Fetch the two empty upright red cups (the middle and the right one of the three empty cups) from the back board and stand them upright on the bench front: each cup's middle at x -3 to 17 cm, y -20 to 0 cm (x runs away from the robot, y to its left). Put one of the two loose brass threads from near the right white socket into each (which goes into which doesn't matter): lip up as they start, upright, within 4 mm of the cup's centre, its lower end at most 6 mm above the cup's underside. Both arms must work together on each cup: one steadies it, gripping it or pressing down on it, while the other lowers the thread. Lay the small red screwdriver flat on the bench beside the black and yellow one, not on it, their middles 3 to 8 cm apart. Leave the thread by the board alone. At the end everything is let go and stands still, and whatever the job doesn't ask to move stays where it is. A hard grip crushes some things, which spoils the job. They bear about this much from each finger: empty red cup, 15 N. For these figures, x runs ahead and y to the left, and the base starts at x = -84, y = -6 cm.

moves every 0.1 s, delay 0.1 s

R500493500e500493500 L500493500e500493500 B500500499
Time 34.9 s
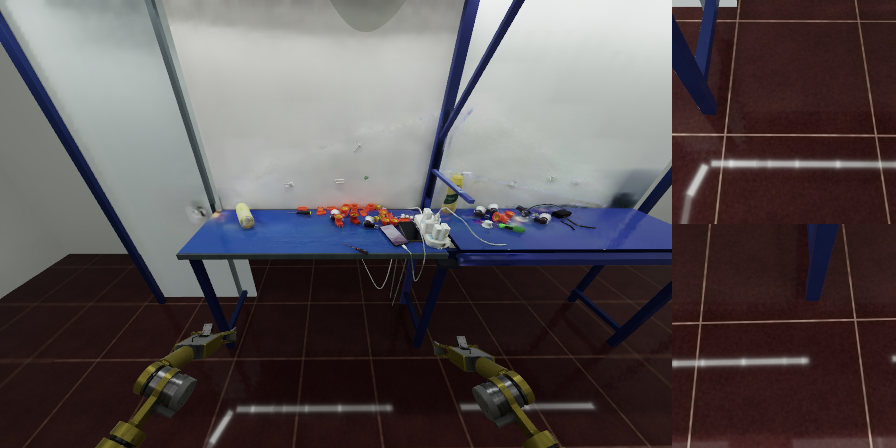C532 R603706373501571570600500499084e608643234 L393697380499565576600500502085e389643237 E500532

R499486500e500486499 L500486499e499486500
R499482500e499482499 L500482499e499482500
R499483499e499482499 L500482500e499482500
R499483499e500483499 L500482500e499482500
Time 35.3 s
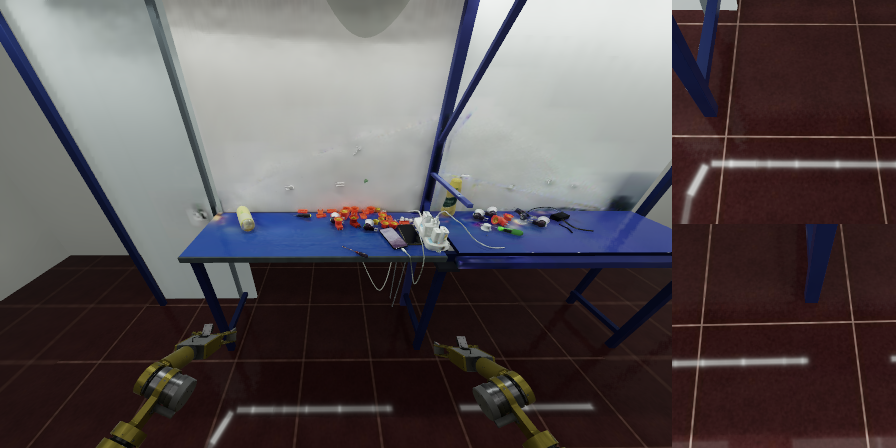C532 R606710376500571570600500500084e611647238 L395701381498565576600500503085e393647238 E500532

R499482500e500483500 L500482500e500482500
R499482500e500482500 L500482500e500482500
R499482500e500482500 L500482500e500482500
R499483499e500483499 L499482500e499482500
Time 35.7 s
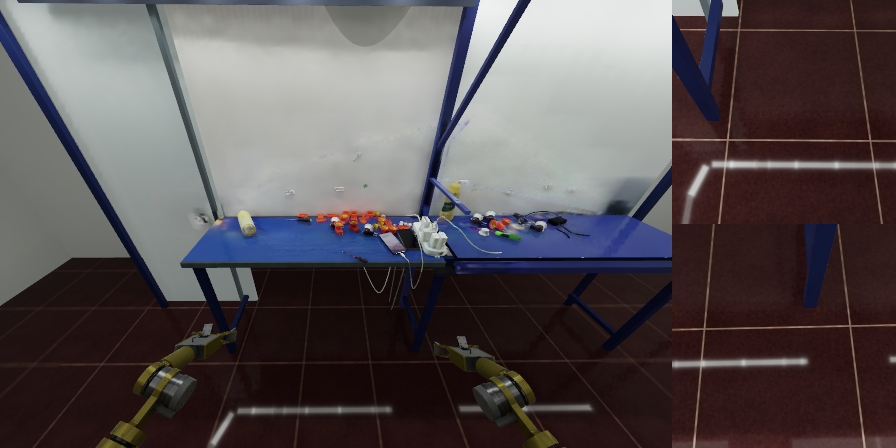C532 R603709372502571570600500498084e606646234 L393700382500565576600500501085e387646239 E500532

R499483500e499483499 L500482500e499483500
R499483500e499482500 L500482500e500482500
R498482500e500482500 L500482500e500482500
R499482499e500482499 L500482499e500482500
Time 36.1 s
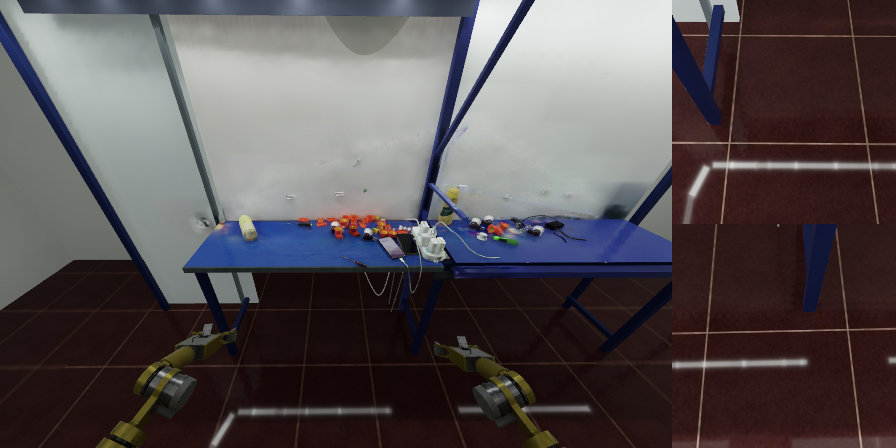C532 R603707372502571570600500498084e606644234 L393697382500565576600500501085e387644238 E500532

R499482499e500482499 L500482500e500482500
R499482500e500482500 L500482500e499482500
R499483500e499483500 L500482500e499482500
R499483500e499483500 L499483500e500482500
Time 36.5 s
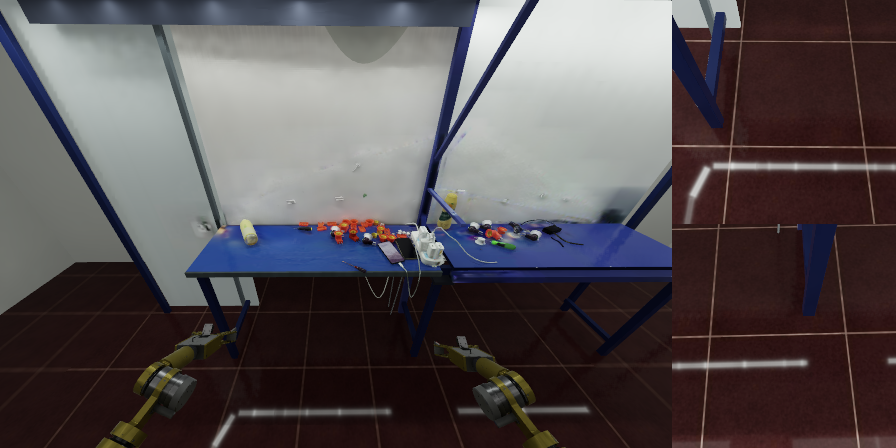C532 R605710376501571570600500498084e609647237 L394700383499565576600500502085e390647240 E500532

R499482500e500482500 L500483500e500482500
R499482500e500482500 L500482500e500482500
R499482499e500482499 L500482500e500482500
R499482499e500483499 L499482500e499483500
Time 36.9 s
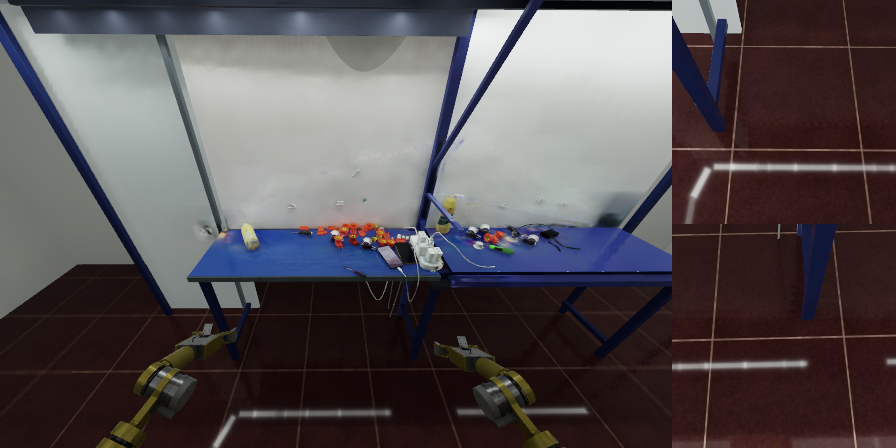C531 R600708372501571570600500498084e604644234 L390698380499565576600500502085e385644237 E500532

R499483500e499483500 L500482499e499483500
R499483500e499482500 L500482499e500482499
R498482500e500482500 L500482500e500482500
R498482500e500482500 L500482500e500482500
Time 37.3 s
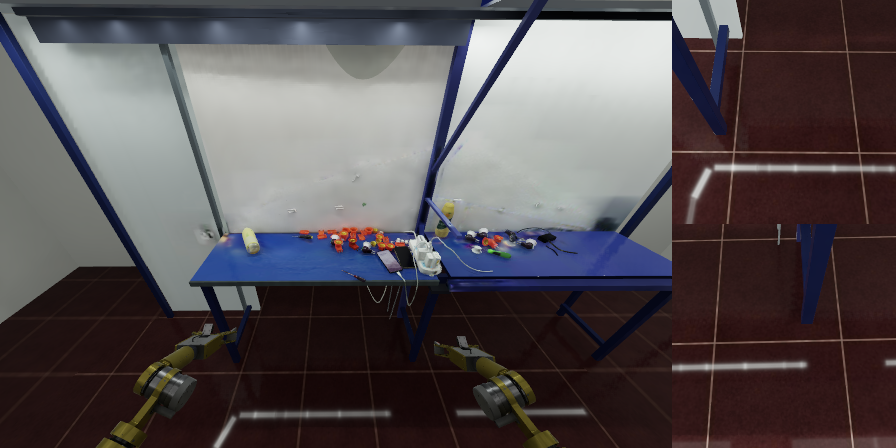C531 R606710376500571570600500500084e612647238 L396700381498565576600500503085e393647238 E500532

R499489500e500489499 L500489500e500489500
R499496499e499496499 L500496500e500496500
Re499500499 Le499500500
Re500500500 Le499500500
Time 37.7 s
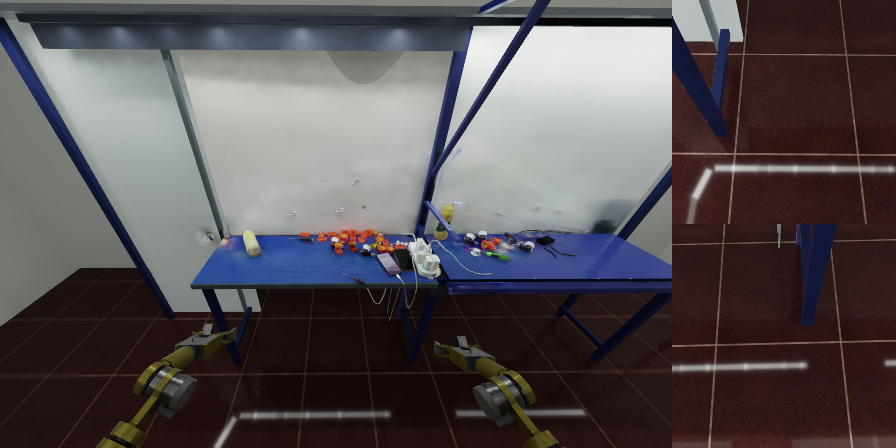C532 R607709375501571570600500499084e611646237 L396700382499565576600500502085e390646239 E500532

Re500500500 Le500500500
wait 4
R495492500 L505493498499504501500
R489485500498500500500 L512487495498508501500
R478471500496500500500e510499515 L522476492496515502500
R471459500496500500500e513498522 L529467489495520504500
R468450501496498500500 L534459489495524504500
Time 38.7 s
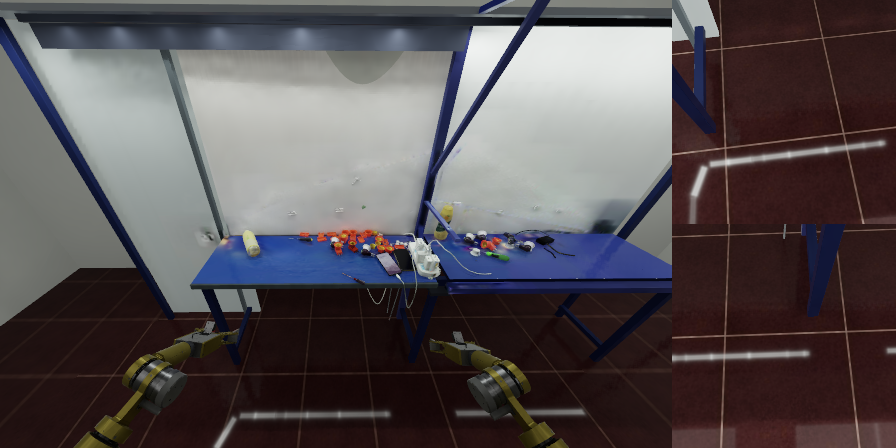C532 R600701373501575567600500498084e611646241 L403693378509569572599502485085e381644242 E500532

R464448501495499500500 L537457487493526504500
R464449501495500500500 L537456487493526504500
R463447502496499501500e495490549 L536455488494526504500
R462446502496499501500e498485555 L537454488494527504500
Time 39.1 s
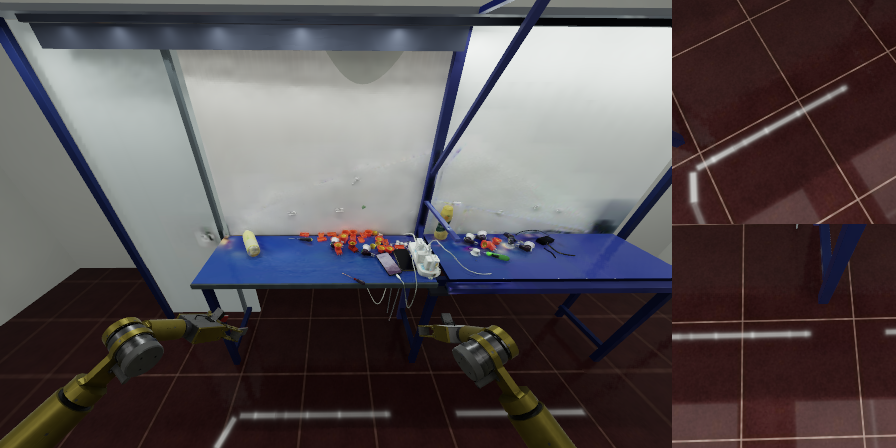C532 R585681373501580560600500499084e605645256 L420676372531577556586503448085e363634258 E500532

R466448503496499499500 L535456489494526504500
R462446502496499500500 L533457490495524504500
R461446502495499501500e474470554 L532459490495522504500
R463449502496500501500e479466552 L524470493496516503500
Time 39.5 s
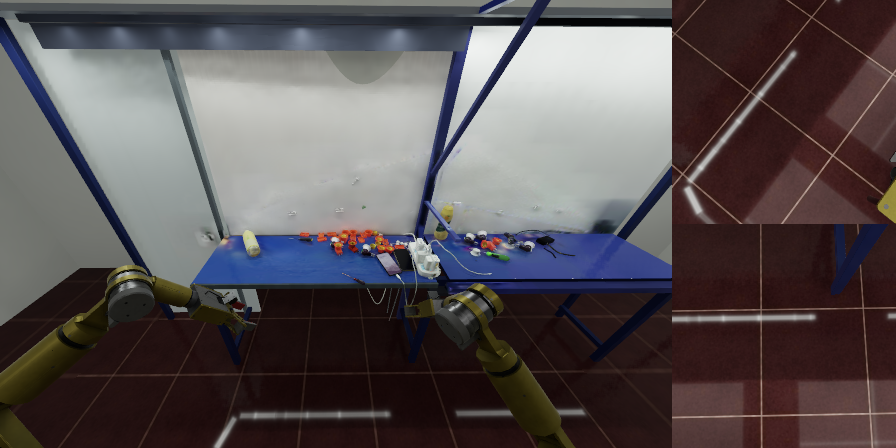C532 R571659372501585553600500500084e598637277 L435658366544584533560501420085e357619280 E500532

R468451502497500500500 L516478497498511501500
R475464501497499500500 L508490498499505501500
R483475502 L502496501
R492487501e504488514
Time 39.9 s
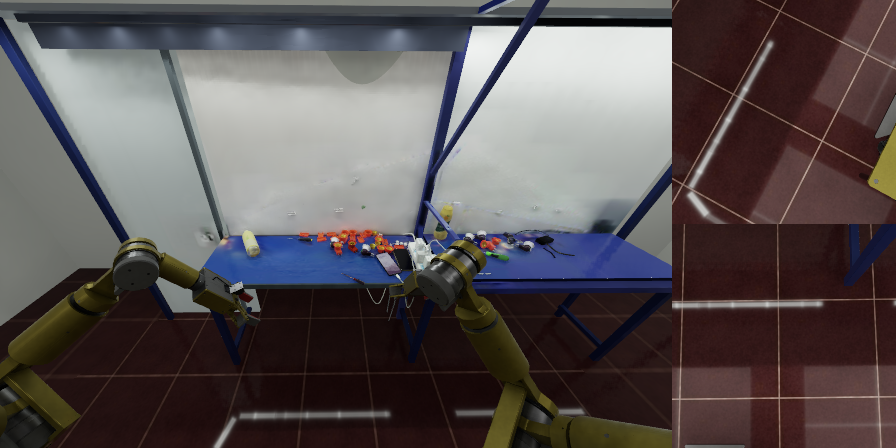C532 R558641373500587549600499500084e589624294 L441651364545586525548500412085e359612291 E500532

R497496500e509493509
R502499501
hold
hold
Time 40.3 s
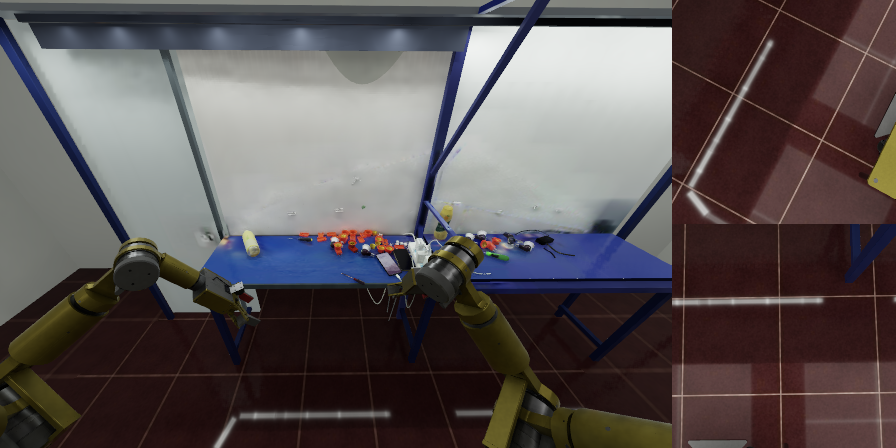C532 R558641372500587548600500500084e590622296 L441651364545586525548500412085e359612291 E500532

B505500500
B510500500
B515501500
B518501500
B519501500
B519501500
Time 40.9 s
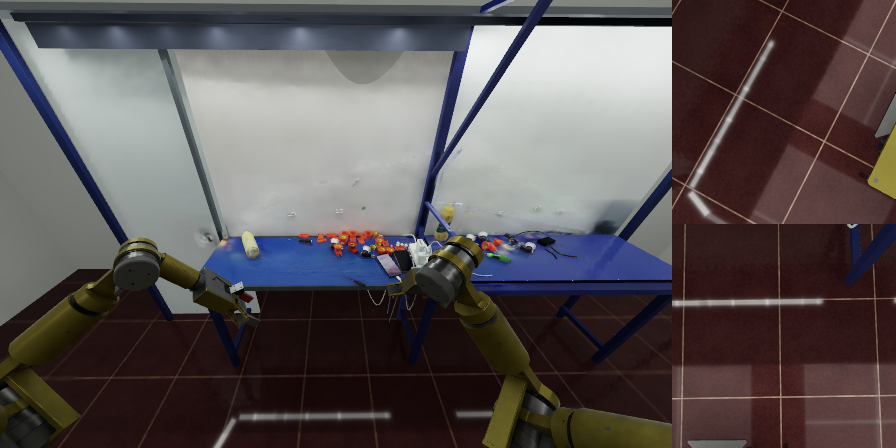C533 R559642373500587548600500500084e591624296 L442652365545586525548500412085e360613292 E500532

B519501500
B519501500
B519502500
B519502500
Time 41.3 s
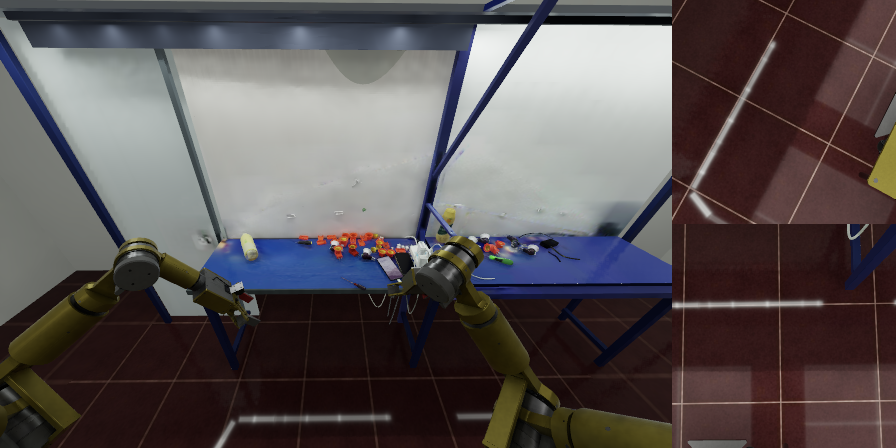C531 R555642373501587548600500499084e587623296 L438652366546586524547500412085e356613293 E500532

B519502500
B519501500
B519501500
B519501500
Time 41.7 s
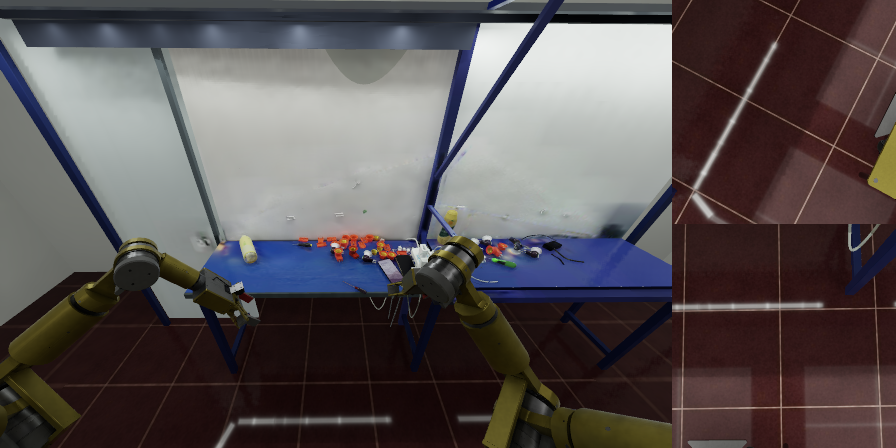C531 R556640374500587548600500500084e588622298 L439651366545586525548500412085e357611293 E500532

B519502500
B519502500
B519502500
B519501500
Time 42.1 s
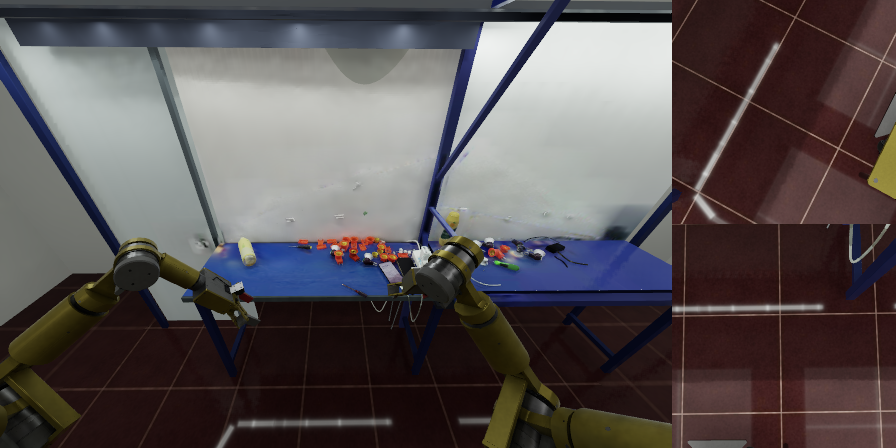C532 R561646372500587548600500500084e594627296 L444656364545586525548500412085e363617291 E500532

B519501500
B519501500
B519502500
B519502500
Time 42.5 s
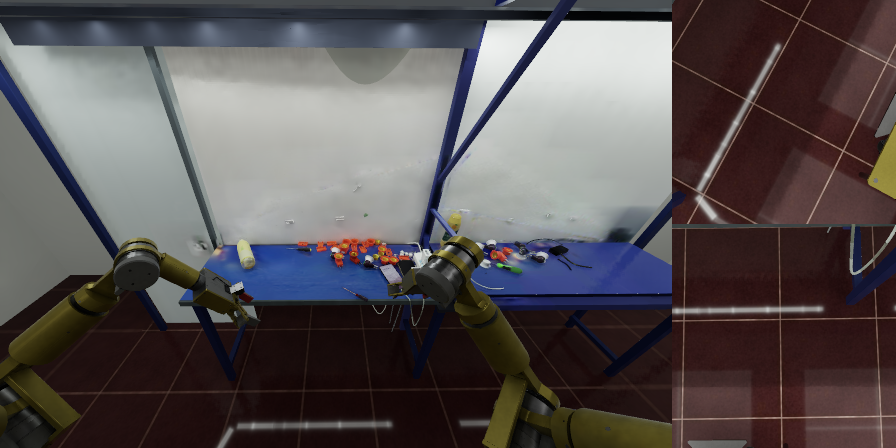C532 R556641374500587548600500499084e588622297 L439651366546586525548500412085e357612293 E500532

B519502500
B519501500
B519501500
B519501500
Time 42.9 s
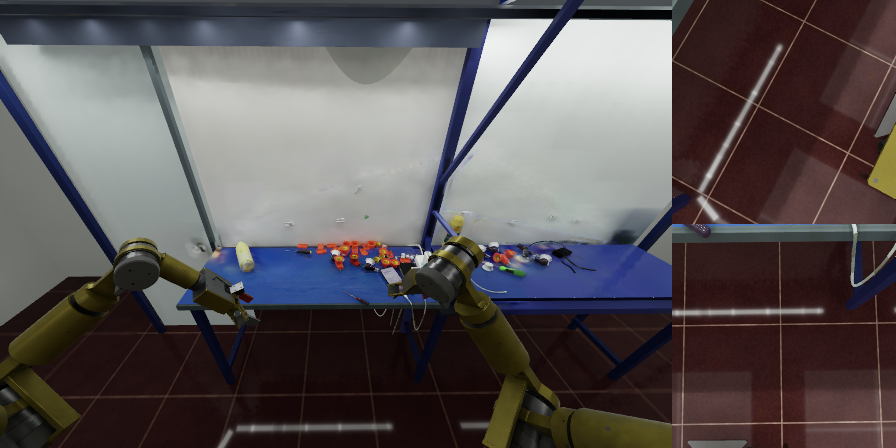C532 R555641369501587549600500499084e587623293 L439651362546586525548500412085e357612289 E500532

B519502500
B519502500
B519502500
B519501500
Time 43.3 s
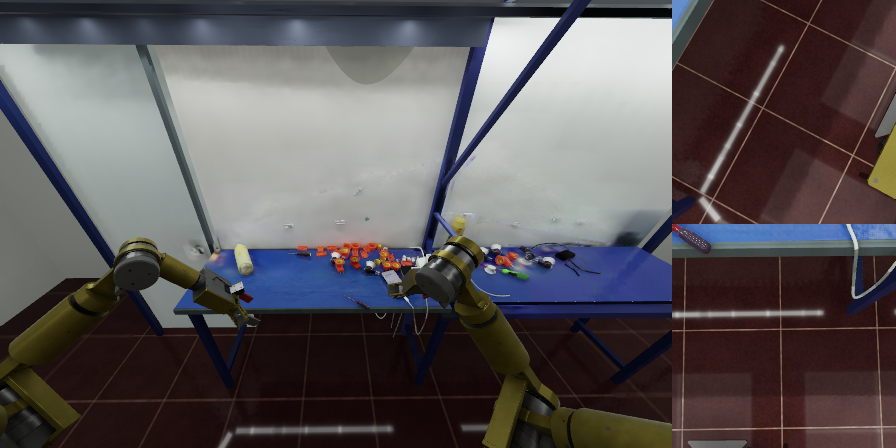C532 R555642372501587548600500499084e587624295 L439652365546586524547500412085e356613293 E500532

B519501500
B519501500
B519502500
B519502500
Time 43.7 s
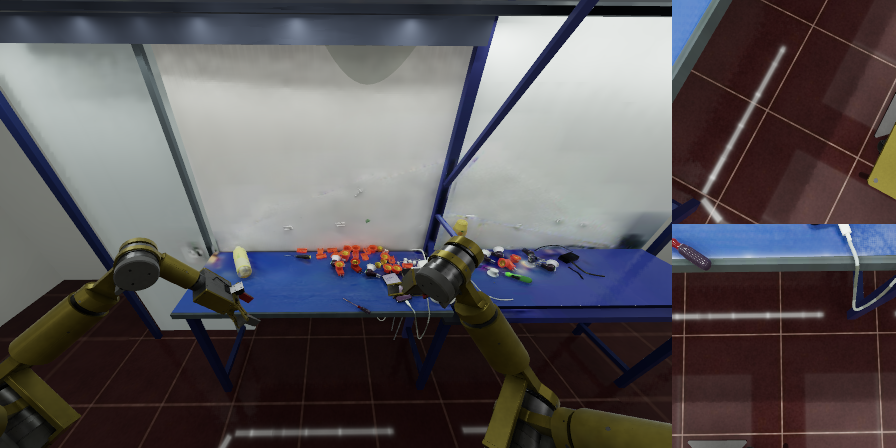C532 R555643373500587549600500500084e588625297 L439654365546586525548500412085e357614293 E500532

B519502500
B519501500
B519501500
B519501500
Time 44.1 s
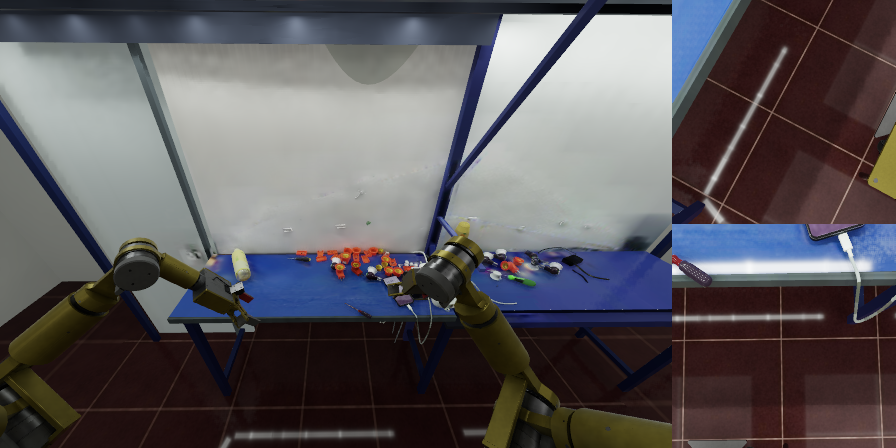C533 R555643373500587549600500500084e587624296 L438653365545586525548500412085e356614292 E500532

B519502500
B519502500
B519502500
B519501500
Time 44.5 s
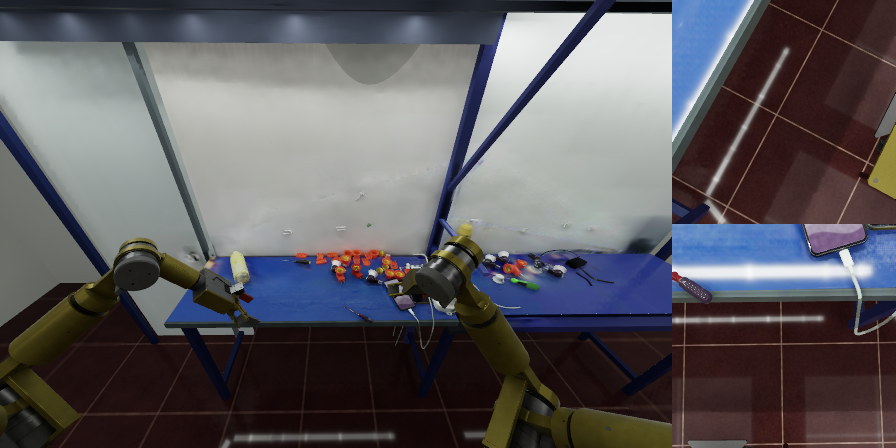C532 R559645375500587549600500499084e592627298 L443655367546586525548500412085e361616294 E500532

B519501500
B519501500
B519502500
B519502500
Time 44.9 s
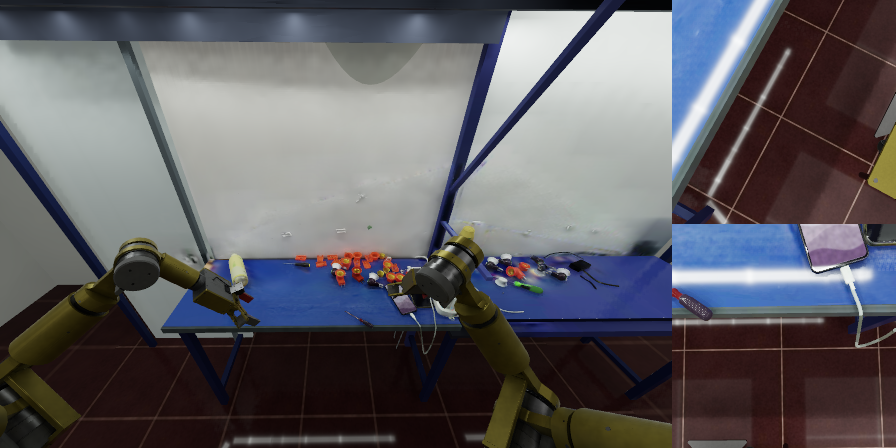C532 R554642374500587549600500500084e586624297 L437652365545586525548500412085e356613292 E500532

B519502500
B519501500
B519501500
B519501500
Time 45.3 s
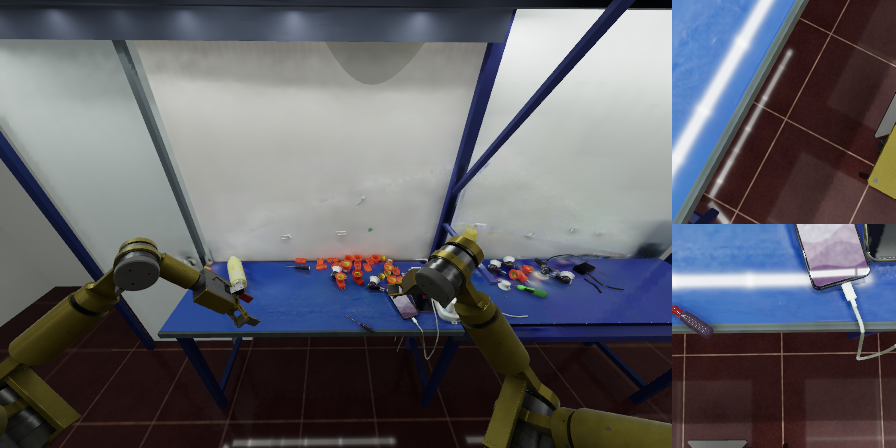C531 R557641375500587549600500500084e589623299 L440651367545586525548500412085e358612294 E500532

B519502500
B519502500
B519502500
B519501500
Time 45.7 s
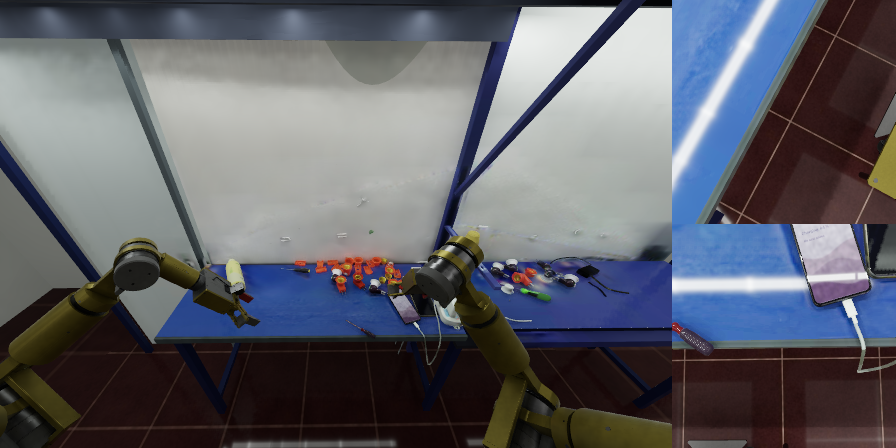C531 R556642374500587549600500500084e588624298 L439652366545586525548500412085e357613293 E500532

B519501500
B519501500
B519502500
B519502500
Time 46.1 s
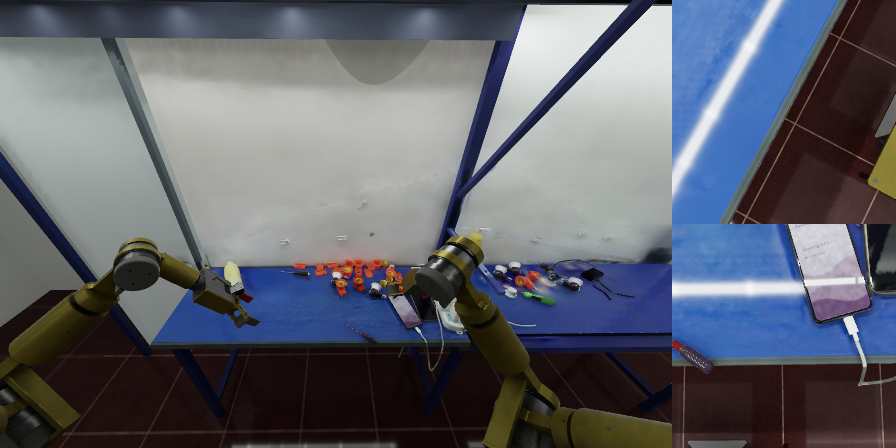C532 R551640374501587549600500499084e583622298 L435650367546586524547500412085e352611295 E500532

B519502500
B519501500
B519501500
B519501500
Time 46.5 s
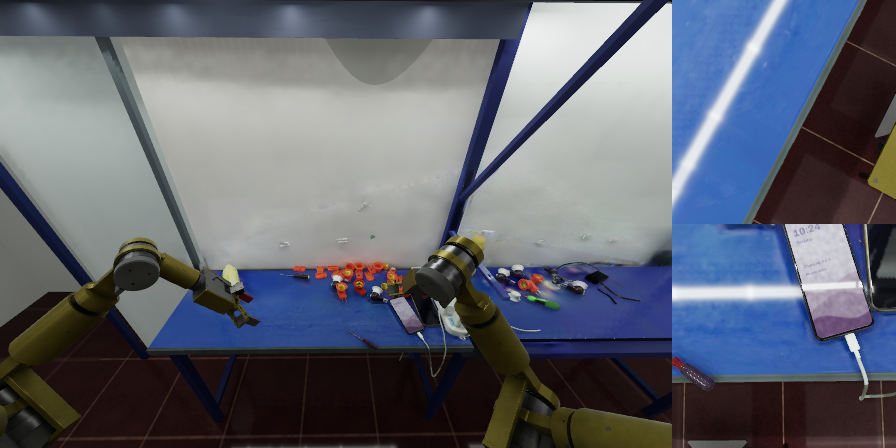C532 R554641374501587549600500499084e586623298 L437652367546586524547500412085e355612295 E500532

B519502500
B519502500
B519502500
B519502500
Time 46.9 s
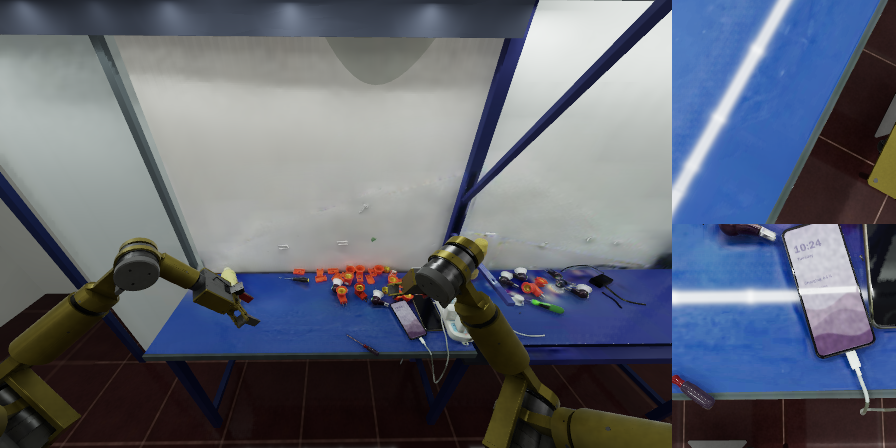C532 R558643373500587549600500500084e591625296 L442653365545586525548500412085e360614292 E500532

B519501500
B519501500
B519501500
B519501500
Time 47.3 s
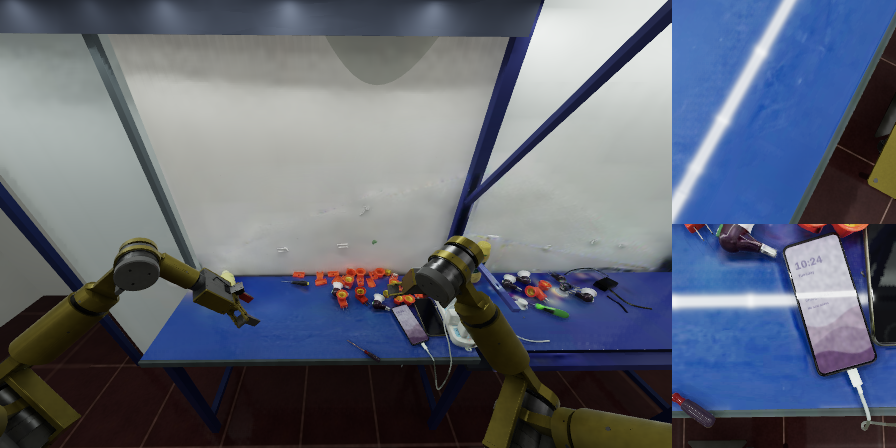C532 R560643369501587549600500499084e592624292 L443653362546586524547500412085e361614290 E500532

B519502500
B519502500
B519502500
B519502500
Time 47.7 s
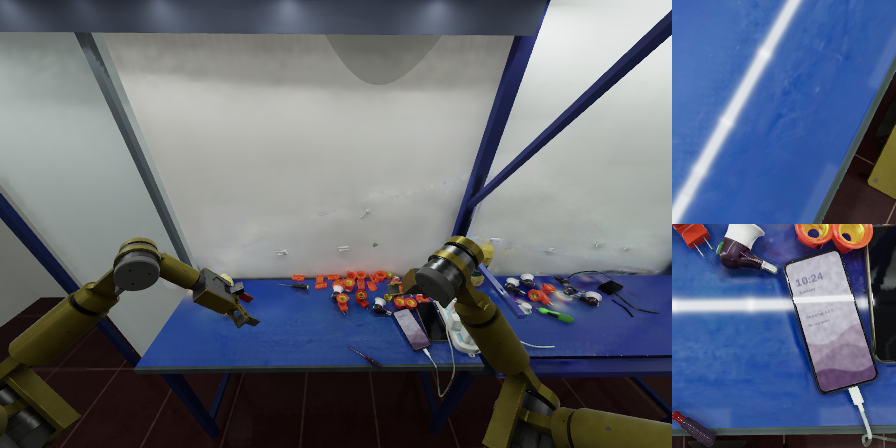C532 R556643368501587548600500498084e587624291 L439653362546586524547500411085e356614290 E500532

B519501500
B519501500
B519501500
B519501500
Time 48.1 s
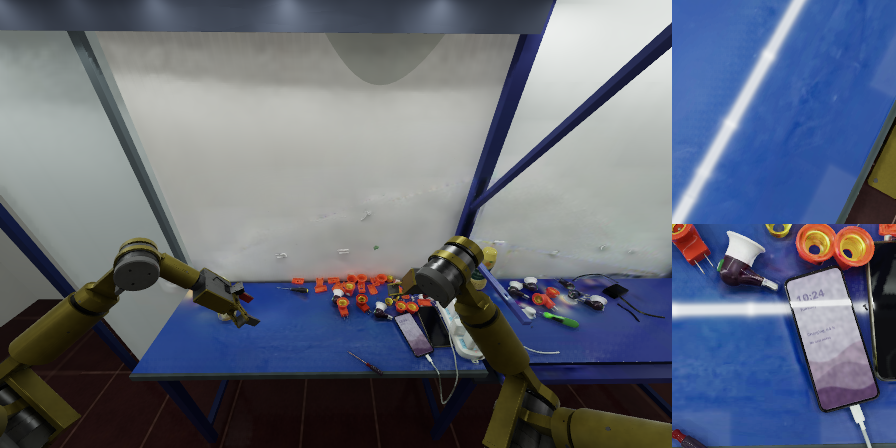C532 R555642376501587549600500499084e588623299 L439652368546586525548500412085e357613295 E500532

B519502500
B519502500
B519502500
B519502500
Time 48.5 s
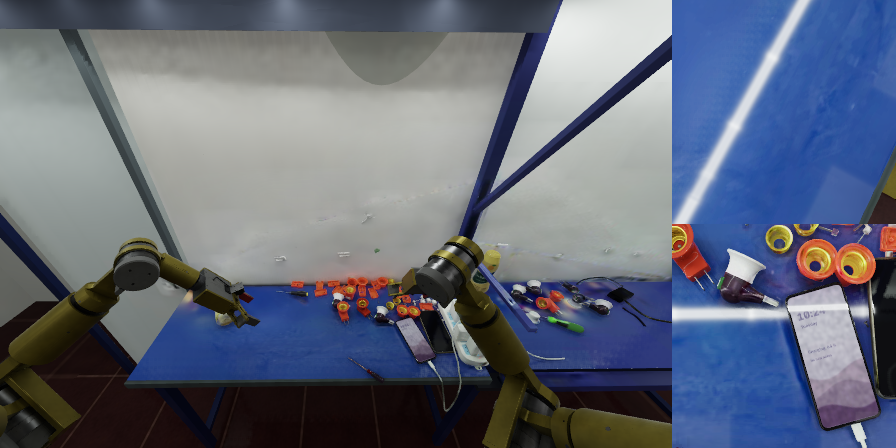C532 R553641373500587549600500500084e585623296 L436652365545586525548500412085e354612292 E500532

B519501500
B519501500
B519501500
B519502500
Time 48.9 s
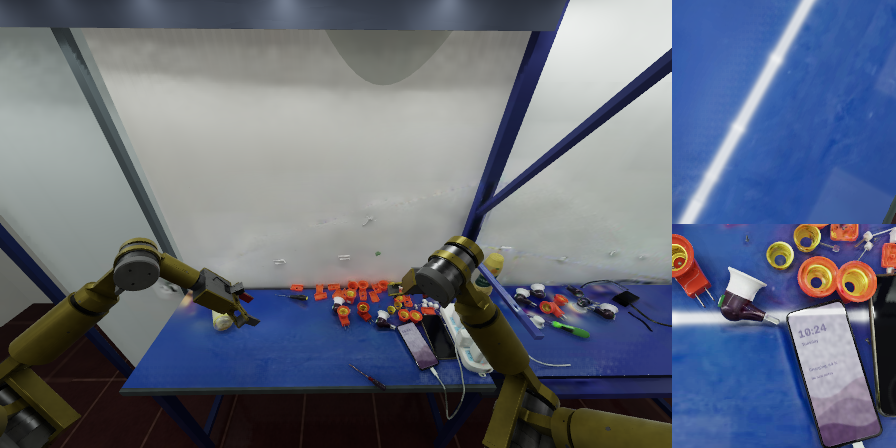C532 R555640373500587549600500500084e588622296 L438651364545586525548500412085e357611291 E500532

B519502500
B519502500
B519501500
B519501500
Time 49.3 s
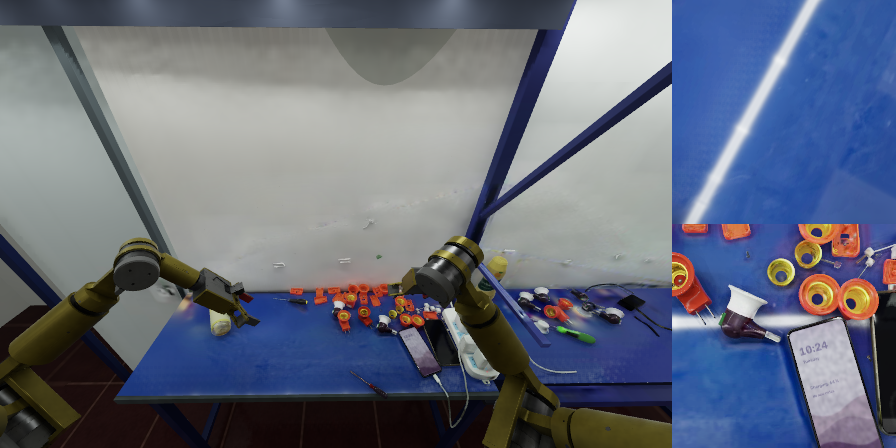C532 R556643371501587549600500499084e588625294 L439654364546586524547500412085e357614292 E500532

B519501500
B519502500
B519502500
B519502500
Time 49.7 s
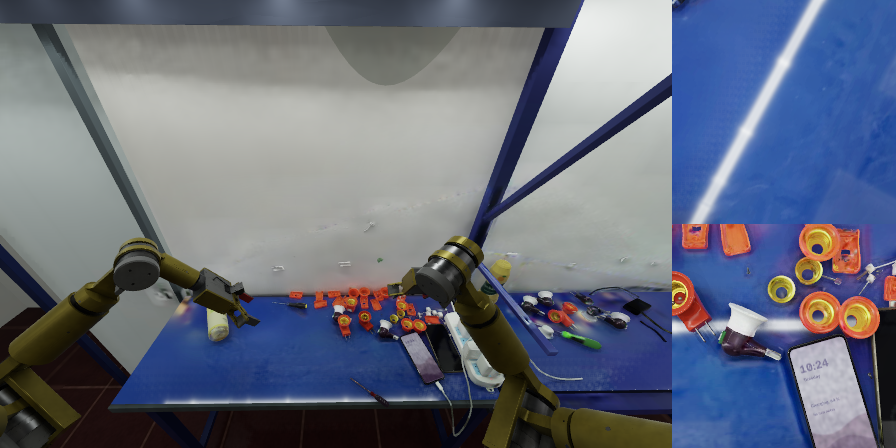C532 R552639371500587549600500500084e585620295 L436649363545586525548500412085e354610290 E500532

B519501500
B519501500
B519501500
B519502500
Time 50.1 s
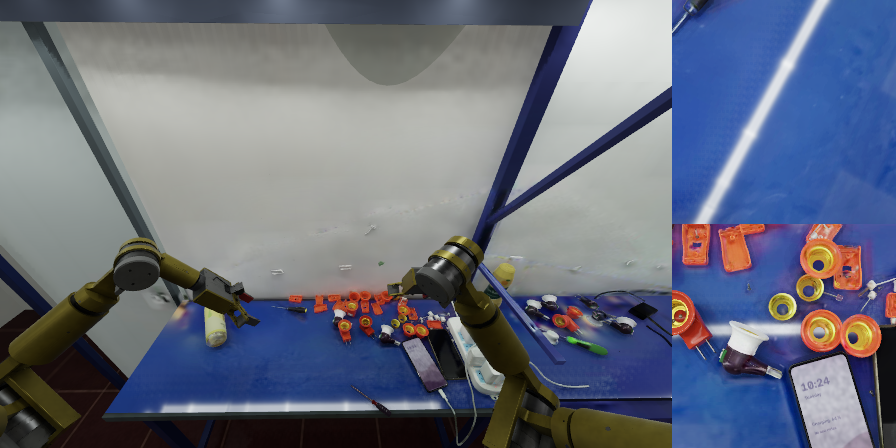C532 R556638372500587549600500500084e589620296 L440649364545586525548500412085e358609290 E500532

B519502500
B519502500
B519501500
B519501500
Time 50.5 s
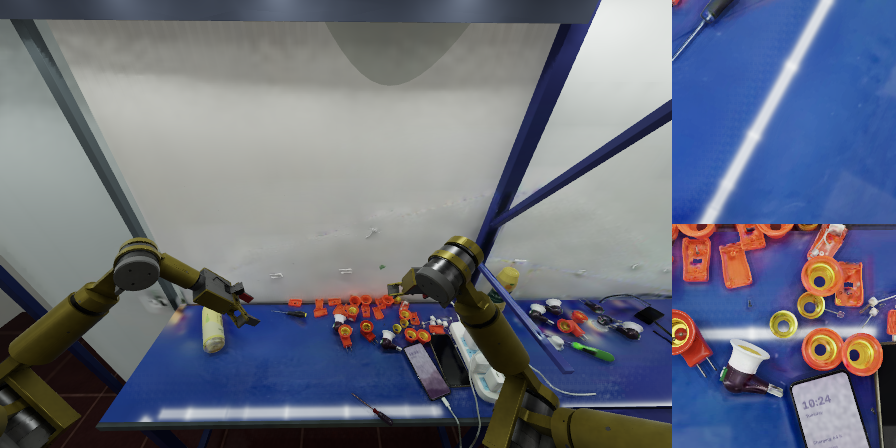C532 R556644374500587549600500500084e588625298 L439654366545586525548500412085e357615293 E500532

B519501500
B519502500
B519502500
B519502500
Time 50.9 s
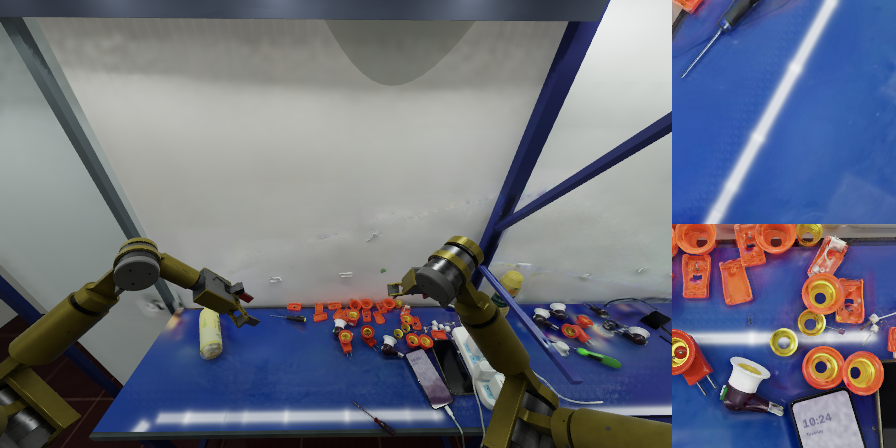C531 R557640375500587549600500500084e590621299 L440650367545586525548500412085e359611294 E500532

B519501500
B519501500
B519501500
B514501500
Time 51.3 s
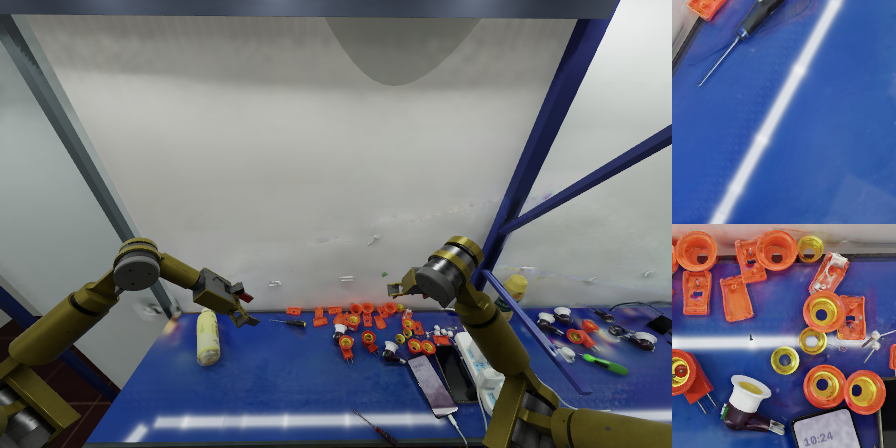C532 R557644372501587549600500499084e589626295 L440655364546586524547500412085e358615292 E500532

B509501500
hold
hold
hold
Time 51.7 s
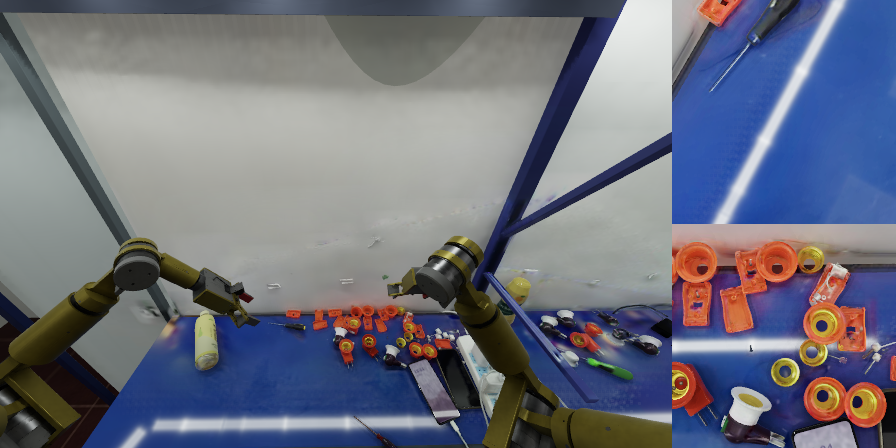C531 R556642374500587549600500500084e589623297 L440652366545586525548500412085e358613292 E500534

hold
E500616
E500616
E500574
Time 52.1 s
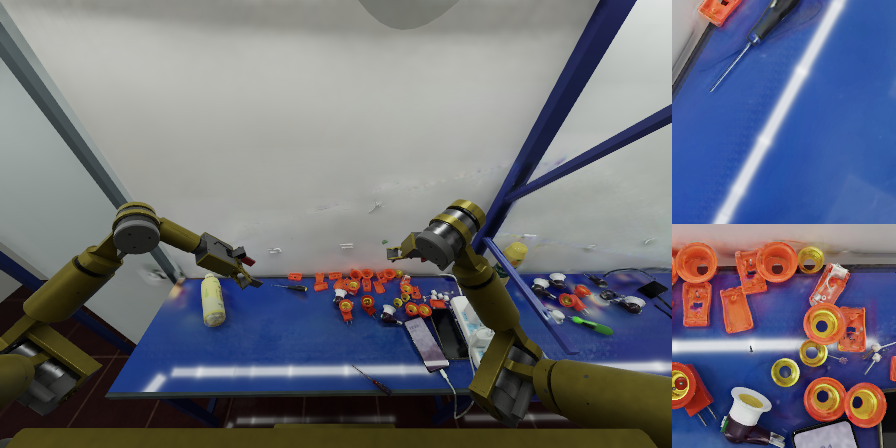C540 R556639373500587549600500500084e588621296 L439649365545586525548500412085e357610292 E500542

E500520
hold
hold
R499502500498505503460 L509502494500503500463
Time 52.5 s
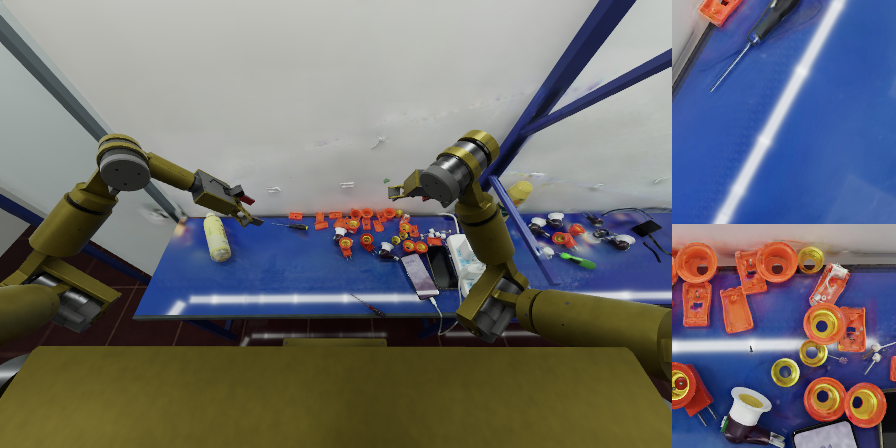C555 R559636371500587549600500500084e591617295 L443646363545586525548500412085e361607291 E500555

R498504501497509506460 L517503489500506500463
R496507502497517510460e497497502 L532506479500512500470
R495510503496524513473e497497501 L544509471500516500490
R495511503495527515492 L551510466500518501507
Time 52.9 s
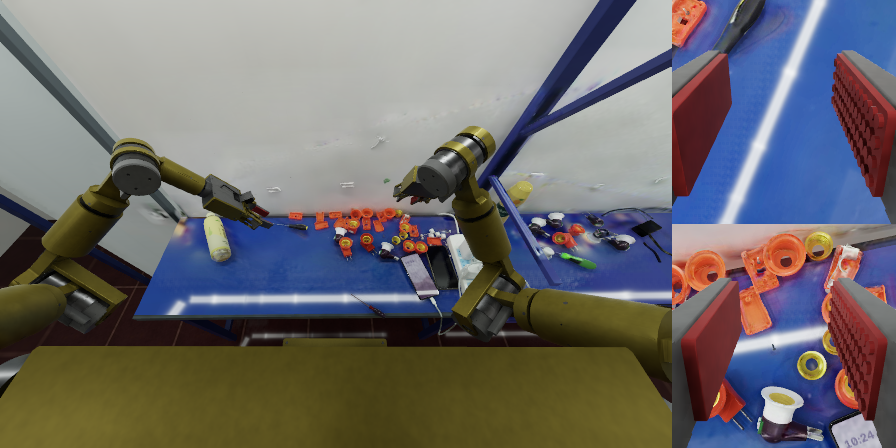C555 R558638372500589545597511479032e589617295 L452648357548586519536500407042e365608292 E500555

R493512503495529516500 L553510465500519501505
R492513503495530517500e491499497 L554510464500519500500
R493513502494529517500e497499499 L554510464500519501500
R496513503494529516500 L554510464500520501500
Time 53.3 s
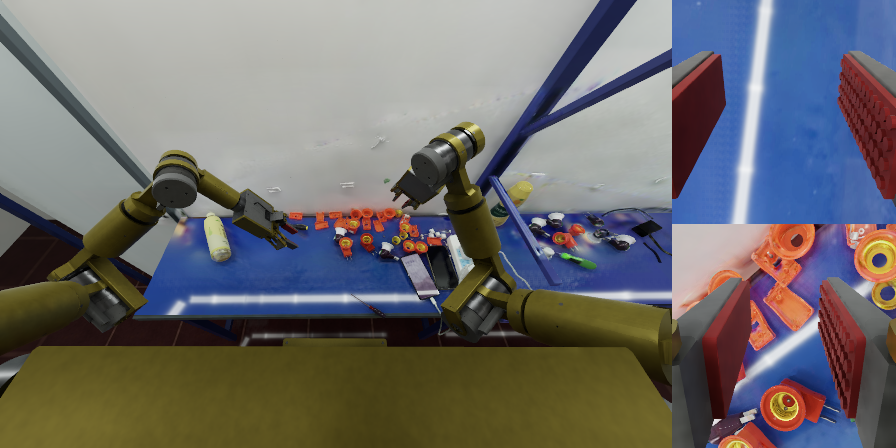C555 R555643374496592539573530438028e584616293 L475653341550586505509500400046e377611297 E500555

R494512504495529517500 L554509464500520500500
R493513504495529517500e495502495 L553509464500519501500
R493513503494529516500e500502497 L552509465500518501500
R495513504495529516500 L554509464500519500500e558506498
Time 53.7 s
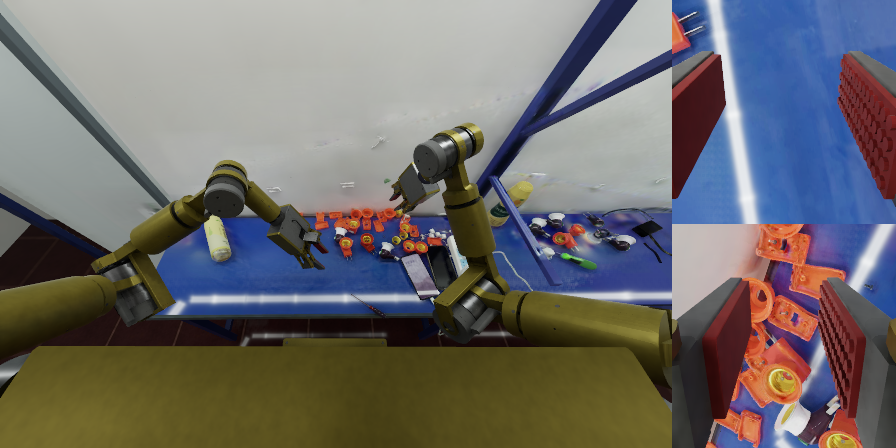C555 R553648376489593536529537412028e580617291 L498658326548587490479501402046e395611301 E500555

R494512505495529516500 L552509465500519501500e560505494
R493513505493530516500e502502498 L555510462499519501500
R494513505493529514500e506500502 L553511465500519501500
R496514506491530512500 L546517470500514500500
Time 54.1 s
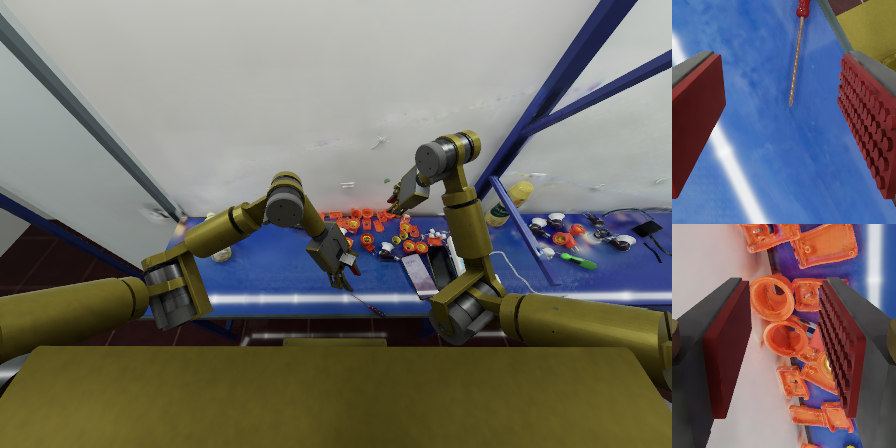C555 R550653378482592534477530407028e578617290 L520663311542588477452500412046e418611300 E500555

R495513506489530511500 L538523474500507500500
R494513507488529511500e504490512 L525522482e525509482
R494512508489530512500e506490512 L516519487e518511482
R496512508489530511500 L508510492
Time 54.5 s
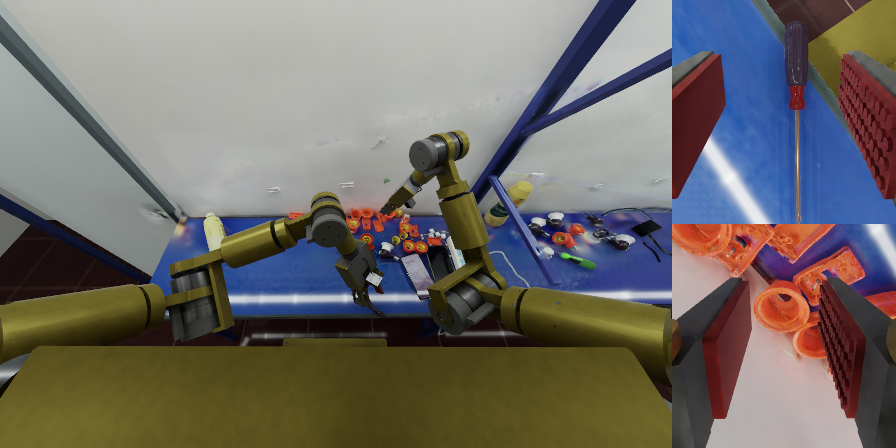C555 R548660380479594527434507425028e579615292 L534671302539588474443501418046e432610296 E500555

R495513508488530511500 L502502498
R493512509489530511500e503490510
R494512509489530511500e505492509
R495512509489530511500 Le503503496
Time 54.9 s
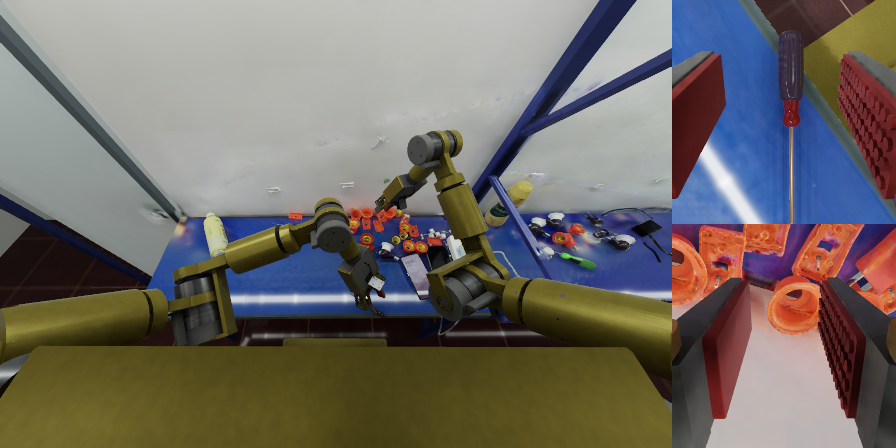C555 R545666384474594521408483465028e579611296 L535673301539588473443500418046e433611294 E500555

R495511508489529511500 Le503502496
R495510506489528511500
R496507505490526510500e508497505
R496507505493518507500e511499505
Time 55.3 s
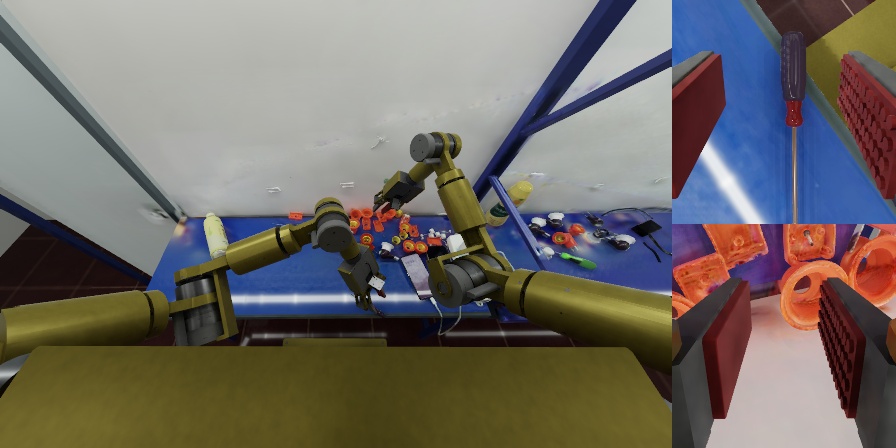C555 R543670387468593519407465512028e579608298 L535673301539588473443500418046e434612294 E500555

R499507505496510503500
R498508505498505501500
R497511506e514499506
R498507504e514500504
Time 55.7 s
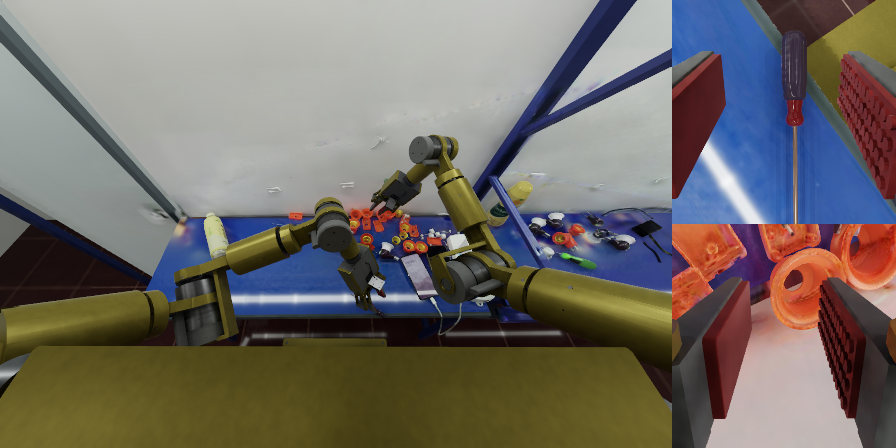C555 R541674389465592518412461527028e581607300 L535673301539588473443500418046e434612294 E500555

R503503501
hold
hold
hold
R499504500500500500493 L501508496500500500485
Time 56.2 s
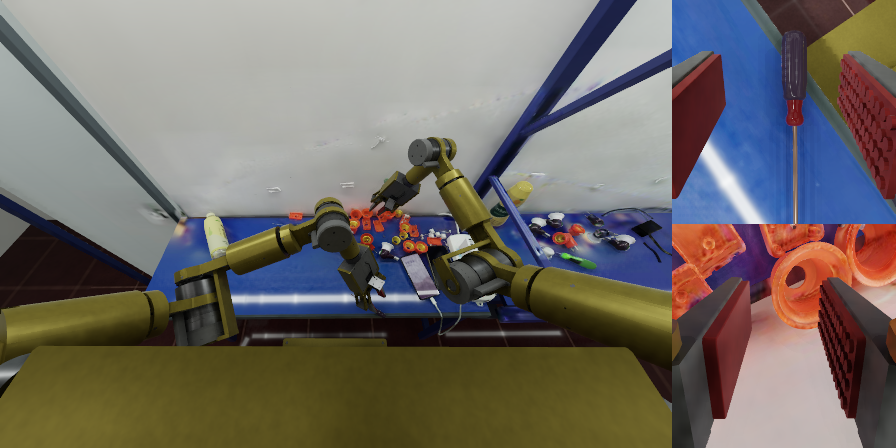C555 R542675390466592518412462527028e585607301 L535673301539588473443500418046e434612293 E500555

R498509501500500500493 L502517493500500500485
R497511501500500500495 L503521491500499500488
R496511501e516502503 L504521491
R496511501e519501505 L504516493
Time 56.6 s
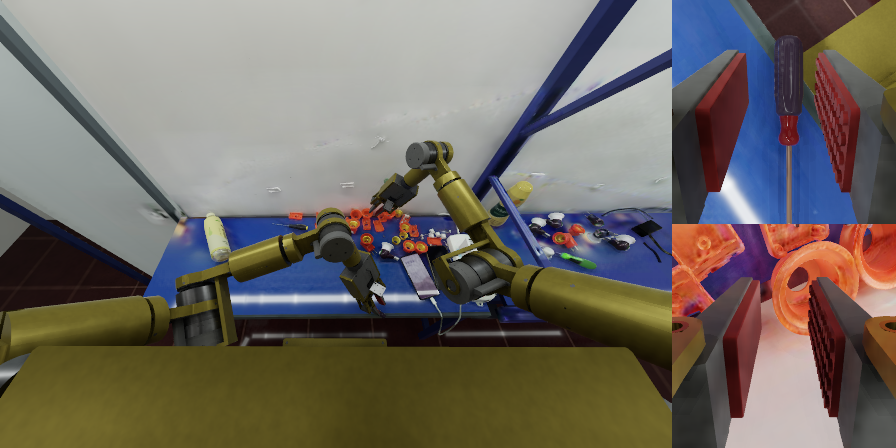C555 R540678391465592519412461527020e585607301 L537679298540588474444501417027e434614291 E500555

R501512502 L504512495
R498511502 L504508497
R496510502 L503506498
R498505501e508498503 L501503499
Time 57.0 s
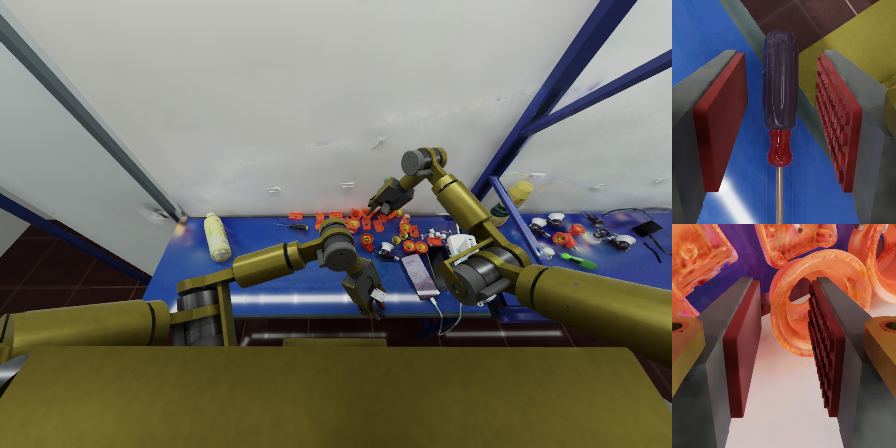C555 R539683391466592519412462528020e589607302 L538685297540588474444501417028e434616289 E500555

Re509500502
hold
hold
hold
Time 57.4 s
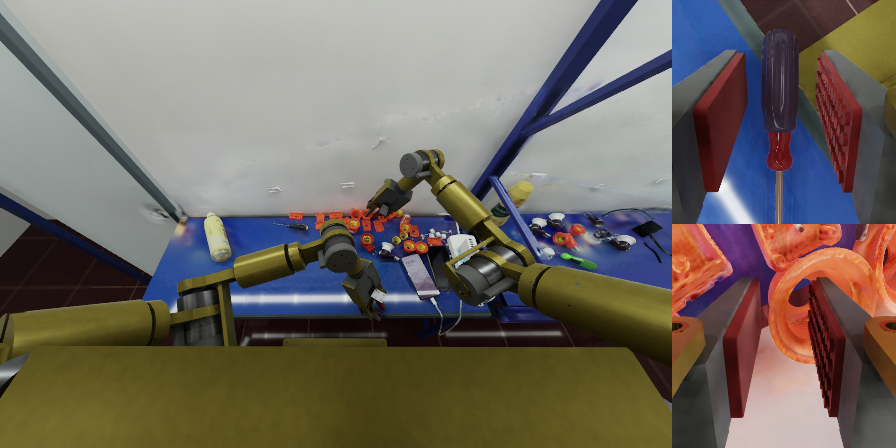C555 R538684391466592518412462527020e591607303 L538685297540588474444501417028e434616289 E500555

hold
hold
R500500500500500500491 L500499500500500500484
R500500500500500500491 L500499500500500500484
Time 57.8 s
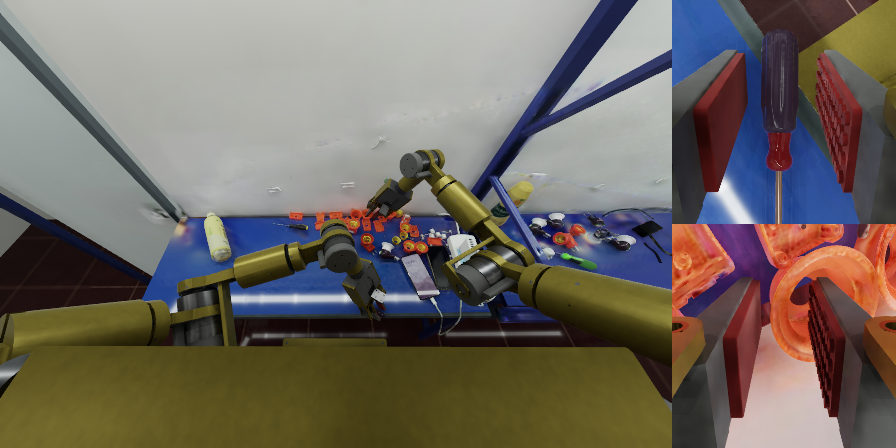C555 R538684391466592518412462527019e591607303 L538685297540588474444501417026e434616289 E500555

R500500500500499500493 L500500500500500500488
hold
hold
hold
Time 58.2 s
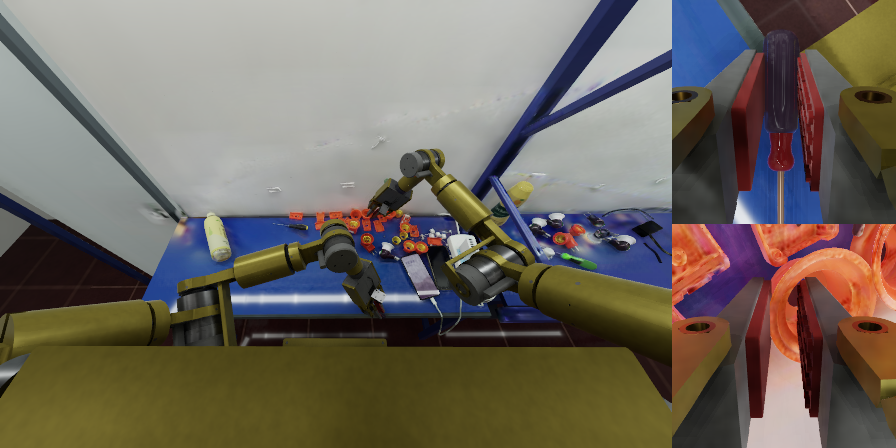C555 R538684391466592518411462527010e591606303 L538685297540588474444501417013e434616290 E500555

R500494498 L500490500
R501489497 L499481500
R502485497 L495469501
R503482496e515502501 L491460501
R505473493e519502501 L492465501
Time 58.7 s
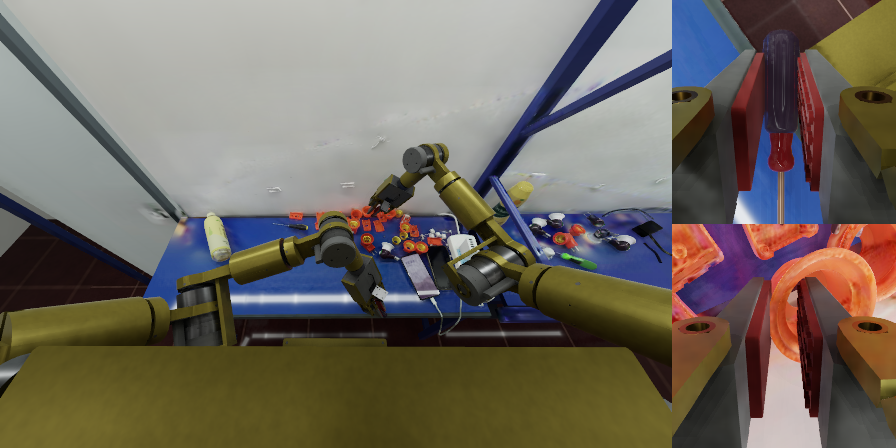C555 R538678391465592518412461526010e592607303 L537675296540588473444500417013e434614291 E500555

R510466491 L494473501
R507471493 L498486501e503499499
R504478495 L500496501e504501496
R502490498
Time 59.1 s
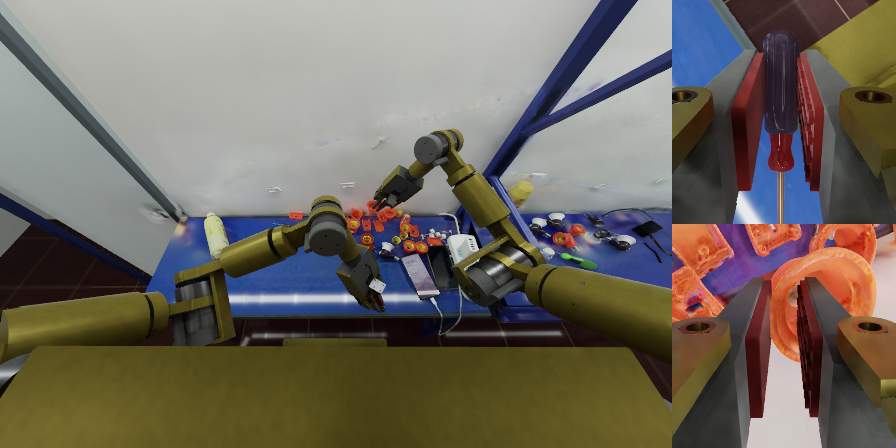C555 R541666387466592519411462526010e597607304 L534666297540588474444501417013e433613293 E500555

R500497500e508499501
Re507499501
hold
hold
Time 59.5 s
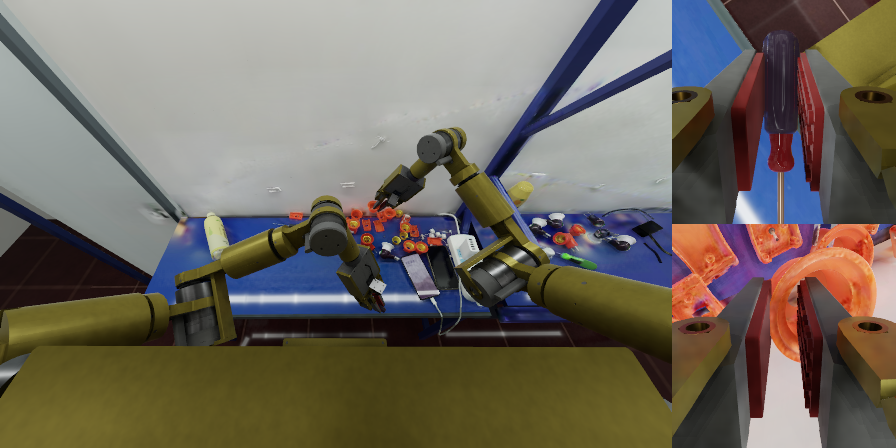C555 R542666386466592518411462527010e599608304 L535666297540588474444501417013e433613293 E500555

hold
R500500491500498500500 L493500506
R499500482500495500500 L487500512500498500500
R498500466500490500500 L475500524500496500500
R497500453500487500500 L465499533500495500500
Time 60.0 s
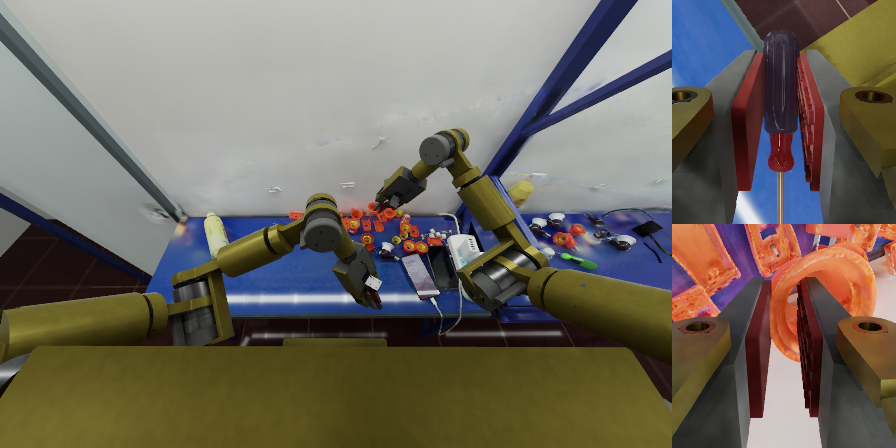C555 R541664381465592517410462521010e600610302 L531666300540588474445501416013e430614293 E500555

R496501445500485501500e517522480 L459499540500494500500
R496500442500483501500e517520480 L457499542500494500500
R498501441500483500500 L455499542500494501500
R496500440499483500500 L455499543500494501500
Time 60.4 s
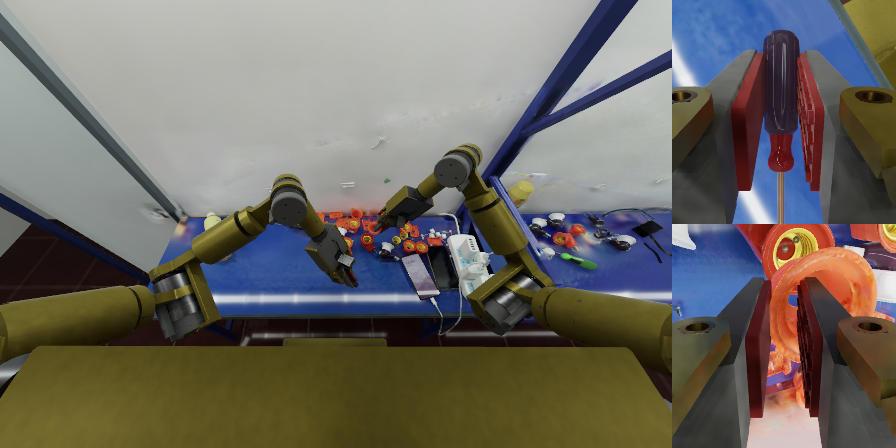C555 R540664358461592508408461499010e606619293 L514666316542588477452500412013e418614297 E500555

R496500440499483500500 L456499543500494500500
R495500440500483500500 L456499543500494500500
R495506441500481500500 L455499542500493500500e468487511
R496510442500480500500e499516476 L455499542500493500500e470486511
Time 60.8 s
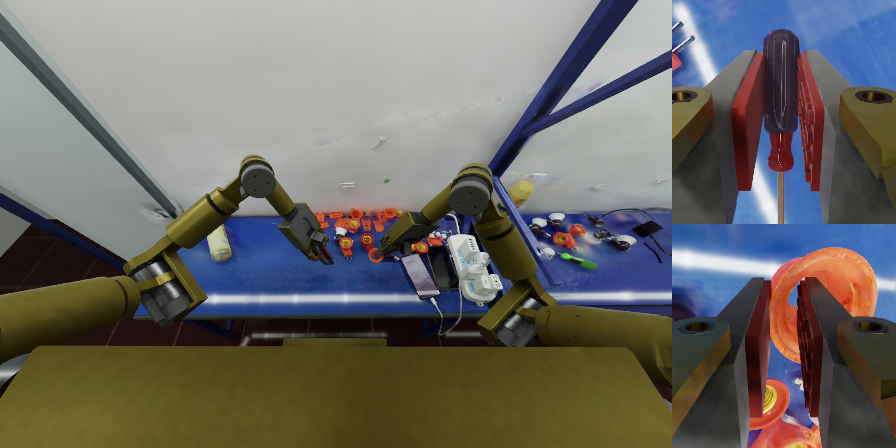C555 R538664333461592498411461476010e609626285 L495665334544588481460500408013e406611301 E500555

R498526461499489500500e499518471 L454499543500494501500
R497539480 L455498543500494500500
R501535490 L456501543500493500500
R501524496 L456503542500493500500
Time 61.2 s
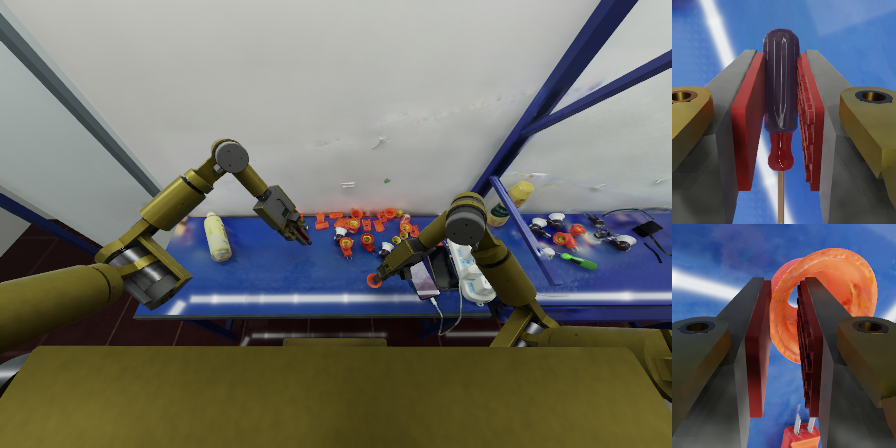C555 R537676318461592491415461464010e610632275 L476666352546588485468500405013e395606305 E500555

R501515498 L466520532500495500500
R501511499 L476536522500497500500
R500510499 L489534509
R500509499e497503493 L497528502
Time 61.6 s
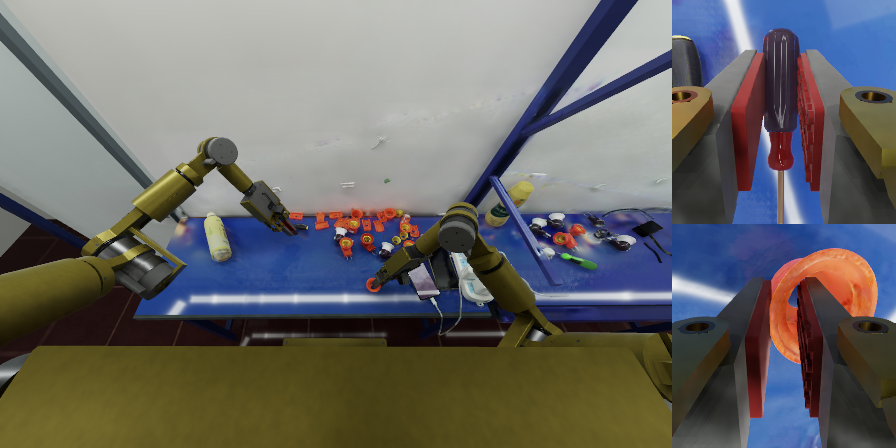C555 R537682318461592491415461464010e611634272 L463675364546588488474501404013e392603306 E500555

R500505499e496502495 L500519500
L500512499
L500509499
L500509499
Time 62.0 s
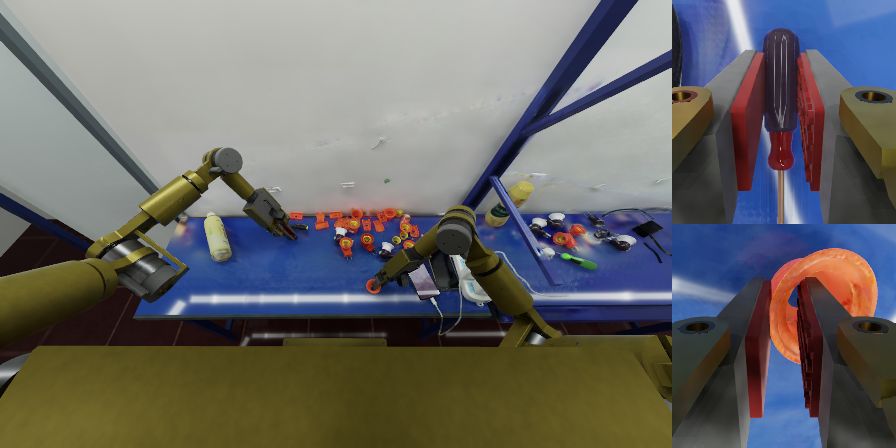C555 R537684318462592491415461464010e611635270 L463683365547588488474501403013e393604306 E500555

L500505500
hold
hold
hold
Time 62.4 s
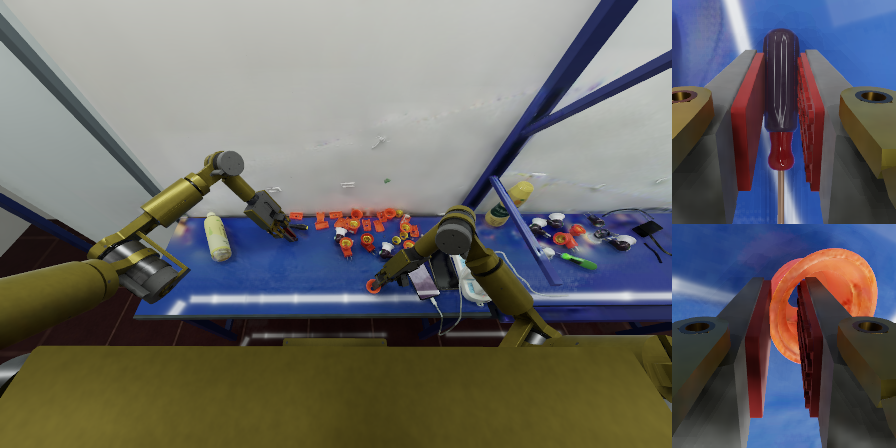C555 R537684318462592491415461464010e611635270 L463685364547588488474500403013e393604306 E500555

hold
R500500500500500500510 L500500500500500500515
R500500500500500500510 L500500500500500500515
R500499500500500500508 L500500500500500500512
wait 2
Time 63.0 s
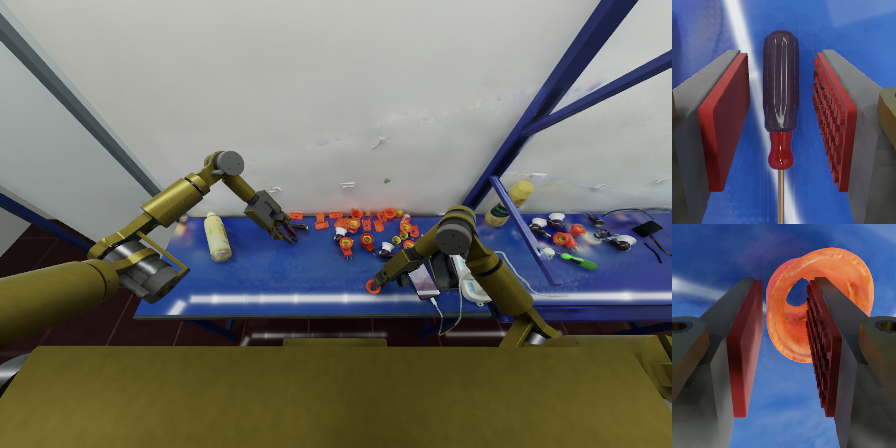C555 R537684318462592491415461464018e611635270 L463685364547588488474500403026e393604306 E500555

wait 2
R503493501 L500490500
R505485502 L500480499
R506478503 L504470493500499498533
R507475503 L508464487500498497533
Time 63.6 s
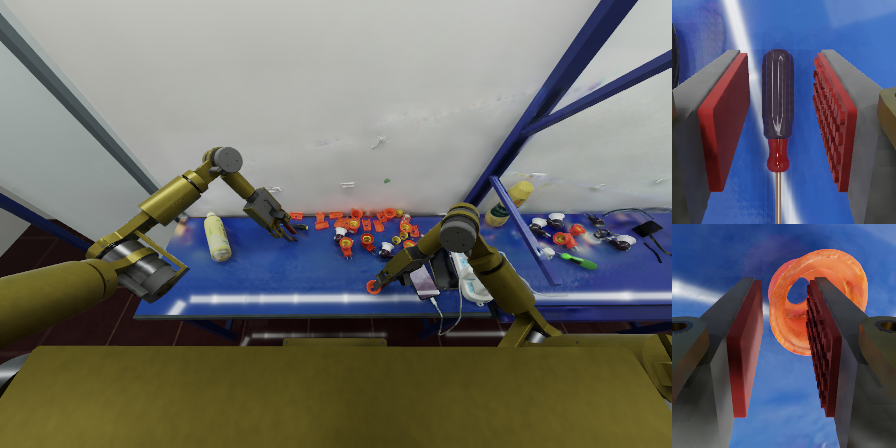C555 R539681318462592491415461464018e611634272 L464679364547587488474500403030e392605305 E500555

R508468508502496500517 L519464474499497492525
R510464513503492499517 L529467464498496488507
R513476523506481496512e496479534 L538483457498494483500
R515490530508471494500e499474538 L545497455498493479500
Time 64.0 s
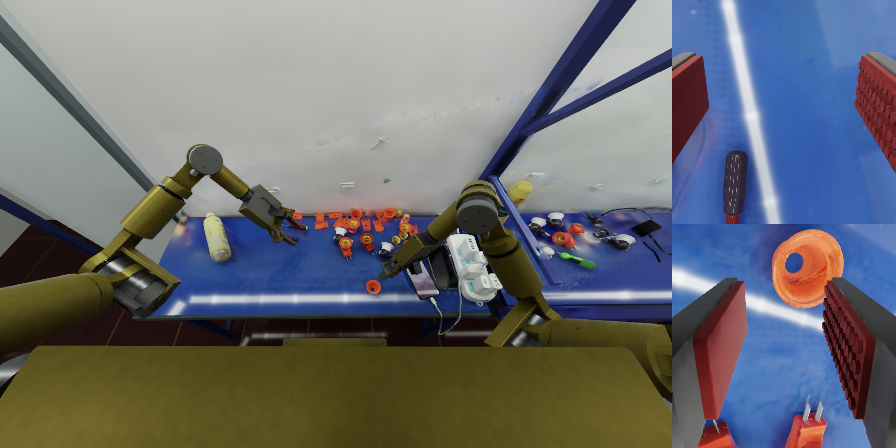C555 R544668322465593490419464453032e611628281 L474664352560579490480502402058e387613297 E500555

R516496533508470493500 L545505452496493479500
R517498534508470493500 L546505453496493480500
R518499533508470493500 L546507454496493480500
R518498534508469493500 L547506453496493480500
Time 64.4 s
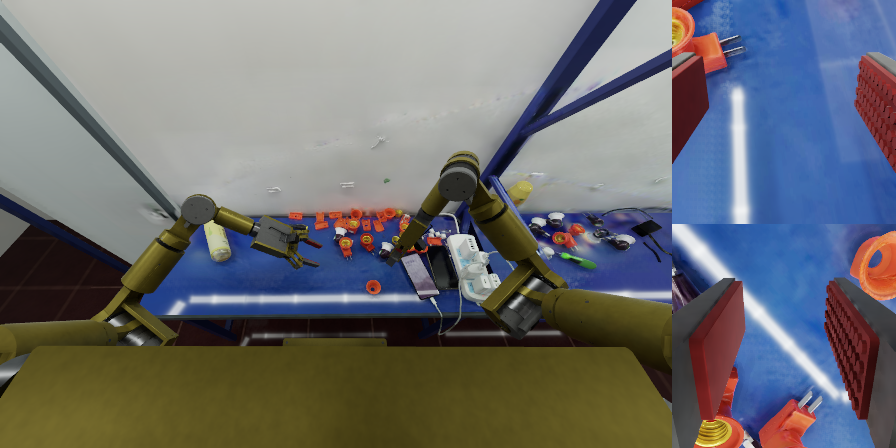C555 R550667335479597488448478418033e612616296 L494665333582557495492503400058e388631273 E500555

R518499535508469493500 L546508459496494482500
R518499535509469493500 L545511466497495484500
R516499532509470493500e499481514 L543516479498497491500
R515500529508472493500e498485510 L541520489
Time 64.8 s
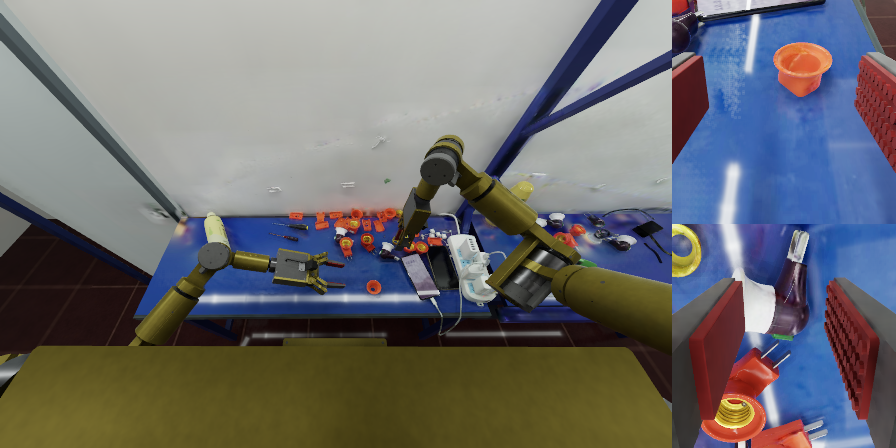C555 R557667350493600494492493401033e613605306 L513669319594535501501500400058e397640251 E500555

R510506523505482496500 L533515496
R506511519502491498500 L525512498
R503515514501496499500 L512506500
R500516510 L503501500e493499507
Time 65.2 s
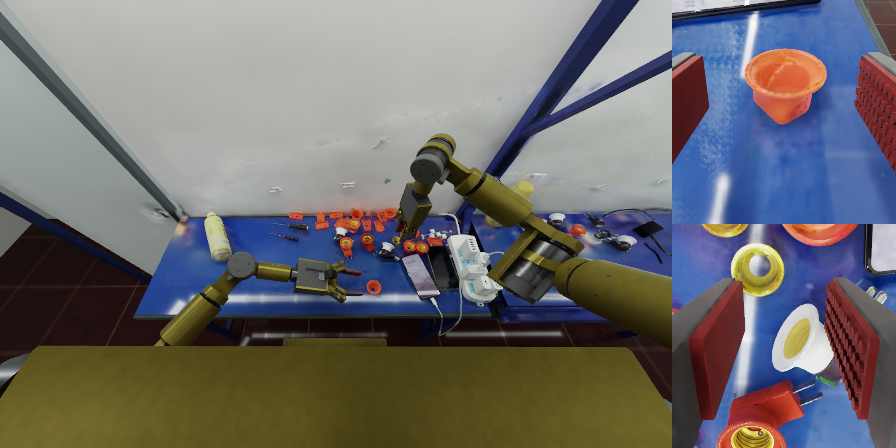C555 R560670359499600500515500401033e612601308 L525676317594534500501499400058e405641250 E500555

R500509504e493505498 Le491499506
R500502500e494504498
hold
hold
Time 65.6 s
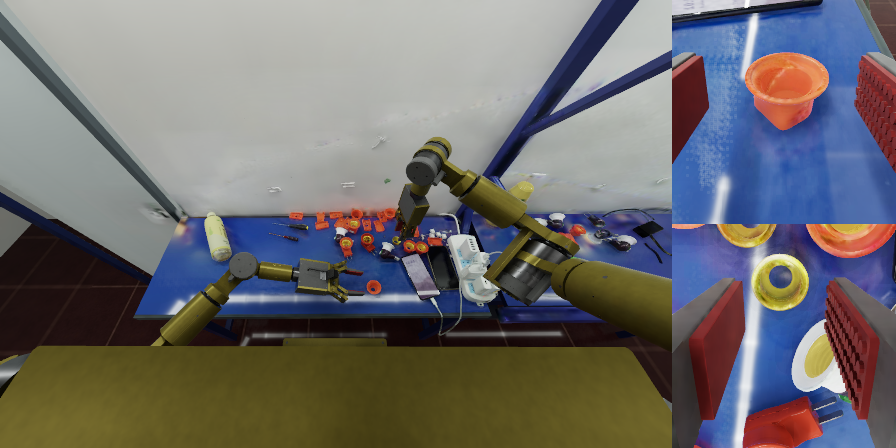C555 R561673362500600500516500401033e611602308 L526675317594534501501500400058e404641252 E500555

hold
R501506501500505500500 L506505499
R501511502500509500500 L512510498
R501514501499510500500 L516511498
R501514501499510500500 L517512499e504498510
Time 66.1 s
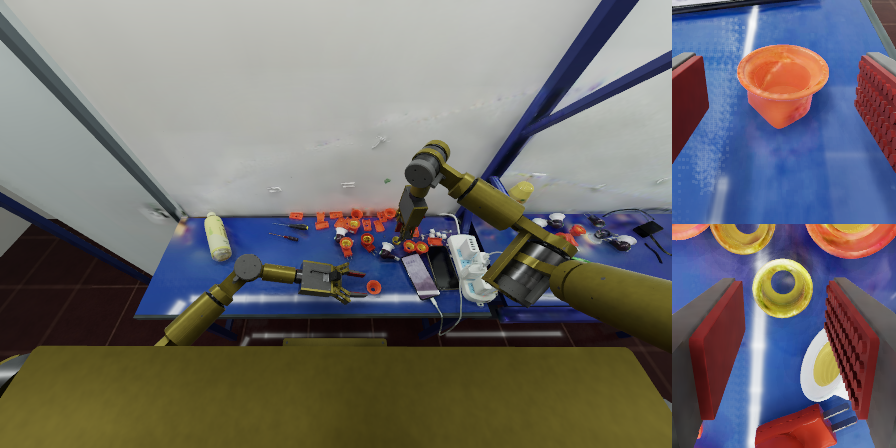C555 R561676362500600500507500400033e610603307 L529678316594534501501499400058e405641252 E500555

R500513500500506500500 L514509499e499498512
R500513499 L511506499
R500513499 L510505500
R500512500 L510504500
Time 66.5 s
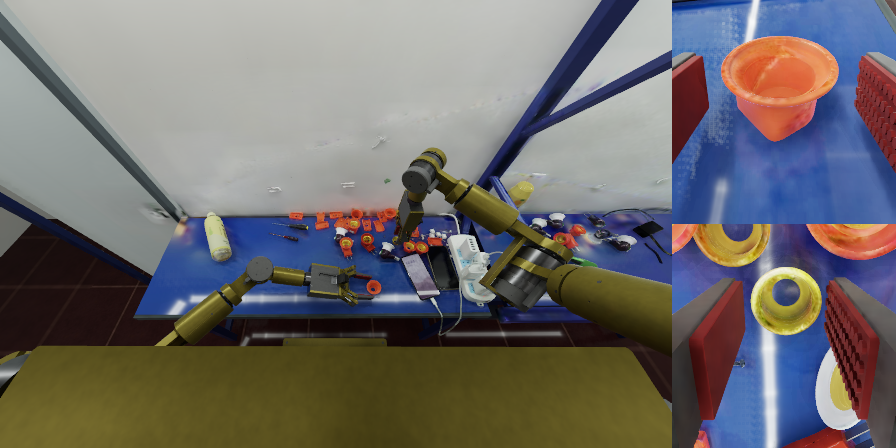C555 R561681363499600500500500400033e610605306 L534682316594534501501499400058e407640255 E500555

R500507500 L506502500e498498507
Le495499506
hold
hold
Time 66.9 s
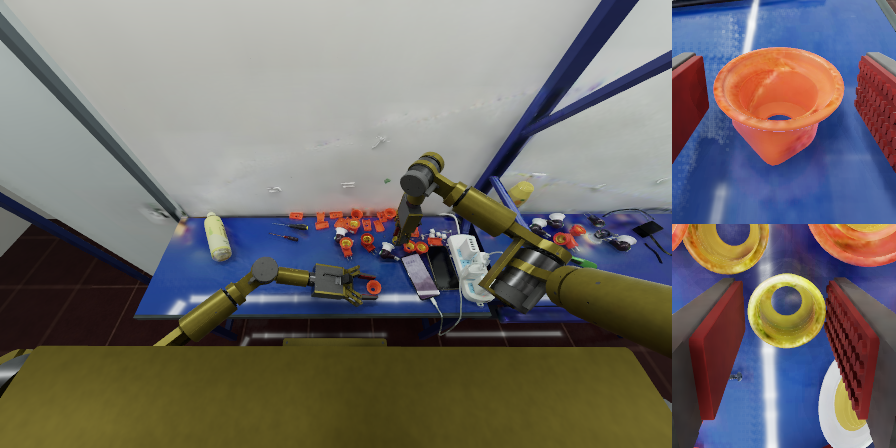C555 R561684363499600500500500400033e609606305 L537683316594534501501500400058e407639257 E500555

hold
R500499500500500500489 L500500500500500500488
R500499500500500500489 L500500500500500500488
R500500500500500500492 L500500500500500500490
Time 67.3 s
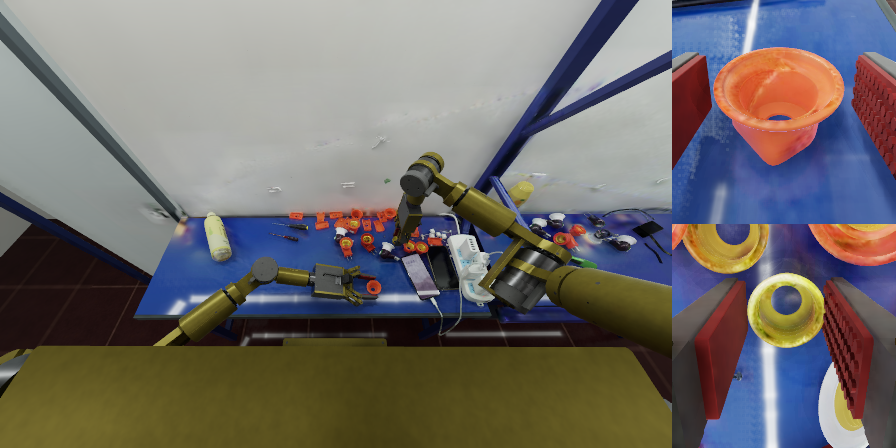C555 R561684363499600500500500400027e609606305 L537683316594534501501500400050e407639257 E500555

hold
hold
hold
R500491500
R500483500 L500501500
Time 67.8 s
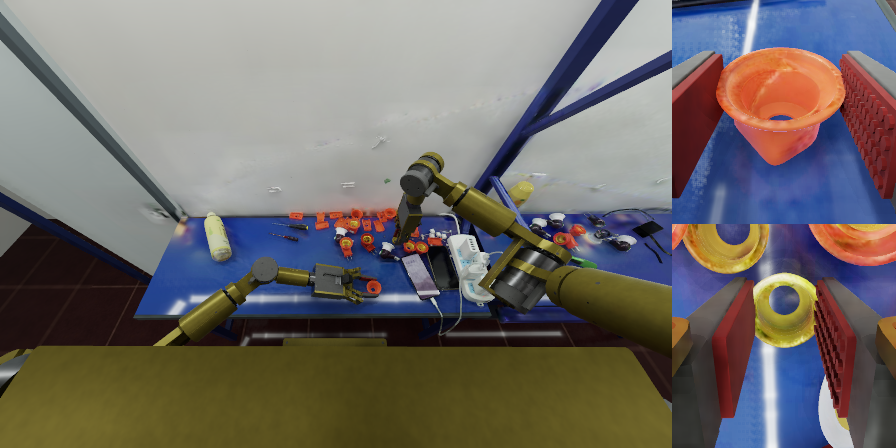C555 R561683362500600500500500400024e609606305 L537683316594534501501500400045e407639257 E500555

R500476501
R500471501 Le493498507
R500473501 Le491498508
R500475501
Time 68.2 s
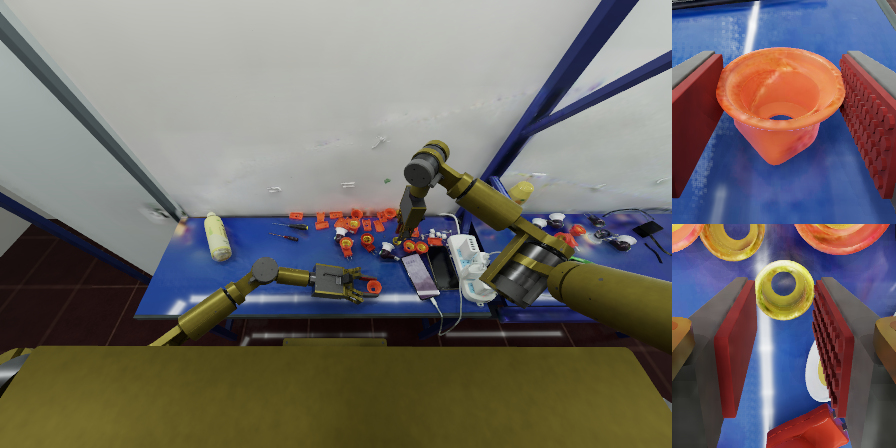C555 R561674362500600500500500400023e610603307 L537683316594534501501500400045e406639258 E500555

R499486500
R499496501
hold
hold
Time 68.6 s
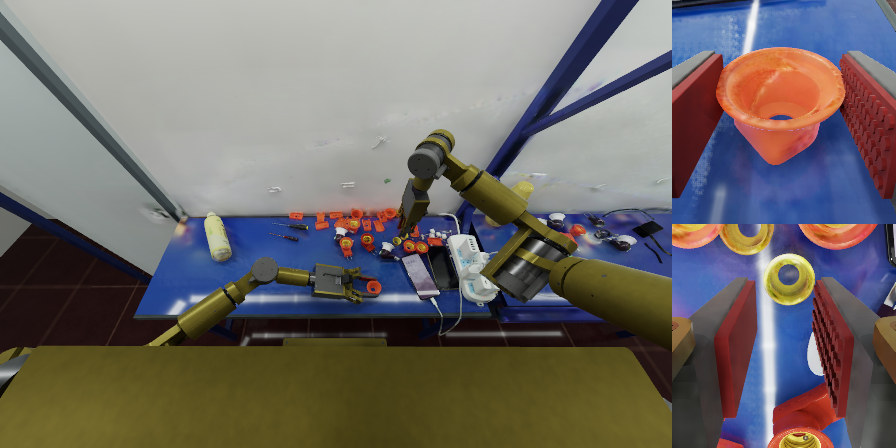C555 R561669362500600500500500400023e610601308 L537683316594534501501500400045e406639259 E500555

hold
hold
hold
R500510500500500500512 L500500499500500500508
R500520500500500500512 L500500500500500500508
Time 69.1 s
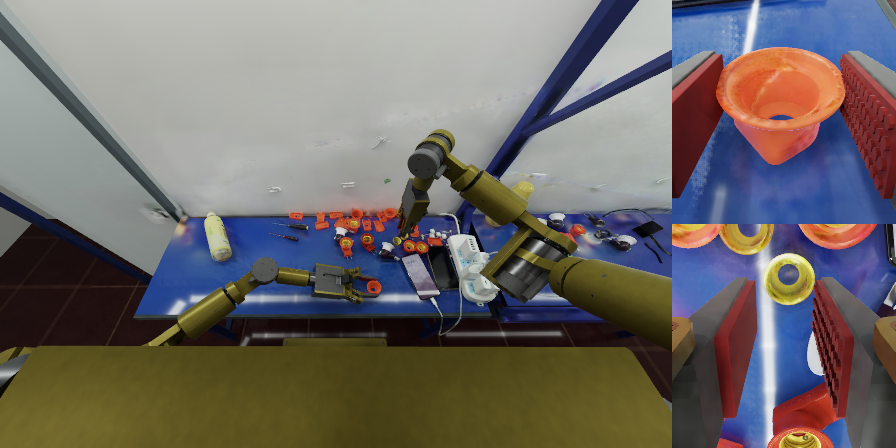C555 R561669363499600500500500400024e610602308 L537683316594534501501500400045e405639259 E500555

R501524499500500500510 L500500500500500500506
R501525499
R501520498 Le494498506
R500515498 Le493498507
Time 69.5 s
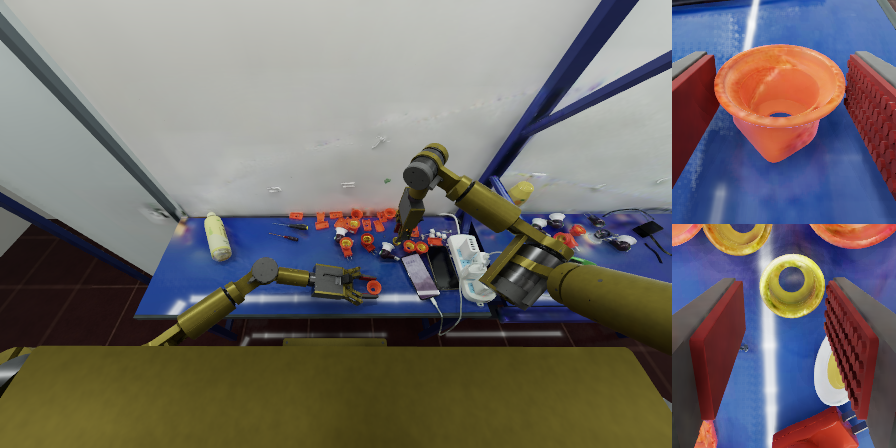C555 R560678363499600501500501400033e610605306 L537683316594534501501500400050e405639259 E500555

R500513500
R500512500
R501507500
R501502500
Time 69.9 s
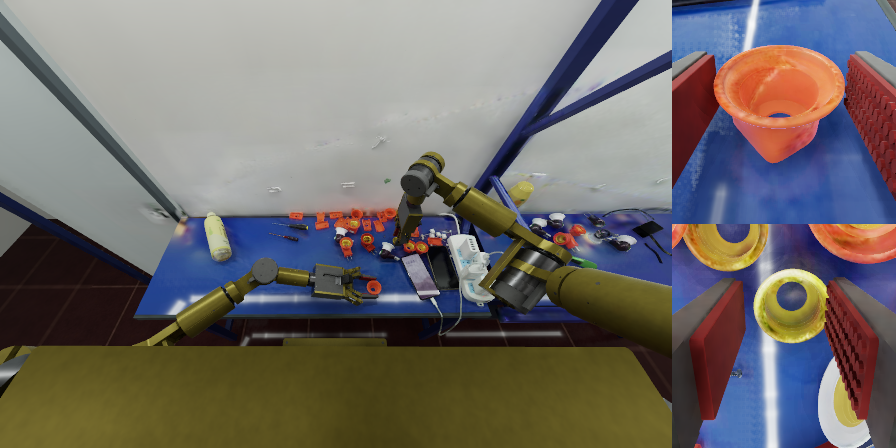C555 R561683363499600500500500400033e610606305 L537683316594534501501500400050e404639260 E500555

hold
hold
hold
hold
R500499500500500500488 L500499500500500500494
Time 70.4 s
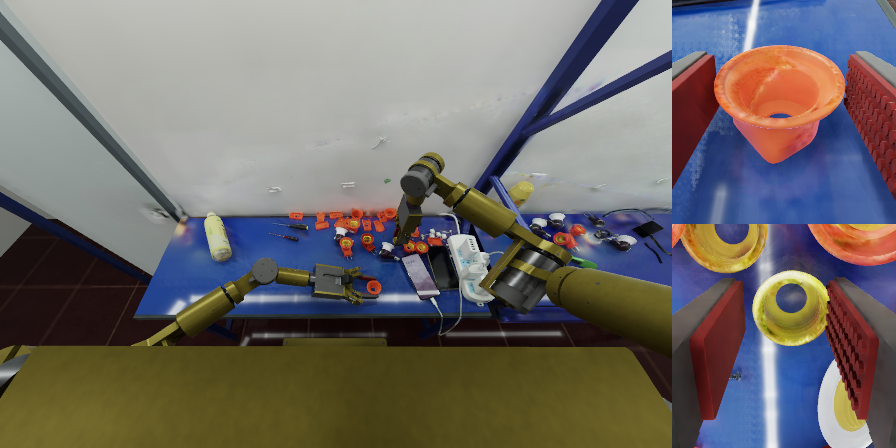C555 R561684363499600500500500400033e610606305 L537683316594534501501500400050e403639261 E500555

R500500500500500500488 L500499500500500500494
R500500500500500500490 L500500500500500500495
hold
hold
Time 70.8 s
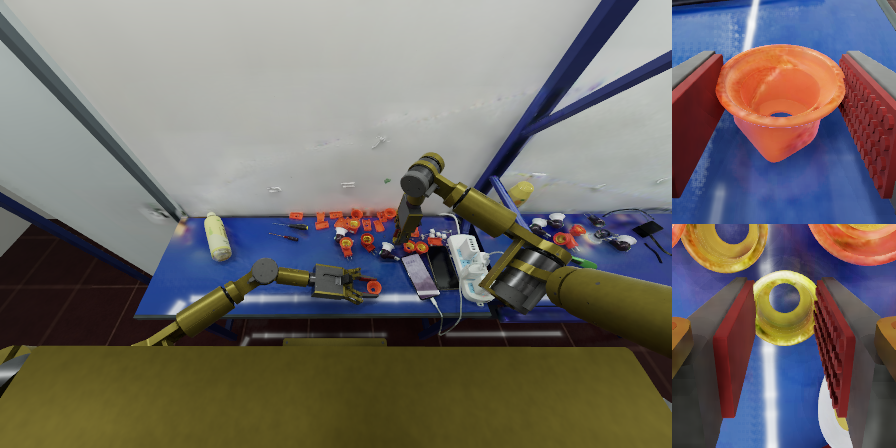C555 R561684363499600500500500400024e610606305 L537683316594534501501500400045e403639261 E500555

hold
R500491500500500500507
R500483500 L500501500
R499476500
R500472500
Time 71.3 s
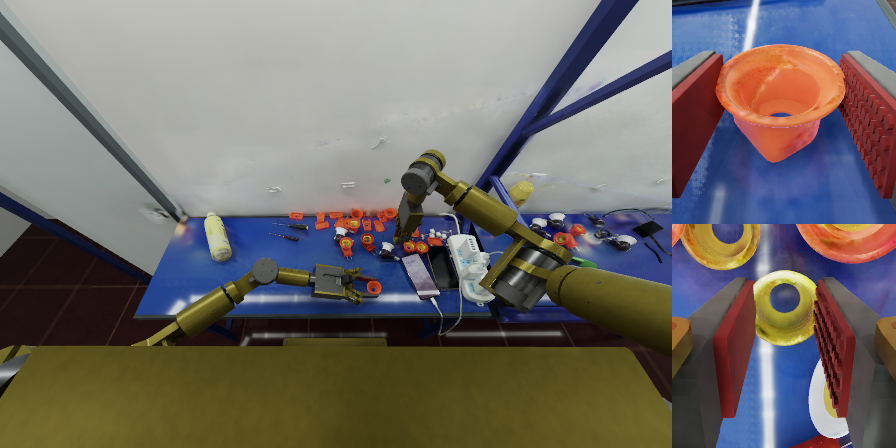C555 R561680362500600500500500400024e610605306 L537683316594534501501499400045e403639261 E500555

R499472501
R499475501 Le496498505
R500486501 Le496498505
R500496501
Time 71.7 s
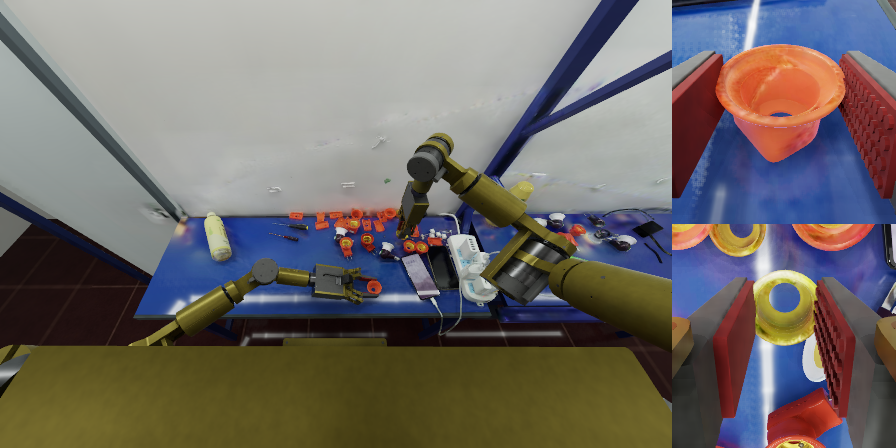C555 R561670362500600500500500400024e610602308 L537683316594534501501500400045e403638261 E500555

Re496502499
hold
hold
hold
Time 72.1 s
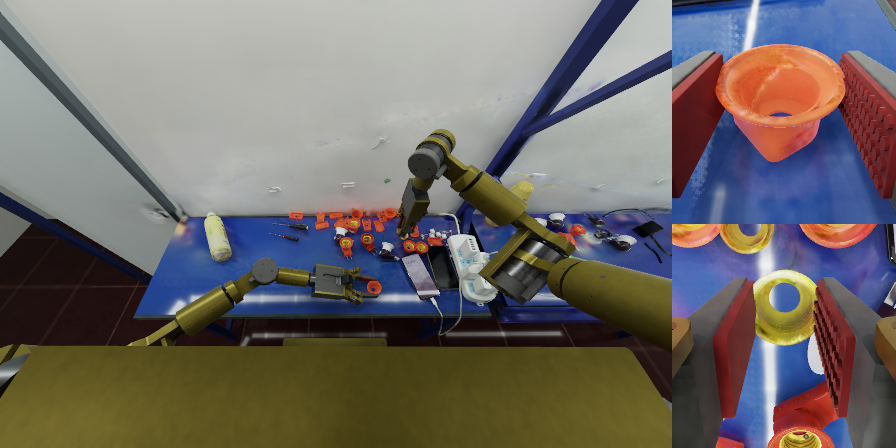C555 R561668362499600500500500400024e609602308 L537683316594534501501500400045e402638262 E500555

hold
R496499494500506500500
R492498487500511500500
R486497476499520500500
R481496467499529500500
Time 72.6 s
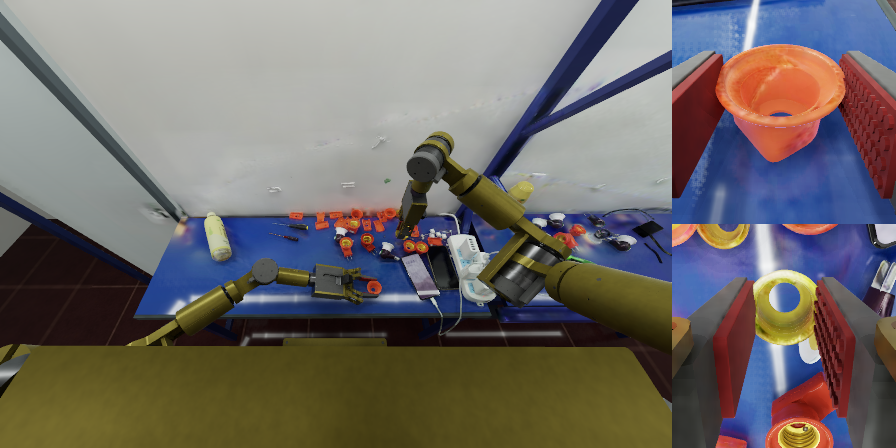C555 R559668358500600500486500401024e607605306 L537683316594534501501500400045e402638262 E500555

R476495462500532500500
R475494459500533500500
R474494458500533501500
R474495458500534501500
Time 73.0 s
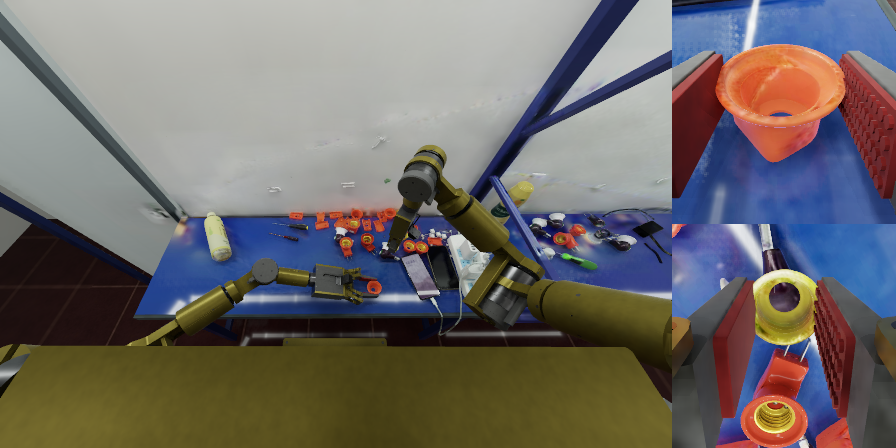C555 R550665342501600500439501421024e597614298 L537683316594534501501500400045e402638262 E500555

R474495459500534501500
R473494458499533501500e471514477
R476496462499532501500e476510479
R480498467500531500500
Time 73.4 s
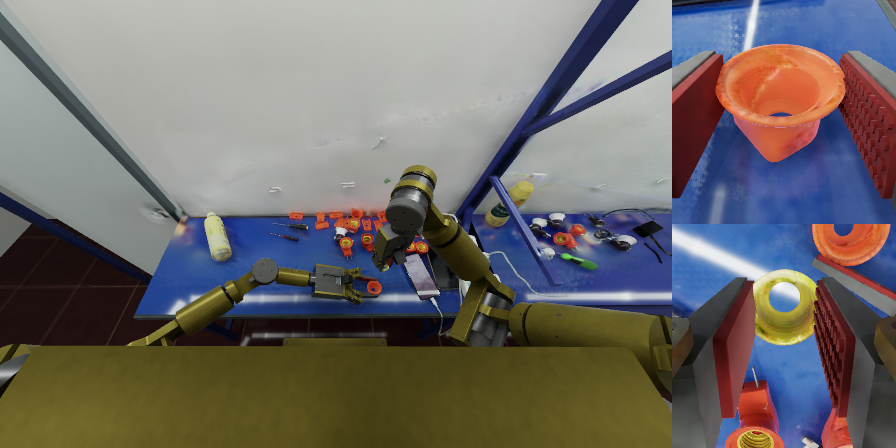C555 R540663325500600500407500463024e585622288 L537683316594534501501500400045e402638262 E500555

R487511478500517500500
R492522489
R499521495e517505500
R501516498e517502504
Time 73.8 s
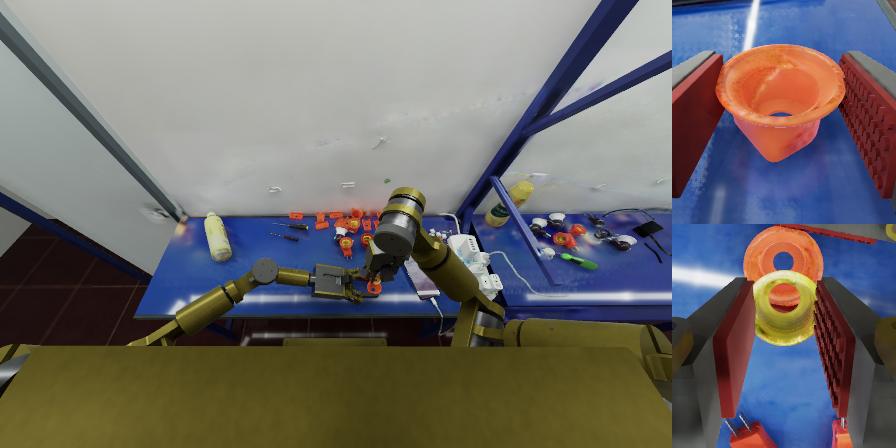C555 R535669317500600500401500483024e581626281 L537683316594534501501500400045e402638262 E500555

R503508501
R502502500
hold
hold
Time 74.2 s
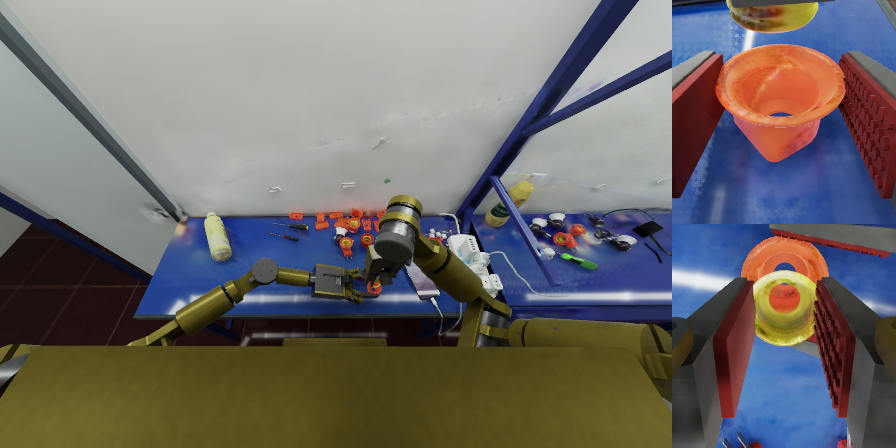C555 R535672316500600500401500483024e585627281 L537683316594534501501500400045e402638262 E500555

hold
R500508499
R500516498
R501511498
R501503499
hold
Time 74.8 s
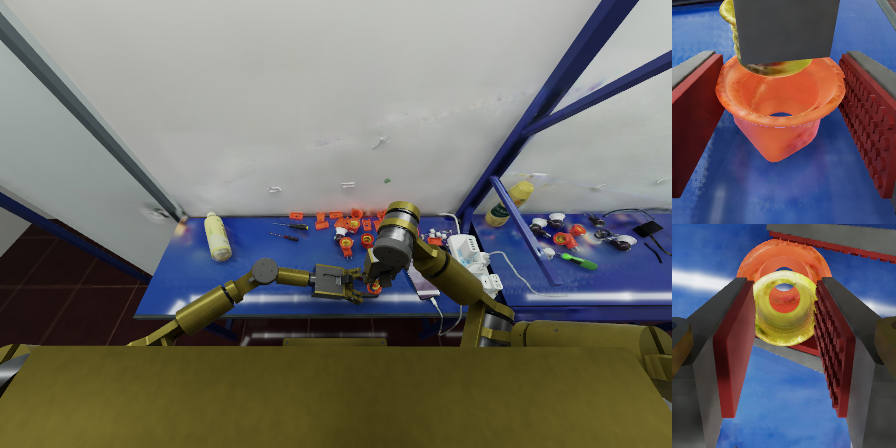C555 R535676316500600500401500483024e586628280 L537683316594534501501500400045e402638262 E500555

hold
R501504499
R501508498
R501506499
hold
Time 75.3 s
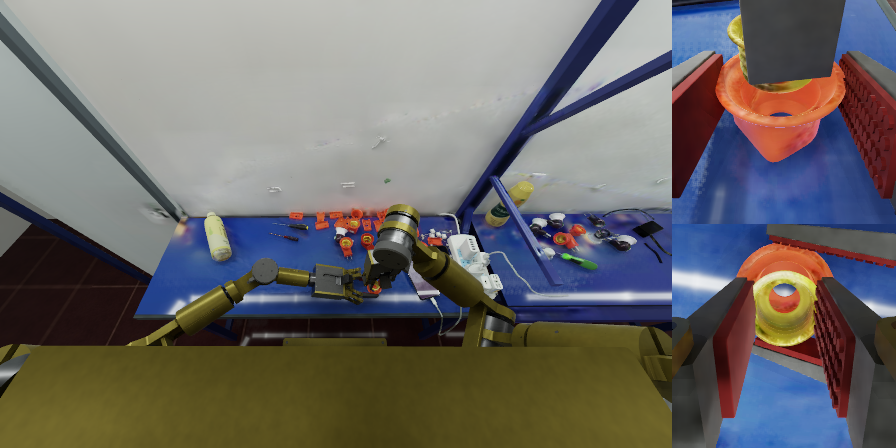C555 R535677316500600500401500483024e587629279 L537683316594534501501500400045e402638262 E500555

hold
hold
R500504499
R500508499
R500505499
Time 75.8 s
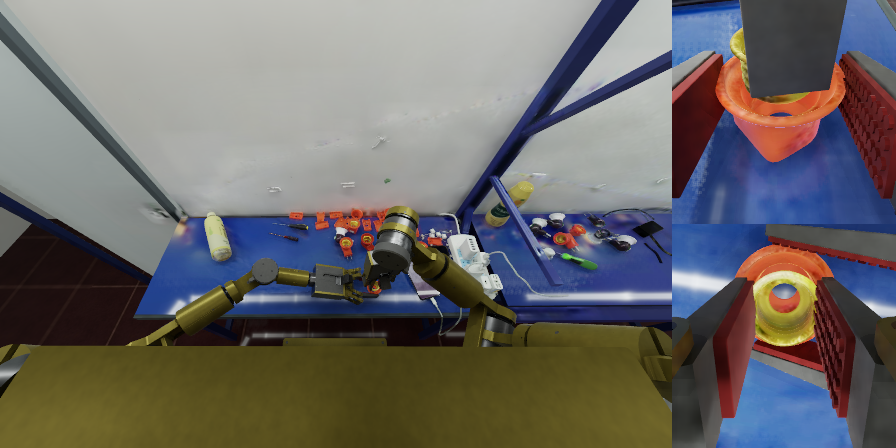C555 R535679316500600500401500483024e587629279 L537683316594534501501500400045e402638262 E500555

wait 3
R500500500
R500501500
hold
hold
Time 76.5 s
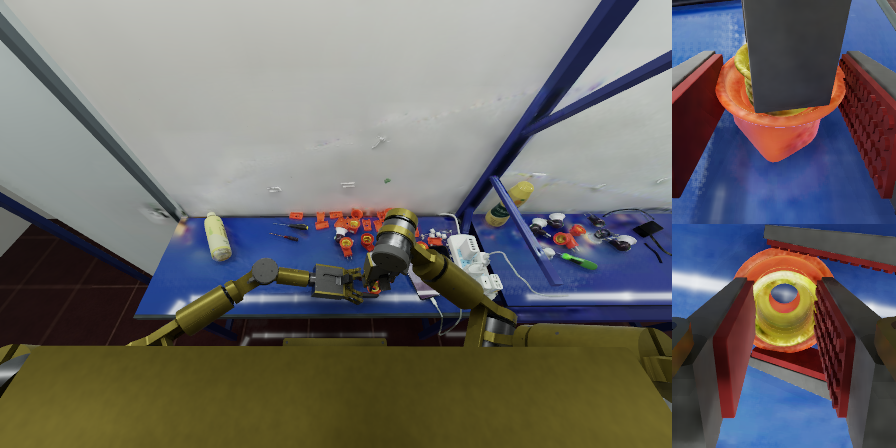C555 R535680316500600500401500483024e588630278 L537683316594534501501500400045e402638262 E500555

R500500500500500500514
R500500500500500500511
R500500500500500500509
hold
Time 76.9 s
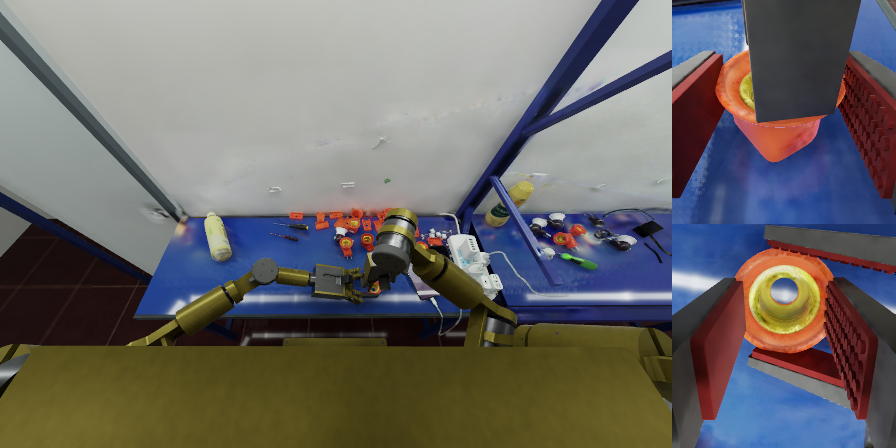C555 R535680316500600500401500483033e588630278 L537683316594534501501500400045e402638262 E500555

hold
hold
R500493500
R500486500
R500478498500500500506
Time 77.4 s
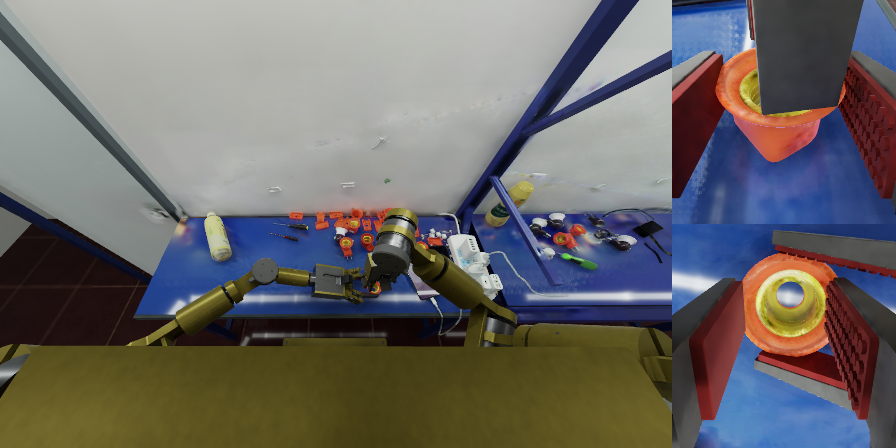C555 R536679315501600500401501483033e587629279 L537683316594534501501500400045e402638262 E500555

R500473496500500500506
R499476496500500501505
R499481497
R500490498e501496507
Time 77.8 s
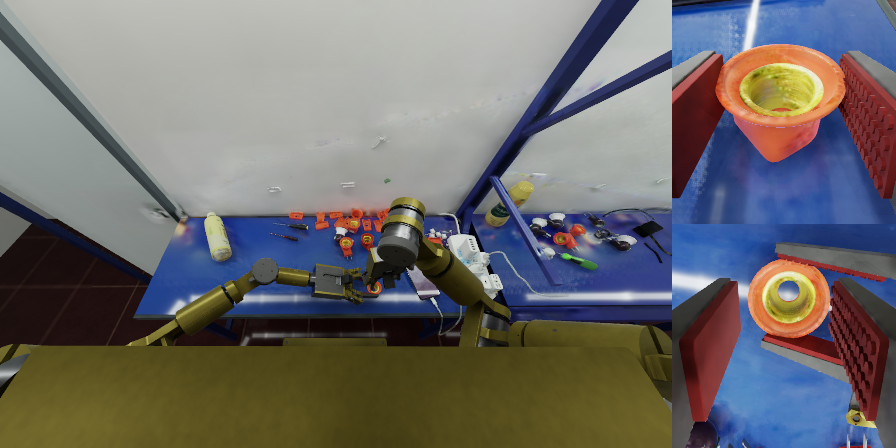C555 R536670313501600499402501483037e584627280 L537683316594534501501500400045e402638262 E500555

R499497500e504497506
hold
hold
hold
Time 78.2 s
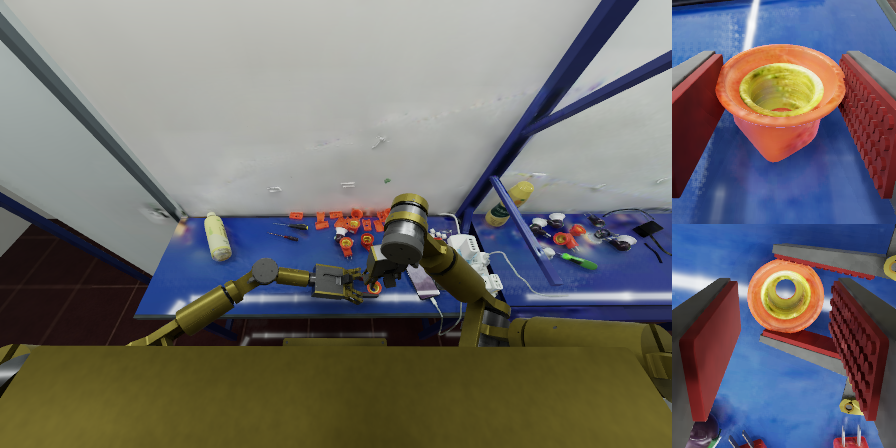C555 R536668313500600499401500483037e584626282 L537683316594534501501500400045e402638262 E500555

R503500508501504501491 L500499500500500500514
R506500517501508502491 L500499501500500500514
R513500531502515505493 L500500501500500500512
R517499544503521507500
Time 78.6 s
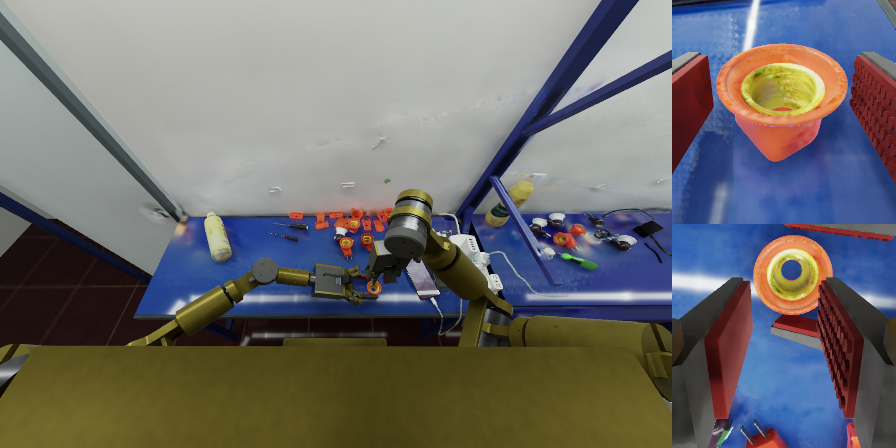C555 R537668318497600501400497491027e586626283 L537683316594534501501500400056e402638262 E500555

R520499551503524507500e522496511
R521499553503525507500e522495511
R524500556504526508500 L491496500
R523500556504526508500 L483493500
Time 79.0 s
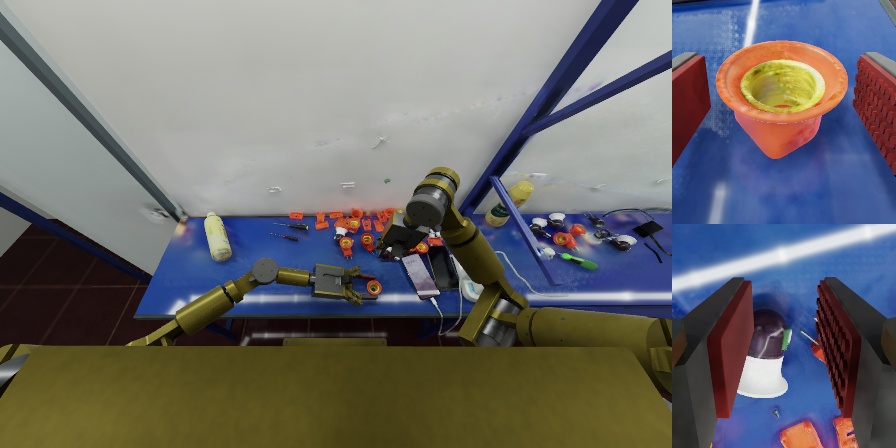C555 R545668340487599509405485527026e594625286 L536683316594534500501500400057e401638262 E500555

R522499555503526508500 L478491505500498500500
R522499555503526508500 L476489509500496500500
R522499555503526508500e510492510 L482489525500490501500
R522499555503526508500e510491511 L489489539500484501500
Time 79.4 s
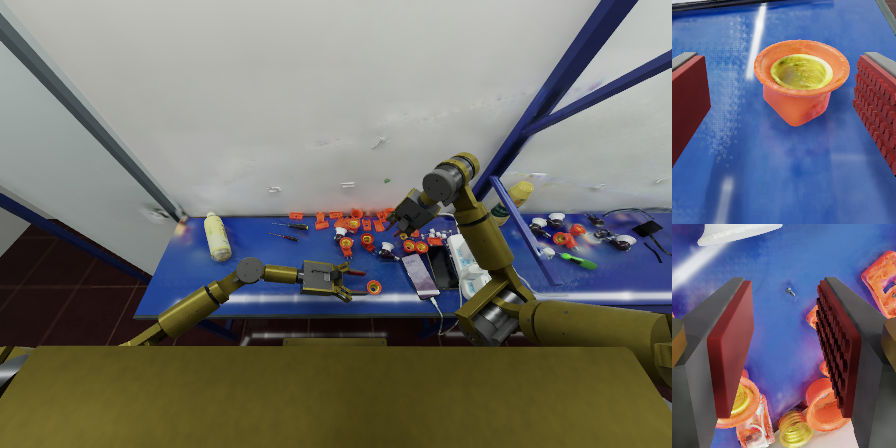C555 R554668364481596520425472560026e597623288 L528679320594534505506499400057e395639259 E500555

R518502545503521506500 L494489534501486500500
R512505534503517505500 L495492524500489499500
R506510525501509503500 L498496512500495499500
R501514520e509492510 L500499502
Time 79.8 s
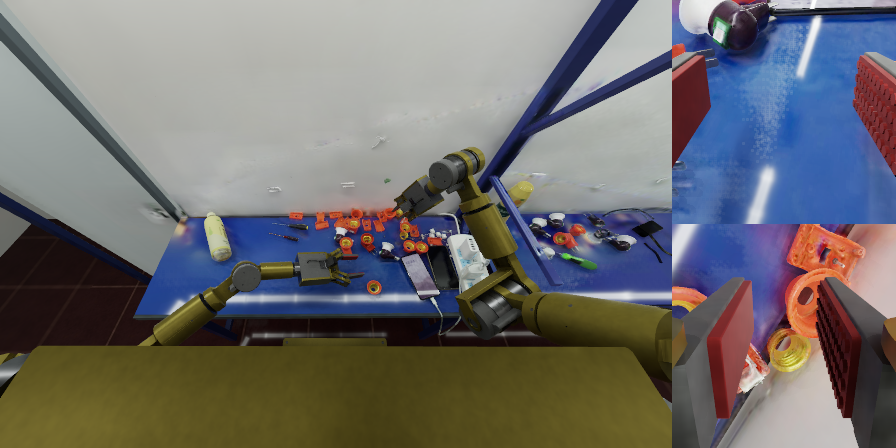C555 R561669382480593530448464578026e599621291 L524675333591534522524500403057e396640254 E500555

R499515516e511492509
R500515512
R499508506
hold
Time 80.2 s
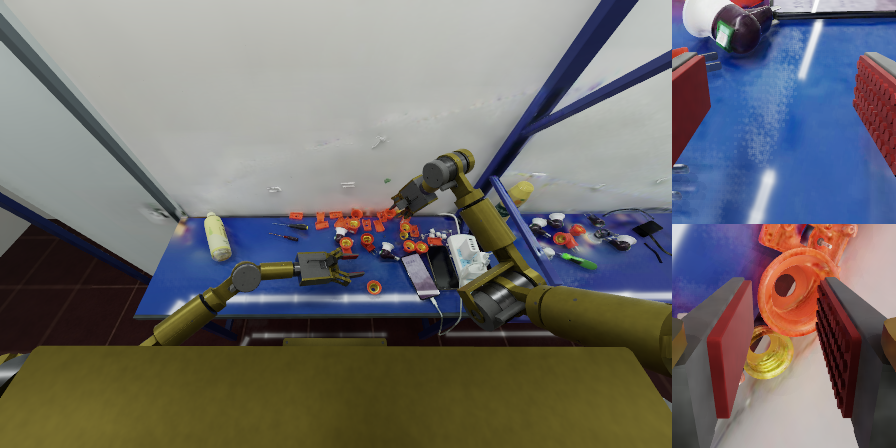C555 R560675388480593530450464578026e601618294 L524675333591534523524500403057e396640254 E500555

hold
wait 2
R501504499500500500494
R502508498500500500494
R501510499500500500495
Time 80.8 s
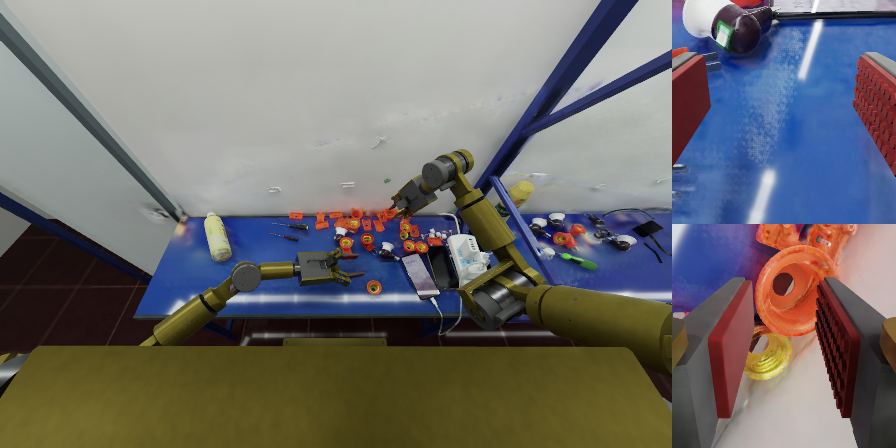C555 R560676389479593530449463578023e601618294 L524675333591534523524500403057e396640254 E500555

R500510500
R499510501e508499501
R498510503e509498502
R500509503
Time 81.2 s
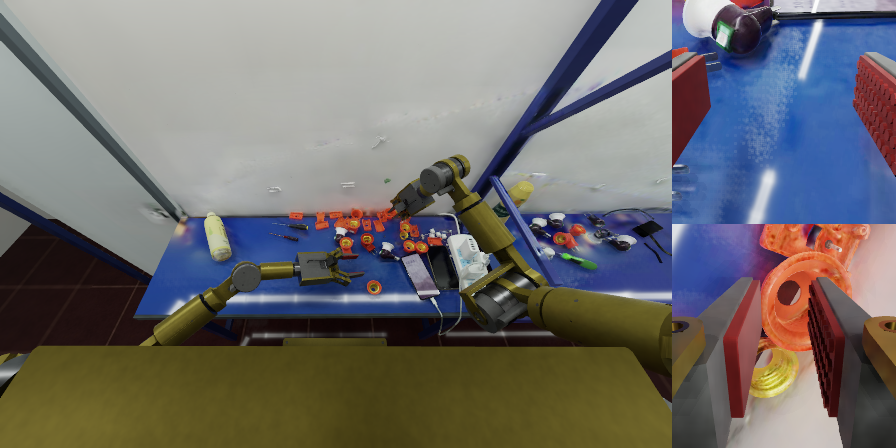C555 R560680389479593530449463578019e603619294 L524675333591534523524500403057e396640254 E500555

R499509503
R499505501
hold
hold
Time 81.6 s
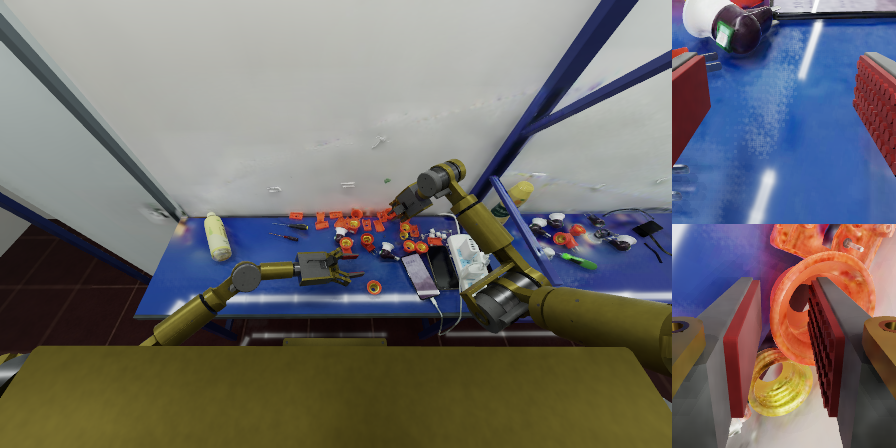C555 R560684389480593530450464578019e603618294 L524675333591534523524500403057e396640254 E500555

hold
R501500500500500500491
R500500500500500500491
R500499500500500500493
hold
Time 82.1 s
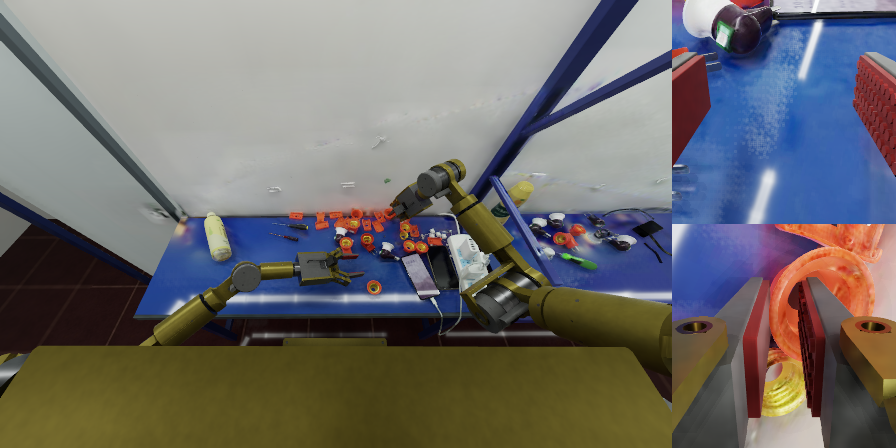C555 R560684389480593530450464578011e603618294 L524675333591534523524500403057e396640254 E500555

hold
hold
R501495499
R502489498
R502485497
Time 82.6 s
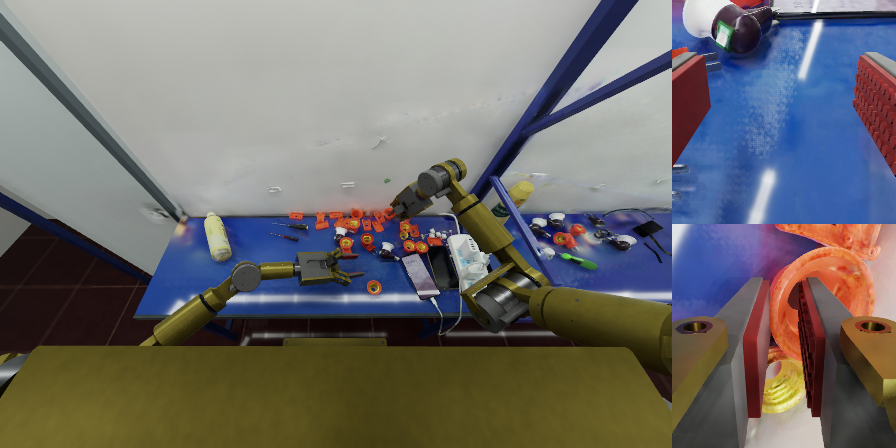C555 R560682389480593530449464578011e604618294 L524675333591534523524500403057e396640254 E500555

R502482496
R505472493
R507464491
R506470493
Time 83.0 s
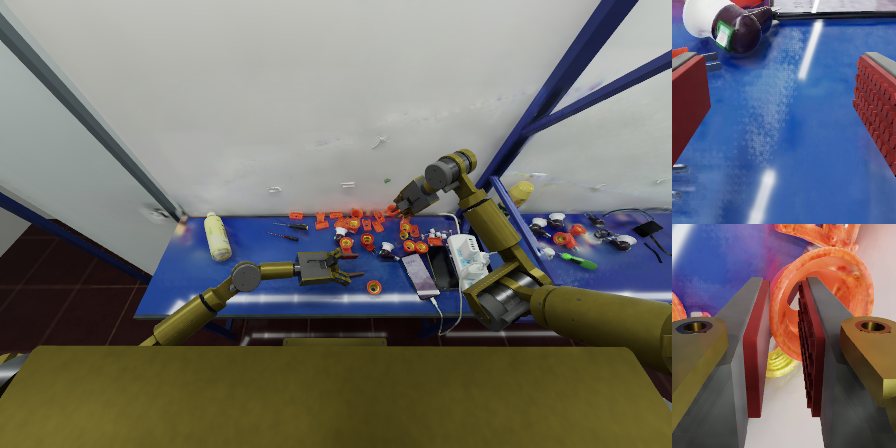C555 R561672386480593530449464578011e604618295 L524675333591534523524500403057e396640254 E500555

R504478495
R502489498
R500496500
hold
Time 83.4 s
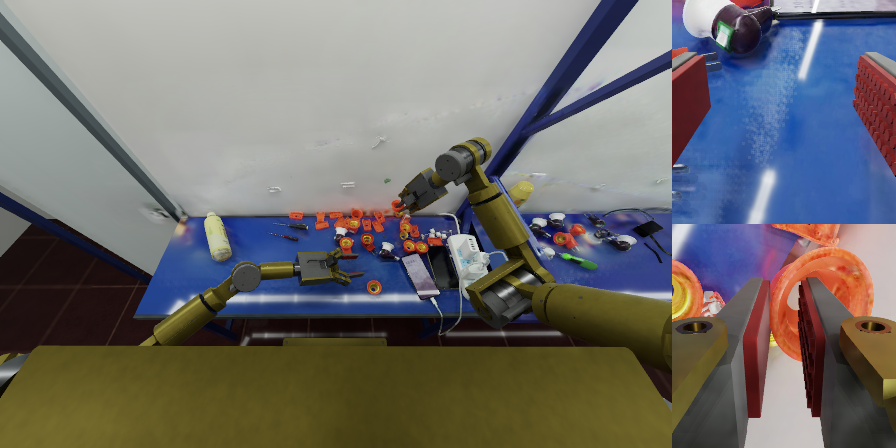C555 R563665384480593530449464578011e605617296 L524675333591534523524500403057e396640254 E500555

hold
R496500494500495500500
R493500487500490500500
R487500475500482500500
R481500466500474500500
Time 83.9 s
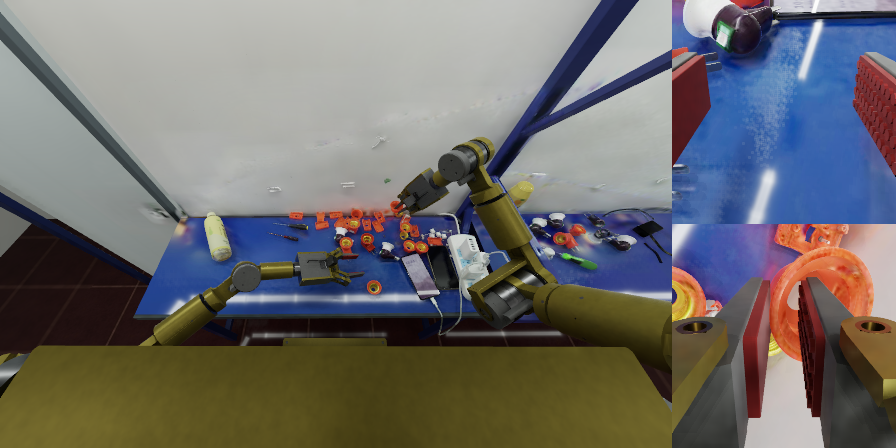C555 R560664381476593528440463571011e607617295 L524675333591534523524500403057e396640254 E500555

R478500461500470500500
R477499457500468500500
R477499457501468500500
R477500458501468500500e498502498
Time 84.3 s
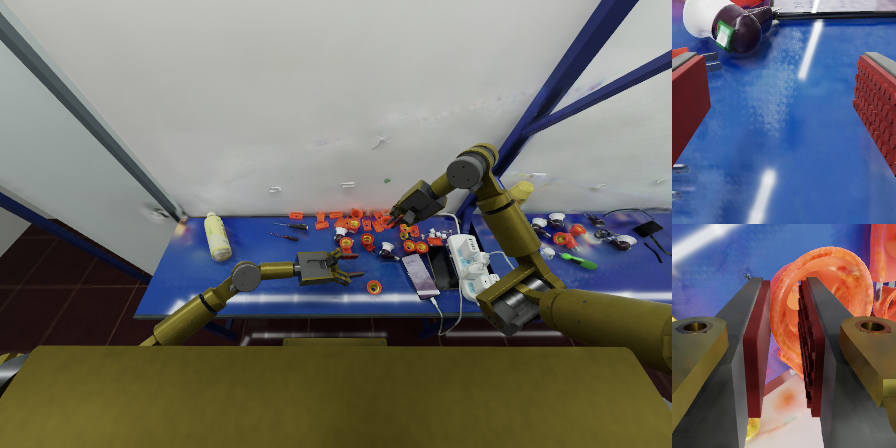C555 R551664364466593515415463537011e611619293 L524675333591534523524500403057e396640254 E500555

R476500457500467500500e493500501
R475499457499467500500
R479504462500467500500
R482508468500468500500
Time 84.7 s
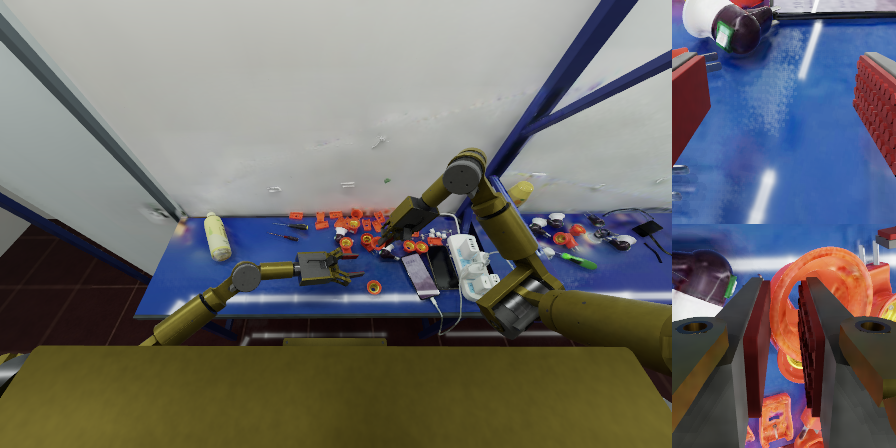C555 R541665345463593496408463490011e610619293 L524675333591534523524500403057e396640254 E500555

R488524478500483500500
R492539487500496500500
R497535491e495515483
R500523496e495510488
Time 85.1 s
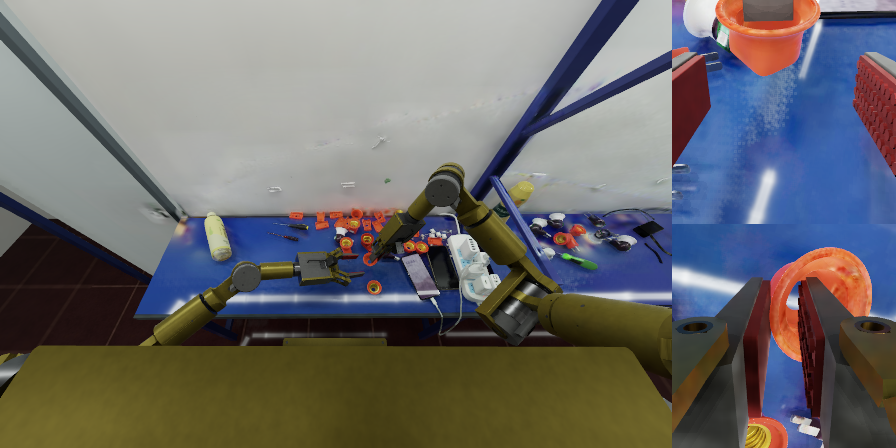C555 R536675337465593489412463470011e609621292 L524675333591534523524500403057e396640254 E500555

R499515498
R500511500
R500509499
R500509499
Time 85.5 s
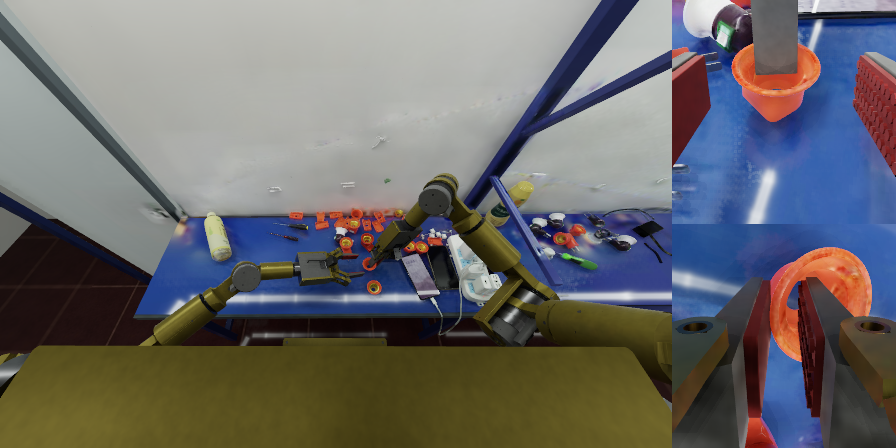C555 R536682337465593489412463470011e608623289 L524675333591534523524500403057e396640254 E500555

R500505500
hold
hold
hold
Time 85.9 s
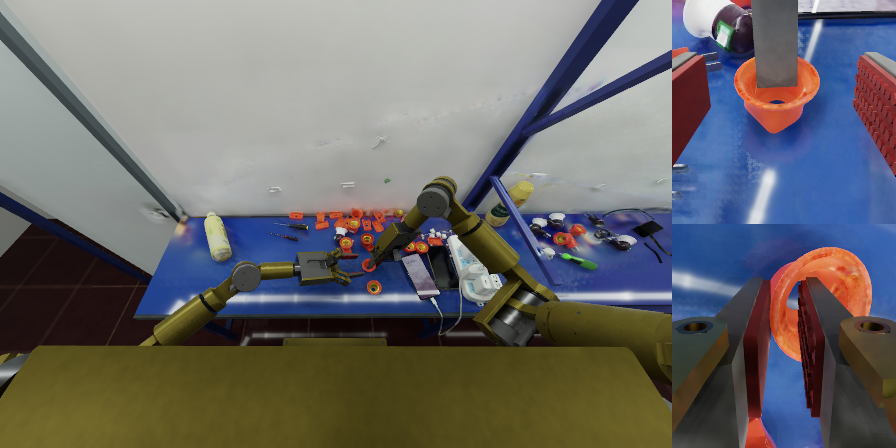C555 R536683337465593488412463470011e608624288 L524675333591534523524500403057e396640254 E500555

R500500500500500500510
R500500500500500500510
R500500500500500500508
hold
hold
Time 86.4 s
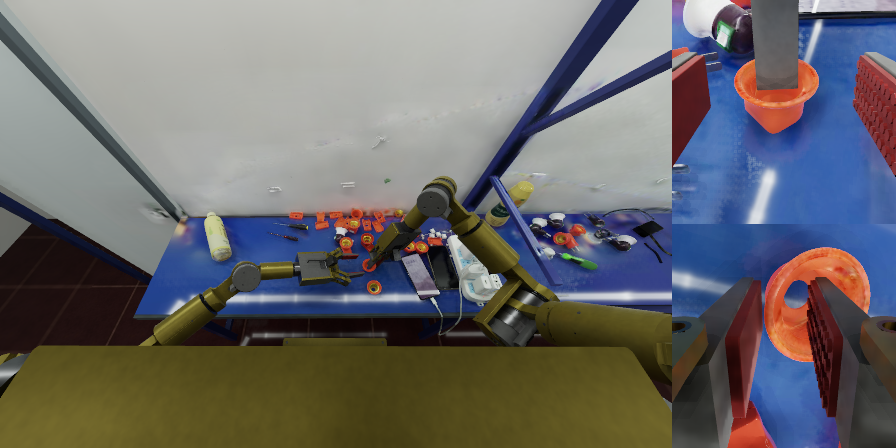C555 R536683337465593488412463470019e608624288 L524675333591534523524500403057e396640254 E500555

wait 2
R503493500
R505486501
R506480502
R507476503
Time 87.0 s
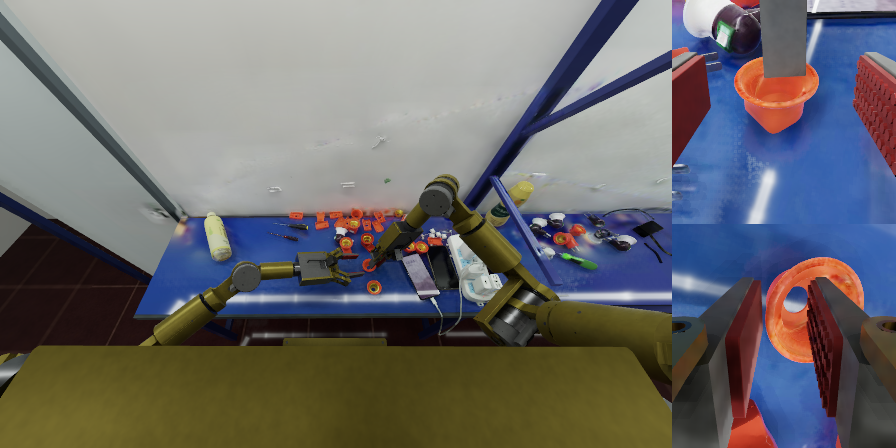C555 R537681336465593488412463470019e609623289 L524675333591534523524500403057e396640254 E500555

R510468506500502499516
R513462509500504498516
R525475521501515492512
R536492530501525486500e493492509
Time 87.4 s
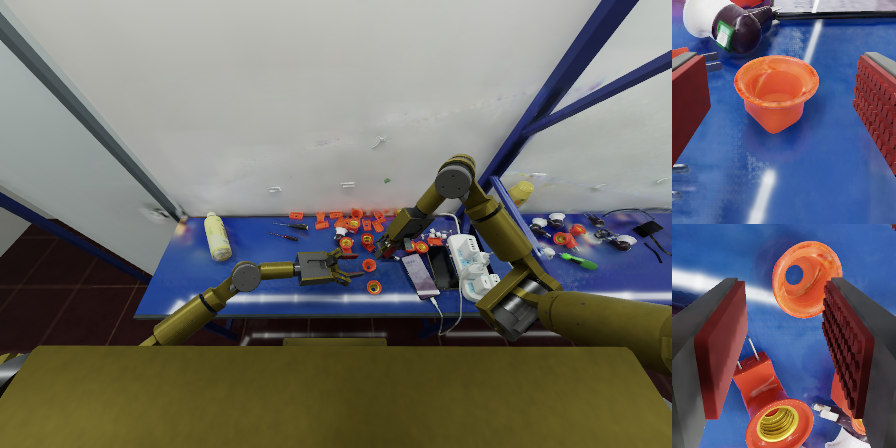C555 R543668339468594490409466477032e609619294 L524675333591534523524500403057e396640254 E500555

R540499532500527485500e491491509
R541499533500528485500
R539501532500526485500
R535502529500524486500
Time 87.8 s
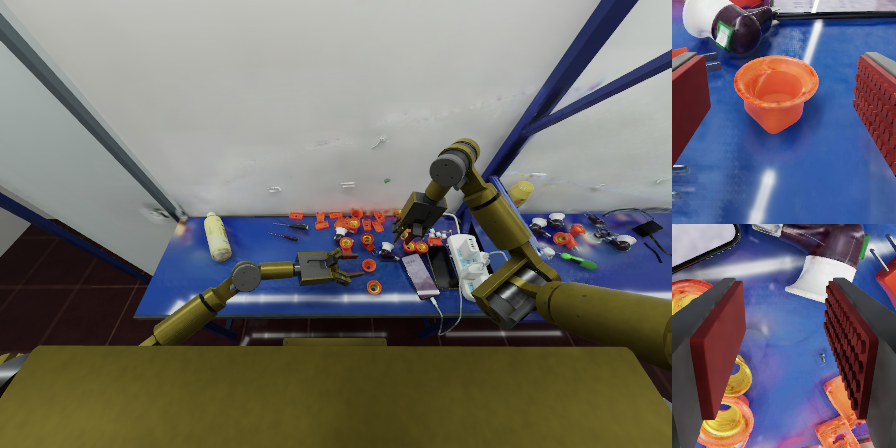C555 R563668355491600500403491521033e607614298 L524675333591534523524500403057e396640254 E500555

R523507523500516491500
R513512517500507496500
R505515512499503498500
R500515509
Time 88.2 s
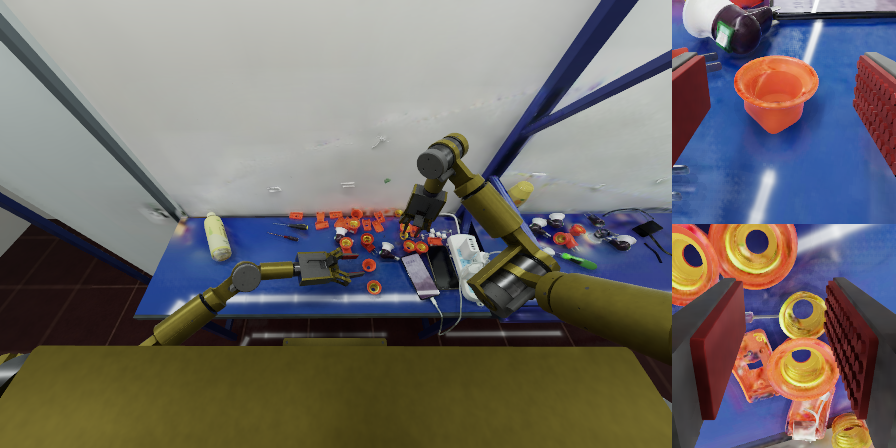C555 R569671362500600500407500536033e605611302 L524675333591534523524500403057e396640254 E500555

R499508504
R500502501
hold
hold
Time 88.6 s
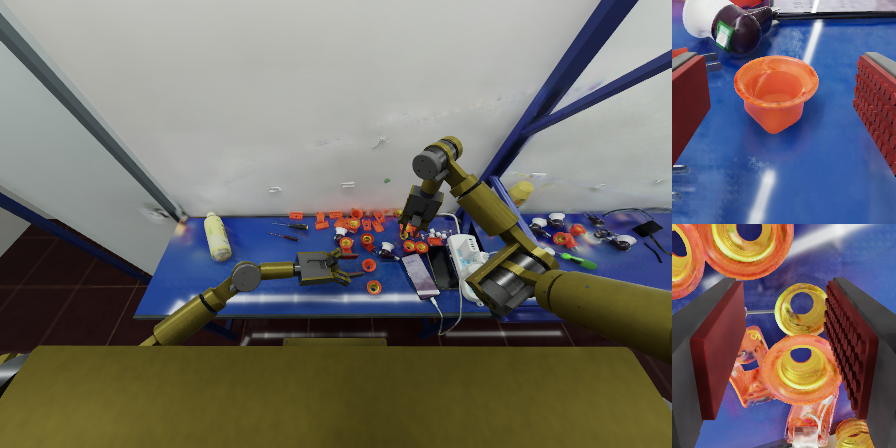C555 R569674363500600499407501537033e604610303 L524675333591534523524500403057e396640254 E500555

R498504506500497500500 L505505502
R496509511500495500500 L510511504
R497511508500497500500 L513512505
R498512505 L515512506
R500508502 L513508504
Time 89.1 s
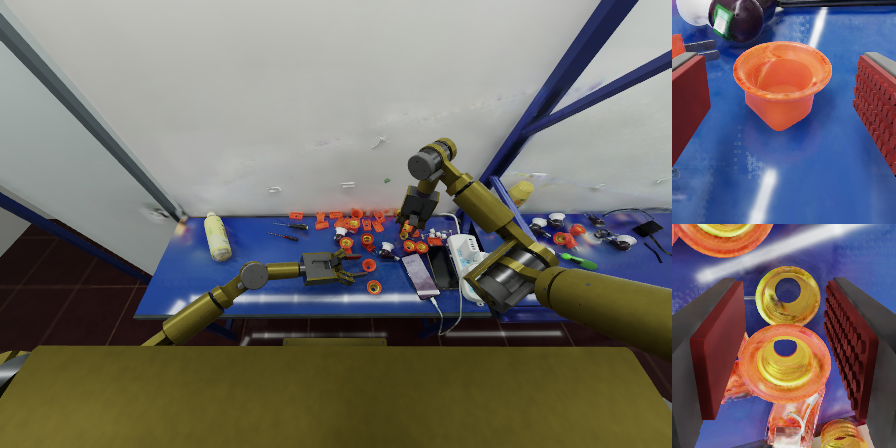C555 R568678367500600500405501532033e604608304 L528680335591534523525500403057e400640256 E500555

L511505503
L511505503
L510504503
Re506498502 L506502501
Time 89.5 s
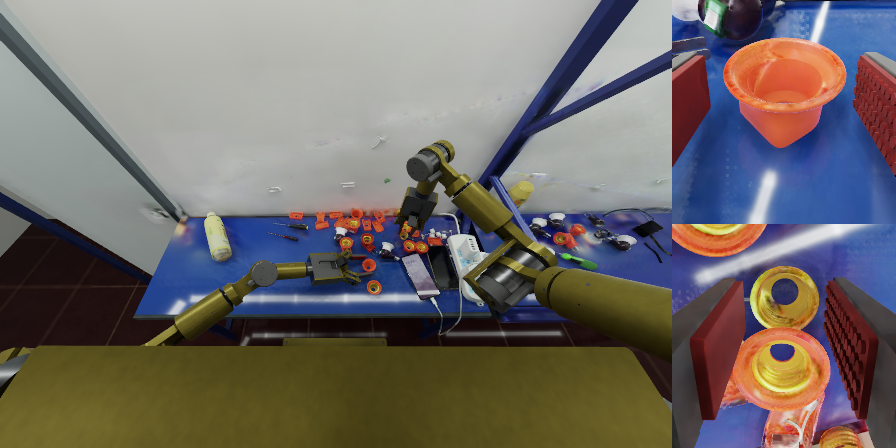C555 R568680367500600499405501532033e603608304 L533683336591534523525500403057e404639259 E500555

Re506498501
Le496499503
Le496499503
hold
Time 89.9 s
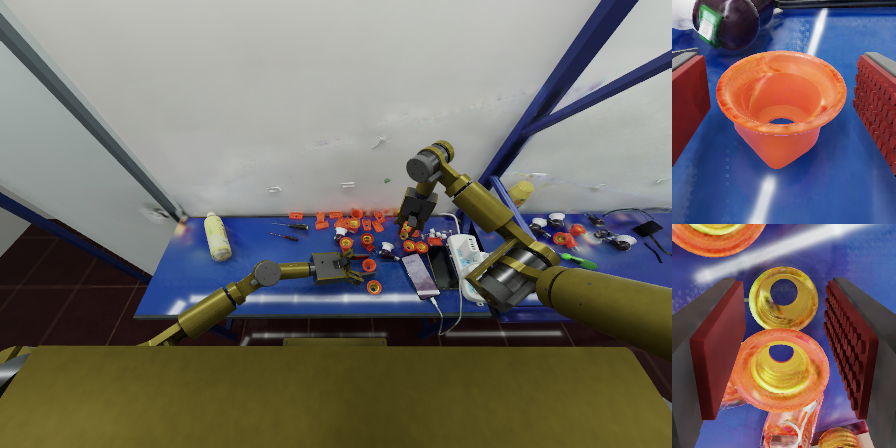C555 R568680367500600499405501532033e604608304 L535682336591534523524500403057e405639260 E500555

hold
hold
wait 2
R500504500
R500509499
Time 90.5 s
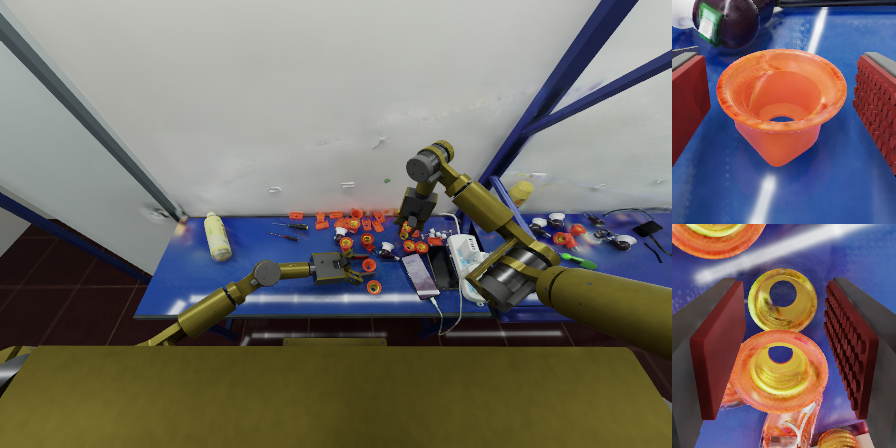C555 R568680367500600499405500532033e604608304 L535683336591534523524500403057e404639260 E500555

R500510499
R500511499
R500506499
R500502499
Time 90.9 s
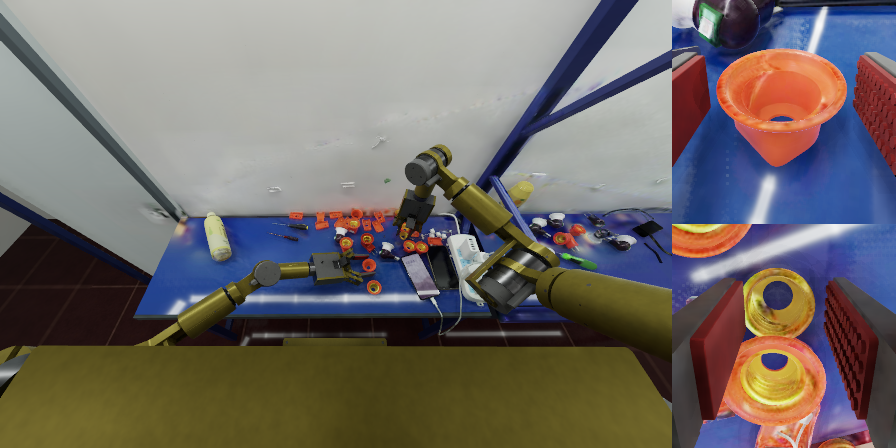C555 R567683368500600500405500532033e604608304 L535683336591534523524500403057e404639260 E500555

hold
hold
R501501498
R501502497
R501501498500499500488 L500499500500500500487
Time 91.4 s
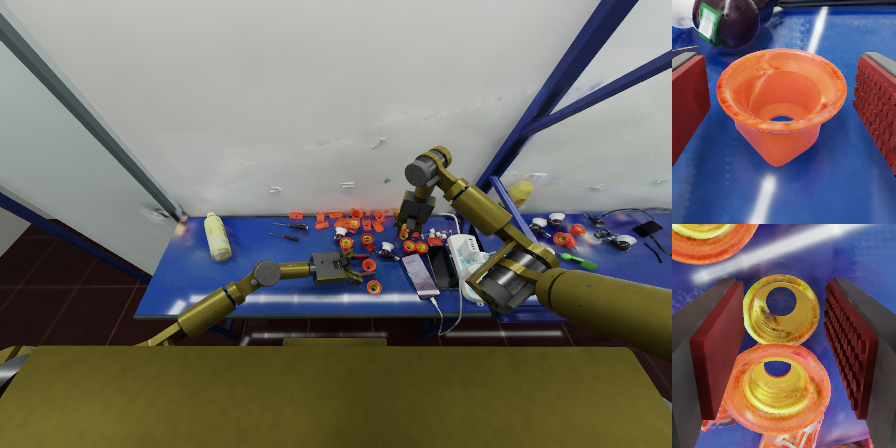C555 R568684367500600500405500532033e605609303 L535683336591534523524500403057e404639260 E500555

R500500499500499500488 L500499500500500500487
R500500500500500500491 L500500500500500500490
hold
hold
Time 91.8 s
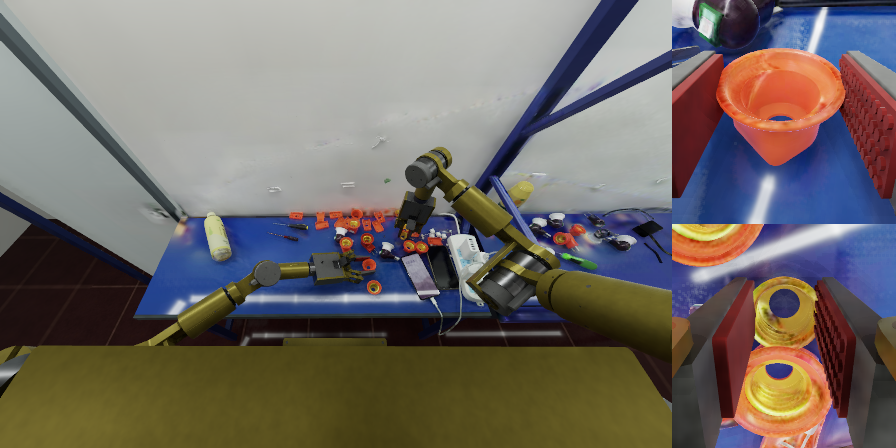C555 R568684367500600500405500532024e605609303 L535683336591534523524499403045e404639260 E500555

hold
R496499497 L500501500
R493498494
R495491495
R498483498
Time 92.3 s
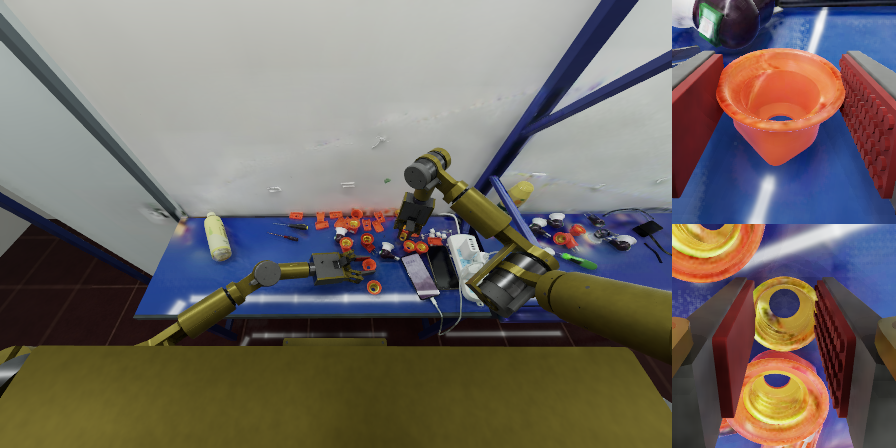C555 R567683365500600500405500532024e605610303 L535683336591534523525499403045e404639260 E500555

R499476500 Le494498505
R499472501 Le494498506
R499474501
R499476501
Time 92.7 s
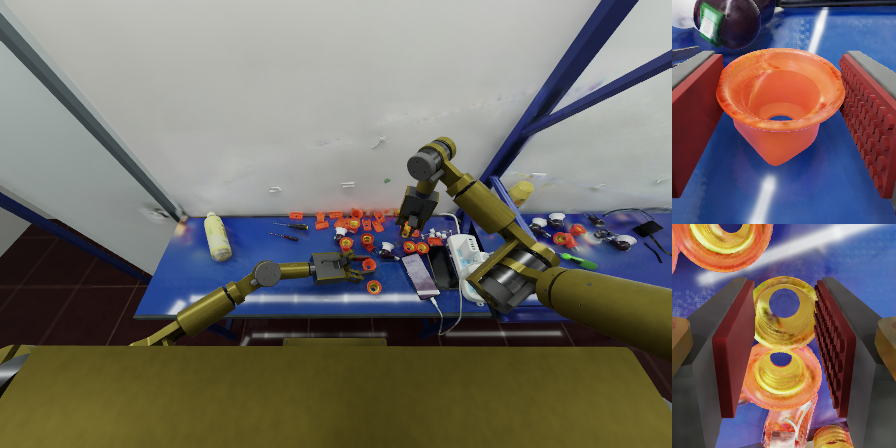C555 R567674364501600499405501532024e604608304 L535683336591534523524500403045e403638261 E500555

R499487501
R499496501
hold
hold
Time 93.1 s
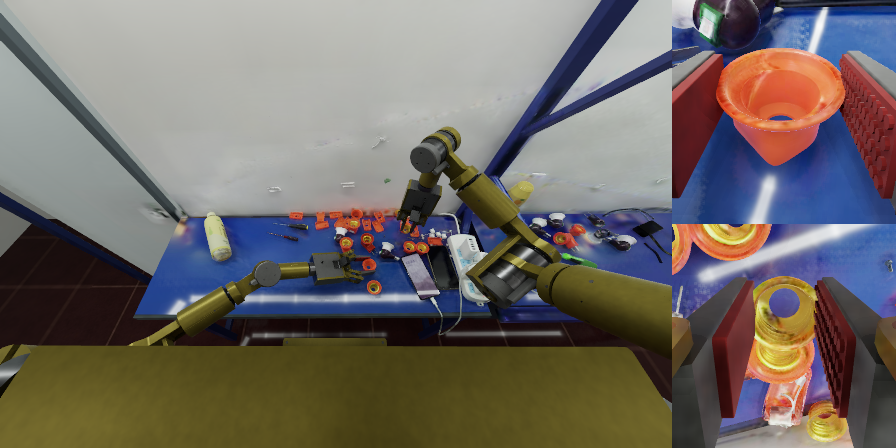C555 R567669365501600500405501531024e604606305 L535683336591533523524500403045e403638261 E500555

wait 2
R493498494500498500500
R486497487501495500500
R472494475501490500500
R461493465500487500500
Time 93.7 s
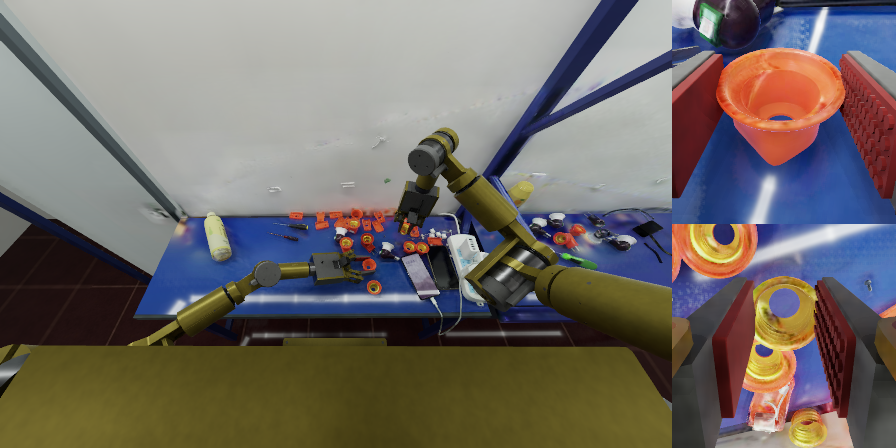C555 R562668361501600501404500526024e602607304 L535683336591533523524500403045e403638262 E500555

R454492460500485501500
R454492459500485501500
R454494458500484500500
R454495459500484500500e479501496
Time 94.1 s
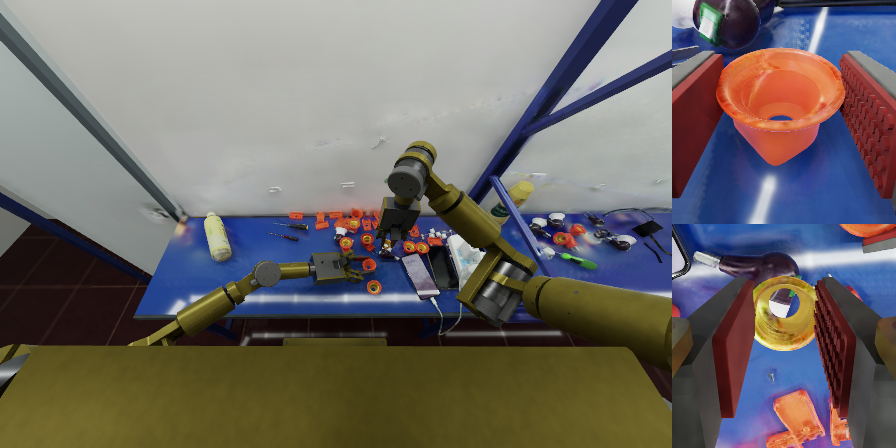C555 R544664344500600501400500505024e594612301 L535683336591533523524500403045e403638261 E500555

R471508475500491501500e491503496
R489520490
R499521496
R500517499
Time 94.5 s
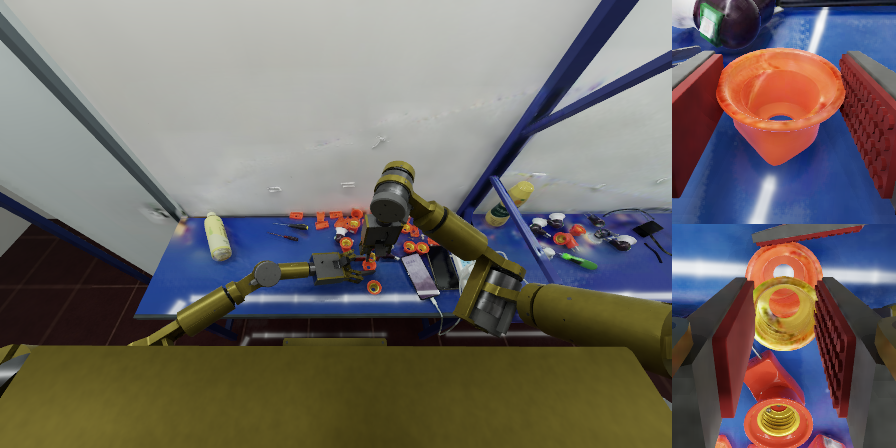C555 R533668335499600501400499494024e590614298 L535683336591533523524500403045e403638262 E500555

R501509500
R501502500
hold
hold
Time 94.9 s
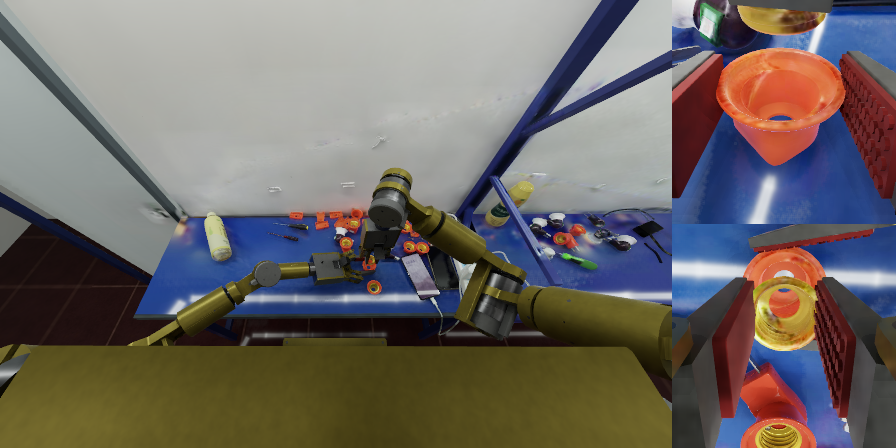C555 R533672335499600501400499494024e591615297 L535683336591533523524500403045e403638262 E500555

R500508500
R500516500
R500511500
R501503499
R500500500
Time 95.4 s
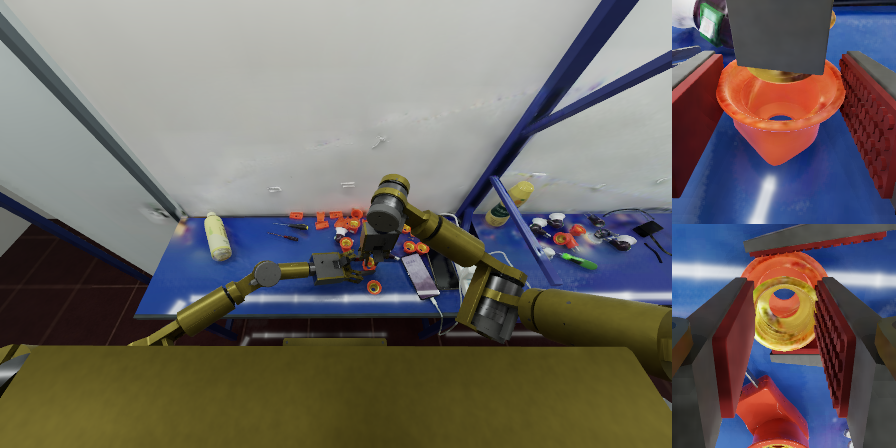C555 R533676335499600501400499494024e591616296 L535683336591533523524500403045e403638262 E500555

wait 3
R500504500
R500509501
R500506500
hold
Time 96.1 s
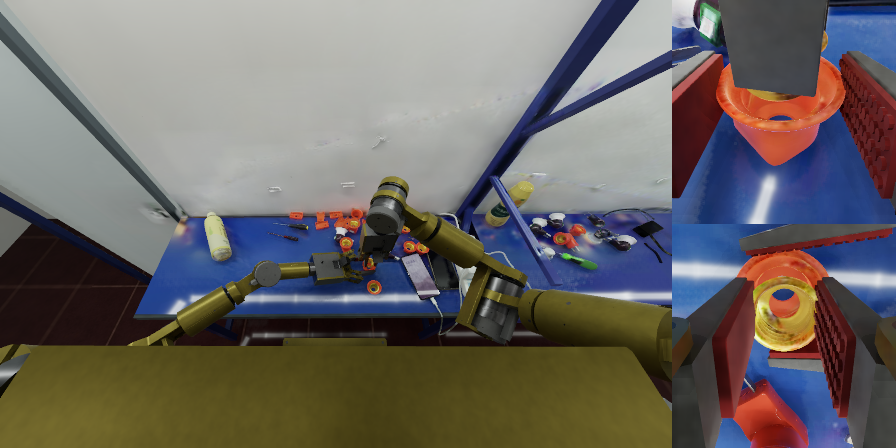C555 R533678335499600501400499494024e592617296 L535683336591533523524500403045e403638262 E500555

hold
hold
R500504500
R500507500
R501504499
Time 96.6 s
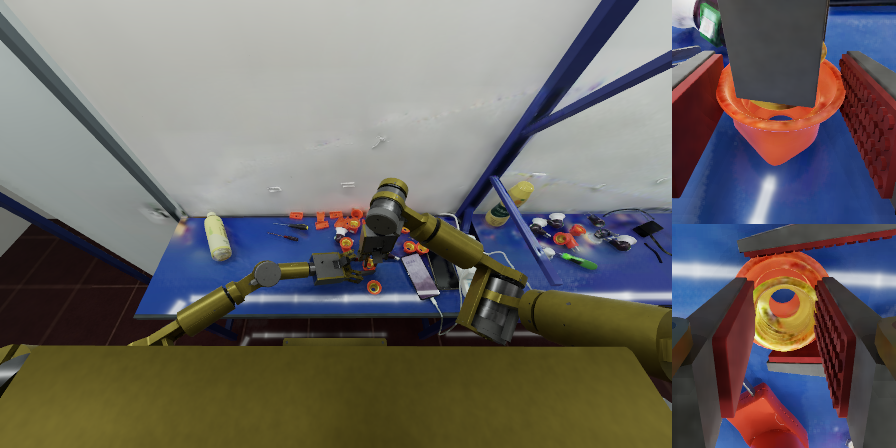C555 R533679335499600501400499494024e592617296 L535683336591533523524500403045e403638262 E500555

hold
hold
hold
R500500500500500500511
R500500500500500500511
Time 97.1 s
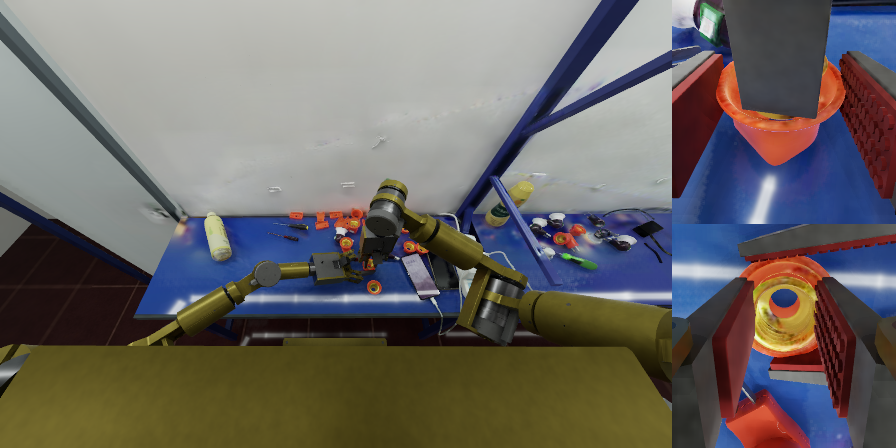C555 R533680335499600501400499494025e592617295 L535683336591533523524500403045e403638262 E500555

R500500500500500500509
hold
hold
hold
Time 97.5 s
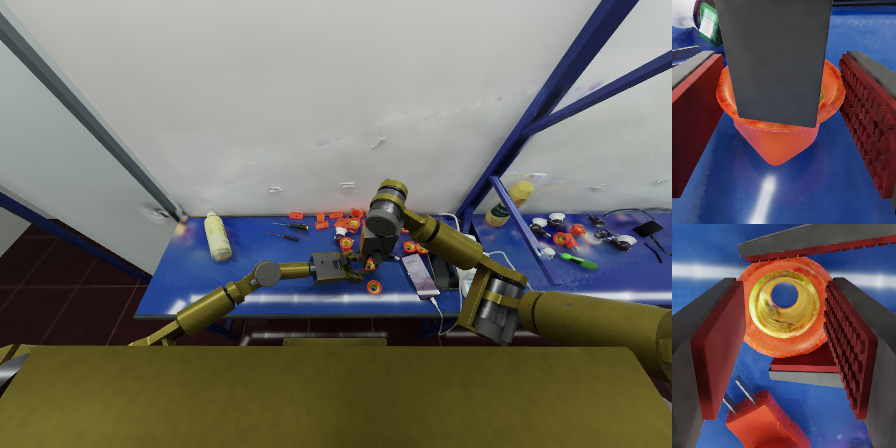C555 R533680335499600501400499494033e592617295 L535683336591533523524500403045e403638262 E500555

hold
R500493500
R500486500
R499478498500500500507
R499472496500500500507
R499476497500500500505
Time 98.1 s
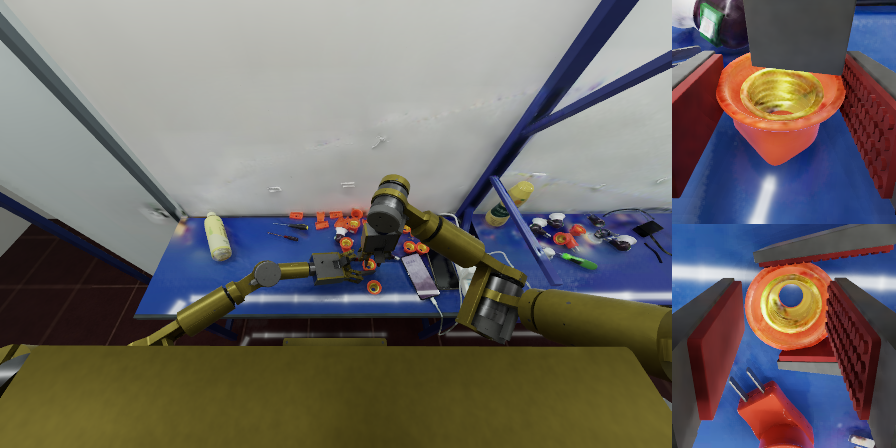C555 R534674334500600500400500494035e591616296 L535683336591533523524500403045e403638262 E500555

R499482497
R499490498
R499497500
hold
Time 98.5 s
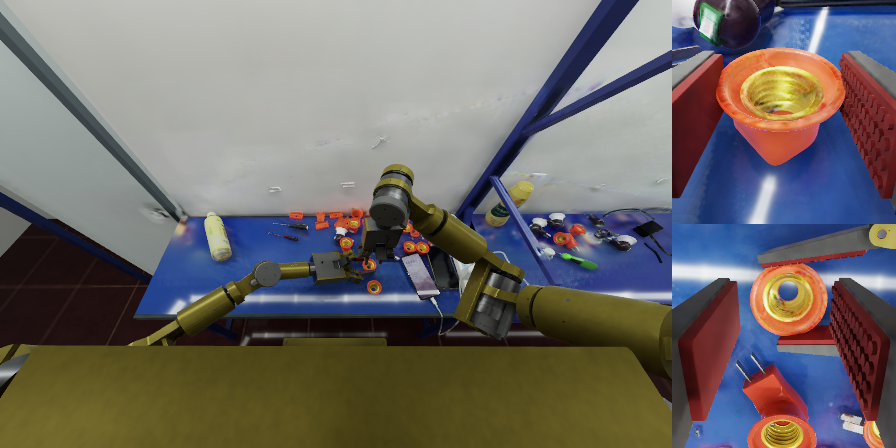C555 R534668333500600500400500494037e589614297 L535683336591533523524500403045e403638262 E500555

hold
L500500501500500500515
L500500500500499500515
L500500500500499500511
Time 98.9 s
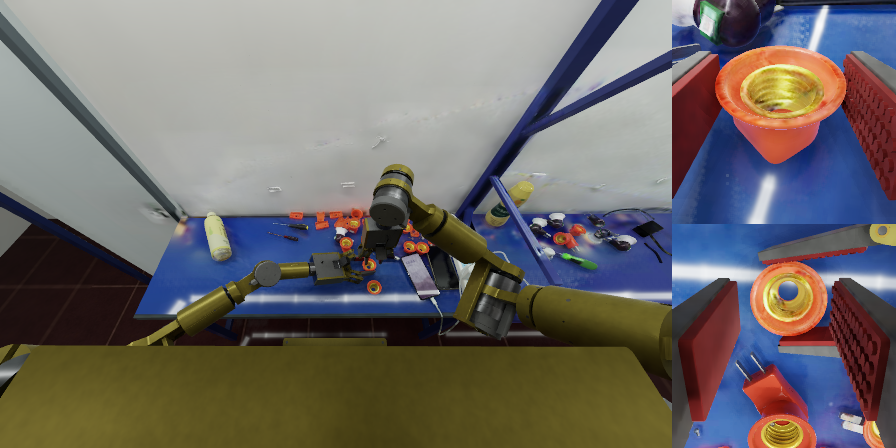C555 R534668333500600500400500494037e589614297 L534683337591534523525500403056e403638262 E500555

hold
hold
hold
hold
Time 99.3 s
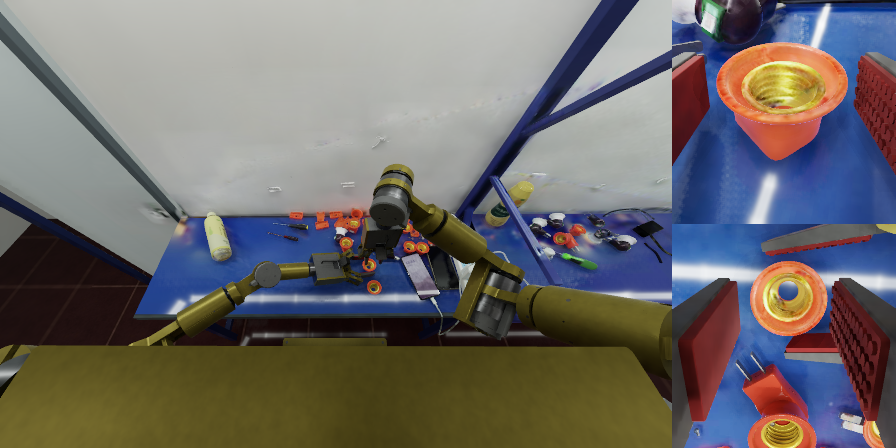C555 R534668333500600500400500494037e589614297 L534683336591534523525499403058e402639261 E500555

L493497498
L486494497
L481492495
L478490495
L476484494
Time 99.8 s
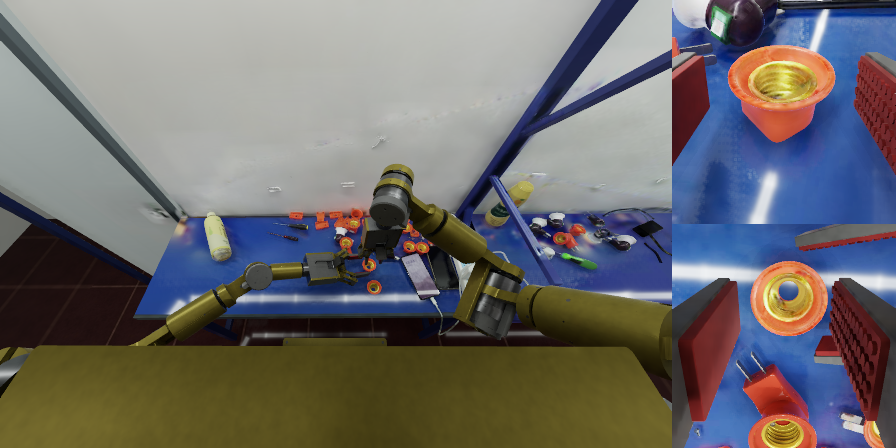C555 R534668333500600500400500494037e589614297 L529680335591533523525500403058e397639259 E500555

L475478494
L480481495
L485486496
L492493498
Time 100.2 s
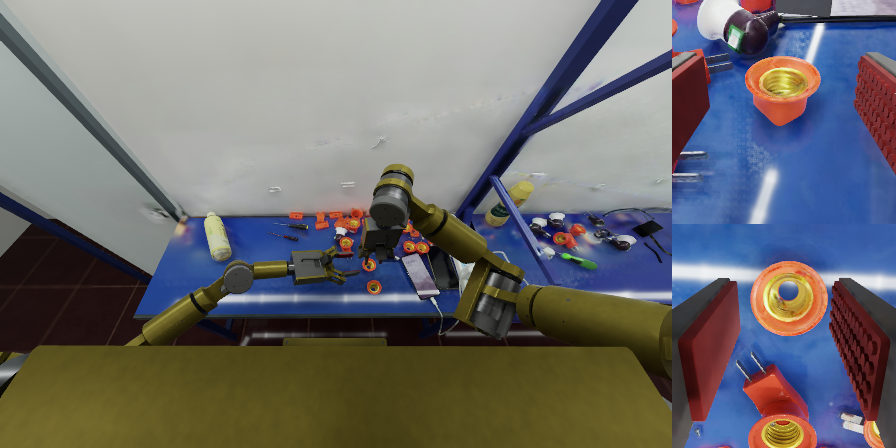C555 R534668333500600500400500494037e589614297 L520672333591533523525500403058e390639255 E500555

L498499500
hold
hold
hold
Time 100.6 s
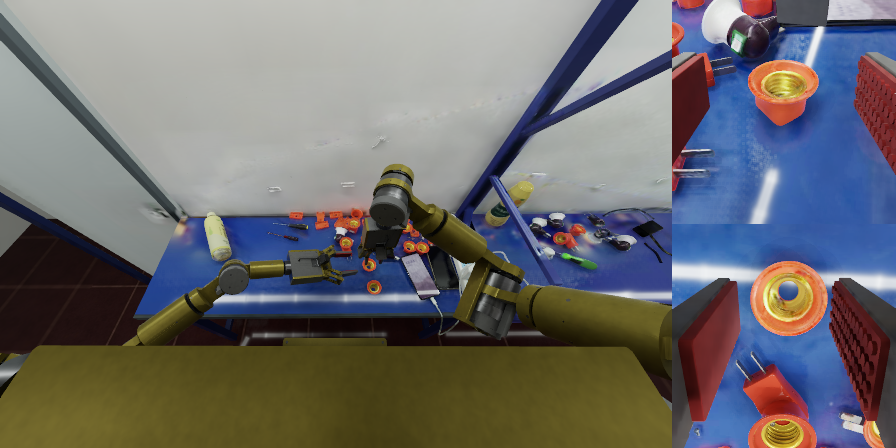C555 R534668333500600500400500494037e589614297 L519671332591533524525500403058e388639254 E500555

hold
hold
hold
hold
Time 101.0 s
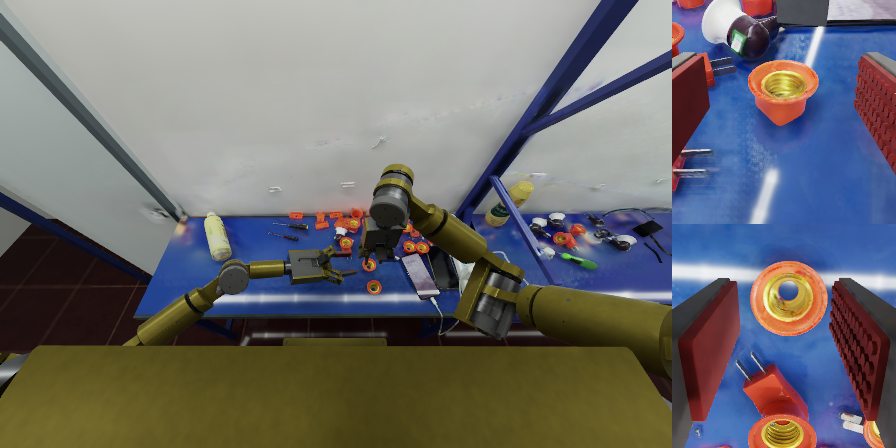C555 R534668333500600500400500494037e589614297 L519671332591533524525500403058e388639254 E500555

hold
hold
hold
hold
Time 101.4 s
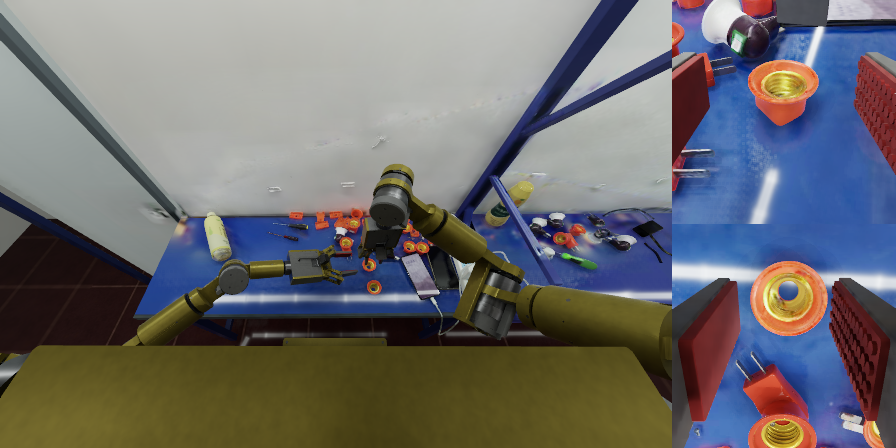C555 R534668333500600500400500494037e589614297 L519671332591533524525500403058e388639254 E500555

hold
hold
hold
hold
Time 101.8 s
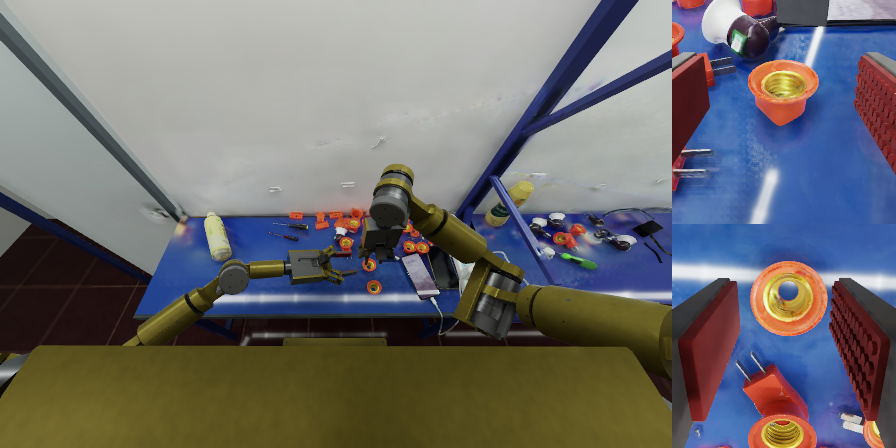C555 R534668333500600500400500494037e589614297 L519671332591533524525500403058e388639254 E500555

done
